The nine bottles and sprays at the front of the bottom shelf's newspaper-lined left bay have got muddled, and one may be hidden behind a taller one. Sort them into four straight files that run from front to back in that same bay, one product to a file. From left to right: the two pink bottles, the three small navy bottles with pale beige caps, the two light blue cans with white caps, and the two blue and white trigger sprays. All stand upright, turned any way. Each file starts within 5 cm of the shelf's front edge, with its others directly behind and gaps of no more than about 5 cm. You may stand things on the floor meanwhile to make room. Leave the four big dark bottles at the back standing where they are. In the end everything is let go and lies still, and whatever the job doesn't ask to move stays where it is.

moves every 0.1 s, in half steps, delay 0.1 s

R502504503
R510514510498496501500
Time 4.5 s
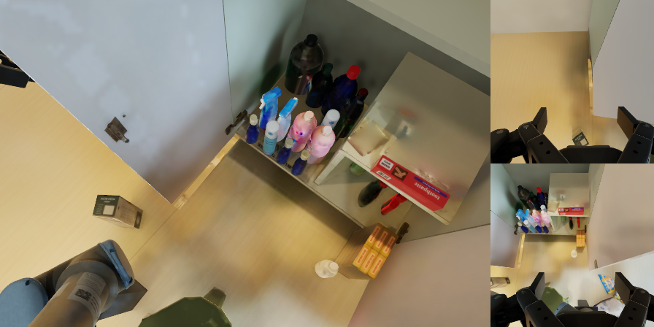C572 R547555202527588540581502441088 L403628338528588539580501440087

R519532523497492502500
R529552536497486502500
R534574550495484504500
R534594560492480503500
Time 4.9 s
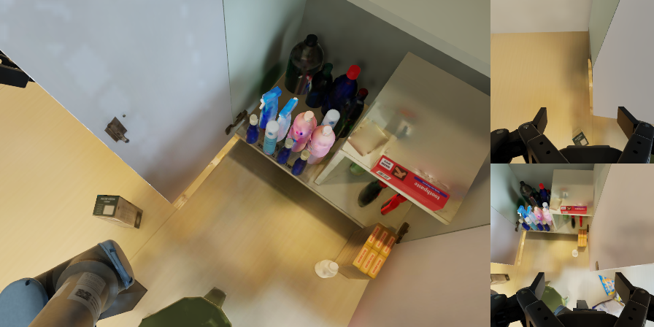C572 R551562207524589540584502446088 L403628338528588539580501440087

R528614571491478504500
R521636579491476504500
R506656582491474504500
R489672580490472503500
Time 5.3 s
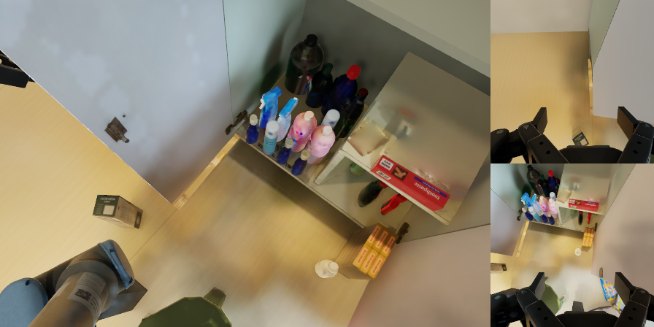C572 R555584220516591538591502458088 L403628338528588539580501440087

R471686576490470503500
R455696568490470503500
R440700554488472501500
R428698538488472501500
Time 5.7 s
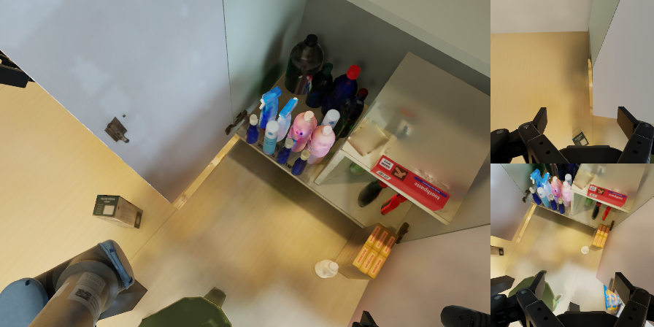C572 R550618233507594534597501476088 L403628338528588539580501440087

R419692522490474500500
R417680509491474502500
R420662496492478499500
R429640488493480500500
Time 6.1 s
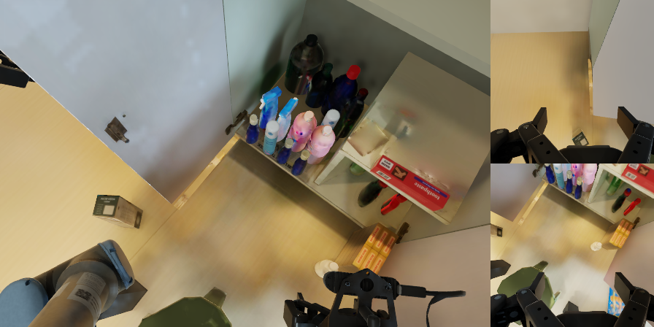C572 R535652237502596529600501492088 L403628338528588539580501440087

R438614483494484499500
R453584483496488501500
R469550488497492500500
R488522494
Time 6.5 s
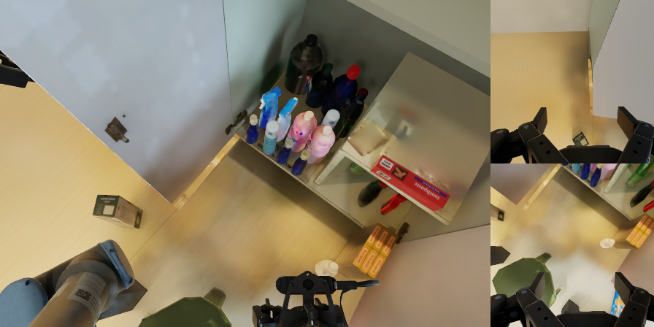C572 R525672234499597525600500502088 L403628338528588539580501440087

R497506500
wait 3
R503500508
R510496527502502499500
R522492561505506496500
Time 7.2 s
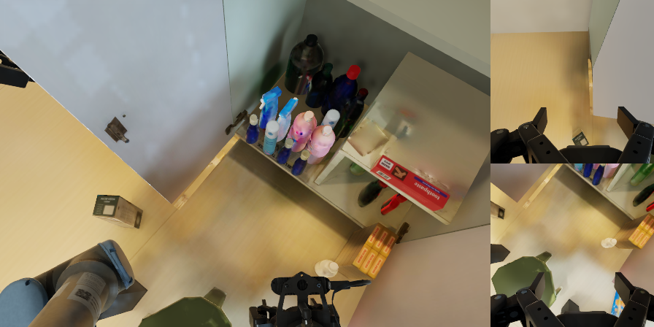C572 R524674235499597525600500503088 L403628338528588539580501440087

R531490596506508495500
R538494629508510494500
R539500655511510495500
R540514676512512493500
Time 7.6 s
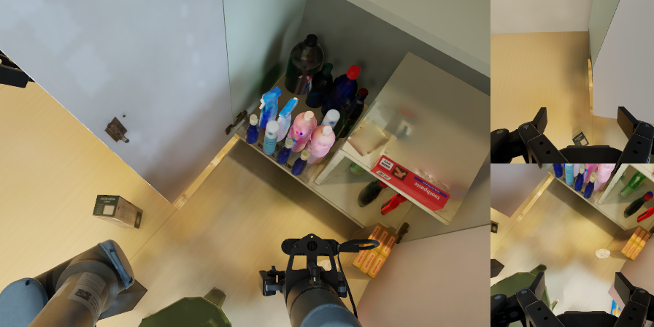C572 R530672253503596529600497498088 L403628338528588539580501440087

R536530694514514495500
R527548706516516495500
R516568711518516497500
R504588708518514497500
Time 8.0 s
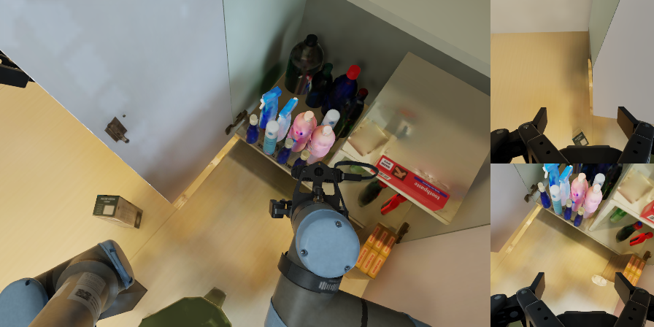C572 R536679288509592537599495488088 L403628338528588539580501440087

R492604699519514499500
R482616682519514499500
R475622662518514501500
R469622640516512501500
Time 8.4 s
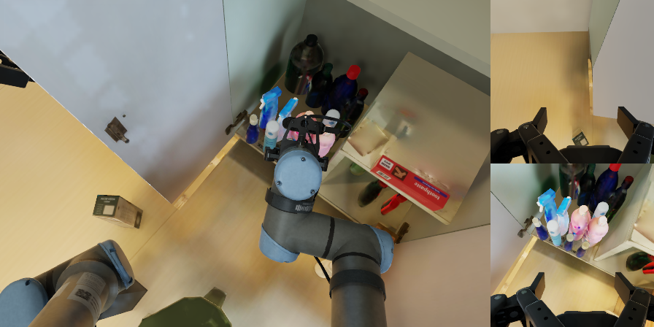C572 R534698324514587547598496479088 L403628338528588539580501440087

R467614614514510502500
R467600586514508502500
R475578561510506503500
R482548536506504501500
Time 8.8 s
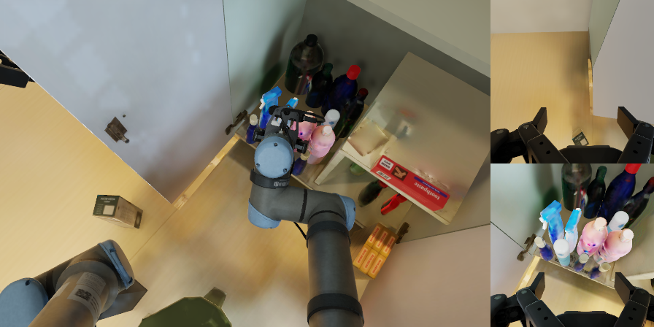C572 R529718343516583554596499472088 L403628338528588539580501440087

R493520518
R498504504
hold
hold
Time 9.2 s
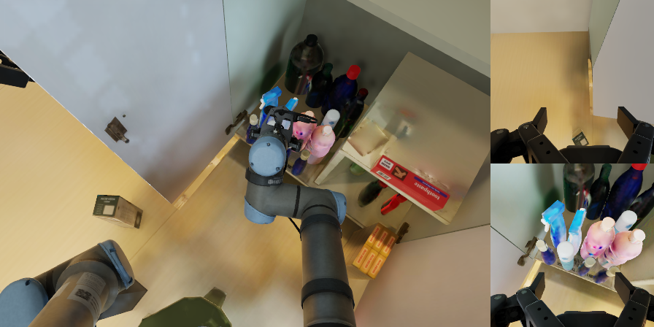C572 R527722347517582555596500471088 L403628338528588539580501440087

hold
R501514514500496500500
R498550548500490500500
R497596587500480500500
R494630604501476502500
R496632592501476502500
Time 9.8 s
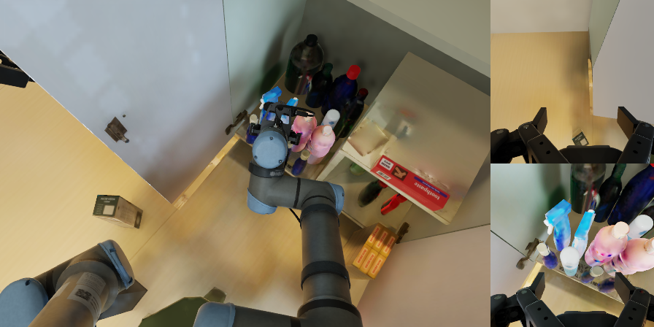C572 R527733357512582556598500479088 L403628338528588539580501440087

R496598562500482500500
R499548528500492500500
R499514506
hold
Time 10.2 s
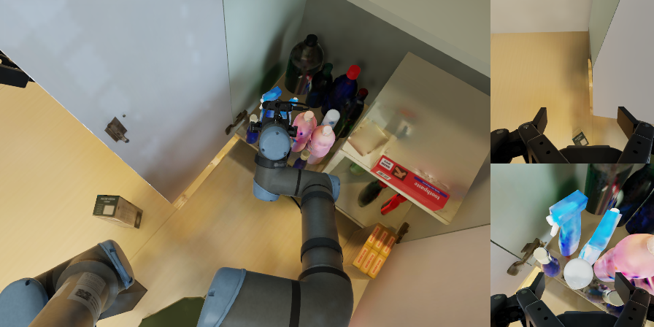C572 R526748367507582557599500488088 L403628338528588539580501440087

hold
hold
hold
R501510504500500500483
R502520509500500500483
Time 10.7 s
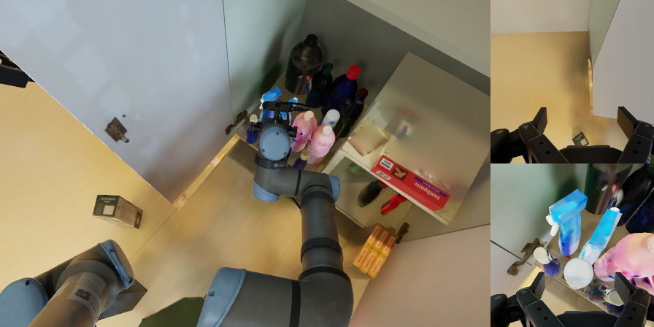C572 R526748367507582557599500488087 L403628338528588539580501440087

R502528513500500500485
R502528513
R501528512
R501528512
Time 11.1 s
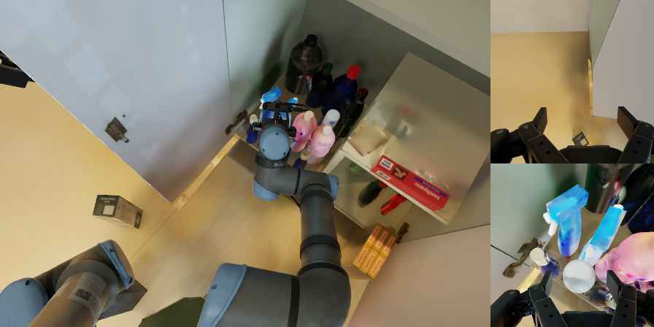C572 R526753369507582557599500488071 L403628338528588539580501440087

R501526512
R500526510
R499518506
R500518503500500500496
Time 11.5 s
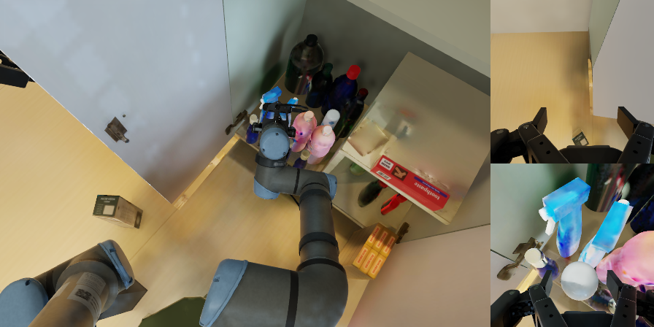C572 R527757370507582557599500488071 L403628338528588539580501440087

R498516501
R498518501
R498510501500500500460
R498504501500498500460
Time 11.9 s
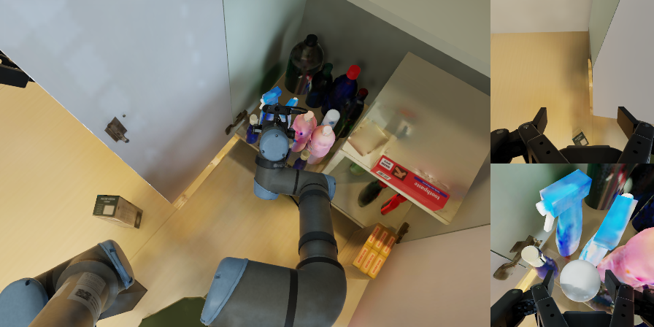C572 R527760371507582557599500488066 L403628338528588539580501440087

R498502501500498500460
R498500501500500500460
R500500500500500500460
R500500500499500498460
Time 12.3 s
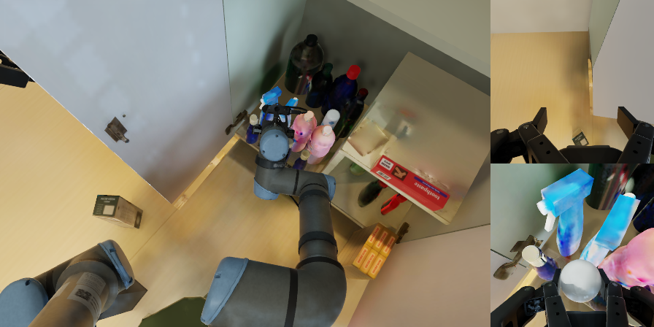C572 R527760371506582557599500488049 L403628338528588539580501440087

R500494500
R500486500
R500476500
R501466502
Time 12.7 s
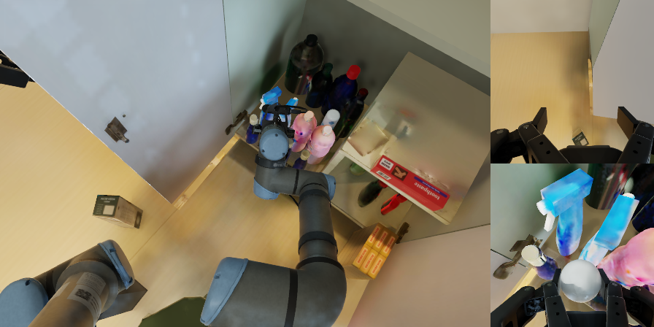C572 R527759370507582557599500489049 L403628338528588539580501440087

R501464502
R498464501
R498476501
R500488500
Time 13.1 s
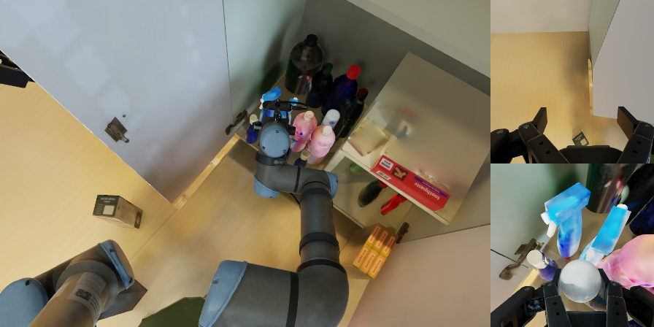C572 R527754371507582557599500489049 L403628338528588539580501440087

R500496500
R500496500
R500494503
R500494503
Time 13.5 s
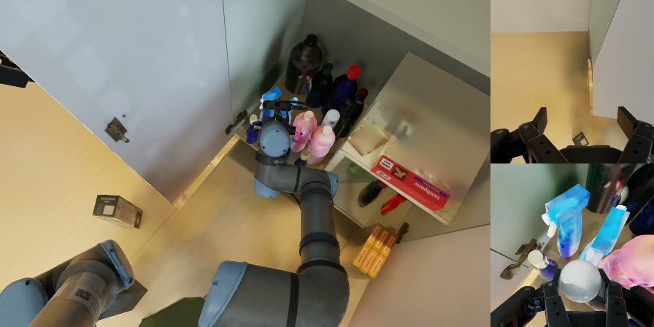C572 R527754370507582556599500489049 L403628338528588539580501440087

R500496503
hold
hold
hold
hold
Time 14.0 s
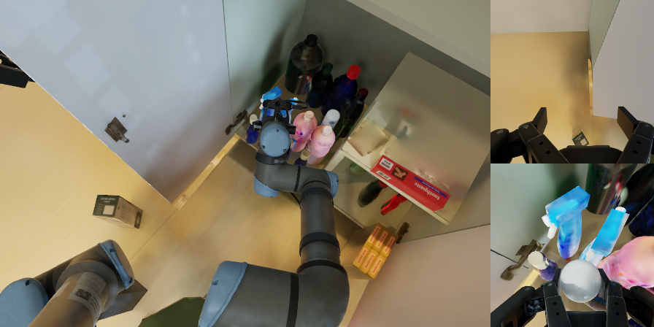C572 R527753371507582557599500489049 L403628338528588539580501440087

R471510487500494500490
R416528460500482500490
R392536448501478502490
R430522465501486502490
R480506490
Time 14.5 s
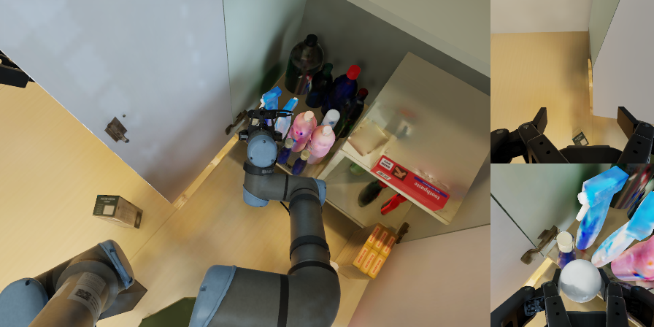C572 R514758364501582557600500498049 L403628338528588539580501440087

hold
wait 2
R485522486500492500490
R448578446499474498490
R403642392497452500490
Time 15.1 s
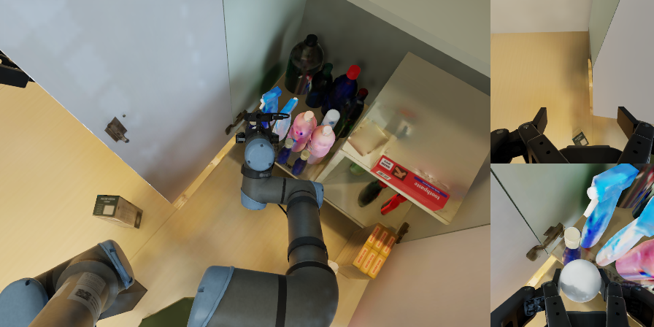C572 R511760363499582558600500502049 L403628338528588539580501440087

R376678348497440500490
R381656342500442500490
R414606380500458500490
R458550439500480500490
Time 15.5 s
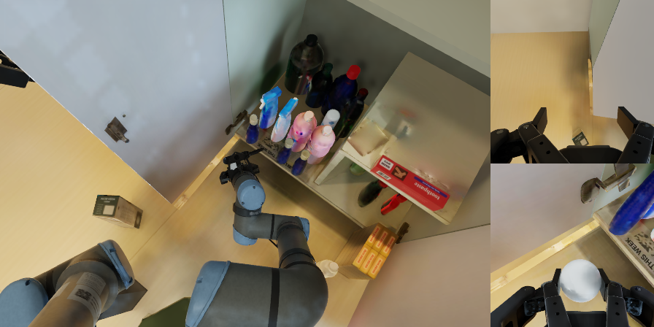C572 R491786338480582554594500535049 L403628338528588539580501440087

R489516481
R499506496
R499508496
R499506498
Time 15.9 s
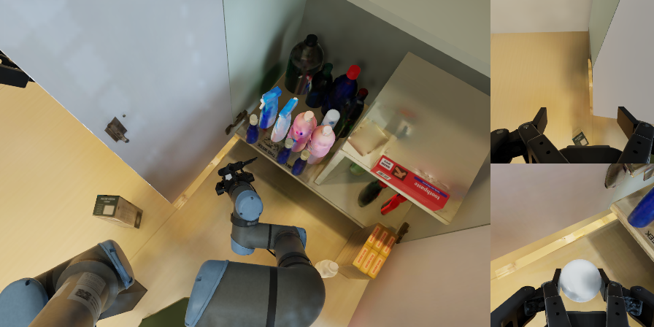C572 R488790334478582553592499540049 L403628338528588539580501440087

R498506497
R498504497
R498506497
R498506497
R499504498
R499504498
R499504498
R500504497
R500504497
R499512498
R499518498
R499520498
R499516498
R499512498
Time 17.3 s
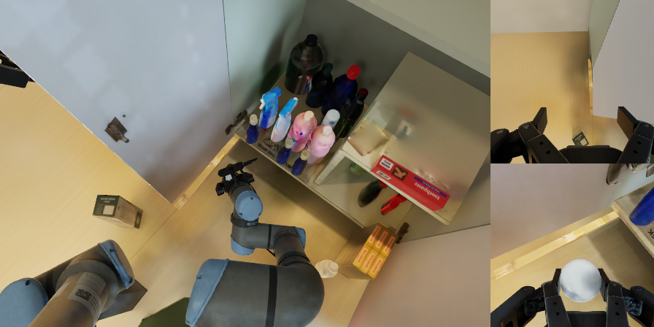C572 R488792334478582553592500540049 L403628338528588539580501440087

R499510498
R500506497500500500520
R499504498500500500520
R499502498500500500520
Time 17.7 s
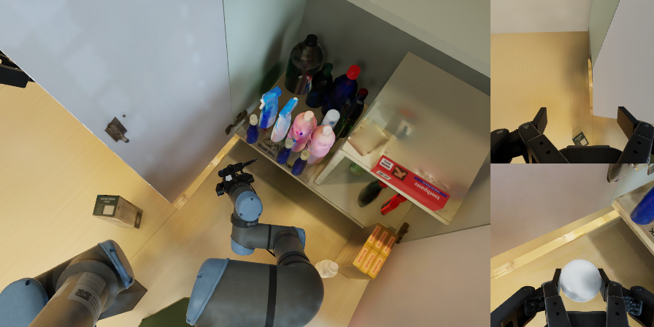C572 R488793334478582553592500540052 L403628338528588539580501440087

R499504496498500501513
R501498494
R501490492
R503480490
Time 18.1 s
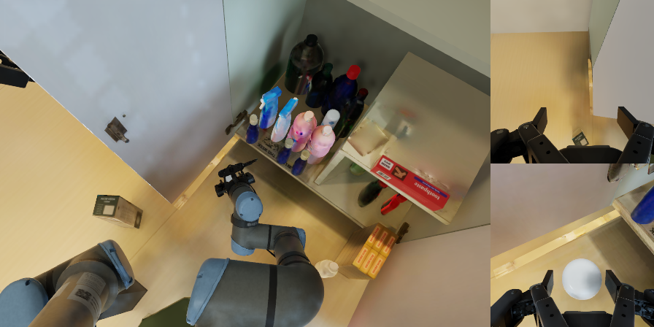C572 R488793333477582553592500540069 L403628338528588539580501440087

R503476490
R503474490
R503474490
R503474490
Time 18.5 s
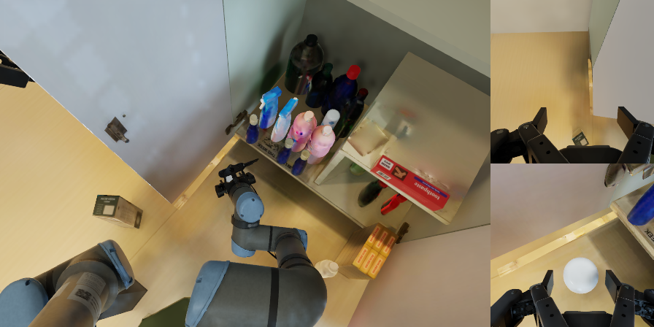C572 R489788332477582553592500540069 L403628338528588539580501440087

R505474489
R504474492500500500490
R503474490500500500490
R501484494500500500490
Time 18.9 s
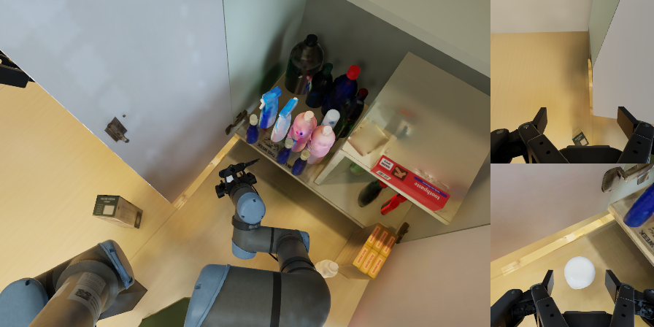C572 R489784330477582553592500540063 L403628338528588539580501440087

R502492496
hold
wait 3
R518480524500506500500
R564424587503524500500
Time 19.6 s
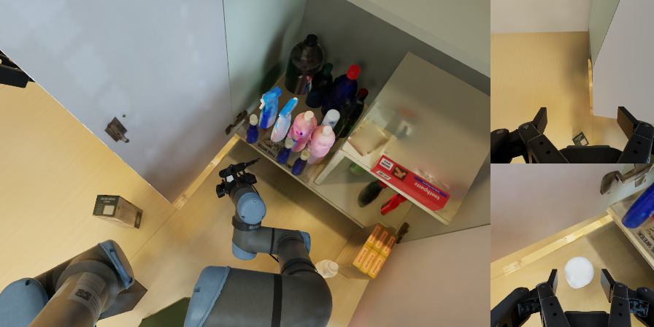C572 R490782330477582553592500539058 L403628338528588539580501440087

R622346656507546500500
R662284686510560500500
R609348618507540500500
R596356591507534502500
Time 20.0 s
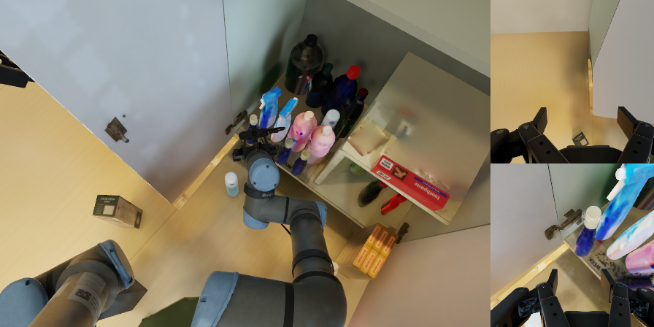C572 R511755355492580560599499514058 L403628338528588539580501440087

R567396557507524502500
R558410549506520501500
R514478509
hold
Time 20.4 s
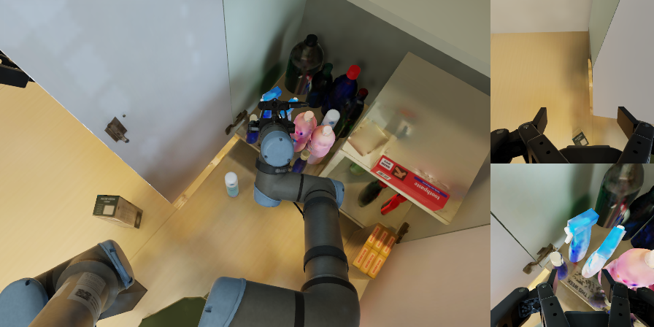C572 R522738365500578563600500500058 L403628338528588539580501440087

hold
hold
R508504511502506499500
R532516541505522496500
R559528573512544493500
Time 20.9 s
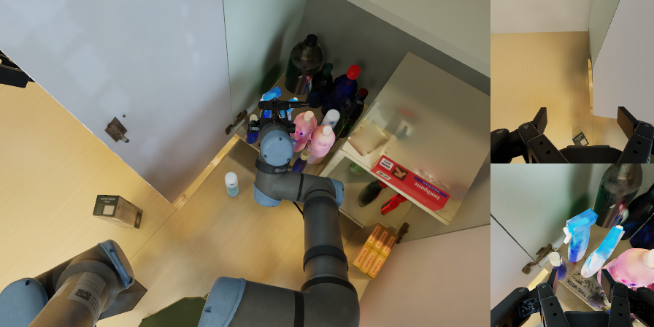C572 R523738366503577563600499497058 L403628338528588539580501440087

R575540589520560493500
R576538580525564494500
R565532561525556497500
R543520535519538499500
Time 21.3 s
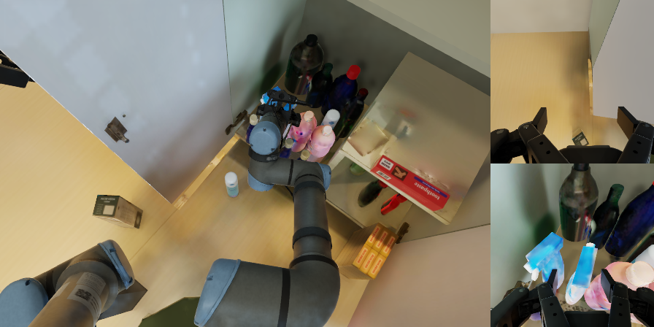C572 R536743381529568567593498463058 L403628338528588539580501440087

R518512514509518498500
R504508502
R497506500
R500506500
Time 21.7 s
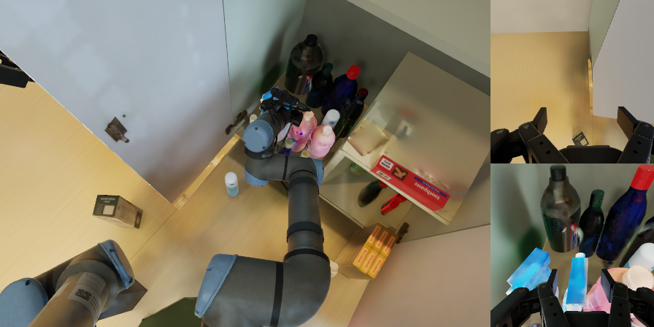C572 R540744384538564567587500451058 L403628338528588539580501440087

R500506500
R500506500
R499506498
R500506500
R500504500
hold
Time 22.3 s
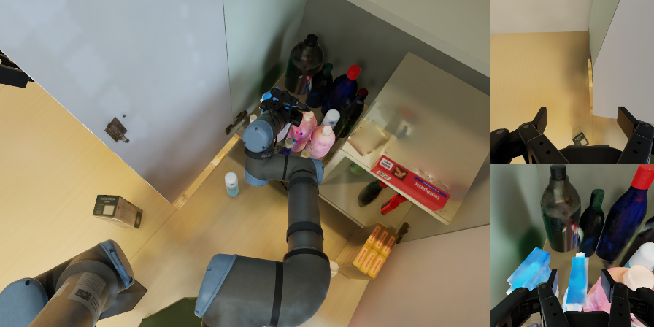C572 R540745384538564567587500451058 L403628338528588539580501440087

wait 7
R502510503
R504518509
R505524514
R508524514
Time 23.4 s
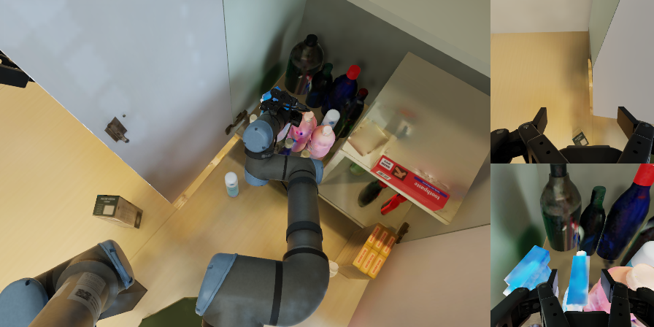C572 R540747385538564567587499451058 L403628338528588539580501440087

R508526514
R508524511
R506516508
R502516503501500502486
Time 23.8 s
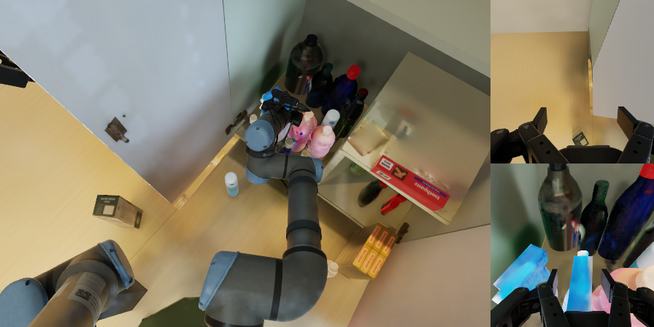C572 R541752387538564567587499451058 L403628338528588539580501440087

R501516502501500502486
R501516502501500502488
R501506502500500500460
R501502502500500500460
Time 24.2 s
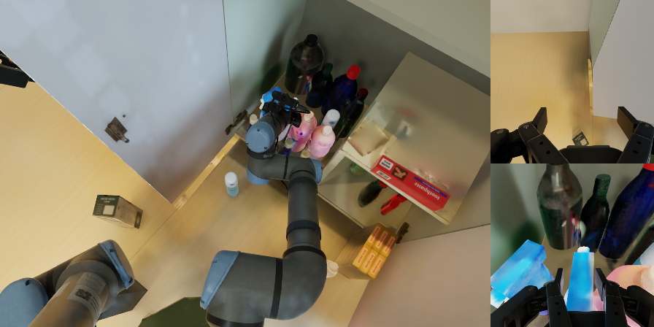C572 R541754388537564567587500451044 L403628338528588539580501440087

R500498500500500500460
R500498500500500500472
R500498500500500500473
R500498500500500500473
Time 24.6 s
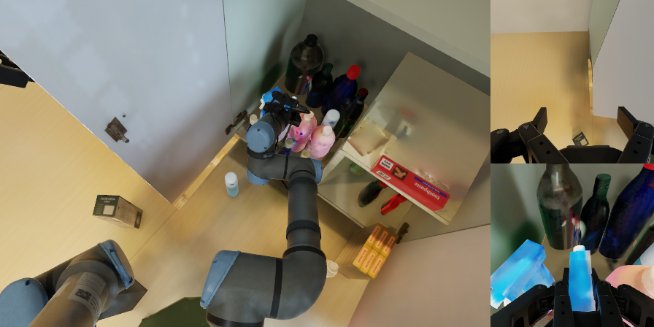C572 R542755388537564567587500451027 L403628338528588539580501440087

R500490500500500500473
R500484500
R500472500
R501462502
R501460502
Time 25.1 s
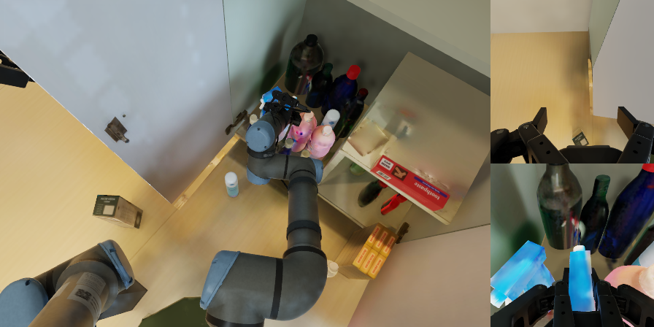C572 R541753387537565567587500451027 L403628338528588539580501440087

R501462502
R500472503
R500482503
R501490502
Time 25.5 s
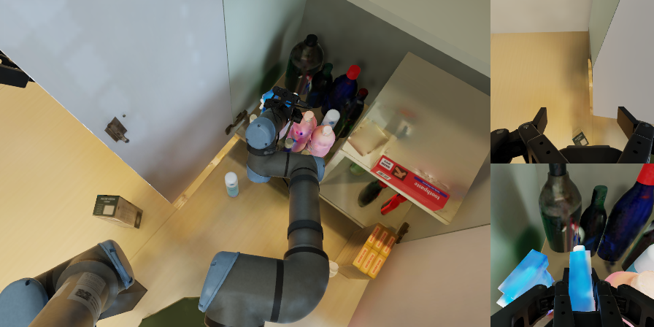C572 R542748387537565567587500451027 L403628338528588539580501440087

R501490502
R501490502
R501490504
R501490504
R500492503
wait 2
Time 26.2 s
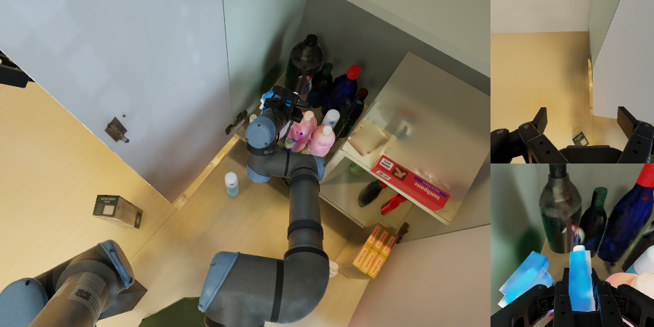C572 R542747387537564567587500451027 L403628338528588539580501440087

R501494502
R501494502
R501494502
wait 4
R492502493
R471508477500498500490
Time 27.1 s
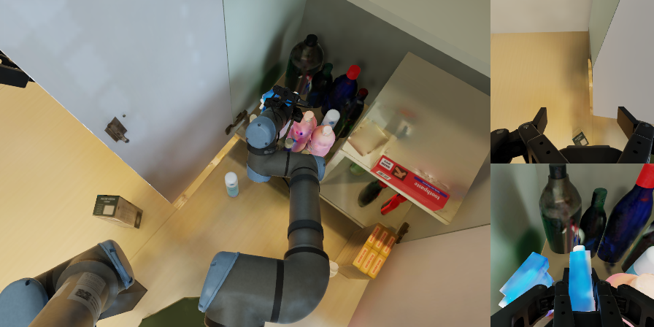C572 R542747388537564567587500451027 L403628338528588539580501440087

R443518450500496500490
R420524425500494500490
R411524402500492500490
R408520389498492501490
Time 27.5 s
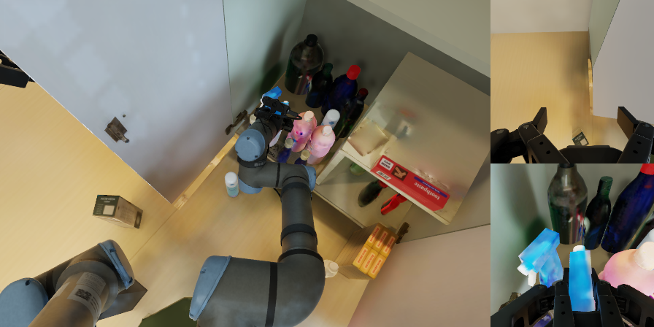C572 R531750378536564568589500454027 L403628338528588539580501440087

R417516387498492501490
R433510403
R456506433500496500490
R479504468
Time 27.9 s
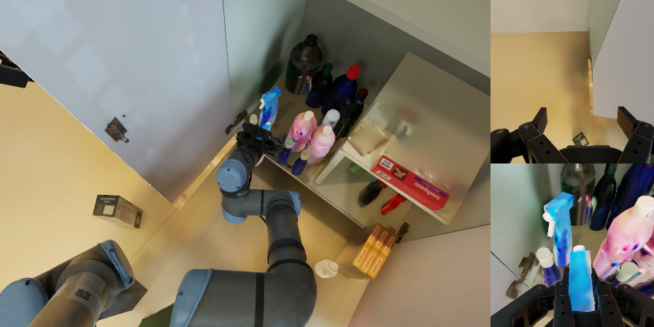C572 R518752359532564569591500458027 L403628338528588539580501440087

R494502492
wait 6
R501514492
R507540470500496500490
R515578437500492500490
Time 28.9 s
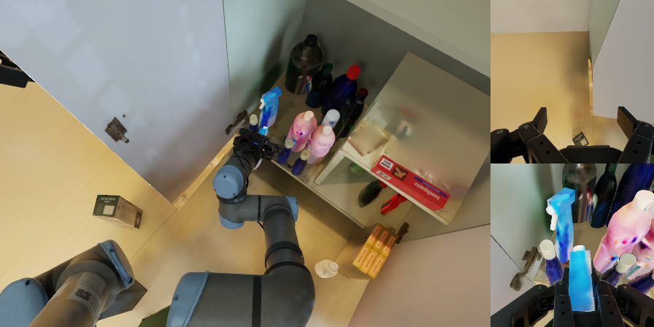C572 R516753356532564570591500459027 L403628338528588539580501440087

R523610403497486500490
R523620379497484500490
R518614363497484500490
R512598357500484500490
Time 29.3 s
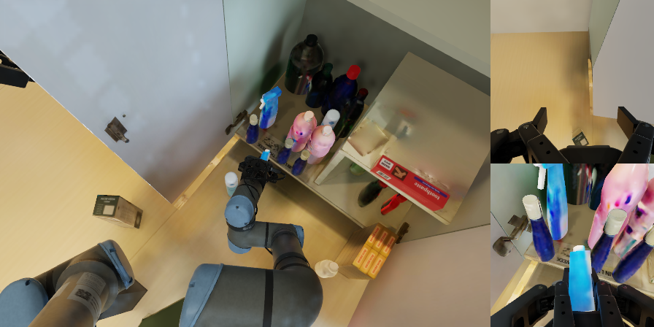C572 R519771339526565572594500466027 L403628338528588539580501440087

R507576368500486500490
R504554390500488500490
R501532427500492500490
R500516466
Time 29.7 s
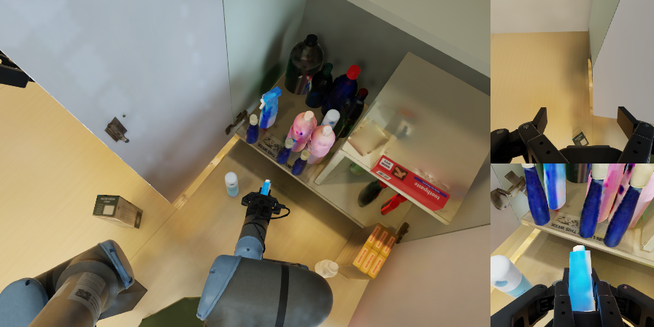C572 R520783317520565574597500475027 L403628338528588539580501440087

R500506490
R500504497
R500504497
R500504497
hold
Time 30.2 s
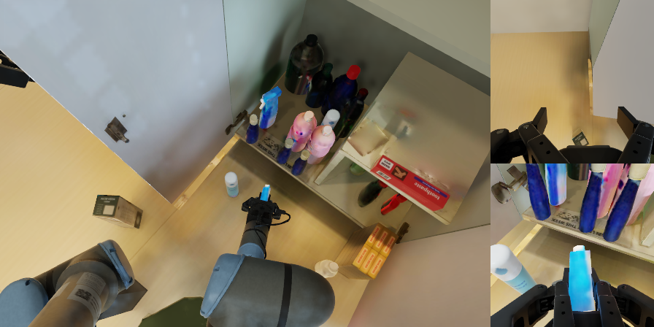C572 R520784314519564574597500476027 L403628338528588539580501440087

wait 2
R500508500
R500514500
R501516502
R501512502
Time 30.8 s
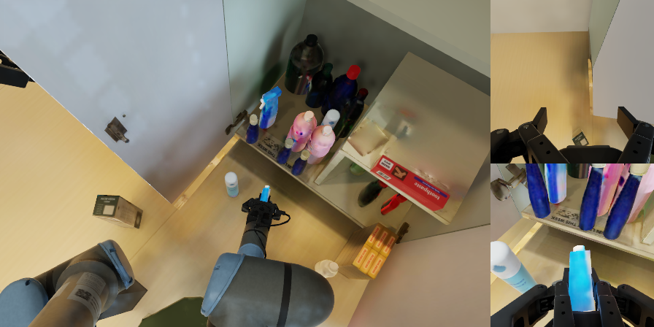C572 R520786314518565574597500476027 L403628338528588539580501440087

R501506502
R500504500
R501500502500500500519
R501500502500500500519
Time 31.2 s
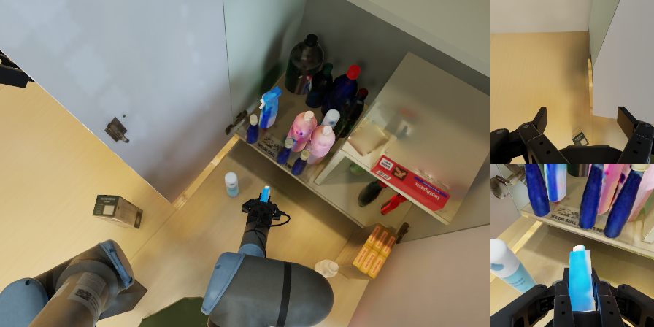C572 R520787314519565574597500476027 L403628338528588539580501440087

R500498503500500500519
R498498501500500500511
R498492497
R498488494
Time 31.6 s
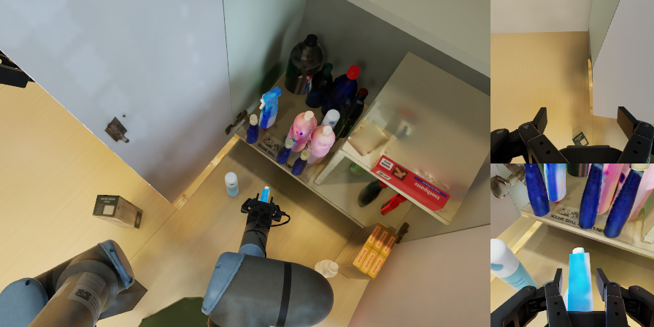C572 R521787314519565574597500476046 L403628338528588539580501440087

R497478492
R497474492
R496470491
R496472491
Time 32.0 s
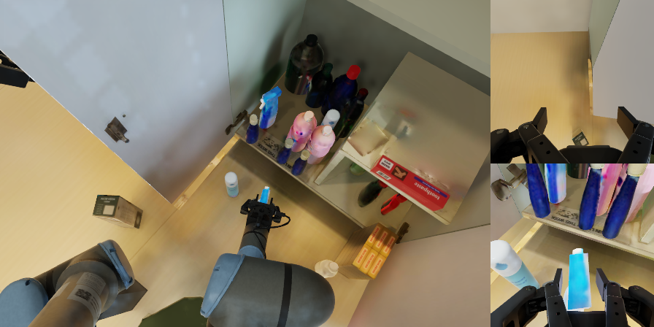C572 R520784312519565574597500476046 L403628338528588539580501440087

R496472491500500500512
R497472490500500500512
R498480494502500499511
R499490498
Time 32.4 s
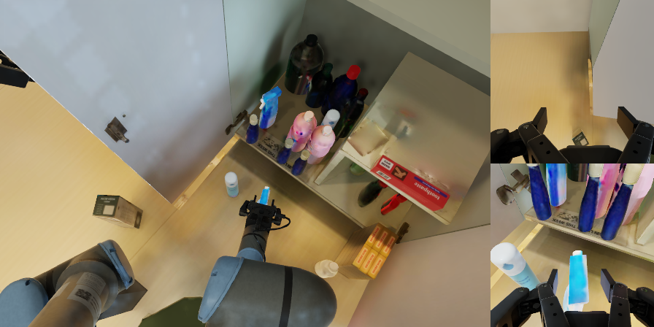C572 R520780310519565574597500476058 L403628338528588539580501440087

hold
hold
hold
R501500512
R505496544
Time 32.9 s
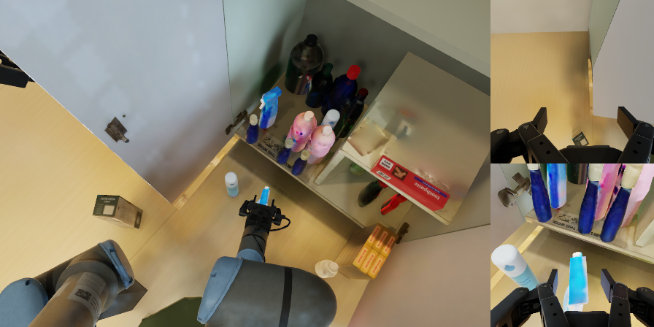C572 R520779310519564575597500476058 L403628338528588539580501440087

R509486590502502499500
R514470634504504499500
R515448665504506499500
R514428681504506499500
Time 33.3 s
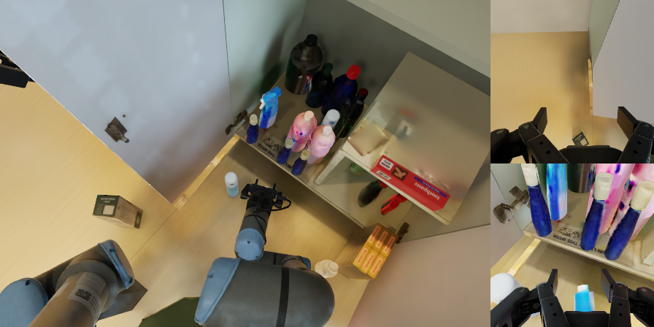C572 R521775328520563575597500474058 L403628338528588539580501440087

R510404689506506498500
R506378687509506498500
R501368670506506498500
R498368646504506499500
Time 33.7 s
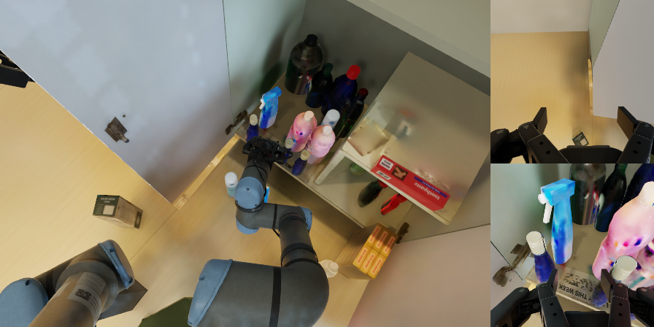C572 R523757362524560577596500471058 L403628338528588539580501440087

R495376615504506499500
R496396585504504499500
R497434550
R498470521
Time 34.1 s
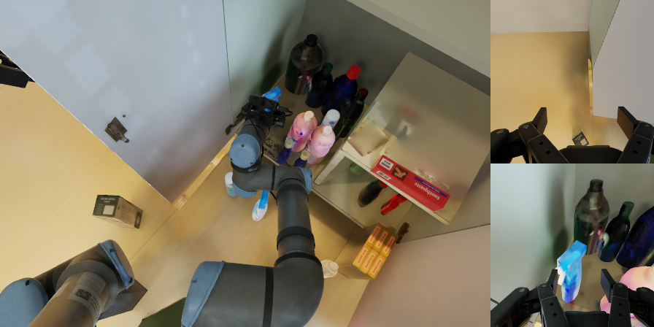C572 R523736382527557577595500468058 L403628338528588539580501440087

R498494504
hold
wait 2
R503502508500502500500
R506512525498506501500
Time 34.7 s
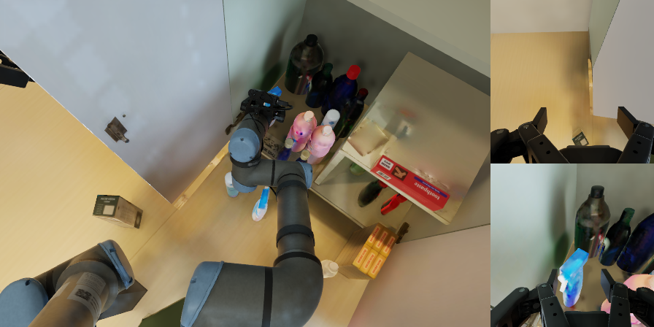C572 R522734383527557577595500467058 L403628338528588539580501440087

R510526547497510502500
R511536559497512502500
R511536556497512502500
R509530543496512501500
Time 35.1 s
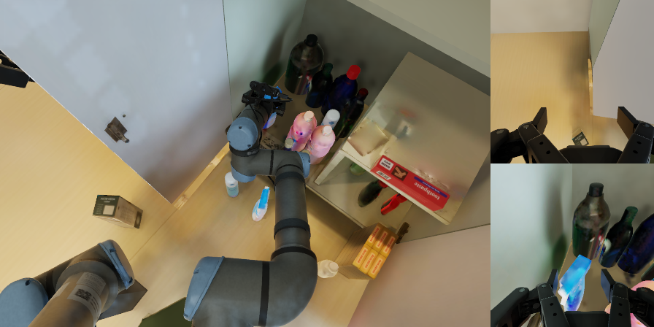C572 R524738392531559575592500462058 L403628338528588539580501440087

R506522525496508501500
R503512510
R501506502
hold
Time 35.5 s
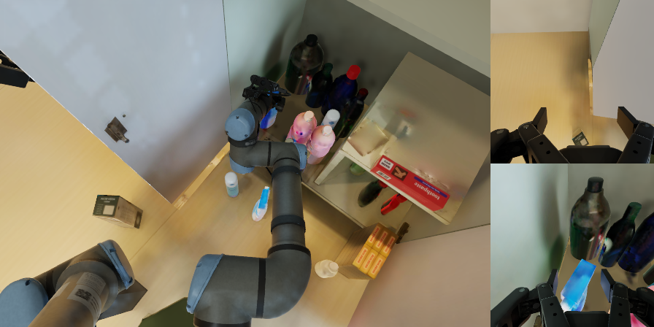C572 R525742396534560572591500458058 L403628338528588539580501440087

hold
hold
R504510505500500500522
R506520508500500500522
R508526511500500500521
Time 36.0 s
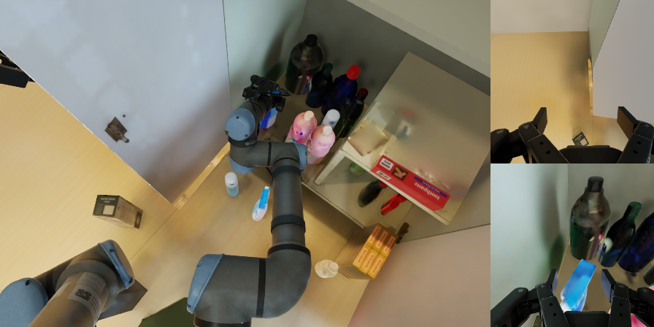C572 R525743397534560572591500458066 L403628338528588539580501440087

R508526511500500500507
R507526512
R507524512
R504518509
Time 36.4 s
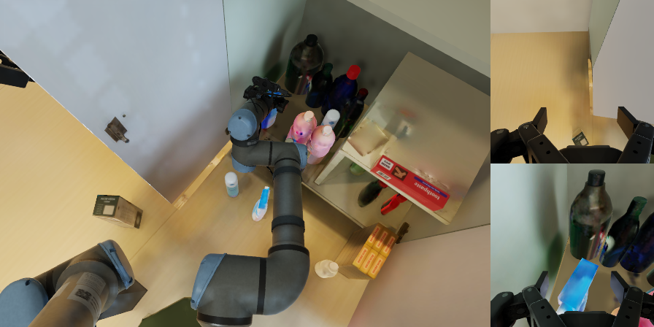C572 R527747399534560572591500458080 L403628338528588539580501440087

R502516503
R500518500
R500516500
R500508500500500500460
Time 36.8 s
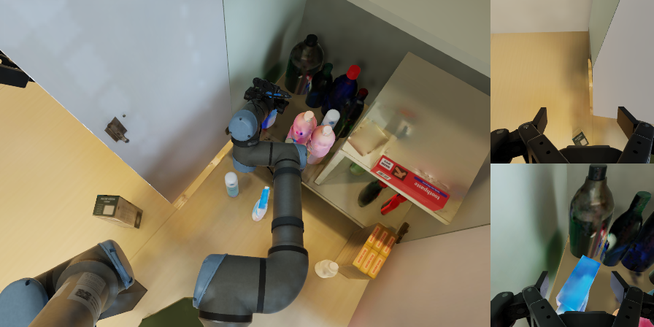C572 R527751400534560572591500458080 L403628338528588539580501440087

R500502500500500500460
R500502500500500500460
R501496502502500499460
R500498500500500500460
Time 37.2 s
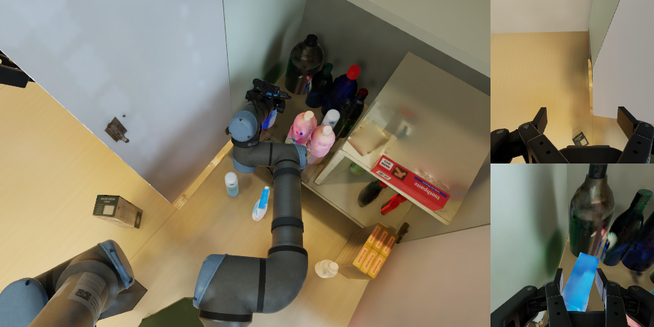C572 R527751400534560572591500458041 L403628338528588539580501440087

R500500500500500500464
R500500500500500500472
R500500500500500500472
R500492500500500500472
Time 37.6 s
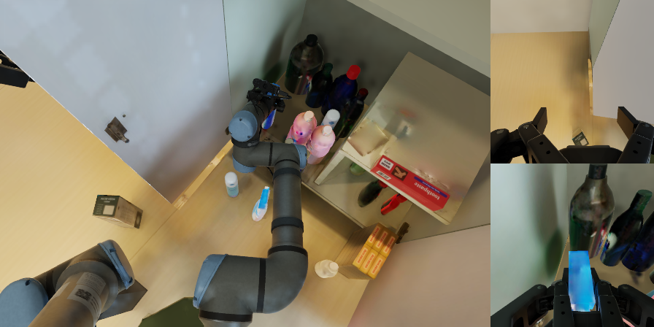C572 R527751400534560572591500458028 L403628338528588539580501440087

R500484500
R500474500
R500464500
R501462502
R500462503
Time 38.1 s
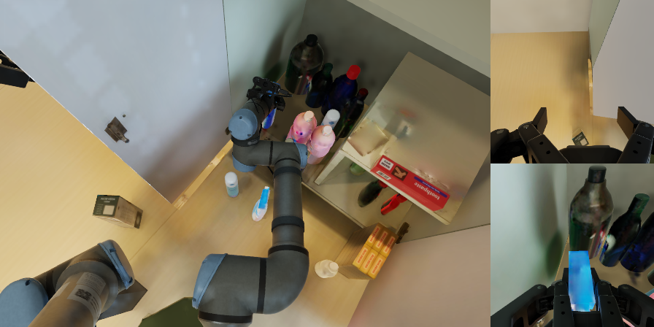C572 R527748399534561572591500458028 L403628338528588539580501440087

R500472503
R500484500
R500492500
R500490503
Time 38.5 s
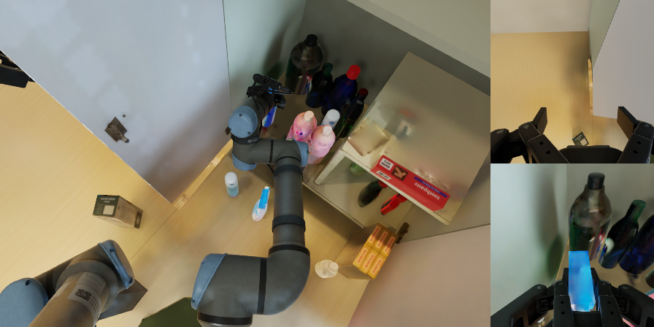C572 R527745399534561572591500458028 L403628338528588539580501440087

R500490503
R500490503
R500496500
R500494500
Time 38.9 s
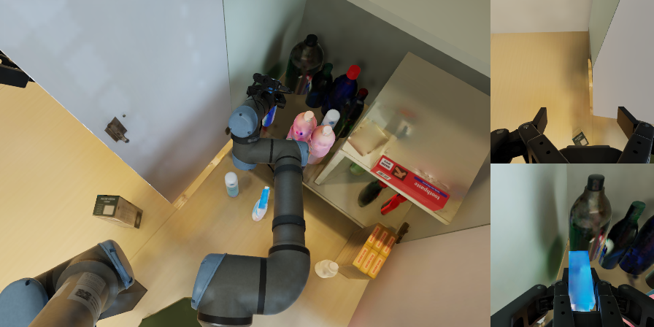C572 R527744400534561572591500458028 L403628338528588539580501440087

R500494500
R500492503
R500490503
R500492503
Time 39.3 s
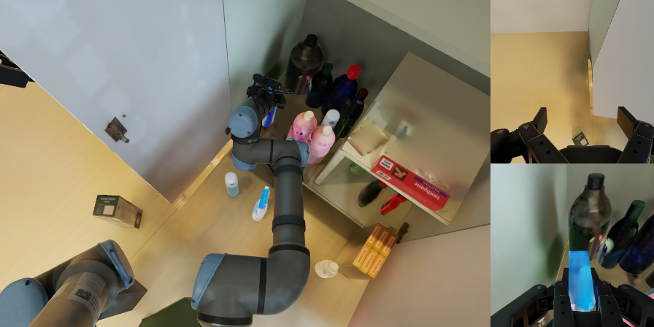C572 R527744399534561572591500458028 L403628338528588539580501440087

hold
R500496500
R500496500
hold
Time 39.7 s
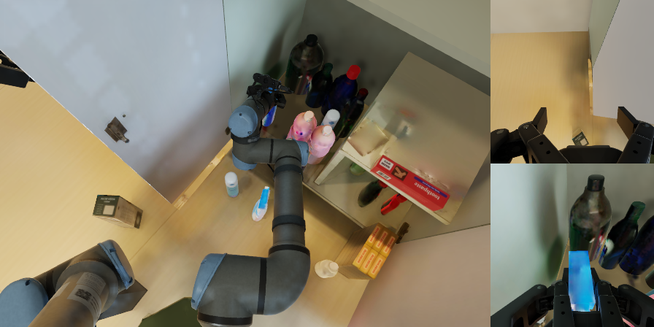C572 R527745399534561572591500458028 L403628338528588539580501440087

R500492503
R500492503
R515498494
R549516472500502500490
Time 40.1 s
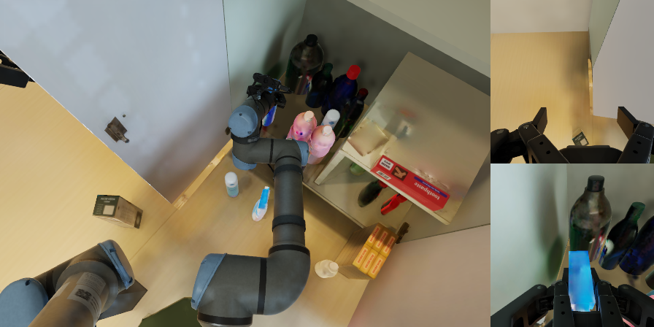C572 R527744400534560572591500458028 L403628338528588539580501440087

R578524450
R570518451500504500490
R536506471
R510496493
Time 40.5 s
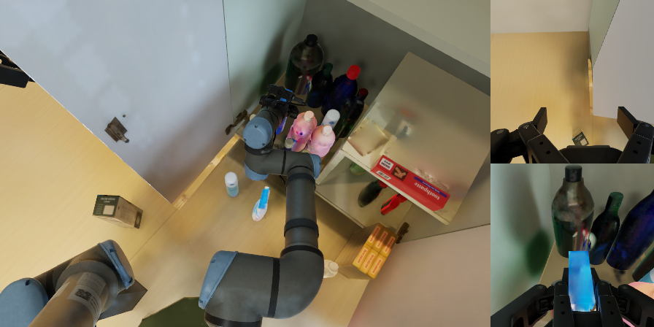C572 R538749392535561571590500456028 L403628338528588539580501440087

R501494502
R501494502
R501494502
R501496502
R501496502
R500496500
hold
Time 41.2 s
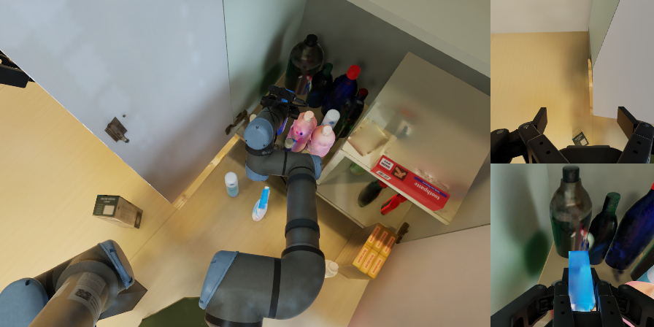C572 R539748392535561571590500456028 L403628338528588539580501440087

R495498494
R483498477
R467500452502504499490
R450500425500506500490
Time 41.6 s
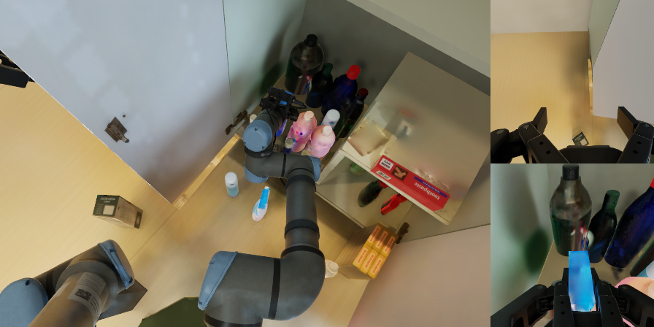C572 R537749389535561571590500456028 L403628338528588539580501440087

R442498404500508500490
R439494386501508502490
R443492375503508500490
R450488378502506499490
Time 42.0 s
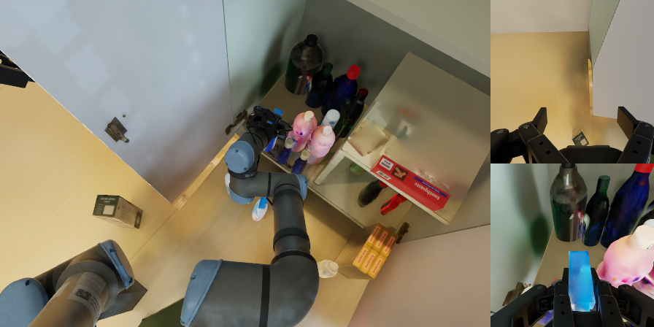C572 R527749371539561569587500451028 L403628338528588539580501440087

R461488397500504500490
R476488433
R489492471
R497496492
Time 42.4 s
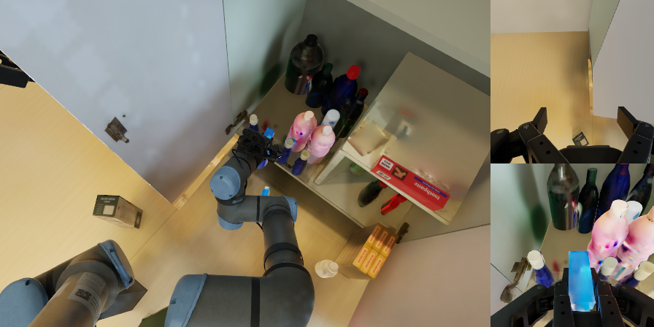C572 R521748354540561568586500449028 L403628338528588539580501440087

hold
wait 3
R512512489502504499490
R544546452500512500490
R587594399500522500490
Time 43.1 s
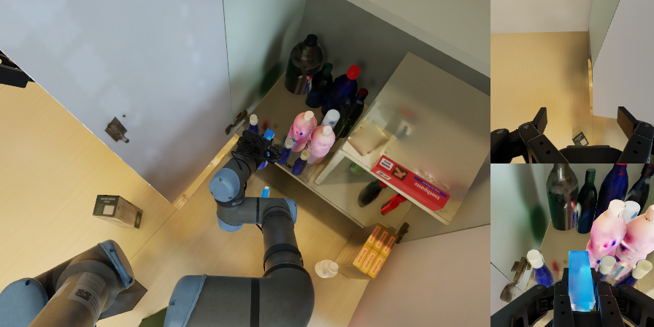C572 R522748353541560568585500448028 L403628338528588539580501440087

R621630344497530500490
R631638307499536498490
R624624287500538500490
R605600291500534500490
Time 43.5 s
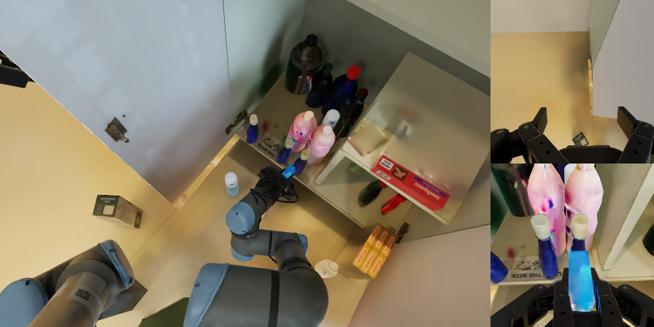C572 R542769325554560559574500433028 L403628338528588539580501440087

R579570323498528501490
R548542383497518500490
R520520446500508500490
R504508485
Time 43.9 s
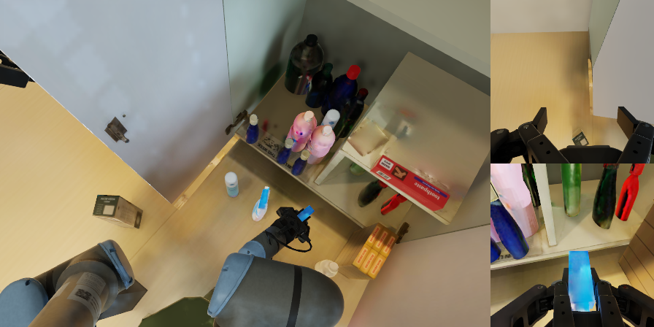C572 R556780296562560550562500422028 L403628338528588539580501440087

R500504497
R500504497
R502504499
R502504499
R502504499
R499504498
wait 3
R500510500
R500516500
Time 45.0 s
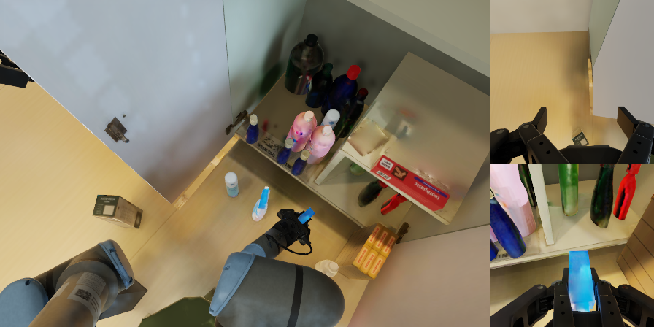C572 R556781295563560550562500422028 L403628338528588539580501440087

R500516500
R500514500
R500508500
R500506500
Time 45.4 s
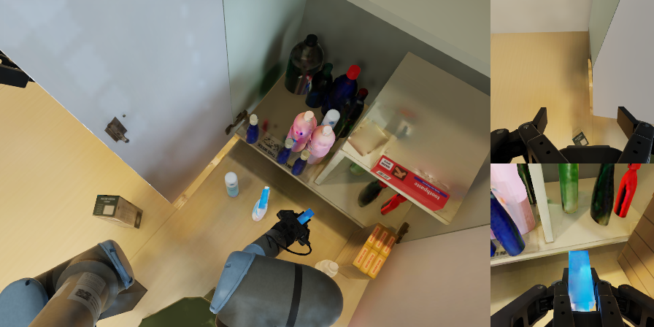C572 R556784295563560550562500422028 L403628338528588539580501440087

R500502500500500500518
R500502500500500500518
R500500500500500500518
R500500500500500500510
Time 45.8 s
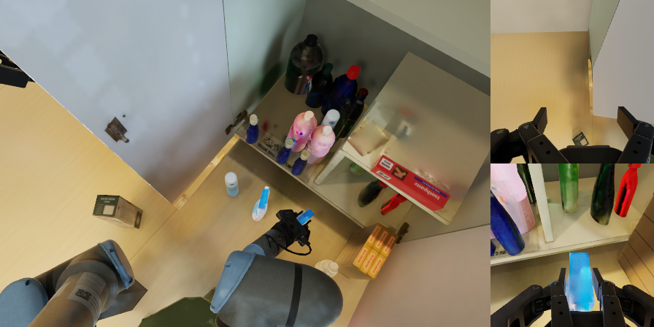C572 R556784295563560550562500422041 L403628338528588539580501440087

R498494497
R494488495
R492480493
R491474494
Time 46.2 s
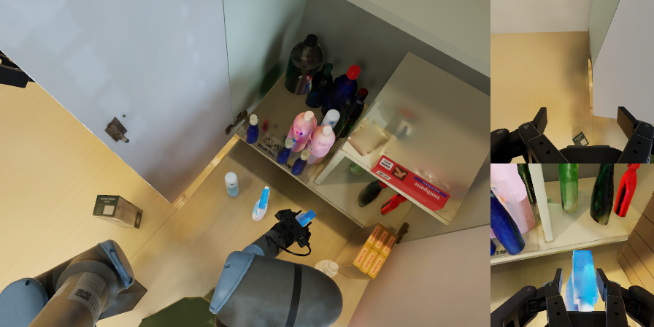C572 R555783294562560550562500422046 L403628338528588539580501440087

R491472494
R491472494
R492474493500500500512
R492474493500500500512
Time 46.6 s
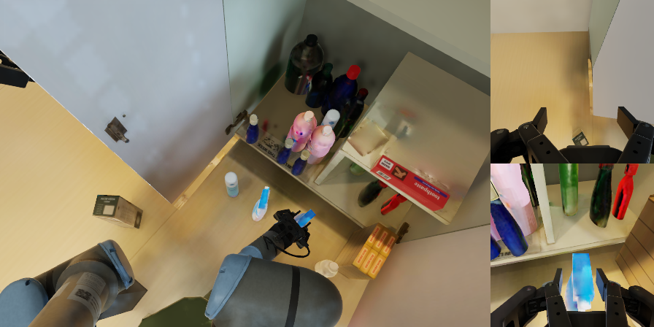C572 R554779293563560550562500422046 L403628338528588539580501440087

R495482496500500500511
R497490500
hold
hold
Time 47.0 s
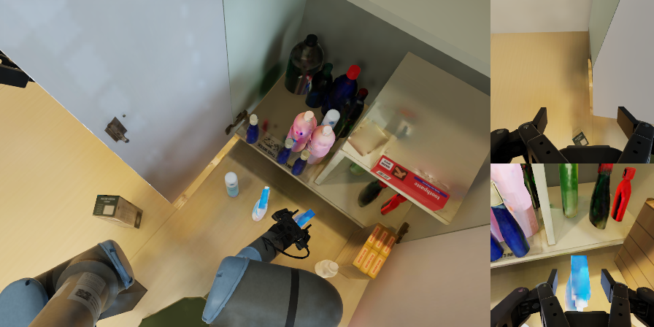C572 R553776293562560550562500422058 L403628338528588539580501440087

R502494503
R511478512498502501500
R523454525496504501500
R537426540496504501500
R547402547496504501500
R556378549494504502500
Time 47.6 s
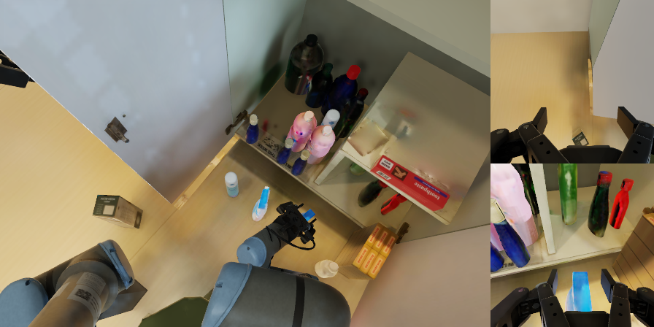C572 R557767297563561547561498421058 L403628338528588539580501440087

R563354545494506502500
R569334536492508503500
R572318524492508503500
R573304508492508503500
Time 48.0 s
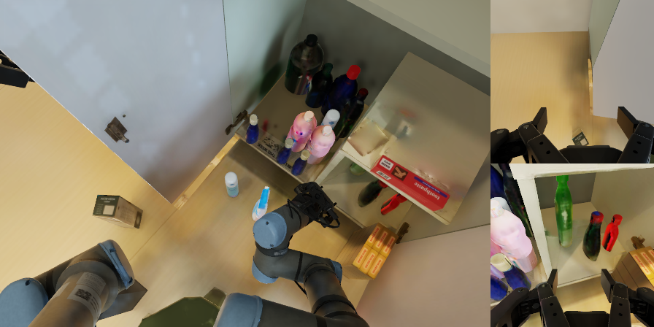C572 R568740305564565542558496418058 L403628338528588539580501440087

R570294491492508503500
R565290470492508503500
R555292450491508504500
R546298431491506504500
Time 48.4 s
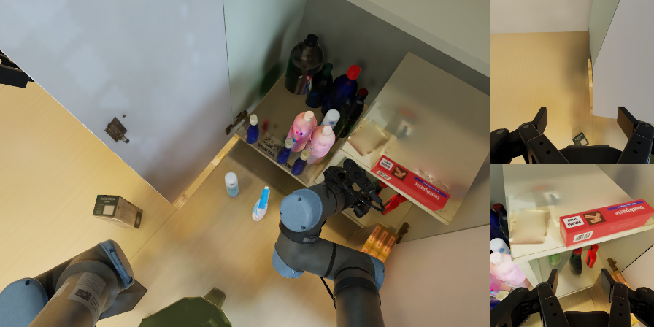C572 R581703302565568535553492416058 L403628338528588539580501440087

R537306418494508505500
R527320408494506505500
R516338404495508504500
R507360405494506505500
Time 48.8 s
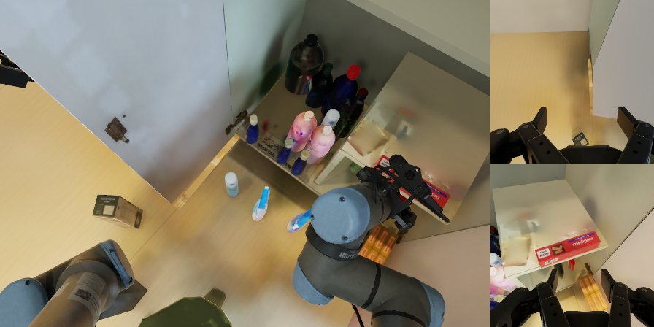C572 R587669287564572528550489414058 L403628338528588539580501440087

R502384412495506504500
R499406424497504502500
R496434441
R497460462498502501500
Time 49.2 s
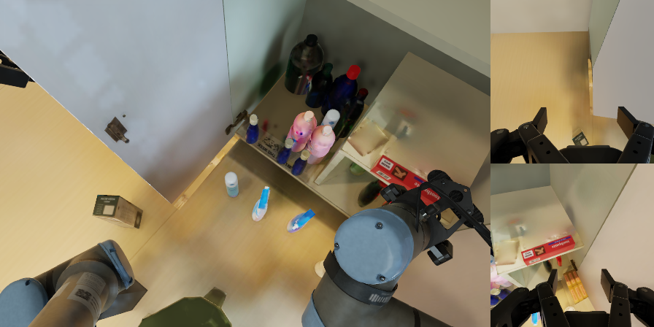C572 R587648271563573524547488413058 L403628338528588539580501440087

R498486484
R500496497
hold
hold
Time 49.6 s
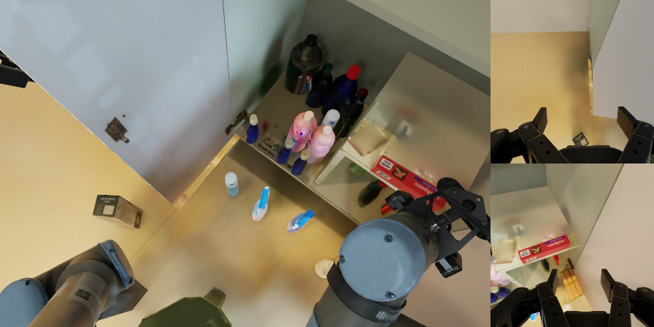C572 R587645268563574523547488412058 L403628338528588539580501440087

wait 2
L498494494497496502500
L489476475489488505500
L477450448478476511500
L466422416471462519500
L459398386466450525500
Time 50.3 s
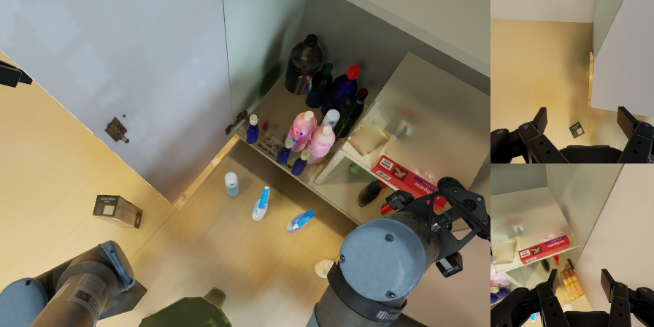C572 R587645268563574523547488412058 L400623332521592533586499449087

L455378357465442533500
L450362334468440538500
L449354316473440545500
L450354311482442546500
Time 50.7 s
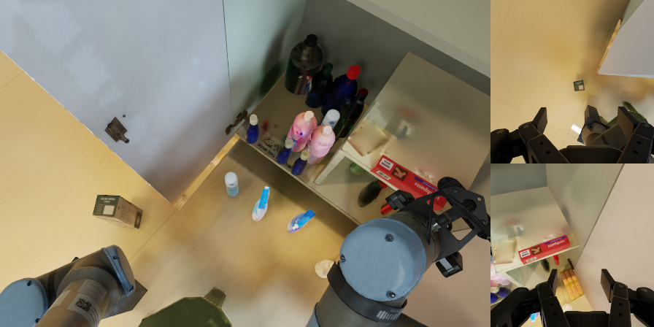C572 R587645268563574523547488412058 L392601305491598515598512481087

L453364318486446545500
L459382339492454540500
L469408374496466532500
L481442420500480520500
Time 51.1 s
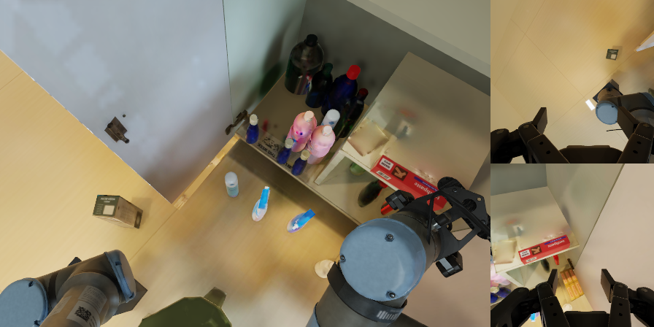C572 R587645268563574523547488412058 L383577273462593499592537511087

L493474463500492510500
L500494490
hold
hold
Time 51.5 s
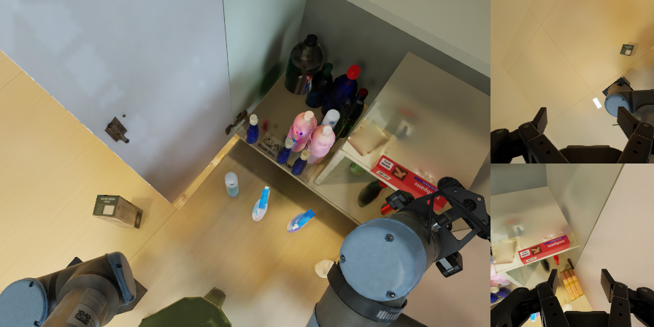C572 R587645268563574523547488412058 L382571266456590497589544516087

hold
L501504504500502500500
L507516517503508500500
L519534533504516499500
L534552547509524498500
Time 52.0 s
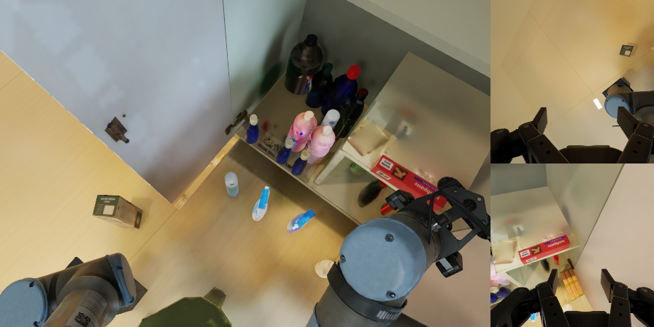C572 R587645268563574523547488412058 L383573268456590499589544514087

L551570557510530497500
L571590562512536496500
L591608560512540496500
L610626548514544495500
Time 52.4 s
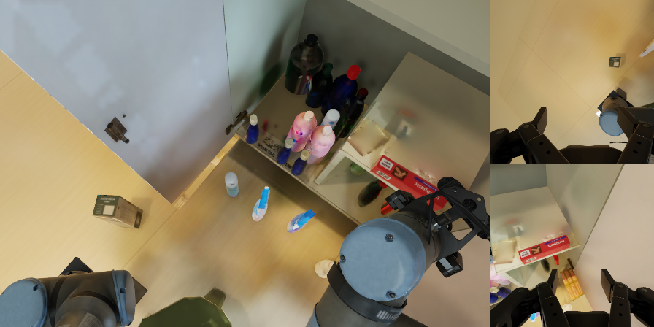C572 R587645268563574523547488412058 L391584277458590511591542501087

L625640532514548492500
L635652512513550491500
L639658490512550489500
L637662467512550489500
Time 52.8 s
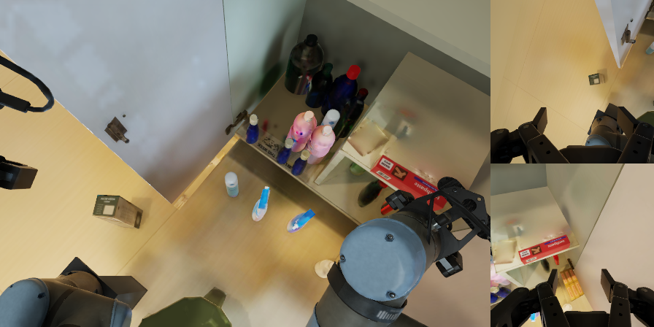C572 R587645268563574523547488412058 L412609284468590529589539478087

L627662446509548488500
L611656431506544488500
L592644422505540486500
L572628422503536488500
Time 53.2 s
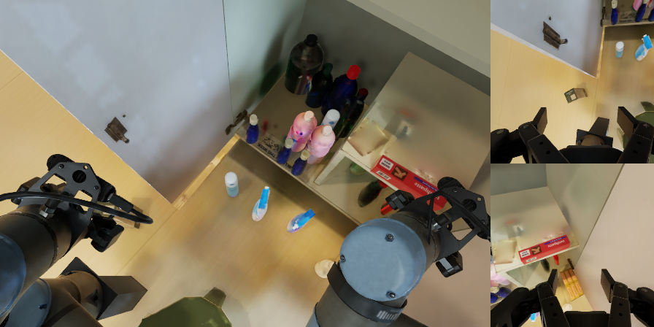C572 R587645268563574523547488412058 L438642274488590542580534451087

L552608429503530490500
L534580445501522494500
L518548464502514496500
L508520484500506497500
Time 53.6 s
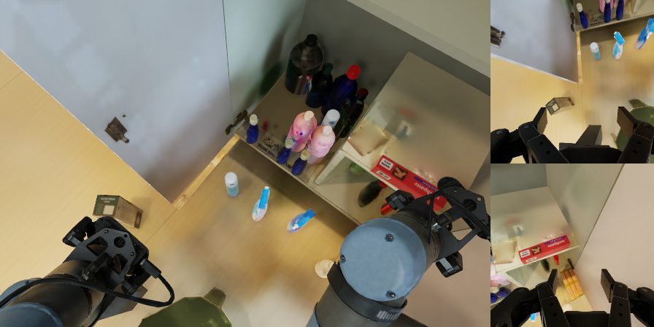C572 R587645268563574523547488412058 L447660262500589545572531438087

L502506496
hold
hold
hold
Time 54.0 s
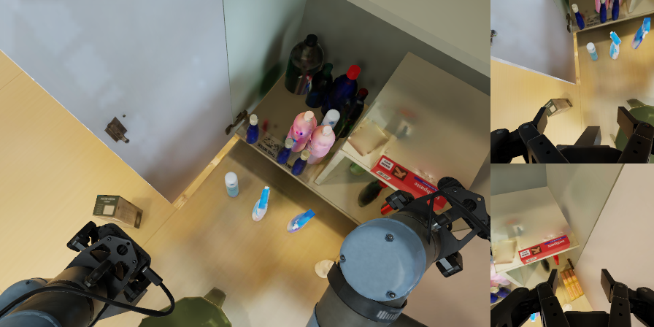C572 R587645268563574523547488412058 L448662261502589545571530437087

hold
L505498504
L520496517502498499500
L543492535504494495500
L567490557504492492500
L587492575505490489500
L605498592505488486500
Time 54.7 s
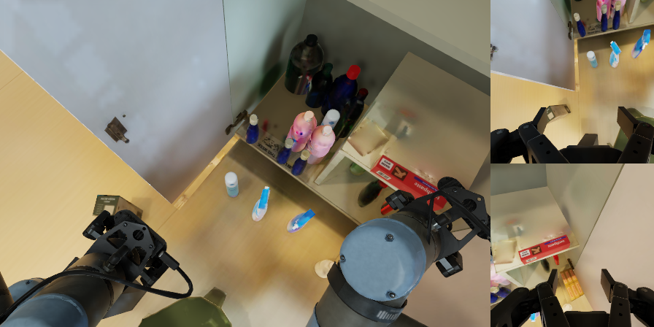C572 R587645268563574523547488412058 L456661268504588547575529440087

L619508604507486485500
L628518617507486482500
L634534625507486482500
L636550631509484481500
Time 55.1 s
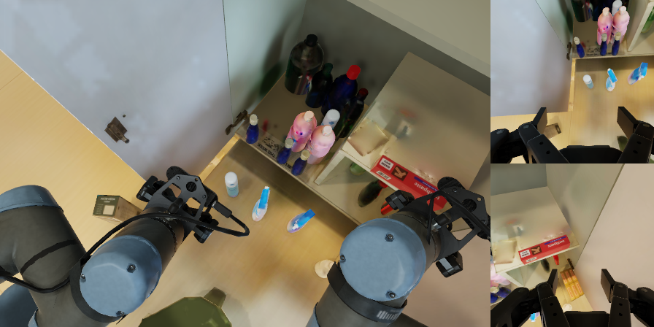C572 R587645268563574523547488412058 L478663288508586551582523448087

L636568634509484481500
L627584632507482480500
L618598627507484480500
L606608618507484480500
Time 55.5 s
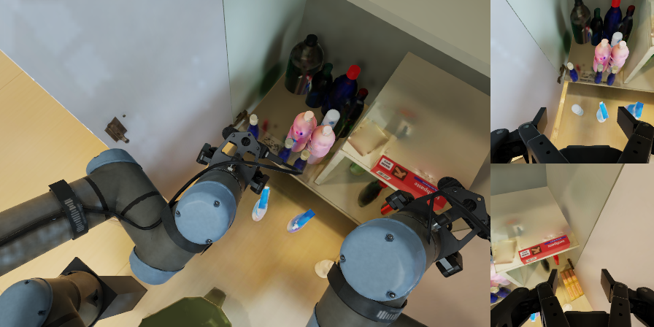C572 R587645268563574523547488412058 L502676312513582556589515457087

L594616607507486482500
L577618595505486484500
L564614580505488486500
L549604566505490486500
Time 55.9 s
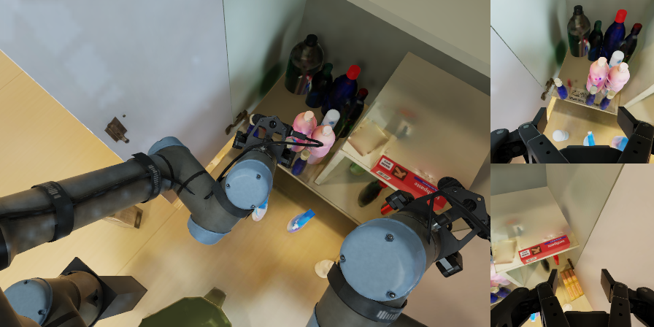C572 R587645268563574523547488412058 L519696331517577561594506466087

L535588551505492489500
L523568535503494490500
L515542521501496494500
L507518510
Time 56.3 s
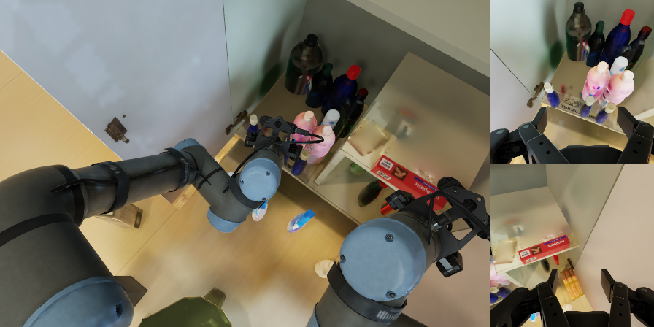C572 R587645268563574523547488412058 L525711339519575564596501471087

L502504503
hold
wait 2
L517510517502504499500
L563532558506516495500
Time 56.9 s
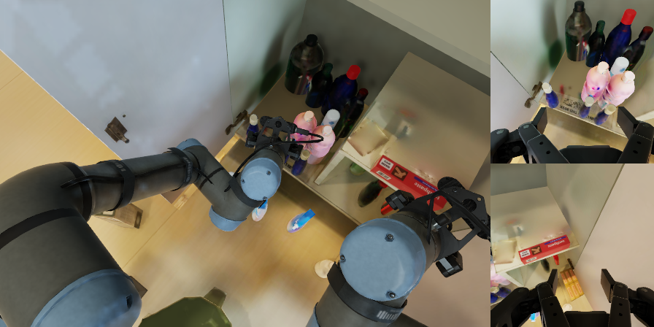C572 R587645268563574523547488412058 L526713340519575564596500471087

L611566607515530489500
L637596640522542486500
L627614640527544485500
L600608615527540490500
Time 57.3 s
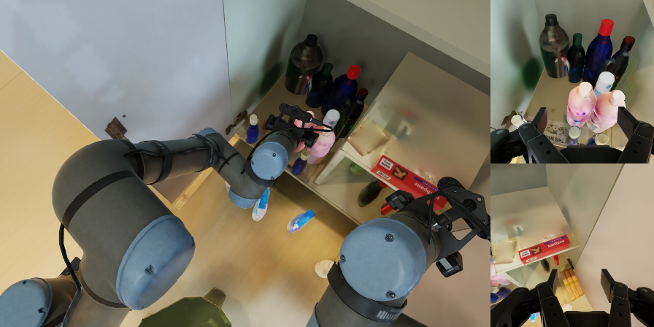C572 R587645268563574523547488412058 L545725359537566565588497453087

L558578572521526495500
L525538531509512498500
L505510506
hold
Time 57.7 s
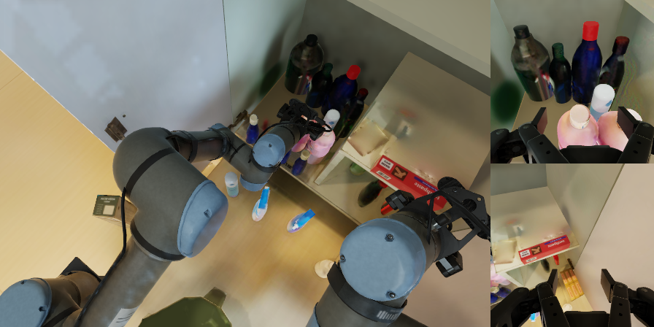C572 R587645268563574523547488412058 L555738372549558566580500440087

hold
hold
L504506505500500500470
L505516511500500500470
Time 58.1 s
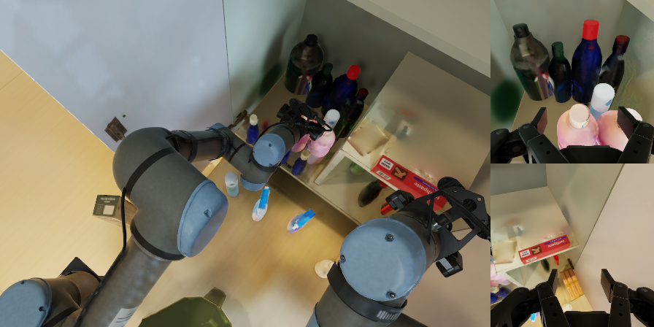C572 R587645268563574523547488412058 L555738372549558565580500440087

L508524514500500500471
L507530512500500500488
L508528511
L508526511
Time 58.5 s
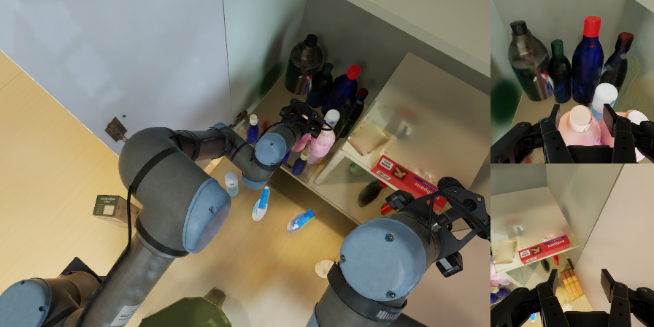C572 R587645268563574523547488412058 L556741374549558566580500440057

L506518508
L502518503501500502490
L500520500501500502490
L500518500500500500490
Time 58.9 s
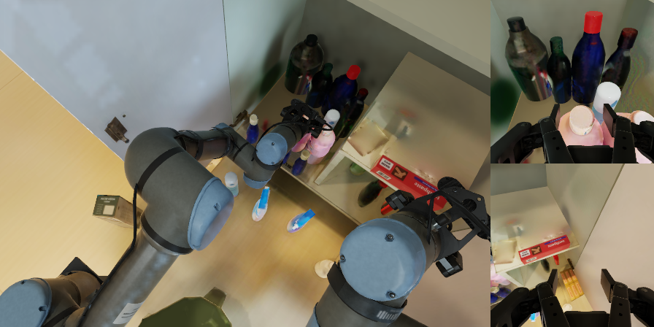C572 R587645268563574523547488412058 L557744376549557566580500440052

L502510499500500500460
L502504499500500500460
L500504500500500500460
L500504497500500500469
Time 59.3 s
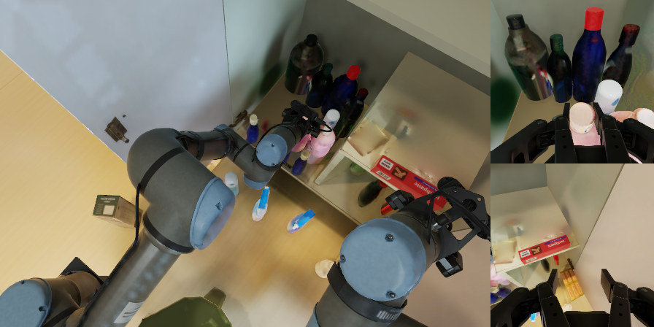C572 R587645268563574523547488412058 L557746376549557566580500441028

L500504497500500500475
L499504498500500500475
L500496500498500501475
L500488500
L502478499
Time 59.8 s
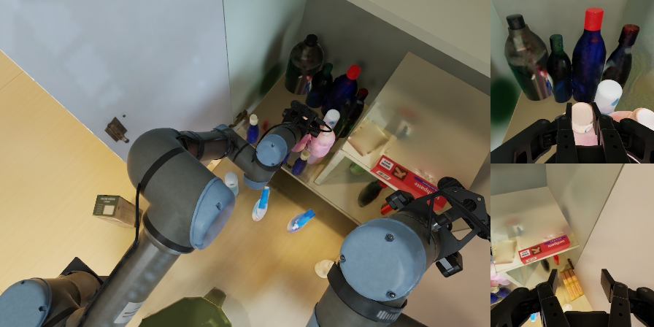C572 R587645268563574523547488412058 L557745375549558566580500440025

L502468499
L500466500
L500466500
L500478500
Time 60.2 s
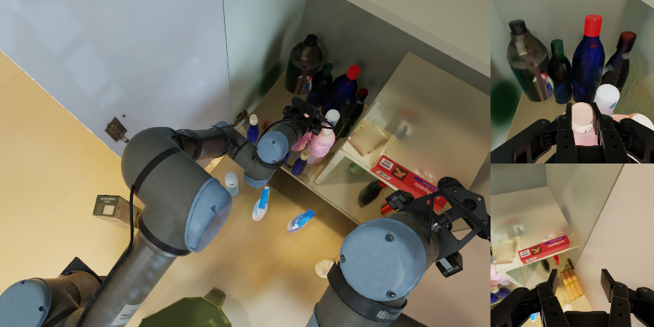C572 R587645268563574523547488412058 L557741375548558565580500441025

L501488502
hold
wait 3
L497500510500494500490
L488510534496480501490
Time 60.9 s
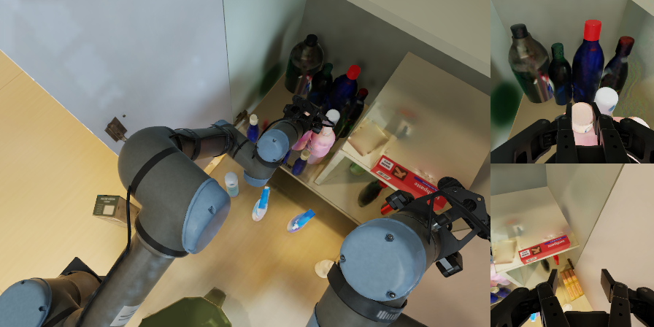C572 R587645268563574523547488412058 L557739376548558566581500441025

L471524566491458502490
L454532589487438502490
L441528598491424502490
L431514595497420502490
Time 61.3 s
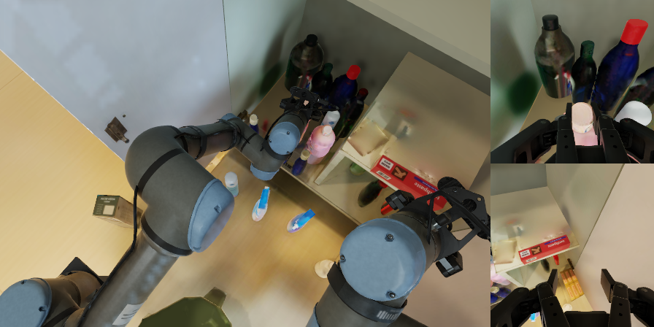C572 R587645268563574523547488412058 L551742388528562573594498466025

L429500582505424504490
L434486566510432503490
L449482545512446503490
L467486526508466501490
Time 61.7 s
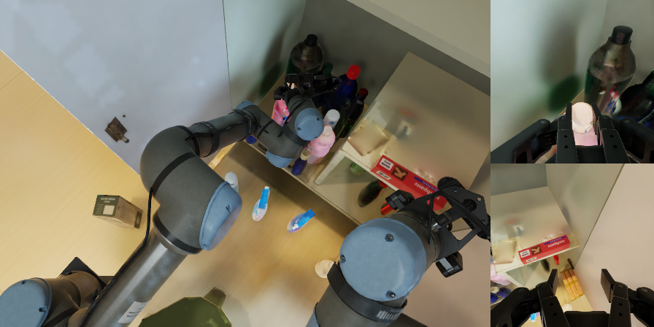C572 R587645268563574523547488412058 L539741402491560580599500512025

L484496509504486502490
L496502501
L499504498
hold
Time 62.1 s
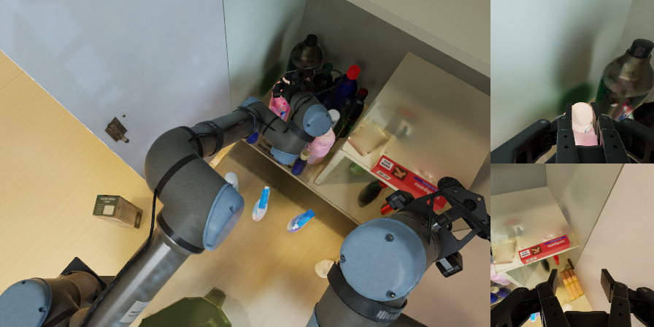C572 R587645268563574523547488412058 L536740405482557580598500522025

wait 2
L489508505500496500490
L469516518500490500490
L458520524500488500490
L470512517500492500490
L490504507
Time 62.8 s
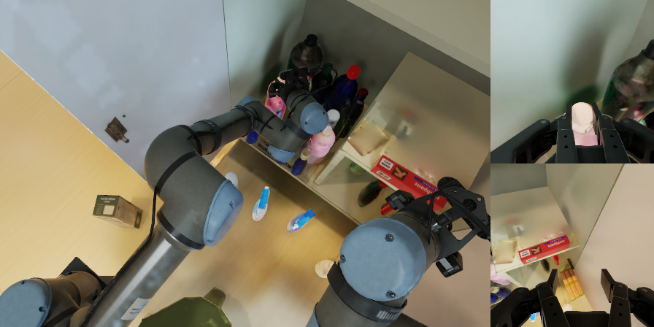C572 R587645268563574523547488412058 L531742407478557579596500527025

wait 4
L500506500
L500514500
L500516500
L500512500
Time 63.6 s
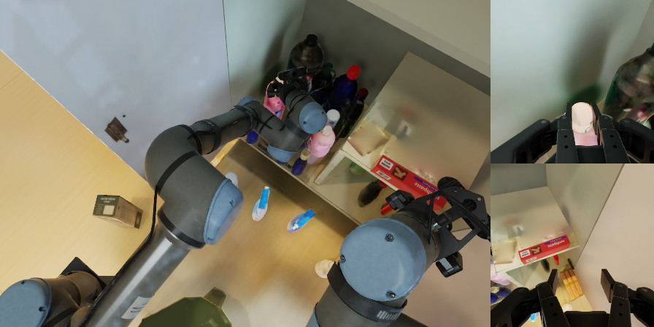C572 R587645268563574523547488412058 L531744408477557579596500527025

L500506500
L500504500
L500502500500500500532
L500502500500500500532
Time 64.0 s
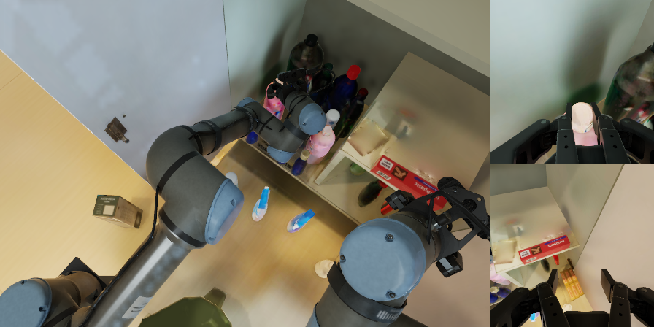C572 R587645268563574523547488412058 L531745408477557579596500527025

L500502500500500500532
L500502500500500500523
L501496494500500500509
L503490490
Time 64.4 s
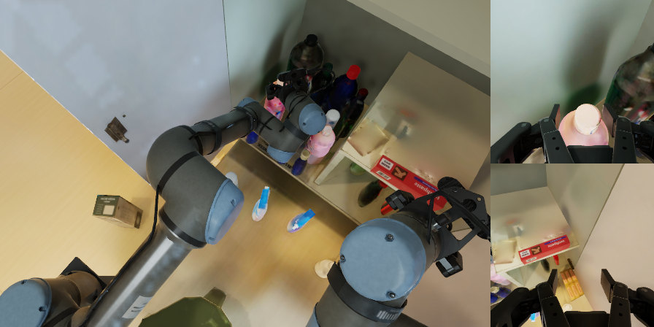C572 R587645268563574523547488412058 L531745408477557579596500528057

L503482488
L505474489
L503472488
L503472488
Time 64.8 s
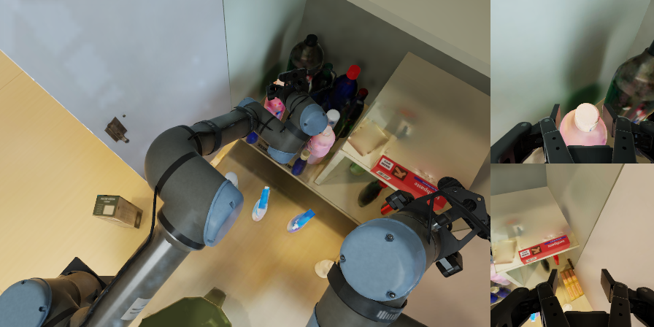C572 R587645268563574523547488412058 L531743406477557579596500528057

L503472488500500500492
L505474489500500500492
L504482492500500500492
L502490496
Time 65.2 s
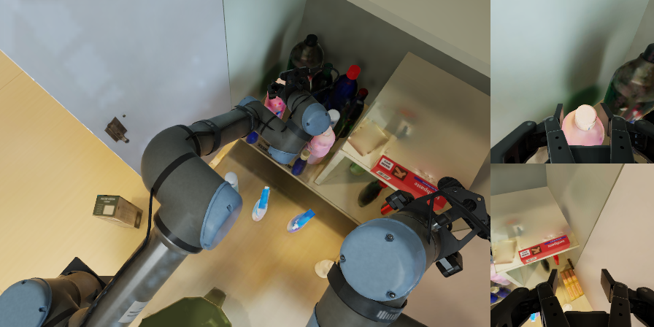C572 R587645268563574523547488412058 L532738404477557579596500528049

L502496499
L502496499
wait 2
L511508482493502498500
L534534438479502488500
L556566370457498479500
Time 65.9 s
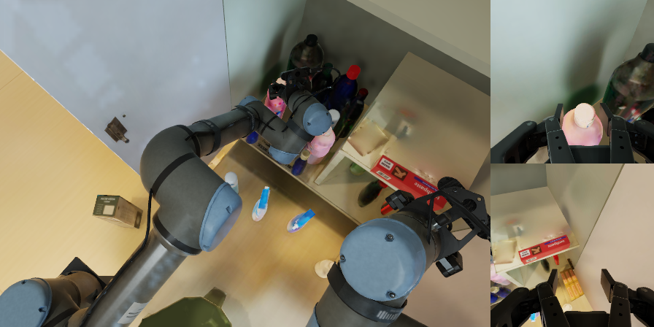C572 R587645268563574523547488412058 L533739402478560577596500527048

L561584309442490475500
L543582275436484480500
L520566284442480485500
L504540343460482492500
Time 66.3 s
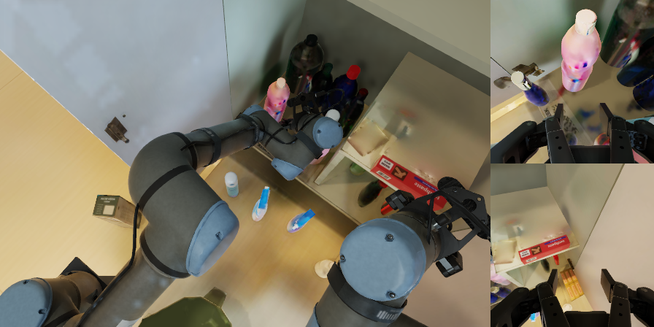C572 R587645268563574523547488412058 L542753368484585551594498534048

L500516423482490496500
L500504480
hold
hold
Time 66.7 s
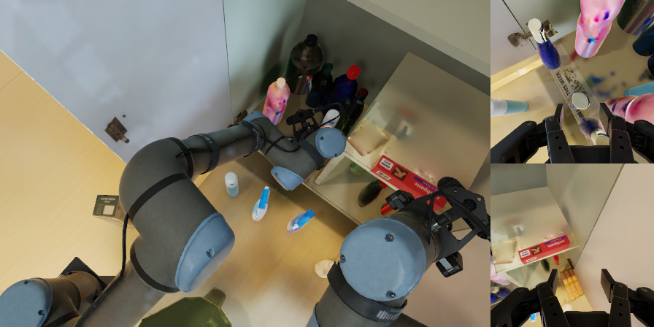C572 R587645268563574523547488412058 L542756354483591539592500540048

hold
L498510507
L495520514
L493528518
L493528518
L495520511
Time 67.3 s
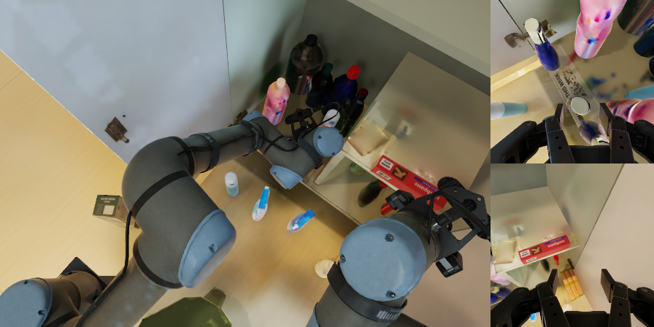C572 R587645268563574523547488412058 L541759356483591539592500540048

L495520511
L494520509
L495520511
L496520505
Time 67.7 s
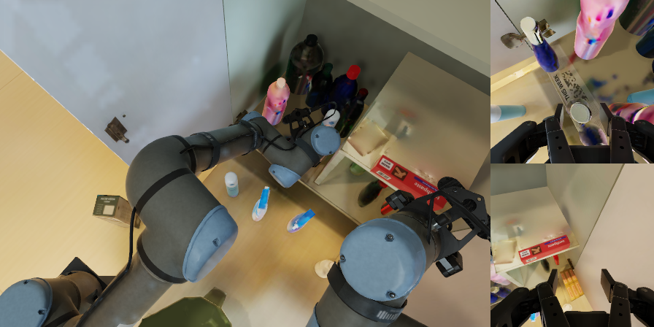C572 R587645268563574523547488412058 L541762358483591539592500540048

L498520501
L497520500
L497514500498500501460
L500508500498500501460
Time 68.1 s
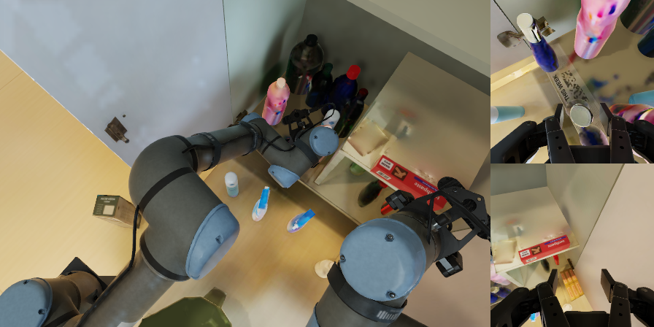C572 R587645268563574523547488412058 L540765358484591539592500540048

L500504500500500500460
L500504500500500500469
L497504500500500500472
L499502498498500501473
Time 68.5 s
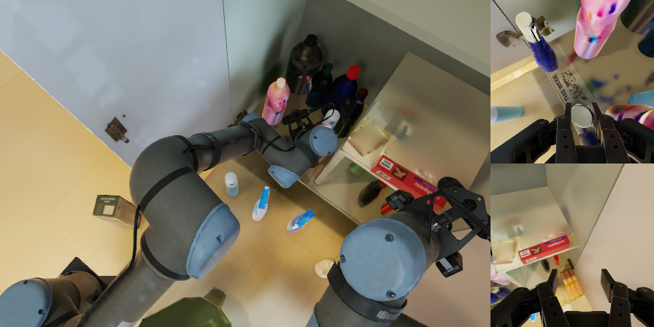C572 R587645268563574523547488412058 L541765359484591539592500540027

L499496498500500500473
L499488498
L499478498
L501468502
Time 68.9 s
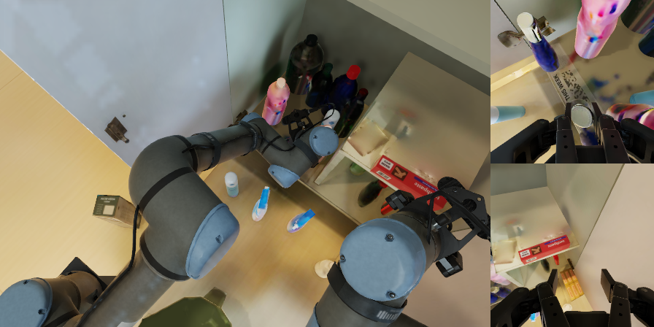C572 R587645268563574523547488412058 L540764358483591539592500540027

L500468500
L500468500
L500480500
L500488500
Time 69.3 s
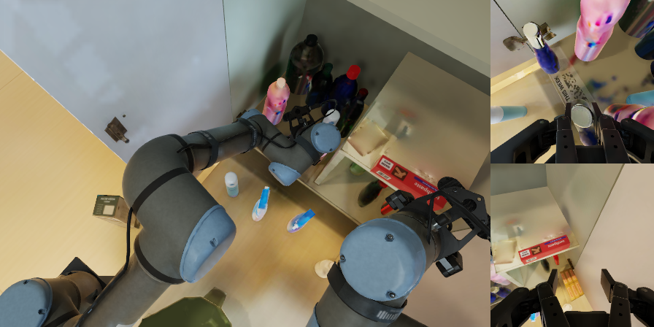C572 R587645268563574523547488412058 L540759358483591539592500540027

hold
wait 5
L505502511
L519504536498504501490
L535508571500506500490
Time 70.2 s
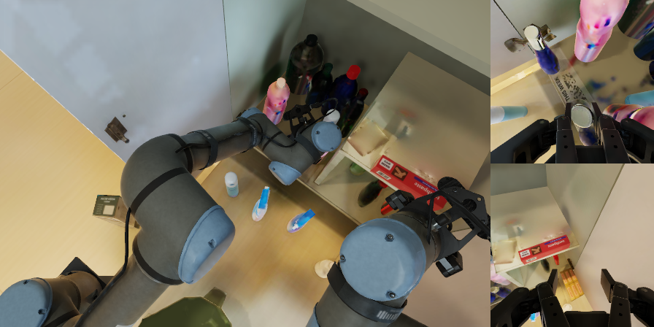C572 R587645268563574523547488412058 L541758359484591539592500539027

L543514602498510501490
L546518620500510500490
L542518625498512501490
L534518617500512500490
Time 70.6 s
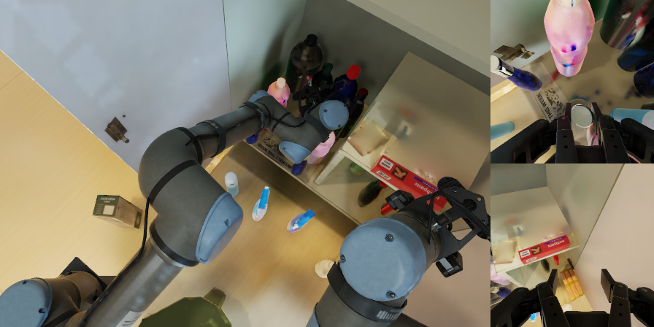C572 R587645268563574523547488412058 L549759378486591540594500534027

L524516604500512500490
L512514581500508500490
L505510551
L501508522
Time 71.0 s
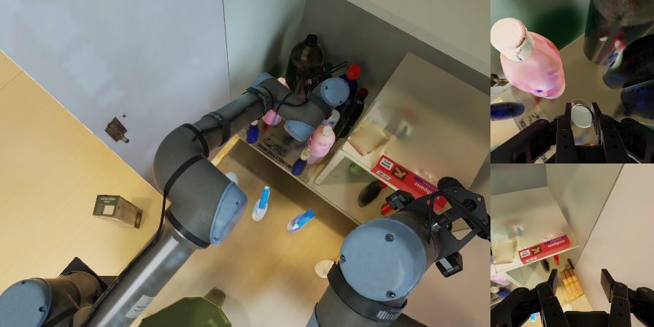C572 R587645268563574523547488412058 L553761395488591541596500528027

L499506506
L498506501
L498506501
L500504500
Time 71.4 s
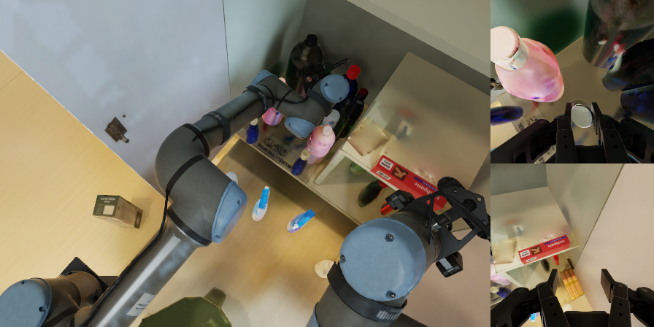C572 R587645268563574523547488412058 L553761397488591540596500528027

L500506500
L500506500
L498506501
L497504500
L499506498
L500504500
L501500502
hold
L497506500
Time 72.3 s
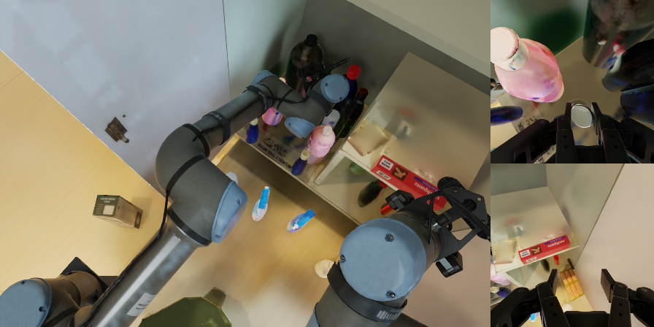C572 R587645268563574523547488412058 L553762397488591540596500528027

L500502500
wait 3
L501508502
L501514502
L498518501
L497518500
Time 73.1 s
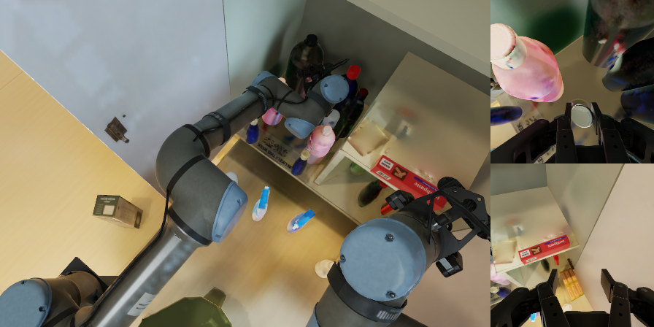C572 R587645268563574523547488412058 L553763397488591540596500528027

L498514501
L500512500
L500508500500502500520
L499506498500502500520
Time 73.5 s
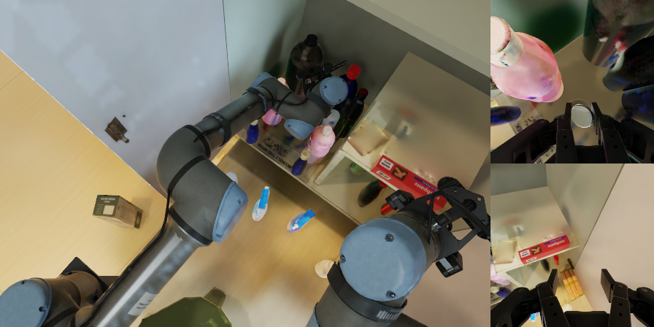C572 R587645268563574523547488412058 L553764397488591541596500528027

L499506498500502500520
L498498501500500500513
L499494496
L501490492
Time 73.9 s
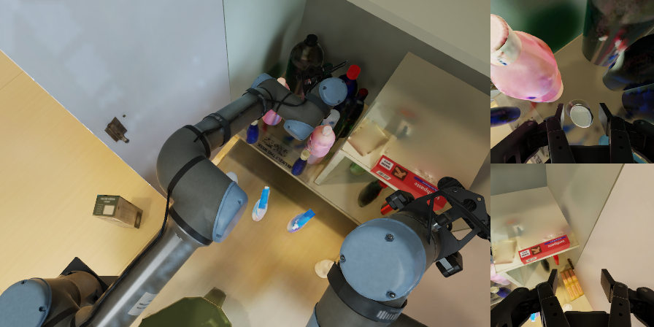C572 R587645268563574523547488412058 L553765397489591541596500527047

L502482489
L503478488
L502476489
L502476489
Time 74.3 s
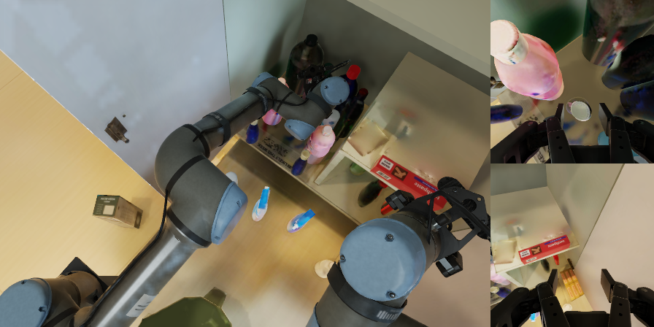C572 R587645268563574523547488412058 L554761395489591541596500527047

L502476489
L502476489
L501486492
L499496496
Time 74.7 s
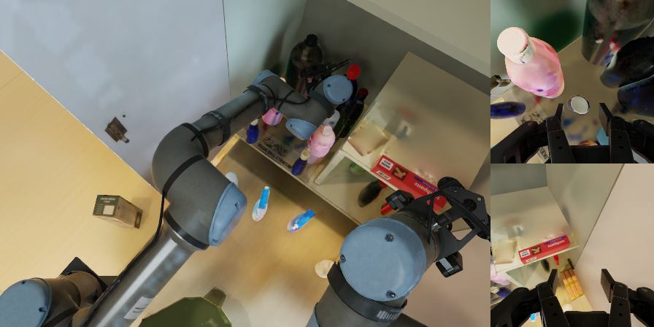C572 R587645268563574523547488412058 L554757393489591541596500527047

hold
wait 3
L497500500
L490496497507502502500
L477490492515504504500
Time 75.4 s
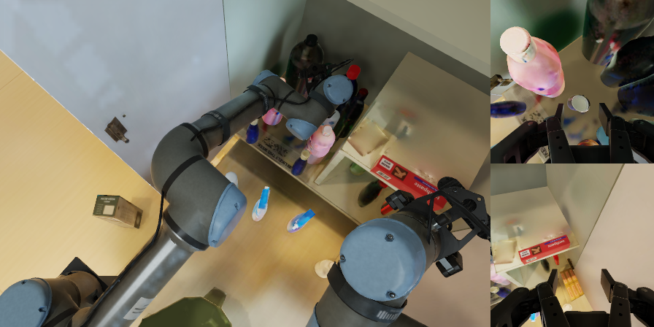C572 R587645268563574523547488412058 L554756393488590541596500527047

L462484486522506506500
L448478476526508505500
L436472467526508505500
L430468459526506505500
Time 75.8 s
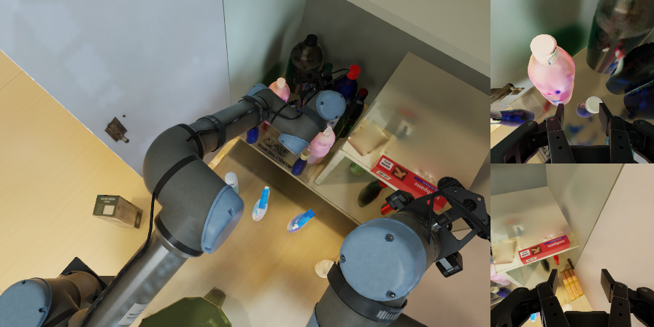C572 R587645268563574523547488412058 L547753390487584554597500523047

L432466458523504508500
L442470461519504506500
L460480472512502503500
L482490489
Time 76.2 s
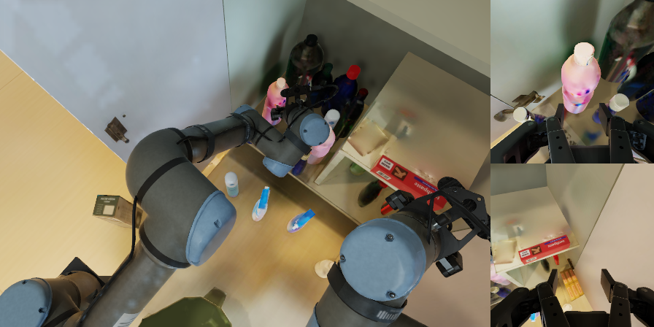C572 R587645268563574523547488412058 L535748383486575565598500520047

L496498498
hold
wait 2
L452522493507488502500
L364556473520466507500
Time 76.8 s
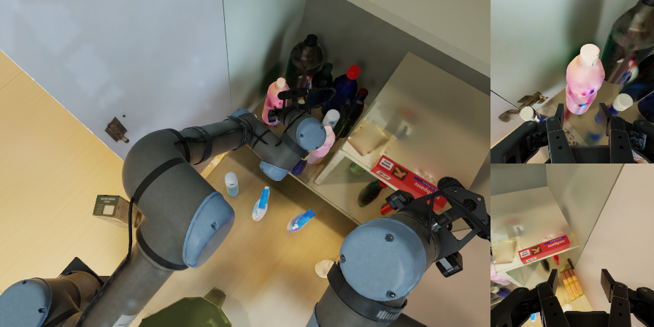C572 R587645268563574523547488412058 L533747382486573566598500521047

L327566464526456508500
L384544474518472507500
L464514492504492502500
L499506498
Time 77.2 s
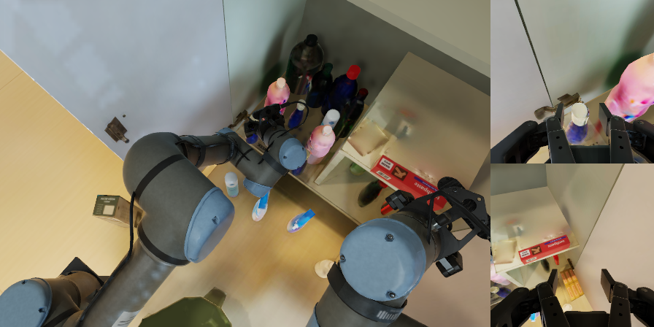C572 R587645268563574523547488412058 L511755377470564570592500540047

L499506498
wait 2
L496510505
L495520511
L495528516
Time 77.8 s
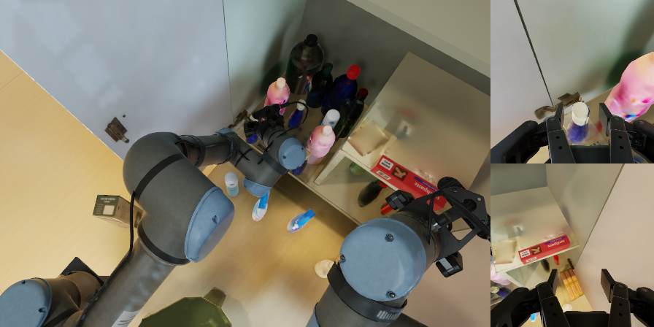C572 R587645268563574523547488412058 L510756378470565570592500539047

L493528518
L495518511
L495518511
L497520510
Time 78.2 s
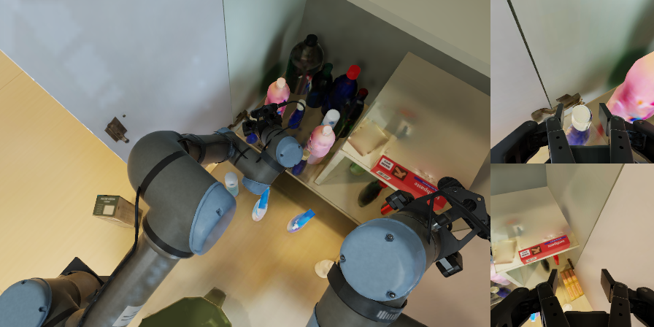C572 R587645268563574523547488412058 L509760380470565570592500539047

L495520511
L498520504
L498520501
L500520500
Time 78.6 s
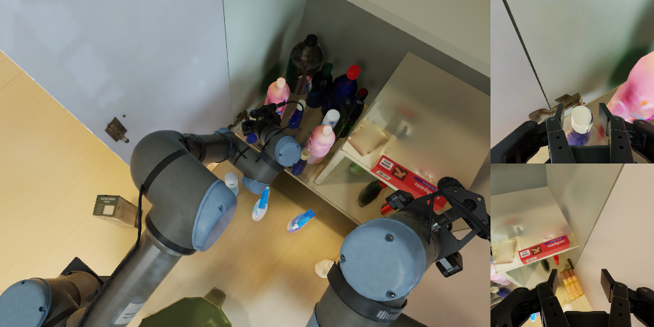C572 R587645268563574523547488412058 L509763382470565570592500539047

L500510500500500500460
L500504500500500500460
L500502500500500500460
L500502500500500500471
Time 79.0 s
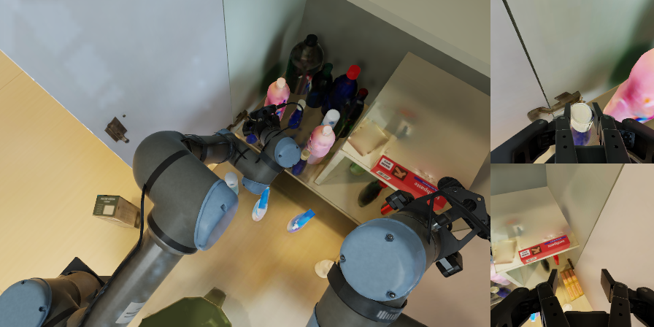C572 R587645268563574523547488412058 L509764382470565570592500539028

L500502500500500500472
L500502500500500500473
L500494500500500500473
L500486500
L500476500
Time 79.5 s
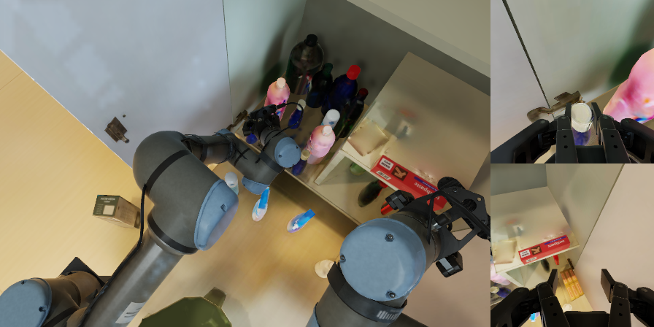C572 R587645268563574523547488412058 L509764382470565570592500539027

L501466502
L501464502
L500464500
L500474500
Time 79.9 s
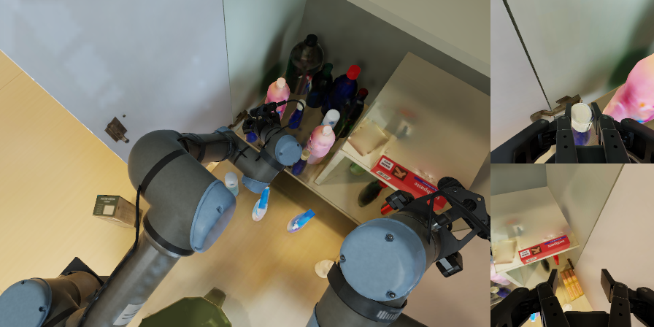C572 R587645268563574523547488412058 L509760382470565570592500539027

L500486500
L501494502
L501494502
L501494502
L501494502
L501496502
hold
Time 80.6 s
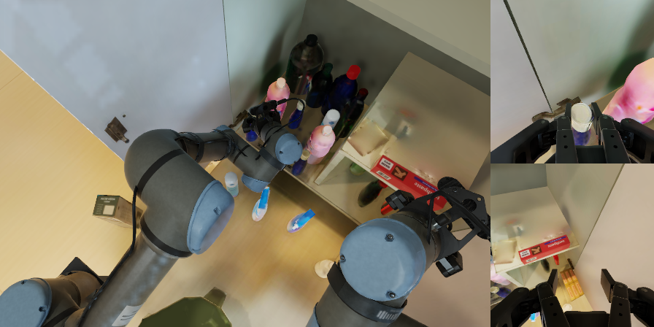C572 R587645268563574523547488412058 L509758382470565570592500539027

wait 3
L520502503500506500490
L570510508499522498490
L631520513497542500490
L669526510498556501490
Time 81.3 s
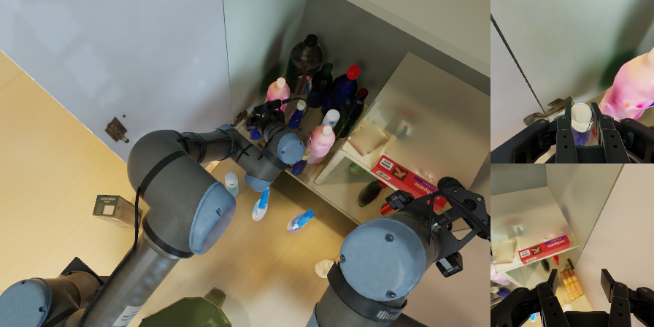C572 R587645268563574523547488412058 L516758383476565572595500532027

L662520505501556502490
L616514496503540500490
L554510495501520502490
L515508497
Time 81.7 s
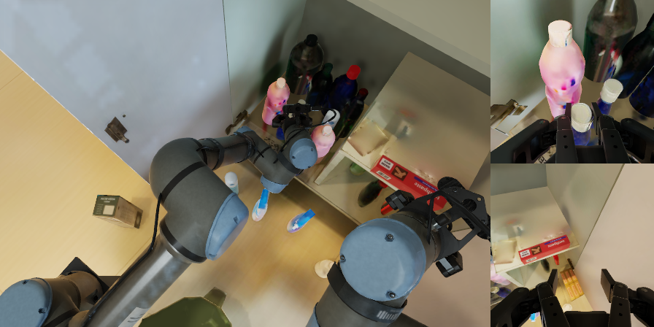C572 R587645268563574523547488412058 L542760384498564577600500503027

L499506498
L499504498
L499506498
hold
hold
L499504498
L499504498
L499504498
L499504498
L499504498
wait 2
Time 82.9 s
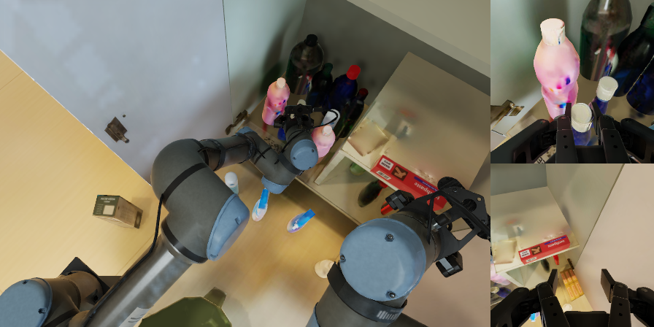C572 R587645268563574523547488412058 L542761384499564577600501501027

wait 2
L500508500
L500514500
L500516500
L501510502
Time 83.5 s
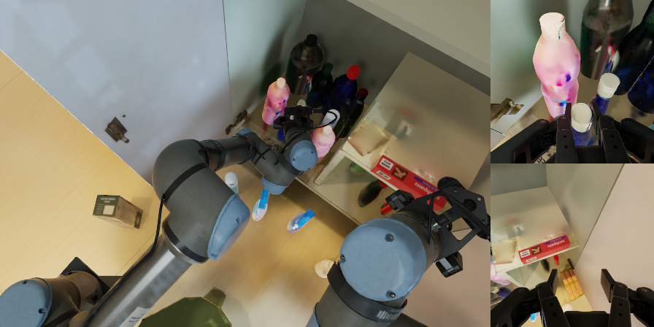C572 R587645268563574523547488412058 L542763384499565576600501501027

L501506502
hold
L501500502500500497521
L501498502500500497520
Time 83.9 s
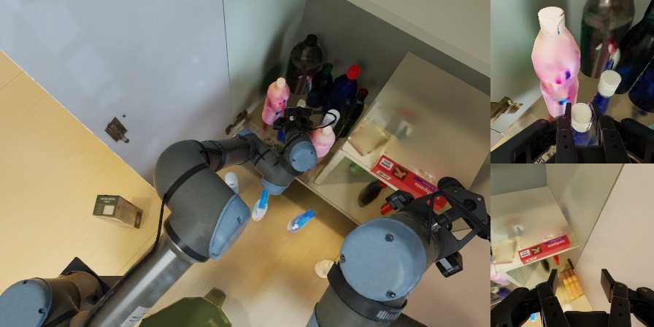C572 R587645268563574523547488412058 L542764384499564576600501501027

L500498500500500500521
L500500500498500501513
L499494496
L503486490
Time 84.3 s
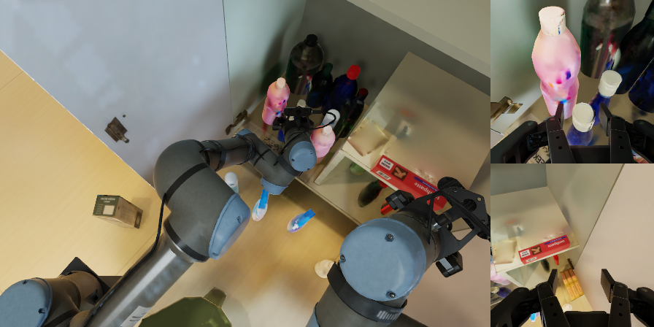C572 R587645268563574523547488412058 L542764384499565576600500501047

L502476489
L503472488
L502470489
L502470489
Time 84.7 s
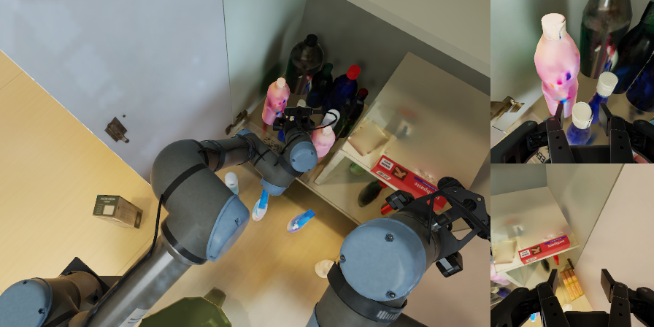C572 R587645268563574523547488412058 L542761382499565576600500501047

L502472489
L502472489
L502480493
L500488497
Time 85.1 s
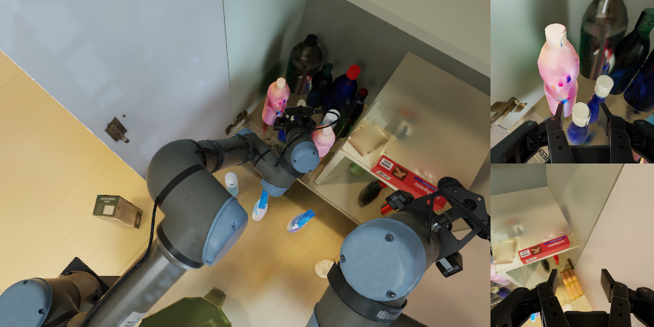C572 R587645268563574523547488412058 L542756380499565576600500501047

L500496500
hold
L503496500
L503496500
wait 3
L506500488498506501500
L522508452492528503500
L539512402485554503500
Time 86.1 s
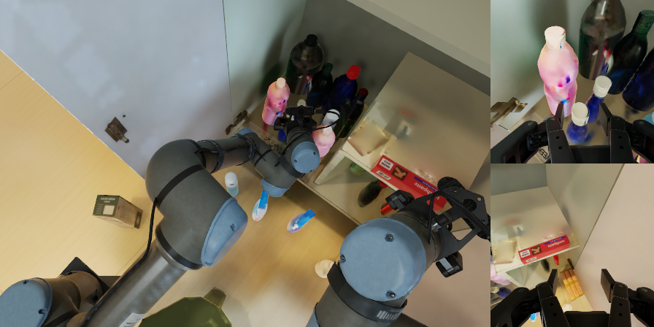C572 R587645268563574523547488412058 L543756378501565576600501498047

L550510359481576504500
L549498340485582503500
L537490348491576502500
L524488391497554500500
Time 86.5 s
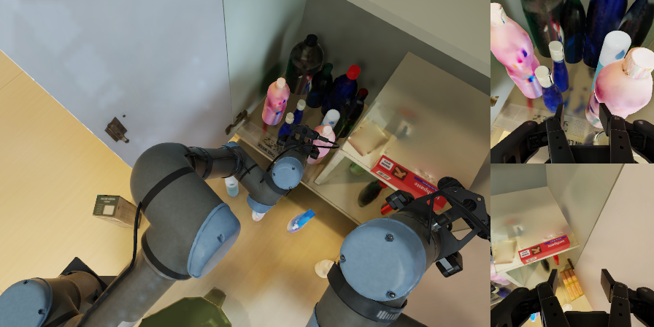C572 R587645268563574523547488412058 L551757354530573562589501455047

L509492448498526501500
L503498488500506500500
hold
hold
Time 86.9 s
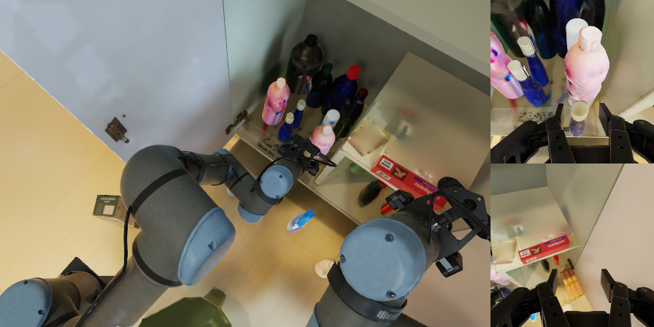C572 R587645268563574523547488412058 L553755344540573555580500440047

hold
L499504498
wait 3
L502510503
L504518509
L508524514
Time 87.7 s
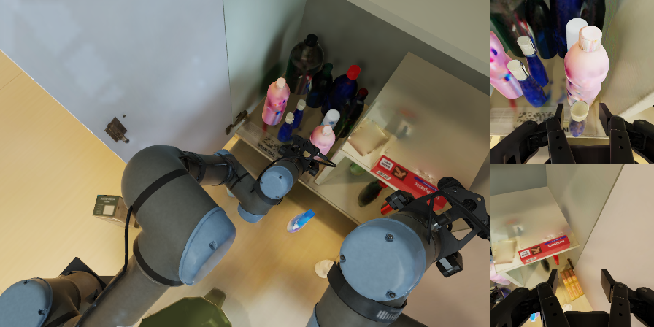C572 R587645268563574523547488412058 L554757345541573555580500440047

L509524516
L509524516
L508522514
L505516511
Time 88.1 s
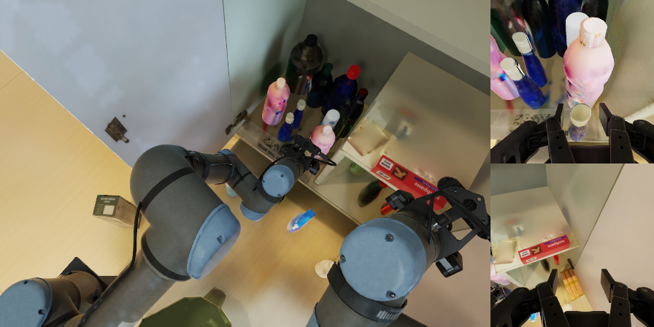C572 R587645268563574523547488412058 L555761347541573555580500441047

L504516505
L501516502
L501516502
L501508502500500500460
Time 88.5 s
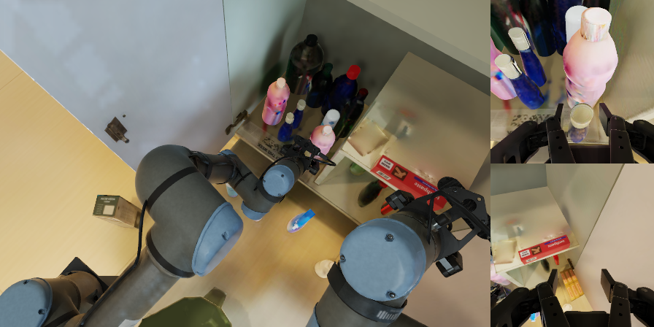C572 R587645268563574523547488412058 L556764348540573555580500441047

L501502502500500500460
L500498500500500500460
L500498500500500500470
L501498502500500500471
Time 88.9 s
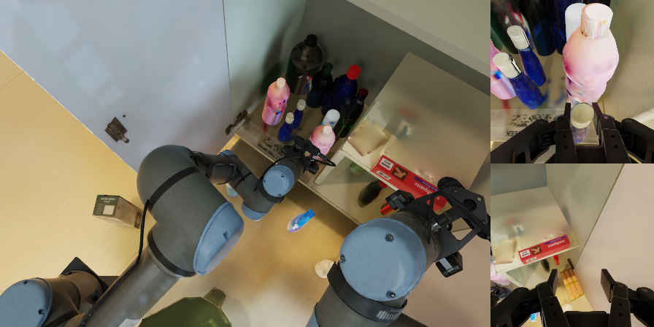C572 R587645268563574523547488412058 L556765348540573555580500440028

L501498502500500500472
L500490500500500500472
L500482500
L500472500
L502466503
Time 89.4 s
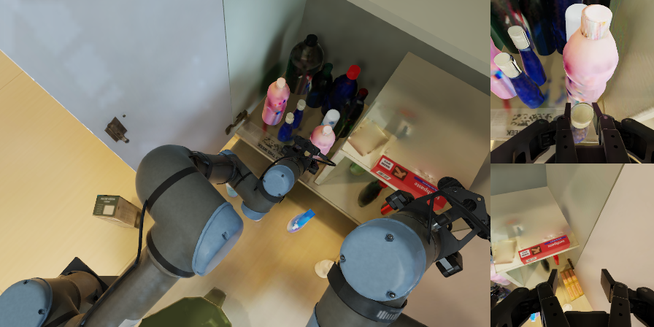C572 R587645268563574523547488412058 L556764348540574555580500441028

L501464502
L501464502
L501474502
L502484503
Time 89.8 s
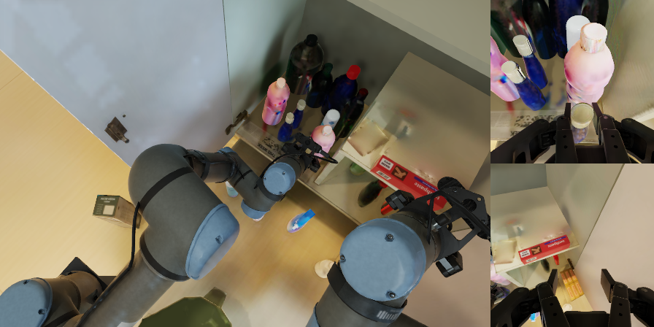C572 R587645268563574523547488412058 L556759348540574555580500441028

L502494503
L502494503
L502492503
L501494502
L501494502
L501494502
L501494502
L501494502
L501494502
L501496502
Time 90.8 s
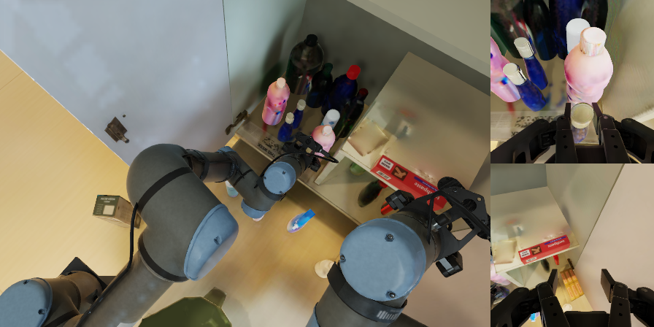C572 R587645268563574523547488412058 L556758348540573555580500441028

hold
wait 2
L487502517498492501490
L453512552498470501490
L412520592497442502490
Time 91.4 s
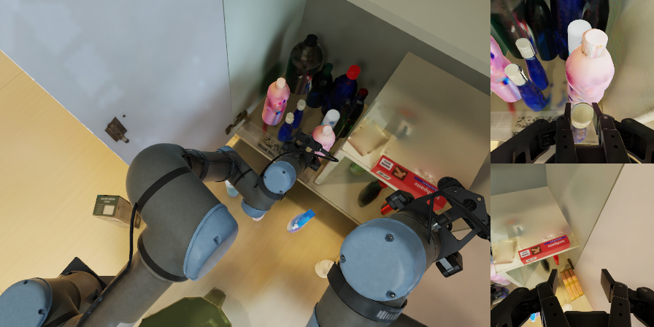C572 R587645268563574523547488412058 L554758349538574556582500443028

L383522611500424500490
L381520602500428500490
L412512570503448500490
L458508534501476502490
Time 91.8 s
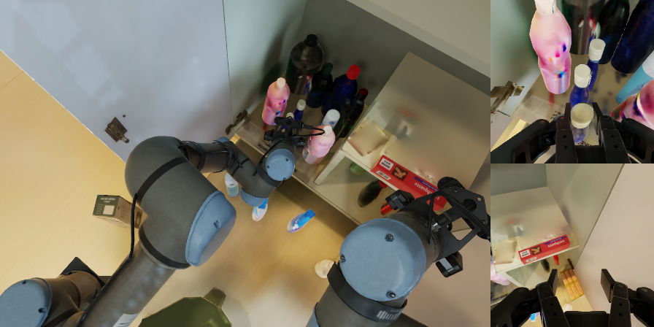C572 R587645268563574523547488412058 L535760367512574567598500482028

L489506508500494500490
L499506498
L499504498
L499504498
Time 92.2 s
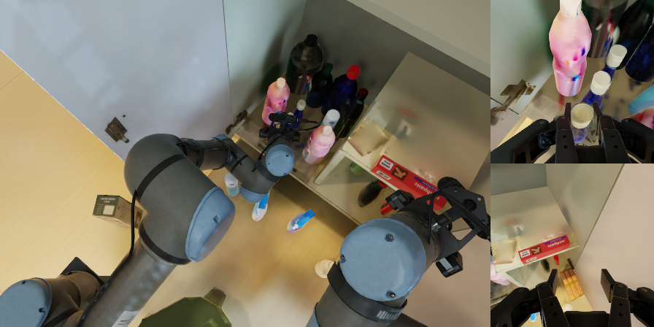C572 R587645268563574523547488412058 L532761370508573567599500488028

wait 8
L500506500
L500514500
L500516500
L500512500
L500506500
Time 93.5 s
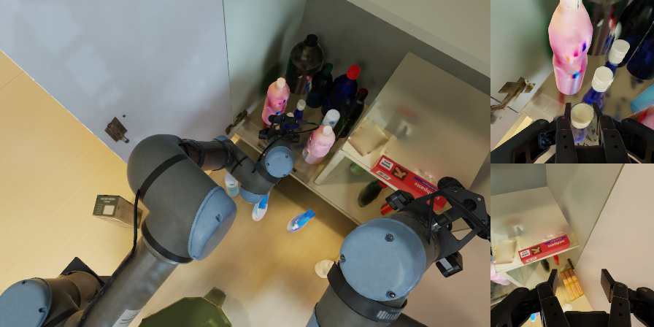C572 R587645268563574523547488412058 L532763370508574567599500488028

L500504500
L501502502500500500519
L501500502500500500519
L501498502500500500519
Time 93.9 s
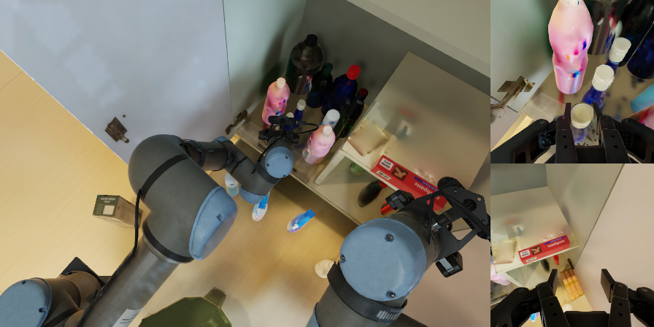C572 R587645268563574523547488412058 L532764370508574567599500488031

L500500500500500500513
L499494496
L498488491
L499480488
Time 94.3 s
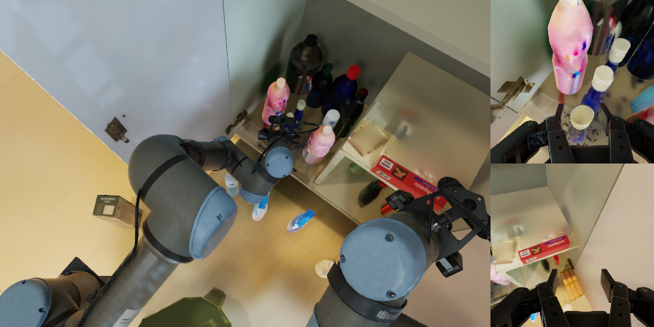C572 R587645268563574523547488412058 L532764370508573567599500488047

L499474488
L499472488
L499472488
L500474490500500500511
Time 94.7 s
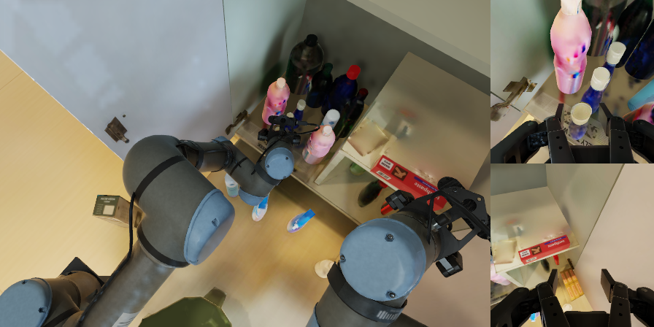C572 R587645268563574523547488412058 L532760368508573567599500488047

L499474488500500500511
L500482493500500500510
L499490496
hold
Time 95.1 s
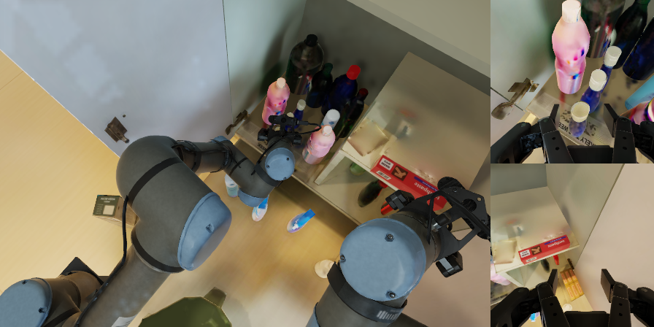C572 R587645268563574523547488412058 L531756366508573567599500488058

hold
L505474484496510501500
L514430448488534504500
L513412431485542503500
L507442452491528502500
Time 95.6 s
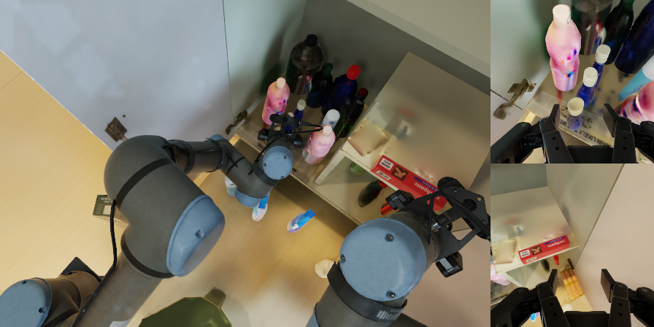C572 R587645268563574523547488412058 L533749361515576563597501477058

L502482486497508500500
hold
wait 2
L518502504500508497500
L562498514507526490500
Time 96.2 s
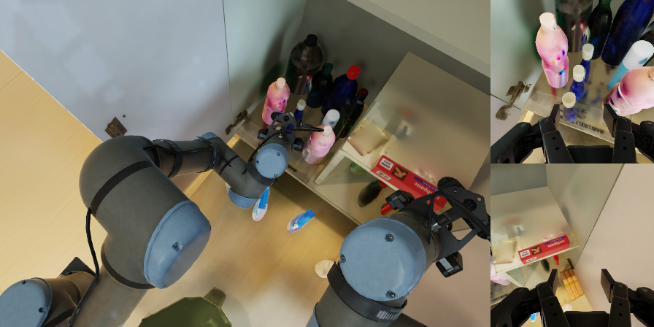C572 R587645268563574523547488412058 L534744357520578559595500468058

L618490522519550479500
L653480522531568472500
L654470511541572472500
L626468499542564476500
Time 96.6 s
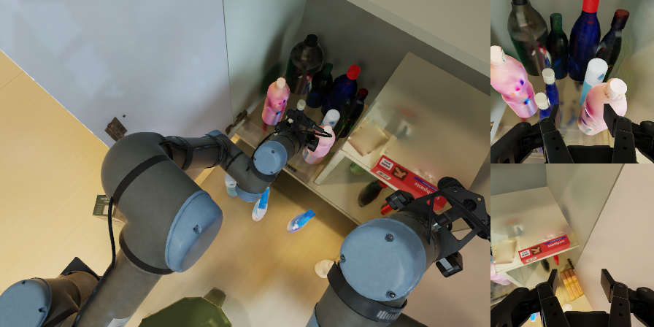C572 R587645268563574523547488412058 L555741360548565558580495440058

L580476491531544485500
L534490495515520494500
L508498497504504499500
hold
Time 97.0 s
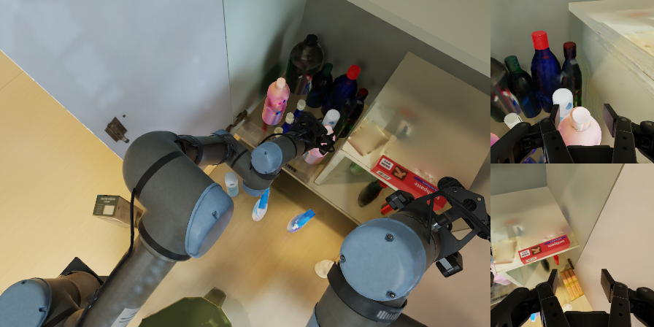C572 R587645268563574523547488412058 L569737360568550554562500422058

hold
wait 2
L504510502
L508520507
L513526511
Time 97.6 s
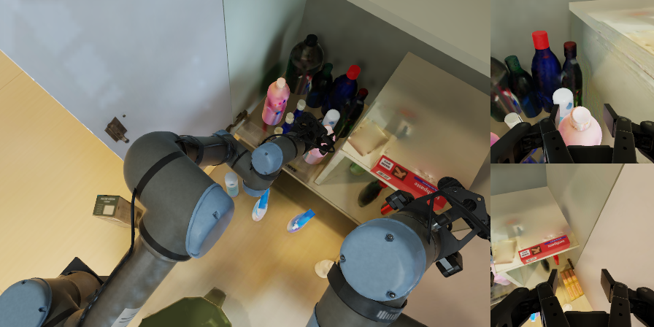C572 R587645268563574523547488412058 L569738360567550554562501422058

L513524511
L512524509
L512524509
L508518507
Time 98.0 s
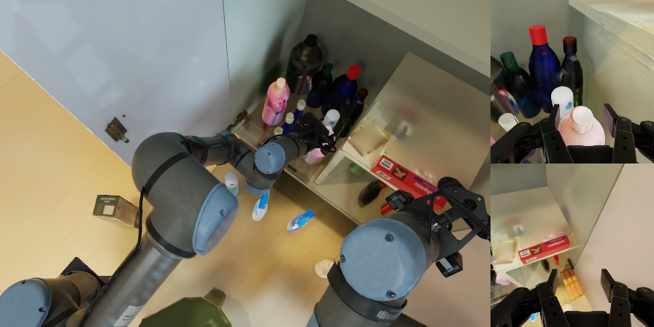C572 R587645268563574523547488412058 L571742362567550554562501422058

L505516504500500500489
L500516500500500500489
L500516500500500500490
L500508500500500500460
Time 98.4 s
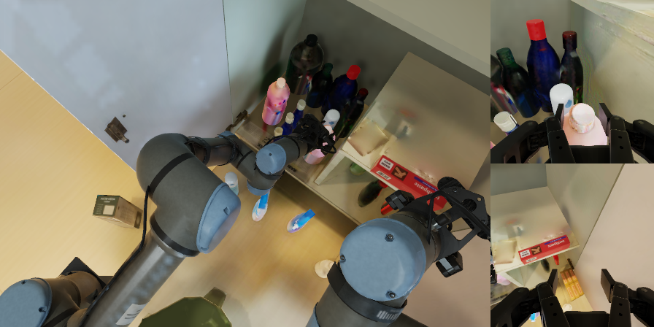C572 R587645268563574523547488412058 L572745362567550554562501422046

L501502502500500500460
L500498500499500498460
L500500500499500498466
L500500500500500500474
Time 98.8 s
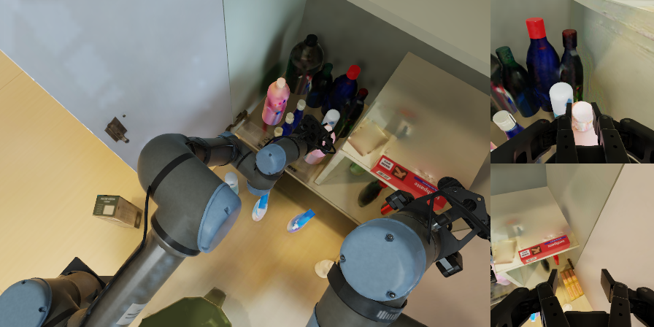C572 R587645268563574523547488412058 L572746362568550554562500422026

L500500500500500500474
L500492500500500500474
L501484502
L501474502
L501466502
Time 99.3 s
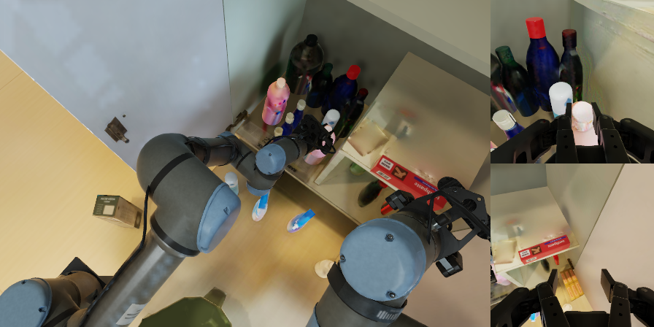C572 R587645268563574523547488412058 L572745362567551554562500422026

L500462503
L500462503
L501472502
L501486502
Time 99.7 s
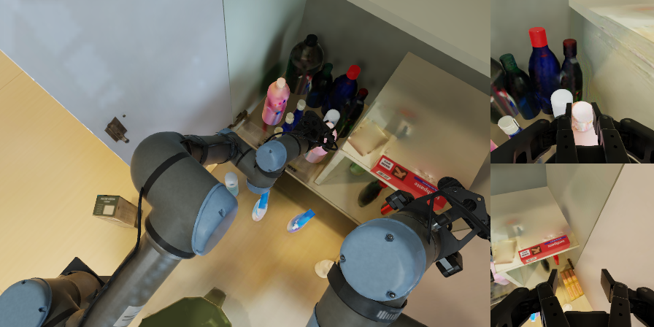C572 R587645268563574523547488412058 L572740362568550554562500422026

L501494502
L501494502
L501494502
L501494502
L501494502
L501496502
hold
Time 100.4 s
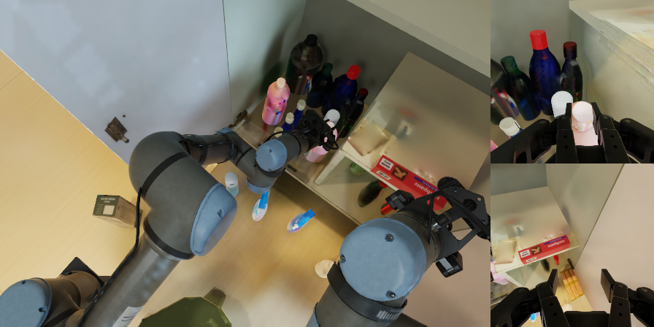C572 R587645268563574523547488412058 L572739362568550554562500422026

hold
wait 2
L487504489500496500490
L458514466498486501490
L414522434500472503490
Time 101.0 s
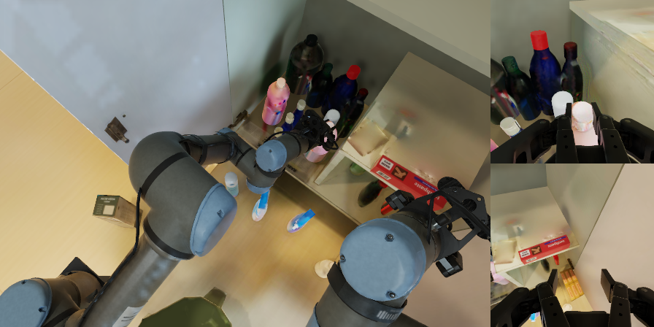C572 R587645268563574523547488412058 L570739361567550555564500423026

L380520407500462503490
L361510399500460500490
L369500410502464499490
L405496438502476499490
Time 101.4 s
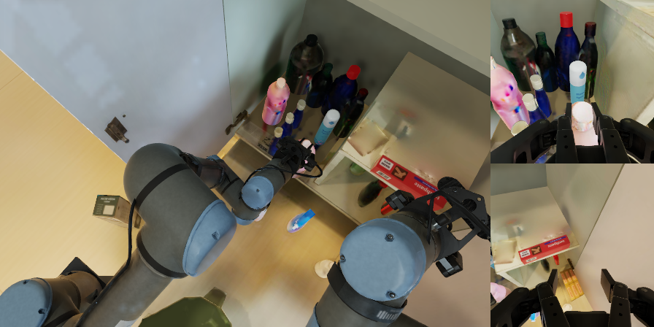C572 R587645268563574523547488412058 L549742345553551568579500439026

L456496470502488499490
L488498491
hold
hold
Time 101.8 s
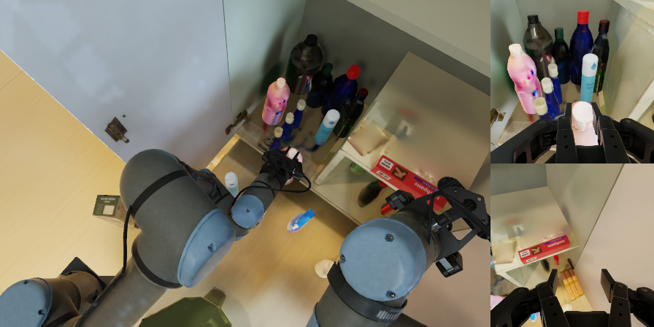C572 R587645268563574523547488412058 L541741340547550572584500445026

hold
L479504513498492501490
L427506546498470501490
L362506579498444501490
L320500593500428500490
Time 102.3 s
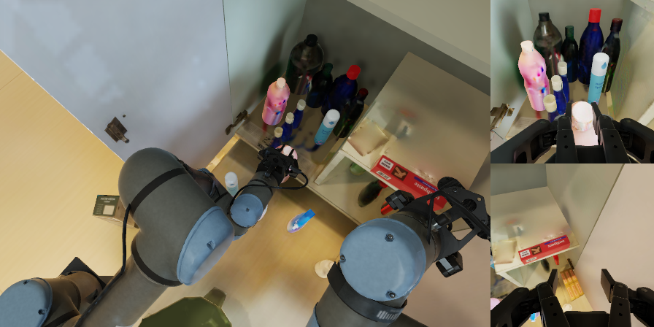C572 R587645268563574523547488412058 L533742344539551577589500455026

L322494579500432500490
L369492552503452500490
L435494523503478500490
L484498505500494500490
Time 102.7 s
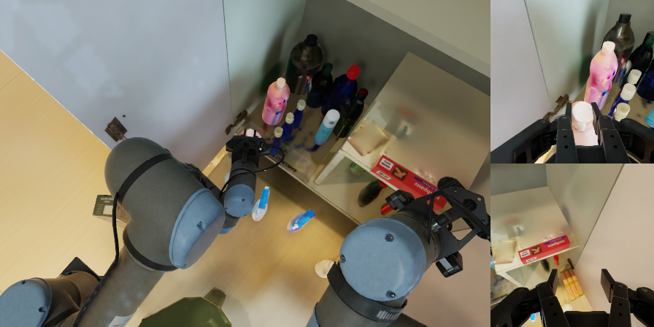C572 R587645268563574523547488412058 L505741357508550586600500490026

hold
hold
hold
hold
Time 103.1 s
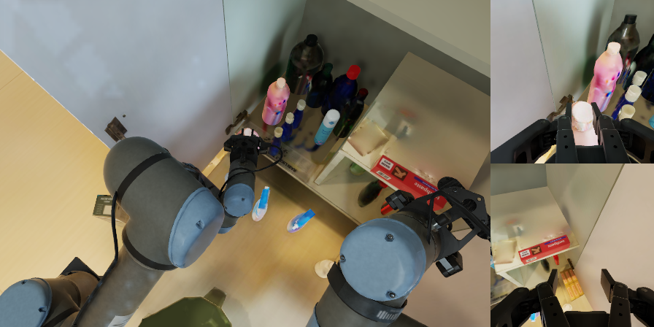C572 R587645268563574523547488412058 L504741357507550586600500492026

L506502515500496500490
L520508550500490500490
L535512596500480500490
L545514626500474500490
L544506631500470500490
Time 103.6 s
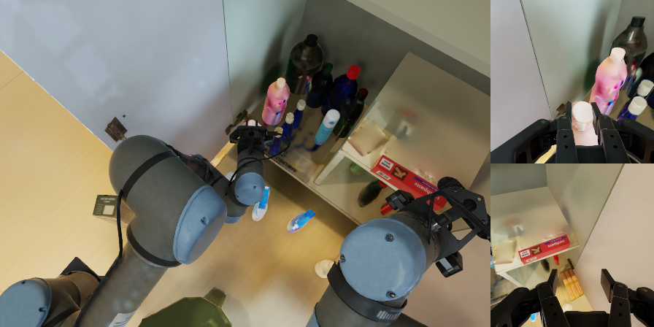C572 R587645268563574523547488412058 L509742368500550586600500500026

L537500614500474500490
L521498576500482500490
L509500536501492502490
L500504507
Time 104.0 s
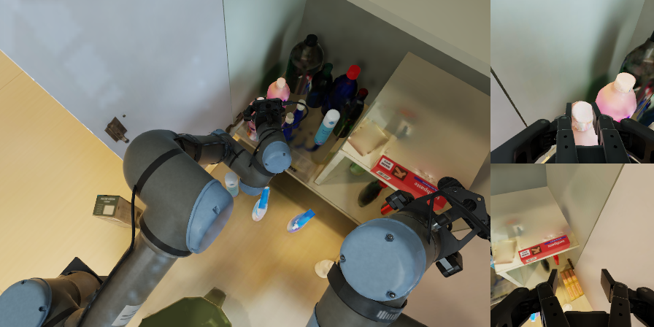C572 R587645268563574523547488412058 L515742387488550586599500514026

hold
hold
hold
hold
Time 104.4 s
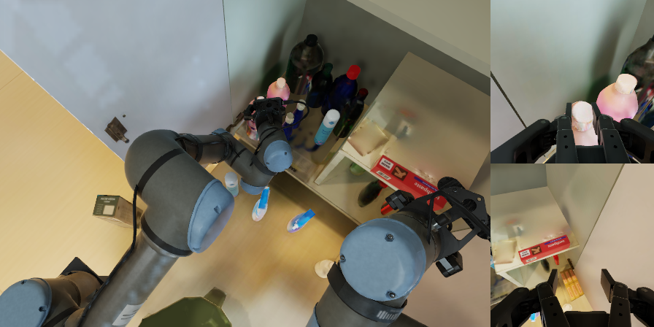C572 R587645268563574523547488412058 L515742387487550586599500514026

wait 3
L500506500
L500514500
L500516500
L500514500
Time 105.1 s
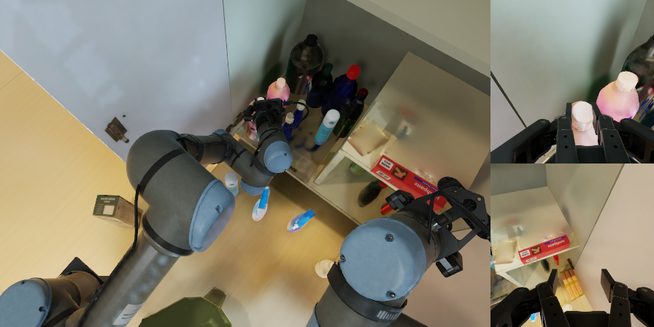C572 R587645268563574523547488412058 L515744387487550586599501514026

L500508500
L500504500
L500500500500500500531
L500500500500500500531
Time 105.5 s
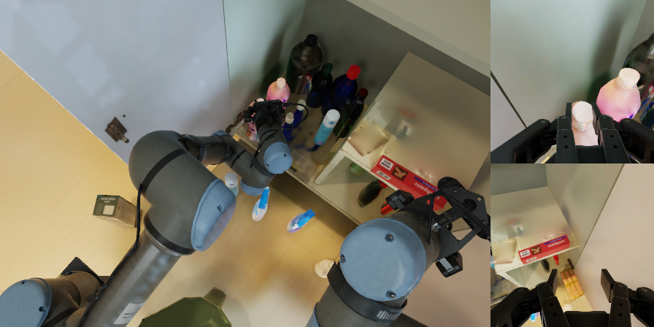C572 R587645268563574523547488412058 L515745387487550586599501514026

L500500500500500500531
L500500500499500498522
L500494497499500498509
L501490492
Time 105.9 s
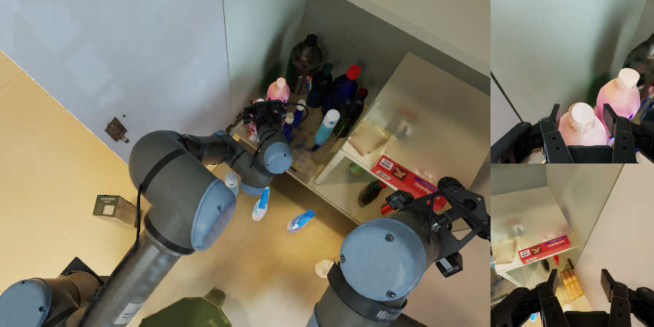C572 R587645268563574523547488412058 L515745387487550586599500514057

L500480490
L502478489
L502474489
L502474489
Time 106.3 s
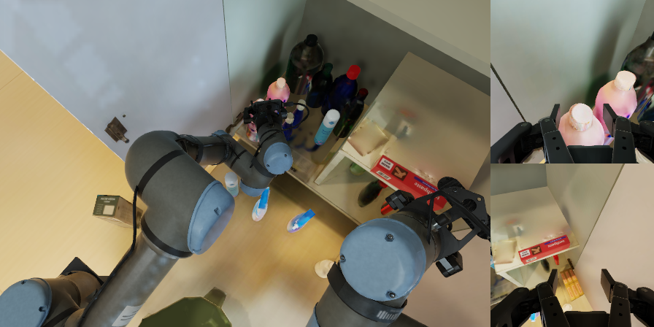C572 R587645268563574523547488412058 L515742385488550586599500514056

L502474489500500500514
L502474489500500500514
L501484492500500500513
L499492496
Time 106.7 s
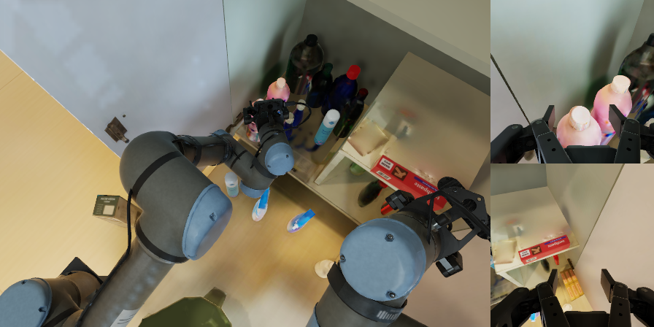C572 R587645268563574523547488412058 L515738383488550586599500514070

hold
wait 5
L493526478497498500500
L474590420490494497500
L442666344482490496500
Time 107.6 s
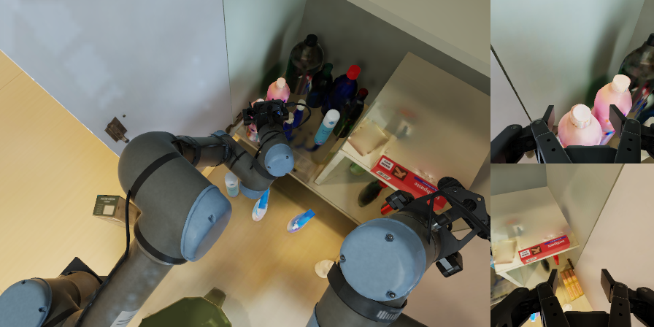C572 R587645268563574523547488412058 L514740380487551585599500515071

L407708283479486495500
L430638348486490498500
L420616350487490499500
L414596360487490499500
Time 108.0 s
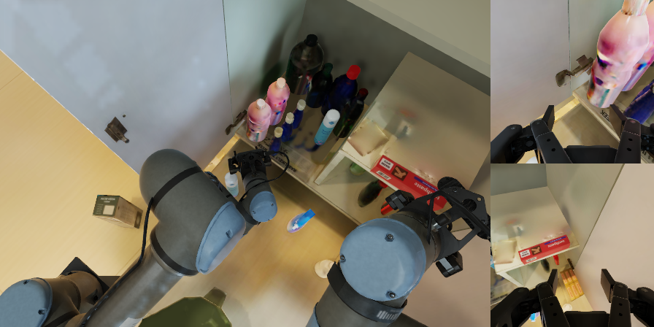C572 R587645268563574523547488412058 L501769350483560578597499522071

L407596353487488499500
L456540433494494499500
L487512482
hold
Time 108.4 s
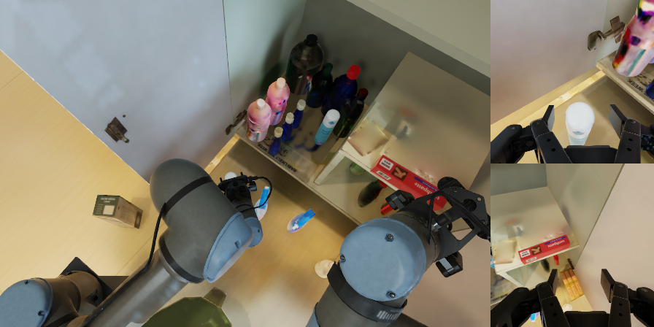C572 R587645268563574523547488412058 L489781331479565573596500527071

L499504498
hold
hold
hold
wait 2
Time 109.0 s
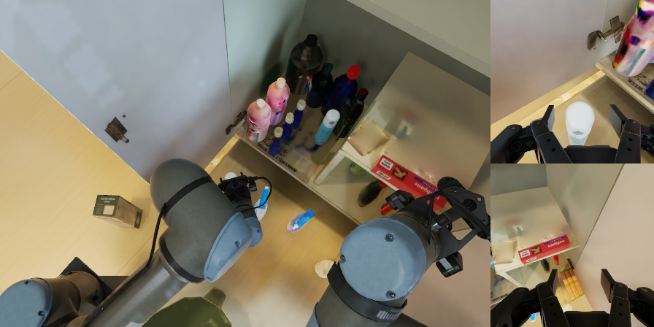C572 R587645268563574523547488412058 L489781331479565573596500527071

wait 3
L498510504
L498520507
L497526512
L497526512
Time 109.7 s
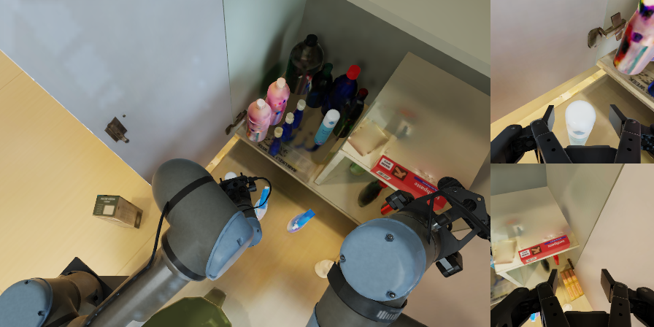C572 R587645268563574523547488412058 L489784331479565573596500527071

L497526512
L495526511
L497526510
L497526510
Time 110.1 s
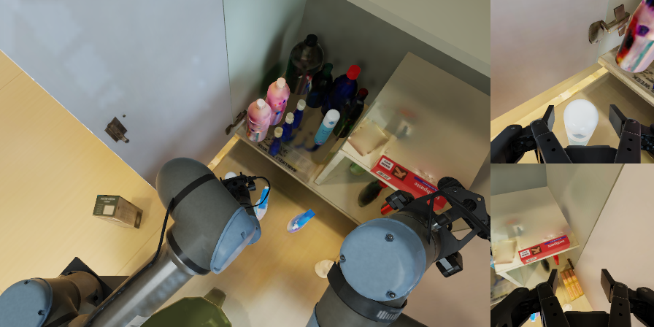C572 R587645268563574523547488412058 L489788333479565573596500527071

L499518506
L500516503
L500516500
L500516500
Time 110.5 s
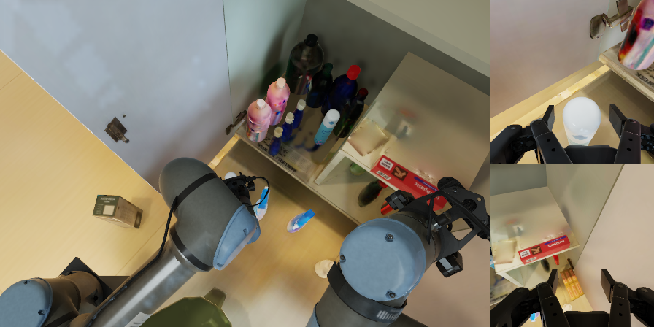C572 R587645268563574523547488412058 L488792334479565573596500527071

L500508500500500500460
L500502500500500500460
L500500500500500500460
L500500500500500500460
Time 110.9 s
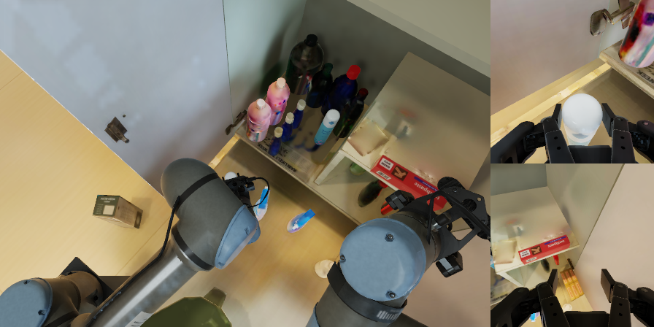C572 R587645268563574523547488412058 L488794334479565573596500527050

L500500500500500500460
L500498500500500500460
L500492500500500500460
L500484500
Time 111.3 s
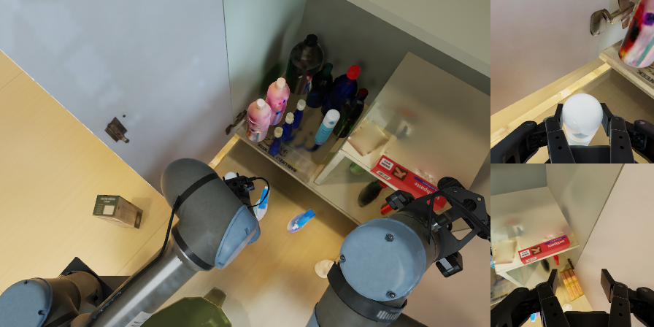C572 R587645268563574523547488412058 L488794334479565573596500527048

L501474502
L501468502
L501466502
L501466502
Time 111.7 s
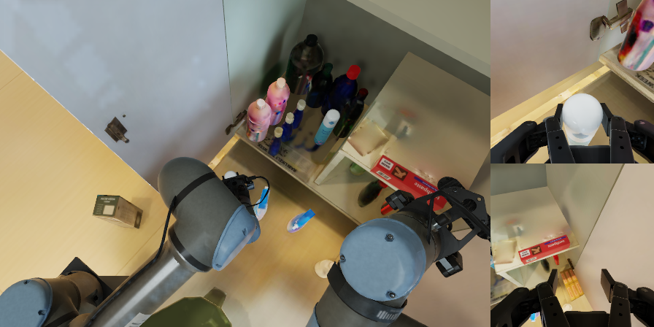C572 R587645268563574523547488412058 L488790334479565573596501527048

L502478503
L501488502
L501496502
hold
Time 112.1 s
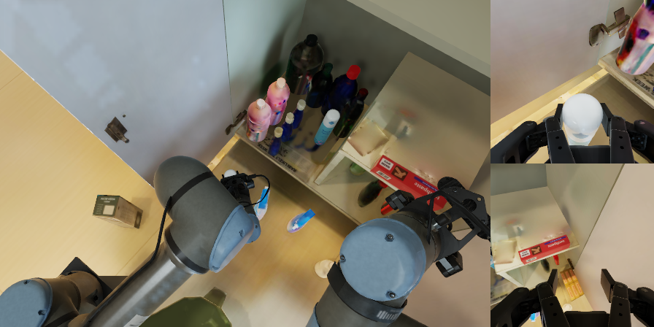C572 R587645268563574523547488412058 L488787334479565573596501527048

L501496502
L501496502
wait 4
L523490508500506500490
L586464526499520498490
L666424544497540500490
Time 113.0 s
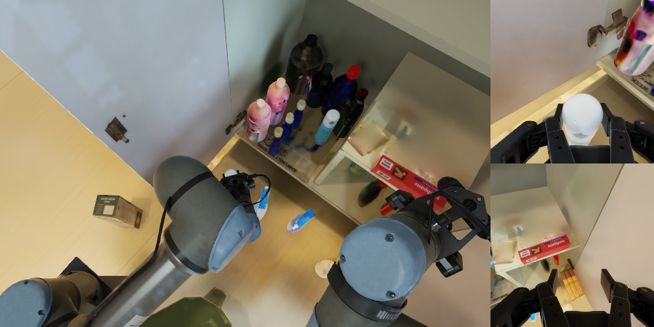C572 R587645268563574523547488412058 L491785335481565574597500525048

L726382550497556500490
L738354541500562500490
L711352526504554499490
L643390512504538499490
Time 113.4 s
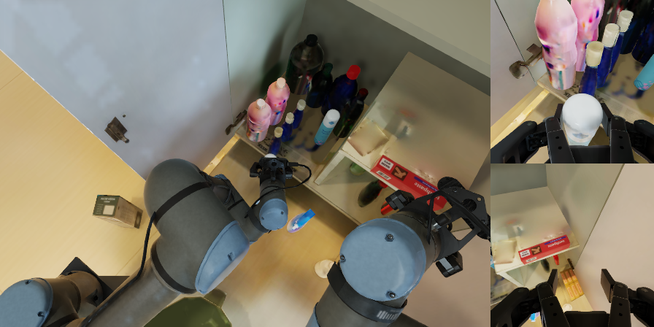C572 R587645268563574523547488412058 L529764343506565575600500492048

L567446503503518500490
L516486501
hold
hold
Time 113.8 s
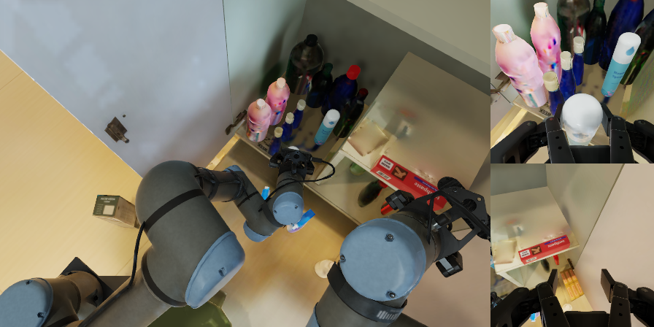C572 R587645268563574523547488412058 L542754344515564575598500480048

hold
L508506534500494500490
L517514597500486500490
L518518623500482500490
L508516581498488501490
L501510524
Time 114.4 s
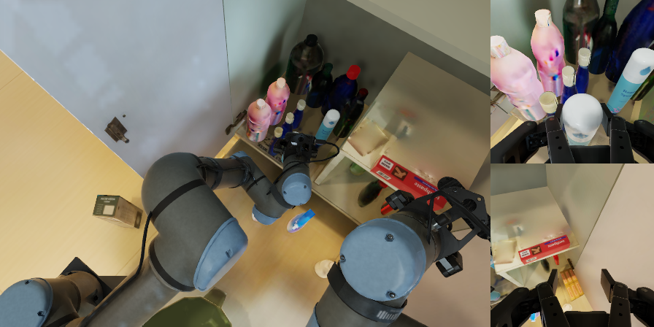C572 R587645268563574523547488412058 L544755359510564576599500487048

L499506498
hold
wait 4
L500510500
L500516500
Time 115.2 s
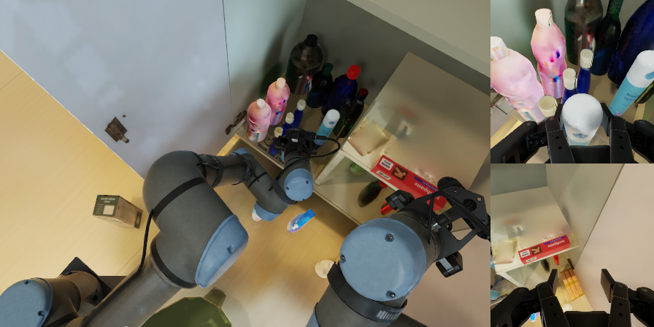C572 R587645268563574523547488412058 L544756361509565576599500488048

L500518500
L500514500
L500508500
L500504500
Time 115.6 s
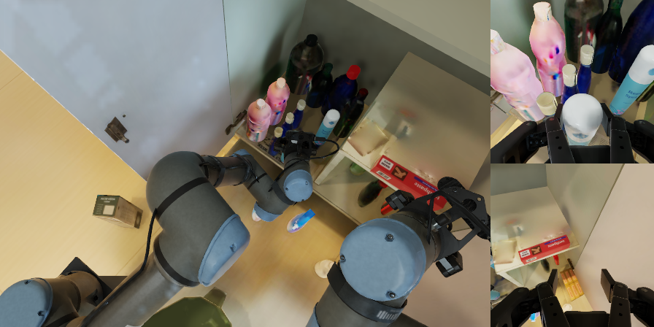C572 R587645268563574523547488412058 L544759361509565576599501488048

L500502500502500499520
L500500500502500499520
L500500500500500500520
L500500500500500500514
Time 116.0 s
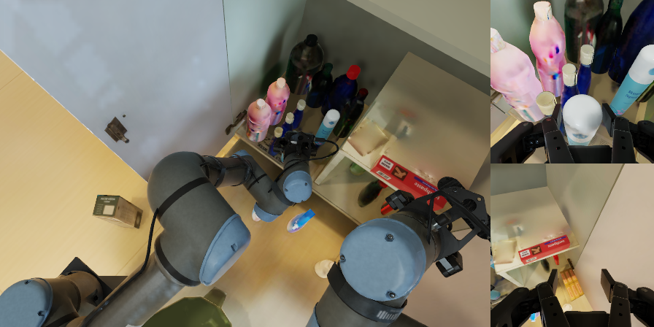C572 R587645268563574523547488412058 L544759361509564576599500488060

L500492497
L501484494
L498478491
L498472491
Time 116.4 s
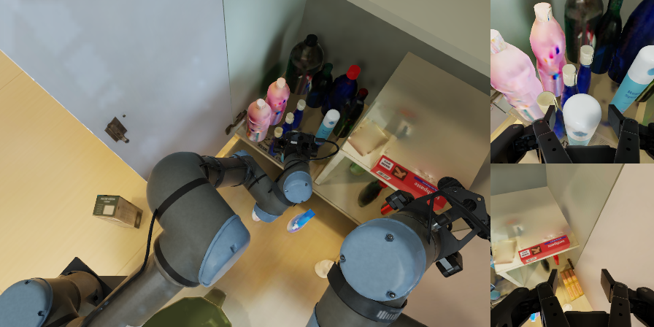C572 R587645268563574523547488412058 L544758360509564576599500488068

L498470491
L498470491
L498470491
L498470491
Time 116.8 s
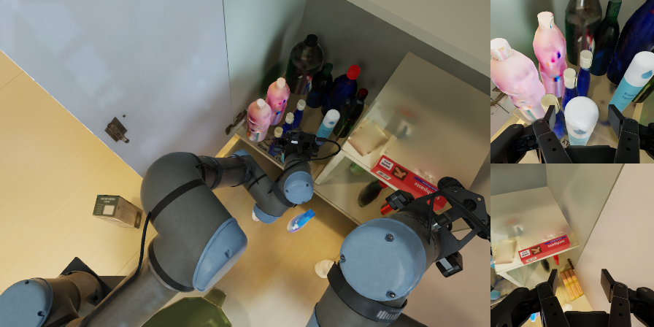C572 R587645268563574523547488412058 L544753358509564576599500488068

L500470490
L498470491
L500480493
L499490498
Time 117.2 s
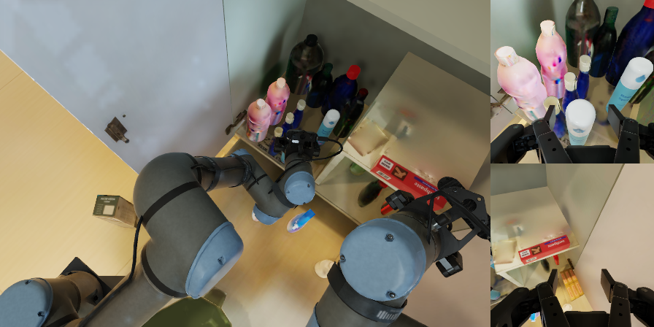C572 R587645268563574523547488412058 L544748357509564576599500488068

hold
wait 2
L510502527496510501500
L526506580494528502500
L533504602494534502500
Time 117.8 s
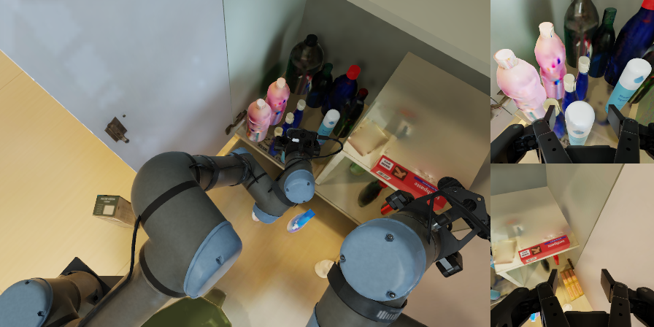C572 R587645268563574523547488412058 L545748359512565575599500485068

L520506567498522501500
L506502518500508500500
L499504498
hold
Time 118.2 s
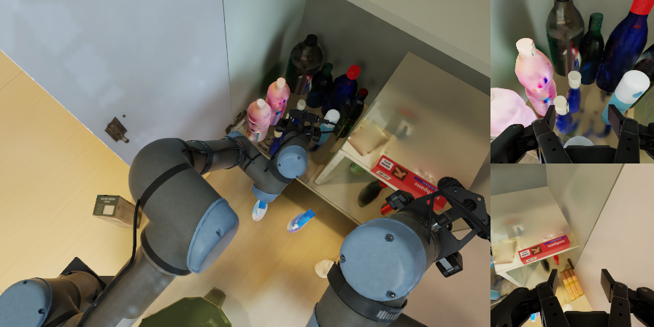C572 R587645268563574523547488412058 L549748370521566572596500472068

hold
L518504507497508502500
L567510523491528504500
L622510537486552508500
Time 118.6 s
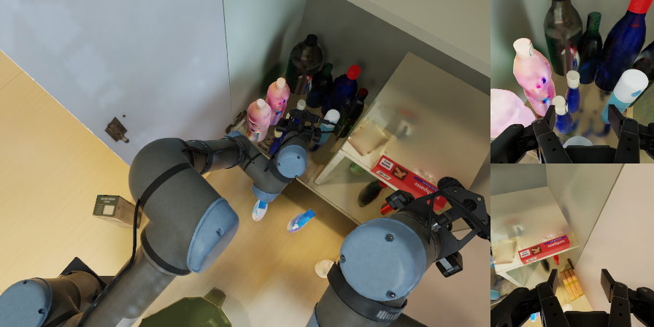C572 R587645268563574523547488412058 L551748371523567571595501469068

L650504541488568507500
L638494533491568504500
L594492520494550502500
L543494508498524501500
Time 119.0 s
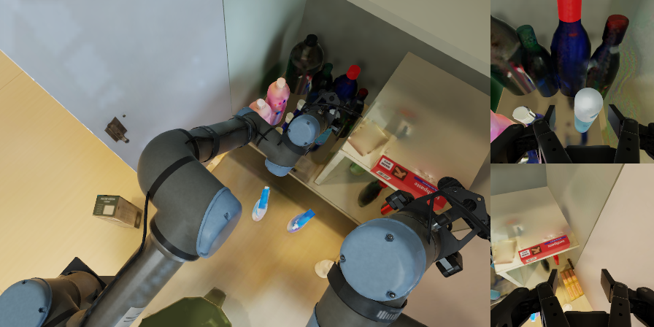C572 R587645268563574523547488412058 L575748378544573552576500435068

L508500501
hold
L499504498
L500504500
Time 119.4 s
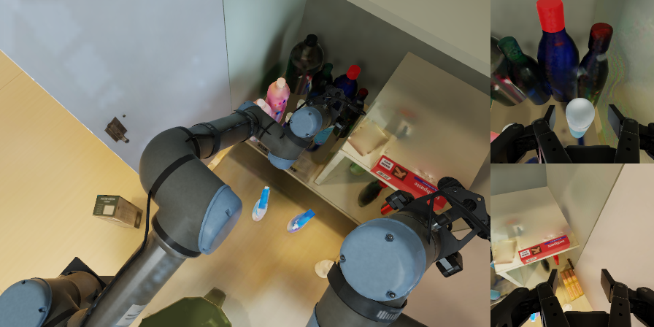C572 R587645268563574523547488412058 L578747378547573549572500430068

L500504500
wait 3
L502510503
L506520505
L508528507
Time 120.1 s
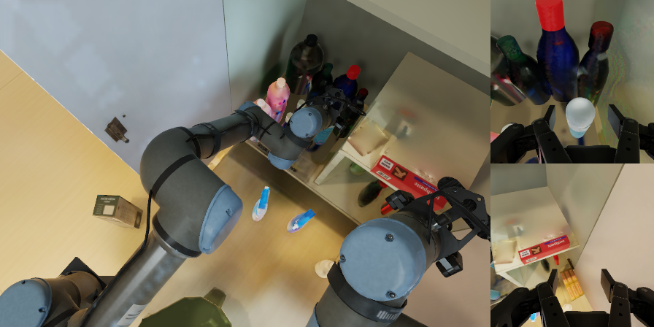C572 R587645268563574523547488412058 L578749379547573549572501430068

L508528507
L509528508
L509526508
L506528508
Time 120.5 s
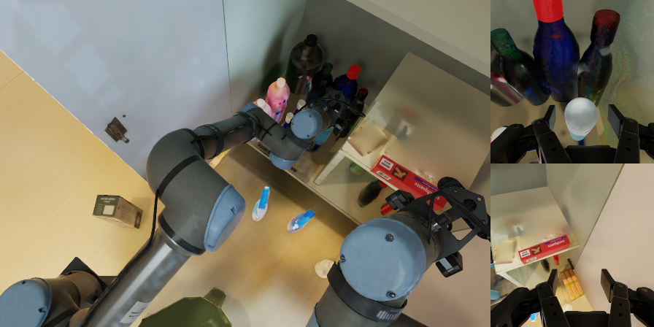C572 R587645268563574523547488412058 L580754380547573549572501430068

L505526506
L504518505
L501516502
L500516500
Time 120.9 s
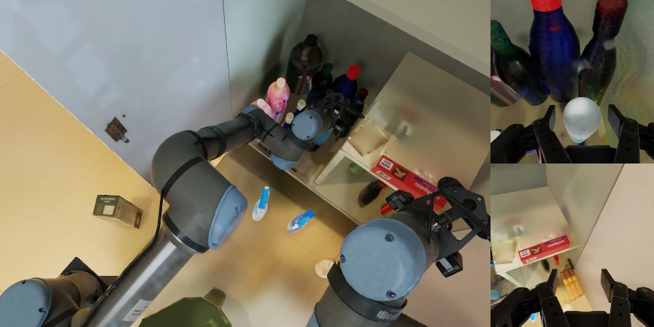C572 R587645268563574523547488412058 L581758381547573549572501430068

L500518500
L501508502500500500460
L500502500500500500460
L500498500500500500460
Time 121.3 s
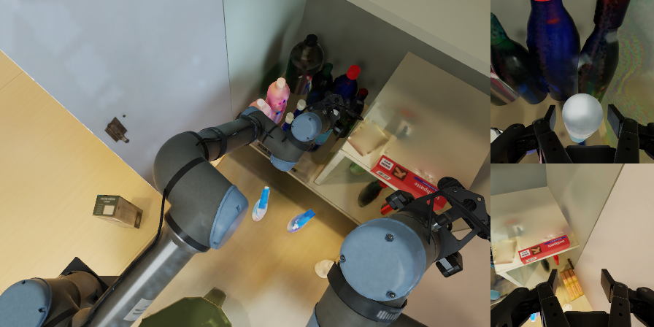C572 R587645268563574523547488412058 L581760381547573549572501430059

L500500500500500500460
L500500500500500500460
L500500500500500500460
L500492500500500500460
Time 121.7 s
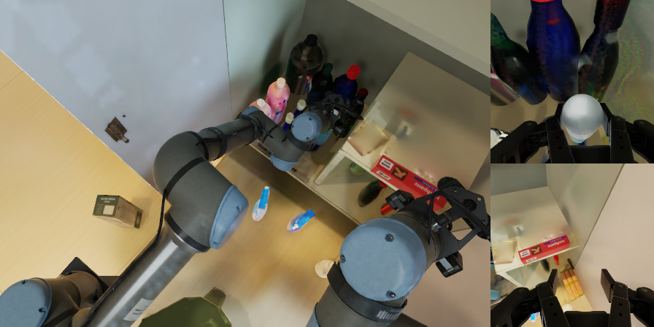C572 R587645268563574523547488412058 L581760381547573549572501430048

L500484500
L500474500
L500466500
L500464500
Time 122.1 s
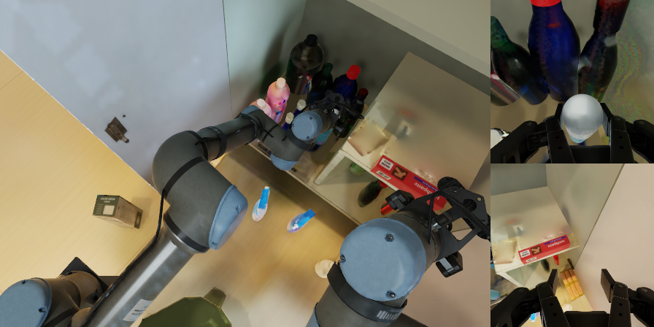C572 R587645268563574523547488412058 L581758381547573549572501430048

L500464500
L501474502
L501484502
L501492502
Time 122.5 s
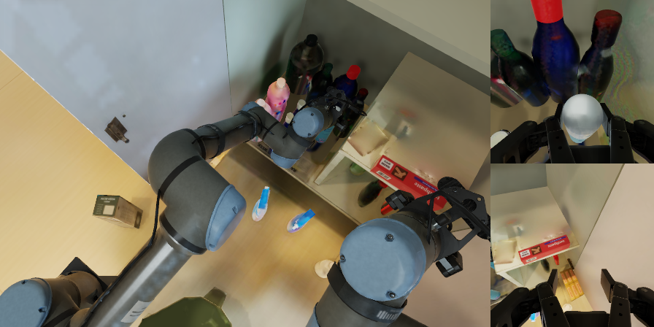C572 R587645268563574523547488412058 L581754381547573549572501430048

L501492502
L501492502
L501494502
hold
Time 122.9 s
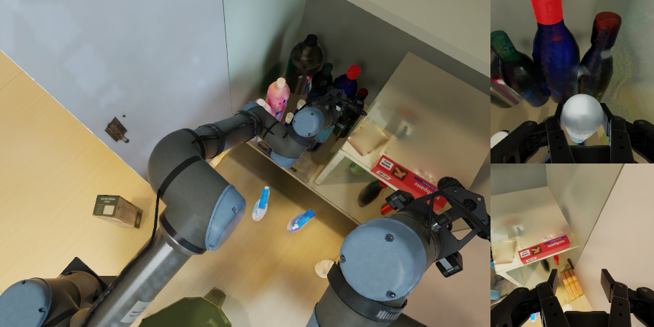C572 R587645268563574523547488412058 L581753381547573549572501430048

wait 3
L486504498498494501490
L453512490498476501490
L410522479497456500490
L382522468500444500490
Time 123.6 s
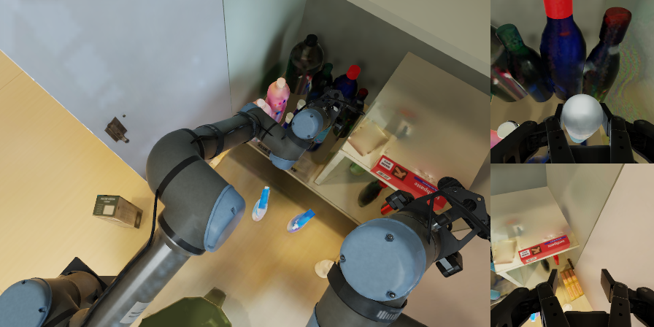C572 R587645268563574523547488412058 L576754380542574553578500437048

L380516464500446500490
L410506472502462499490
L457502485502482499490
L491502494
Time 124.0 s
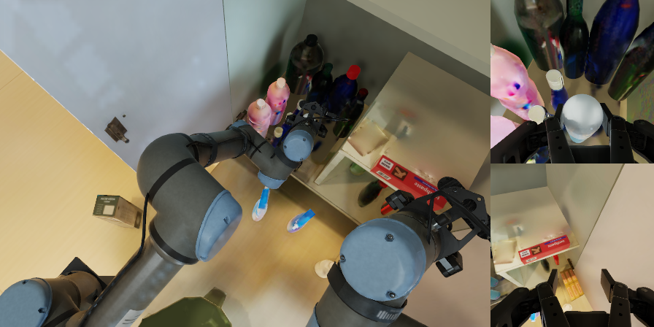C572 R587645268563574523547488412058 L557756375526573563592500462048

L502502499
hold
L499506498
L499506498
L499506498
L499506498
L499506498
L499504498
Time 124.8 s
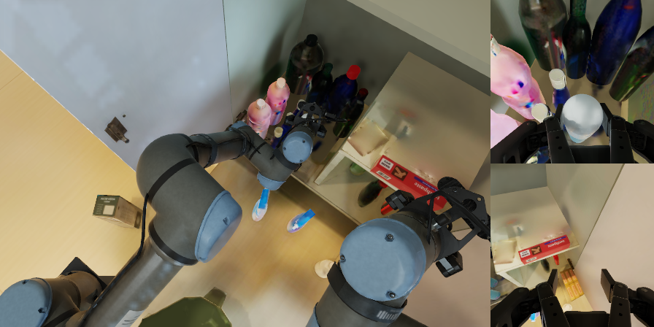C572 R587645268563574523547488412058 L556756375525573564593500463048

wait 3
L499508498
L500514500
L500518500
L500514500
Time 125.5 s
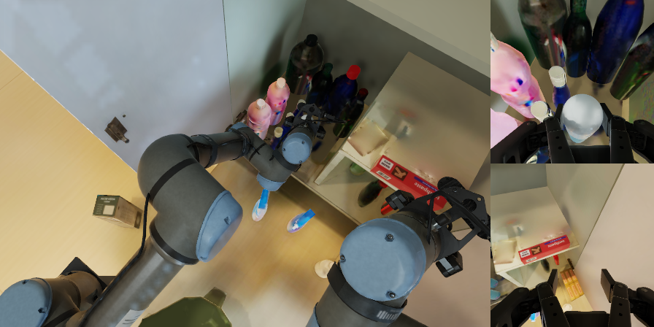C572 R587645268563574523547488412058 L556758375525573563593500463048

L500508500
hold
L501502502500500500520
L501500502500500500520
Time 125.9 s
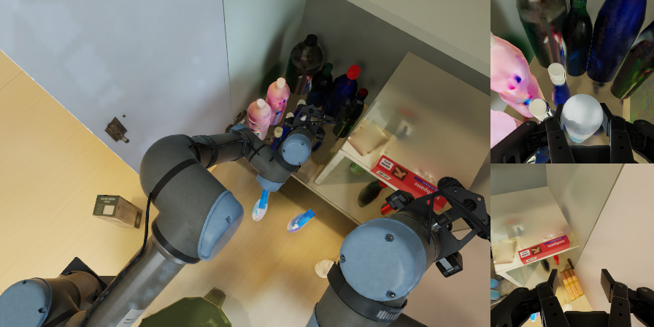C572 R587645268563574523547488412058 L556759375525573563593500463048

L501498502500500500520
L500498500500500500515
L499492496
L498486494
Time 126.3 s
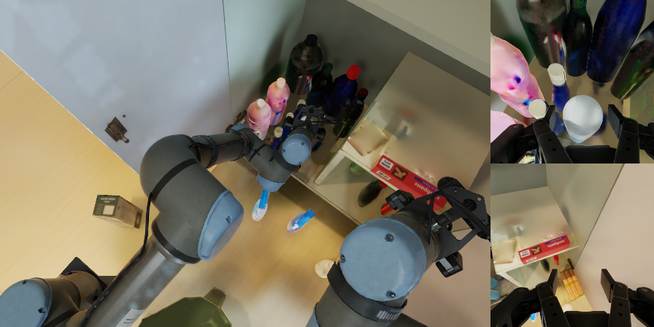C572 R587645268563574523547488412058 L556759375525573563593500463068

L498476491
L498472494
L498468491
L497470492
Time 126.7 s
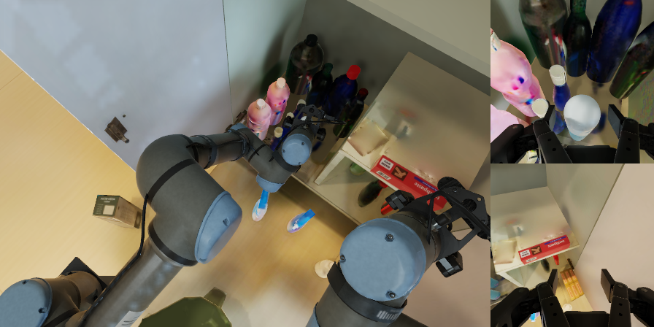C572 R587645268563574523547488412058 L556756373525573563593500463068

L498468491
L497470492
L498468491500500500489
L497470492500500500489
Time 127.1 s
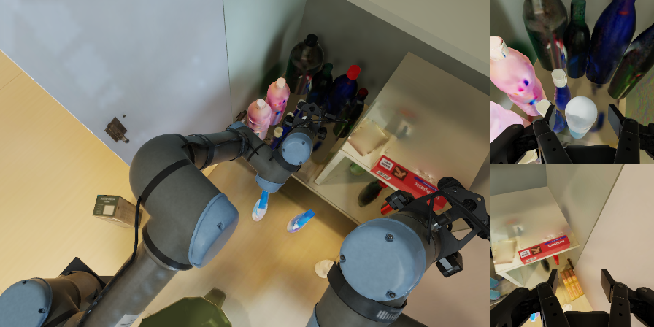C572 R587645268563574523547488412058 L555751372525573563593500463068

L499480496500500500490
L500490497
hold
hold
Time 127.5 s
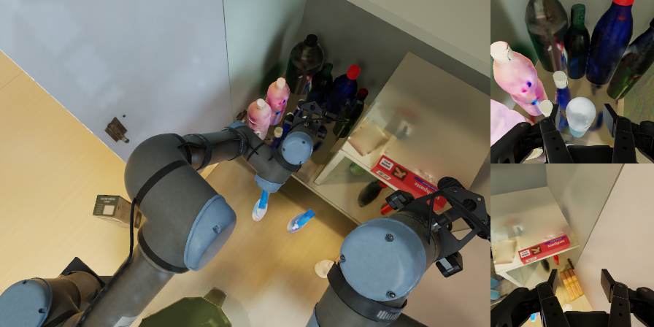C572 R587645268563574523547488412058 L555748371525573563593500463057

hold
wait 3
L490494483
L468484439497506500500
L445476401496510501500
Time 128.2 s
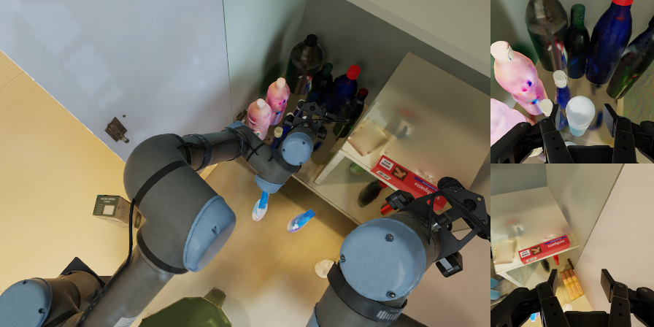C572 R587645268563574523547488412058 L555748370525573563593500463057

L449476406496510501500
L472488449
L492496486
hold
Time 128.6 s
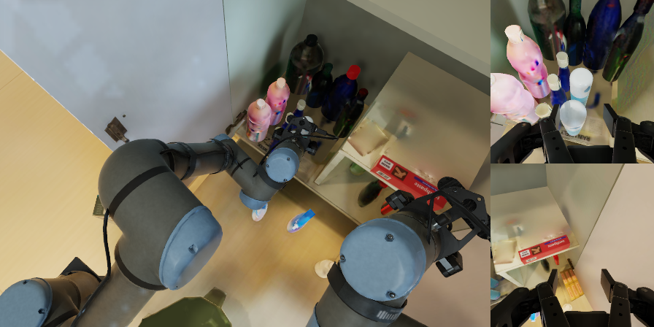C572 R587645268563574523547488412058 L546744356528575560591500458057

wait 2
L492522479498500501500
L468574426494498502500
L433636358491496504500
L395670307486494505500
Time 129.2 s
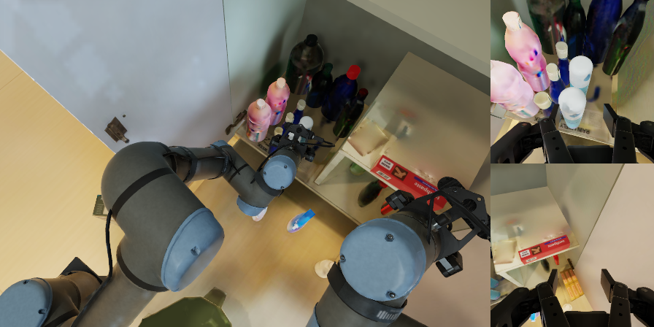C572 R587645268563574523547488412058 L543751348527576559591500459057

L374658292486494508500
L377622315488494507500
L409574373492496506500
L455534442
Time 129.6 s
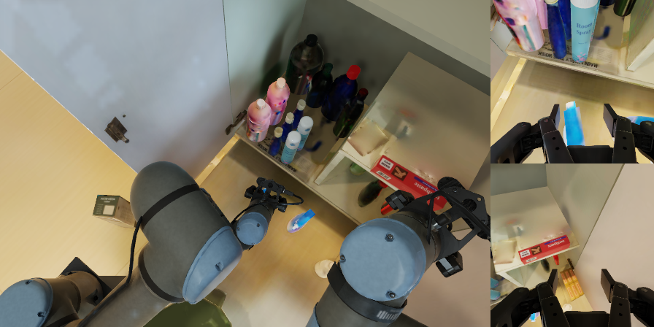C572 R587645268563574523547488412058 L522777314522581554593500462057

L488510487
hold
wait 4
L502510503
L504518509
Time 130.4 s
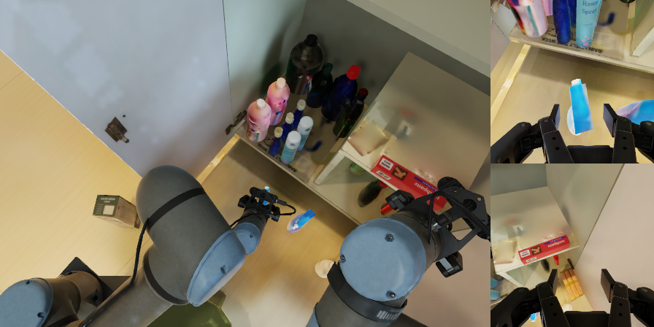C572 R587645268563574523547488412058 L519780309521582553593500463057

L505526514
L506524515
L505524514
L507522512
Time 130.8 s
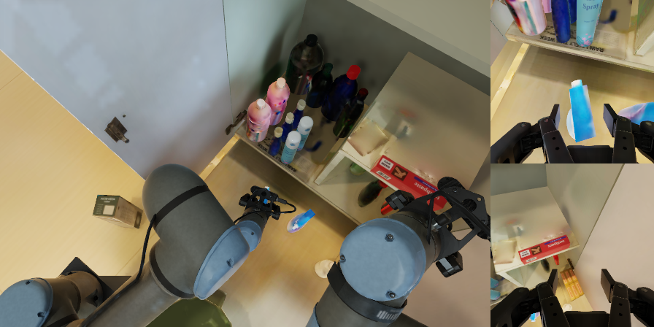C572 R587645268563574523547488412058 L520784312521582553593501463057

L503516508
L504516505500500500486
L500516500500500500486
L500516500500500500486
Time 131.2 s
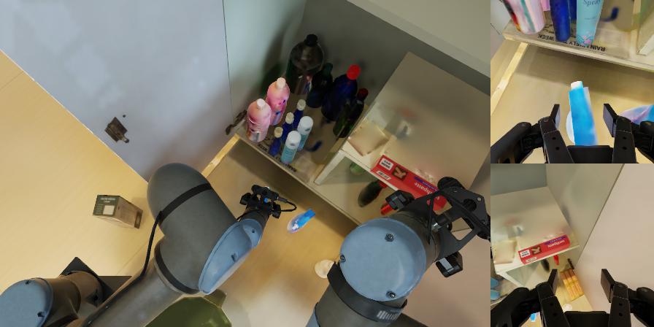C572 R587645268563574523547488412058 L520787313521582553593501463050

L500508500502500499460
L501502502502500499460
L500500500500500500460
L500500500500500500471
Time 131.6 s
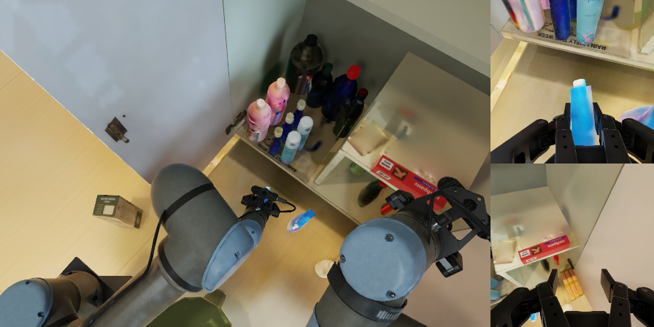C572 R587645268563574523547488412058 L520789313521582554593500463028

L502498499500500500473
L500498500500500500473
L500492500500500500473
L500484500
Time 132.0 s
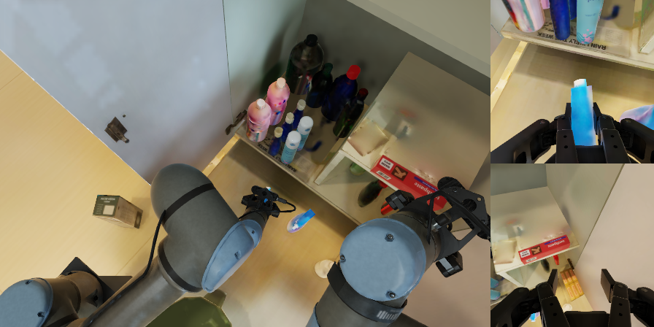C572 R587645268563574523547488412058 L520789313521582553593501463027

L502474499
L503468500
L503464500
L501464502
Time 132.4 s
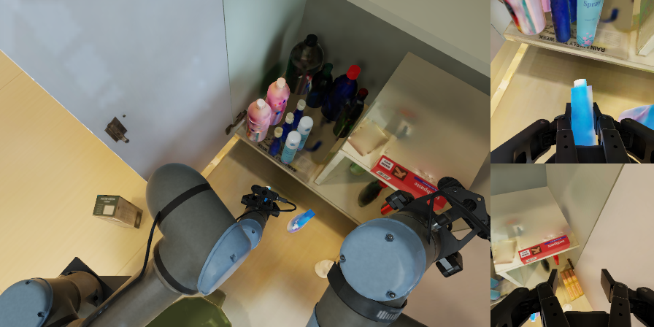C572 R587645268563574523547488412058 L520785313521582553593501463026

L501476502
L501488502
L503496500
L503496500
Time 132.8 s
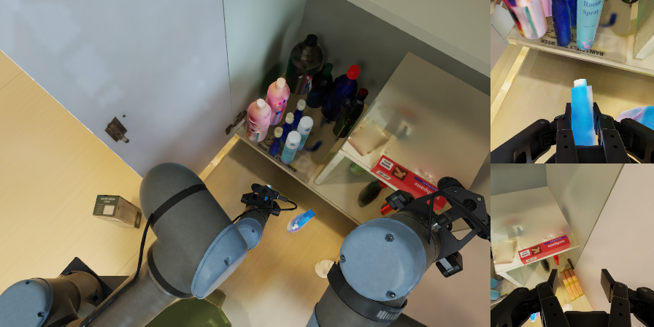C572 R587645268563574523547488412058 L520782313521582553593501463026

hold
L503496500
L503496500
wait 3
L508494507498504501490
L530480520496514501490
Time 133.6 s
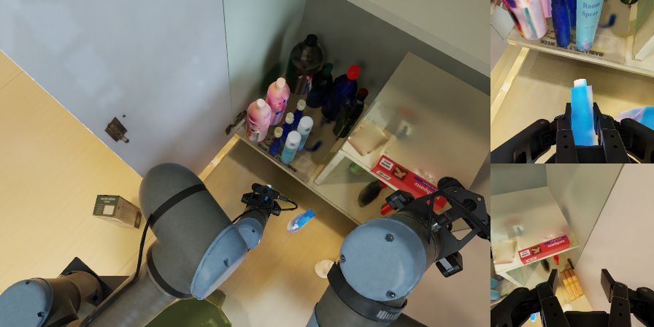C572 R587645268563574523547488412058 L520781313521582553593501463026

L560458541496528501490
L584432560496540501490
L596408573497548502490
L596388581498552501490
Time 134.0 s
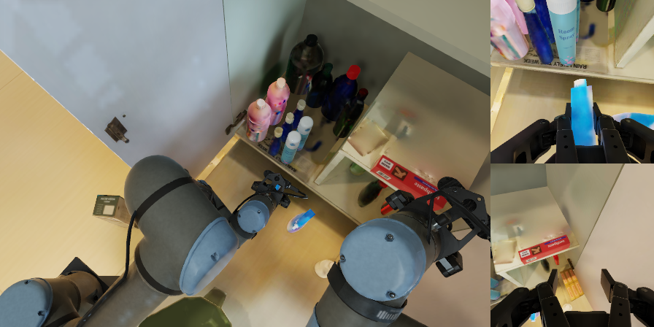C572 R587645268563574523547488412058 L531773321529584546584500446026

L590376578500552497490
L574378570504548495490
L555394554504540495490
L533428535503526498490
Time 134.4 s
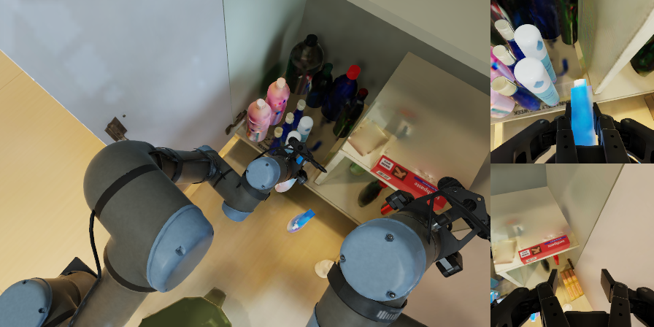C572 R587645268563574523547488412058 L547751334544583535563500423026

L513466515502512499490
L504492505
hold
hold
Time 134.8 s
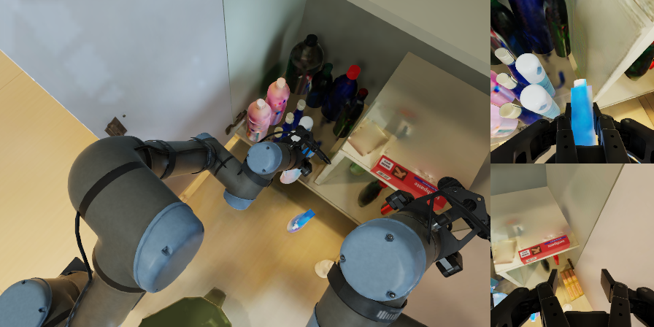C572 R587645268563574523547488412058 L550745337547582533557500418026

hold
L507504510
L530508535
L560516568500504500490
L584522594500506500490
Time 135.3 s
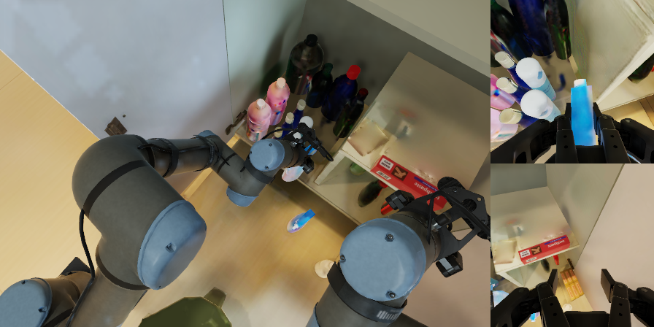C572 R587645268563574523547488412058 L553745341547582533557500418026

L594526607500508500490
L591526607500506500490
L581524597500506500490
L563522575498506501490
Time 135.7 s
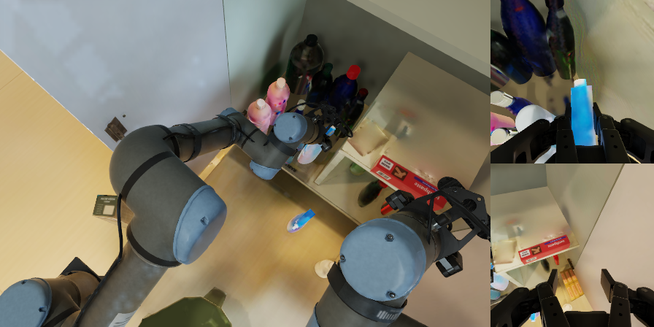C572 R587645268563574523547488412058 L570749360549582531553500415026

L540516548
L514510519
L502504503
hold
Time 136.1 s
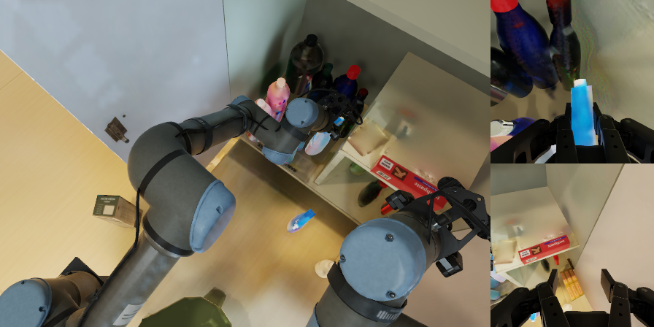C572 R587645268563574523547488412058 L577751368549582529551500414026

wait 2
L500508500
L500516500
L500518500
L500516500
L500510500
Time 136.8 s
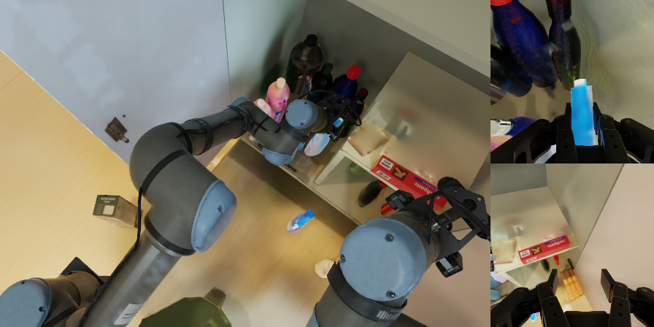C572 R587645268563574523547488412058 L577753368549582529551500414026

L500508500
L500504500500500500519
L500502500500500500519
L500500500500500500519
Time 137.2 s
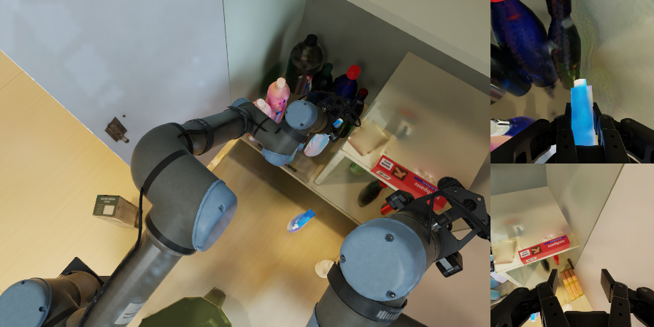C572 R587645268563574523547488412058 L577754368549582529551500414030

L499502498500500500512
L495496496
L492490496
L489480495
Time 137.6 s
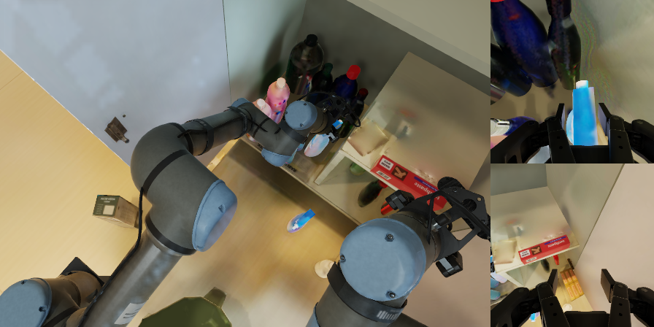C572 R587645268563574523547488412058 L576754368549582529551500414045

L489474495
L490472493
L491472494
L491472494500500500512
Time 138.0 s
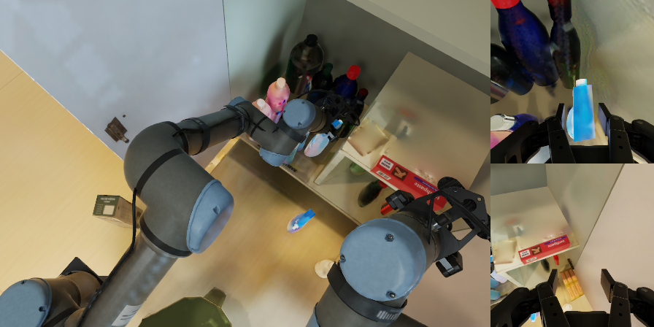C572 R587645268563574523547488412058 L575750367549582529551500414045

L489472495500500500512
L492482496500500500512
L496492498
hold
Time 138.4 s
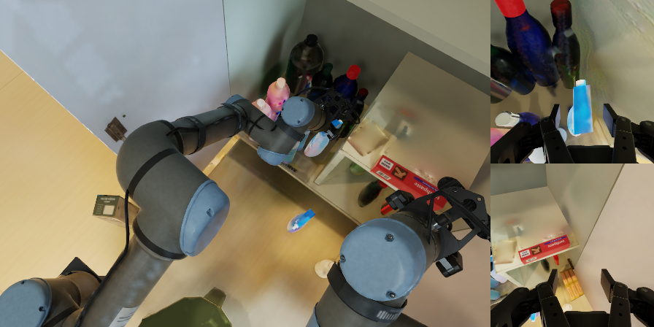C572 R587645268563574523547488412058 L573746366549582529551500414057

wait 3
L490496493498496501500
L464490472498488504500
L431484447495476506500
L408480426496470508500
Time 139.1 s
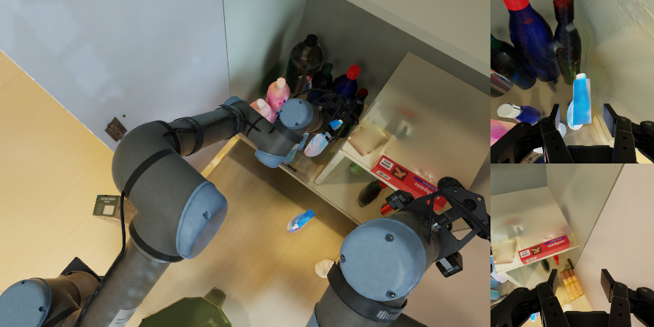C572 R587645268563574523547488412058 L569745363546583530555500417057

L407480427495470506500
L433486445496480505500
L467492475498490501500
L492498493
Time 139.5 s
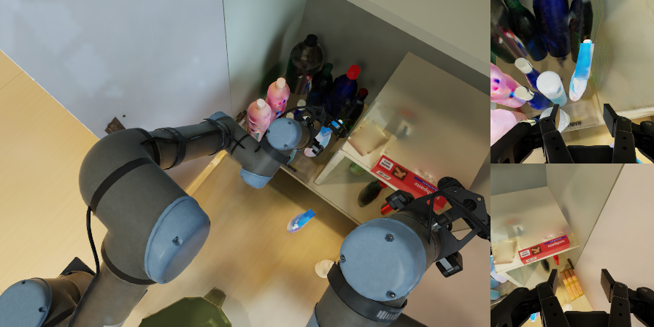C572 R587645268563574523547488412058 L554742352538586535568500426057

hold
hold
hold
L513552426495504504500
L524654262490510510500
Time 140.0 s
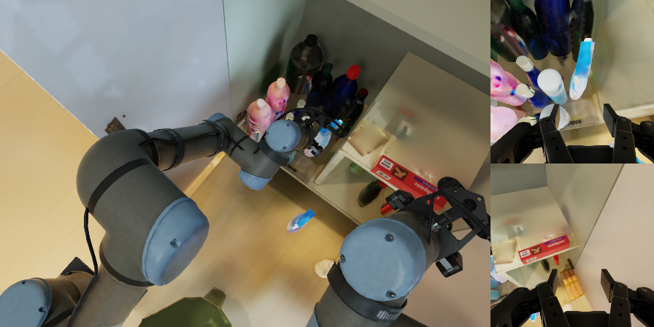C572 R587645268563574523547488412058 L554742350538586535568500427057

L521644279492508509500
L491670214491510512500
L468628270493508510500
L469610302493508510500
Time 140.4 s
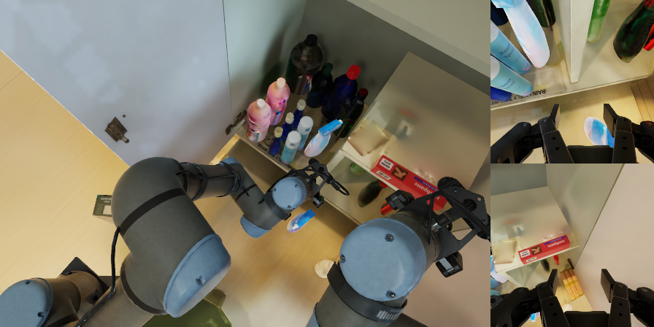C572 R587645268563574523547488412058 L556768308535589529564500423057

L486530451
L498504501
L498504501
hold
hold
L497504500
L497504500
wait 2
L504512505
L507520510
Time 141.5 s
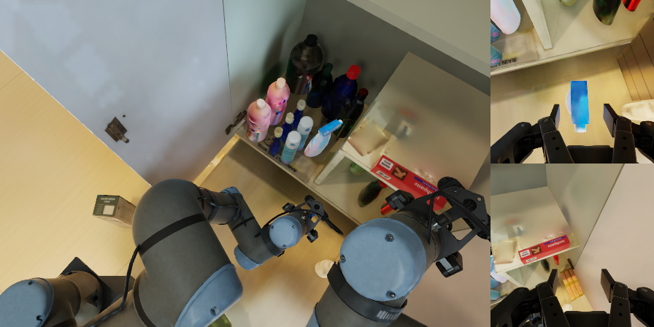C572 R587645268563574523547488412058 L553777292533591526562500422057

L512526513
L513524511
L514524509
L512522509
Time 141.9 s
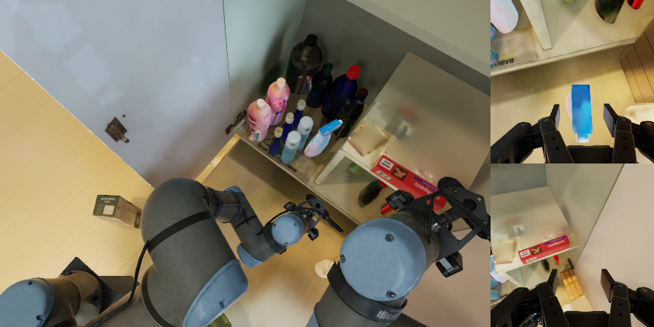C572 R587645268563574523547488412058 L555781294533591526562500422057

L508518507
L505516504500500500486
L503516500500500500486
L500516500500500500486
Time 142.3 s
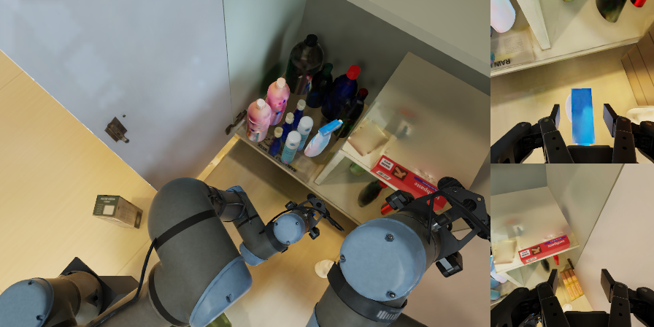C572 R587645268563574523547488412058 L556785295533591526562500422051

L500508500502500499460
L500502500502500499460
L503500500500500500460
L502502499500502500472
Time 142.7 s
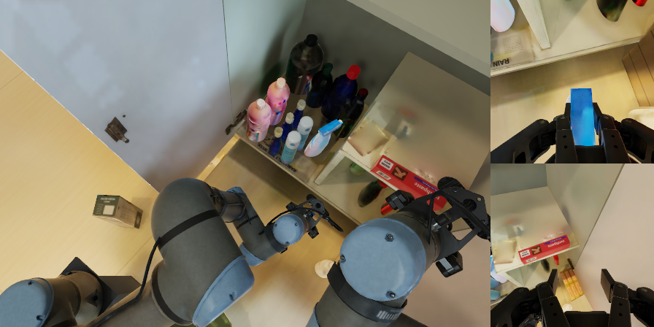C572 R587645268563574523547488412058 L556786295533591527562500422028

L500502497500502500472
L499500498500500500472
L499494498
L499486498
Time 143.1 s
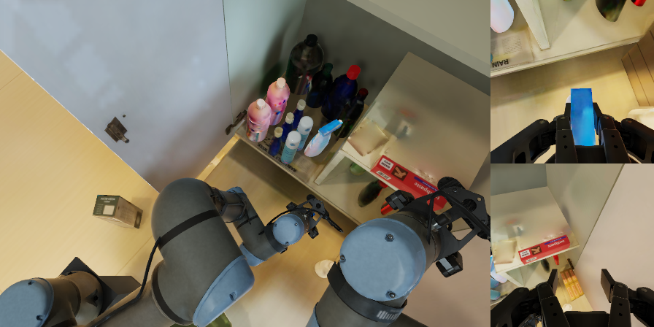C572 R587645268563574523547488412058 L557786295533591527562500422028

L500476500
L503468500
L503464500
L503464500
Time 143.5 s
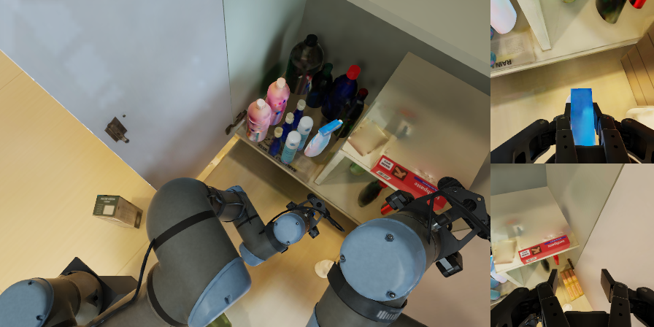C572 R587645268563574523547488412058 L556782295533591526562500422028

L503476500
L503488500
hold
hold
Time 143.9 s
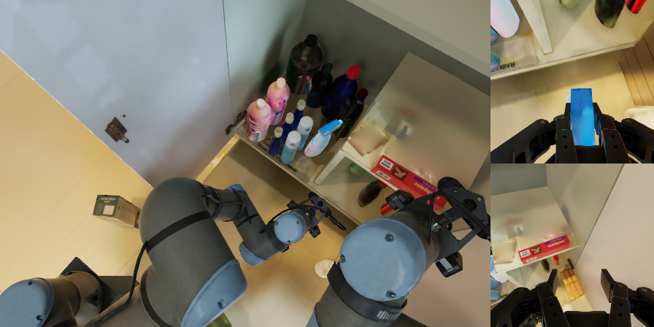C572 R587645268563574523547488412058 L556779295533591526562500422028

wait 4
L500484520500502500490
L501440569498508501490
L497386631498514501490
L487348668500518500490
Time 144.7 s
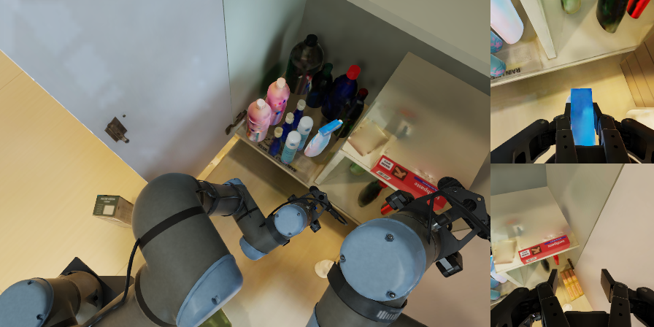C572 R587645268563574523547488412058 L556773302533591525560500420028

L476350659502518499490
L476390612500512497490
L486446552500506497490
L495488514
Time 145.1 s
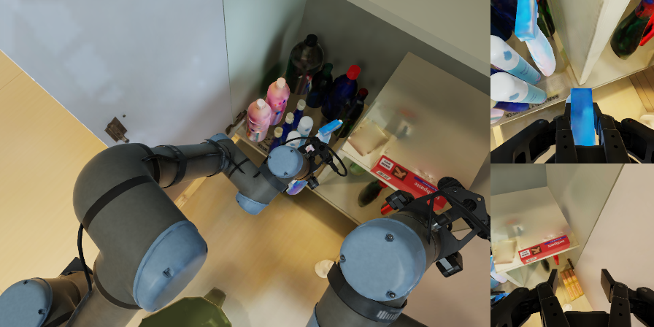C572 R587645268563574523547488412058 L553749327536591522552500415028

hold
hold
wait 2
L512502526
L534502580
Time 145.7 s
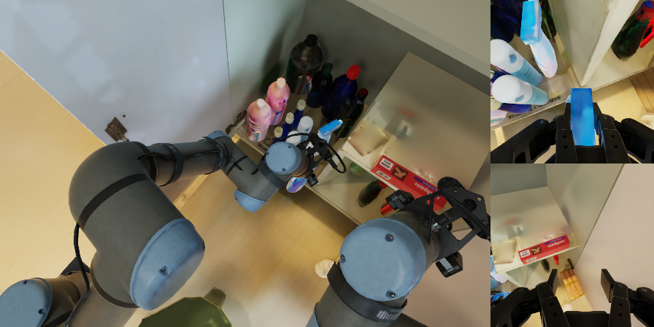C572 R587645268563574523547488412058 L553748328536590522552500414028

L552502628
L545502618
L522502563
L505504516
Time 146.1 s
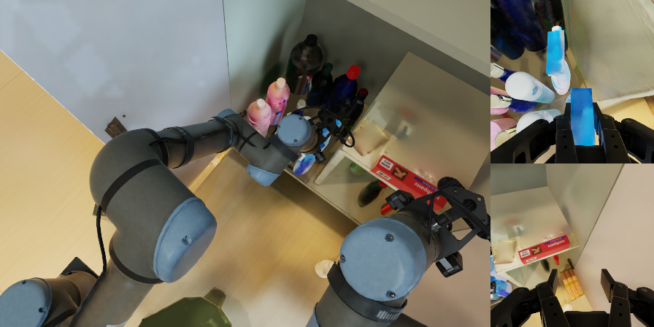C572 R587645268563574523547488412058 L560748346537590522552500414028

hold
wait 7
L500506500
L500512500
L501516502
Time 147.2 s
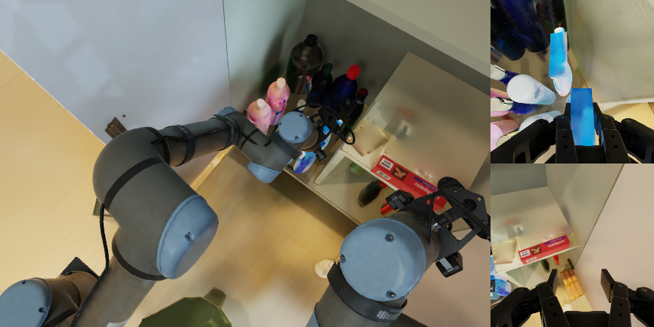C572 R587645268563574523547488412058 L560749348536591522552500414028

L501512502
L500508500
L500504500
L500502500500502500518
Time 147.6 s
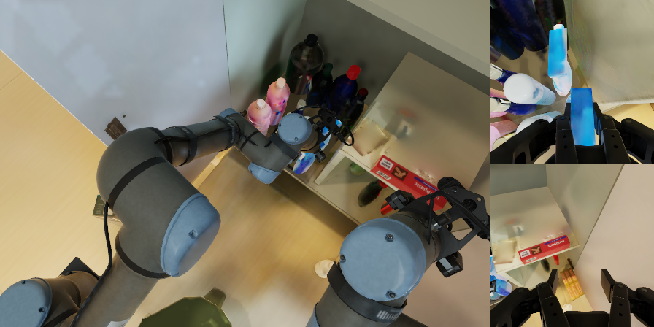C572 R587645268563574523547488412058 L561751348536590522552500414028

L500502500498502501518
L500500500500500500518
L499500498500500500512
L495494496
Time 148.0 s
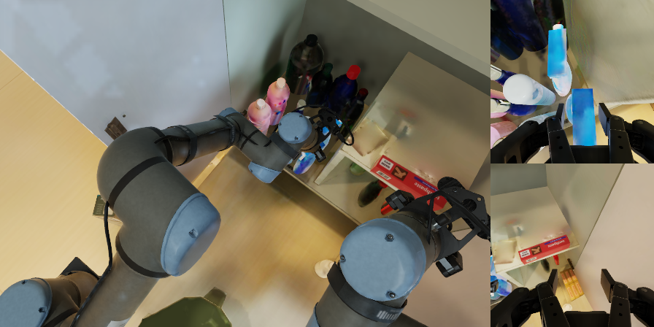C572 R587645268563574523547488412058 L561751348537591522551500414046

L491490494
L490480493
L491474494
L491472494
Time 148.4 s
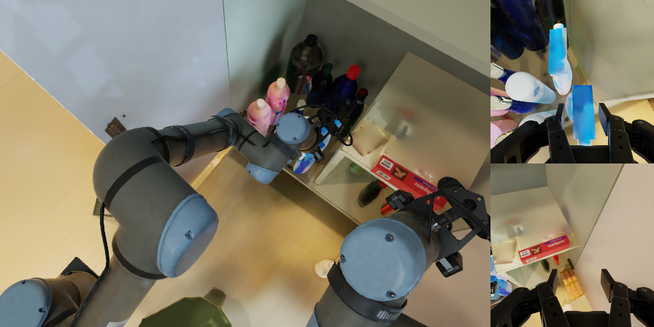C572 R587645268563574523547488412058 L560750347537591521551500414046

L491472494
L488472494500500500540
L490472493500500500540
L492482496500500500540
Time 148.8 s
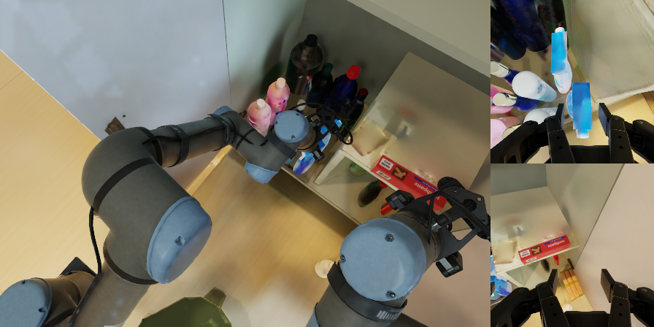C572 R587645268563574523547488412058 L558745346537591521551500414046

L496490498500500500527
L499496498500500500514
hold
hold
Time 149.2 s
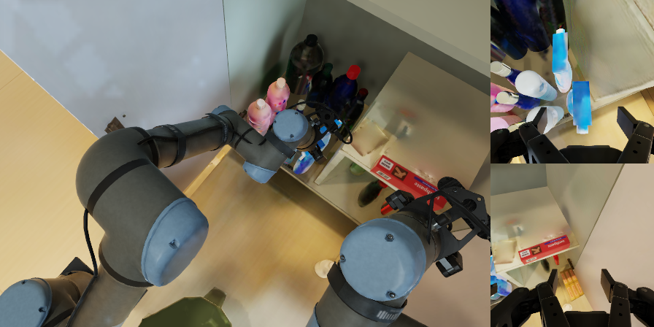C572 R587645268563574523547488412058 L557743346537590522551500414087

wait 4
L493494500503496500500
L470476500508484497500
L438450496517468493500
L406426490522454486500
L384408481527446480500
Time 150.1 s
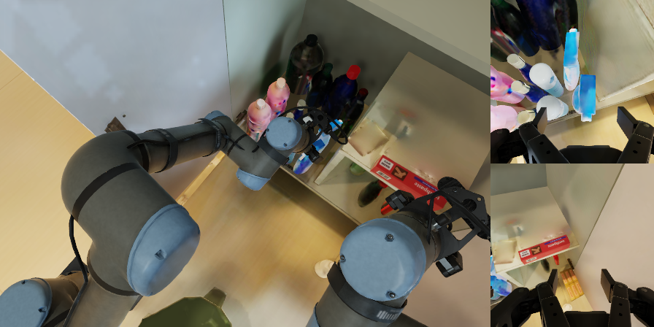C572 R587645268563574523547488412058 L550737345536588532562504421087

L371400470527444475500
L372404465524446472500
L389418467519456476500
L426446477514472482500
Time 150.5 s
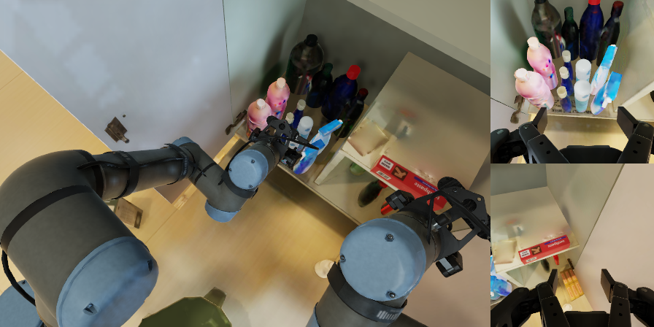C572 R587645268563574523547488412058 L527720340533575557585503447087

L466474488507488492500
L492494496
hold
hold
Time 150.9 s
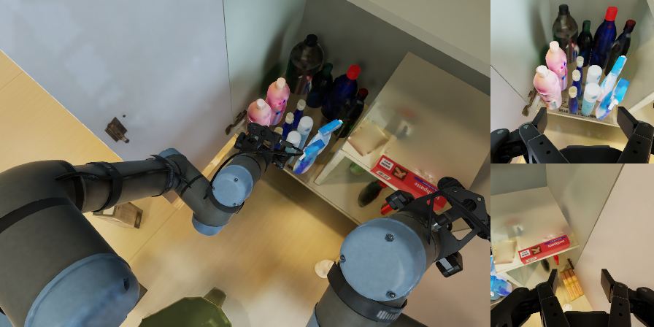C572 R587645268563574523547488412058 L520715338531571563589500455087

hold
hold
hold
hold
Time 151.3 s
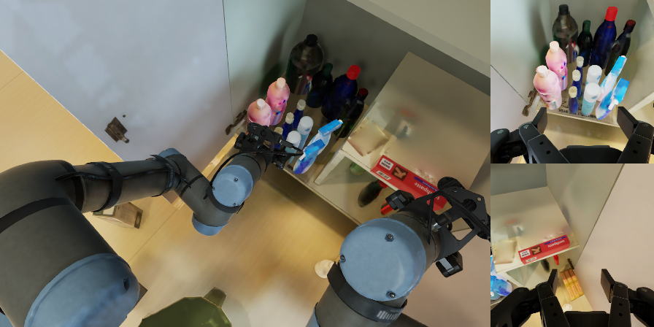C572 R587645268563574523547488412058 L520715338531571563589500455087

hold
hold
hold
hold
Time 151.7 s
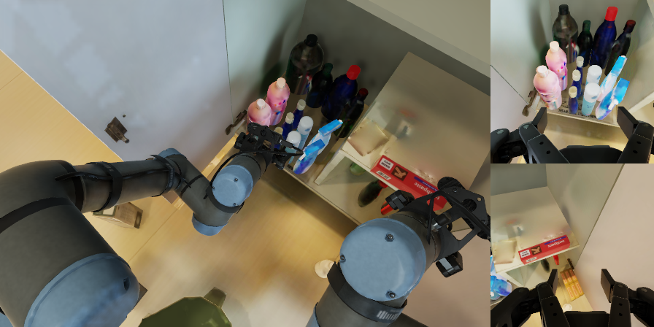C572 R587645268563574523547488412058 L520715338531571563589500455087

hold
hold
hold
hold
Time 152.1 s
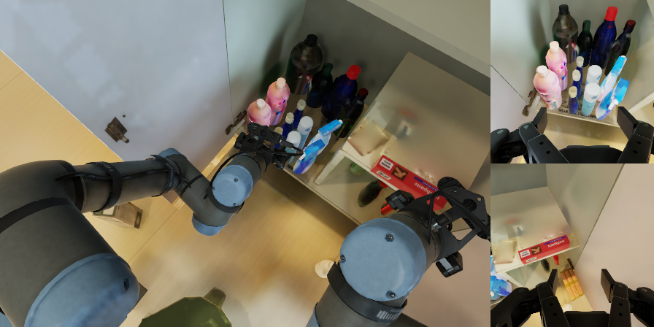C572 R587645268563574523547488412058 L520715338531571563589500455087

done
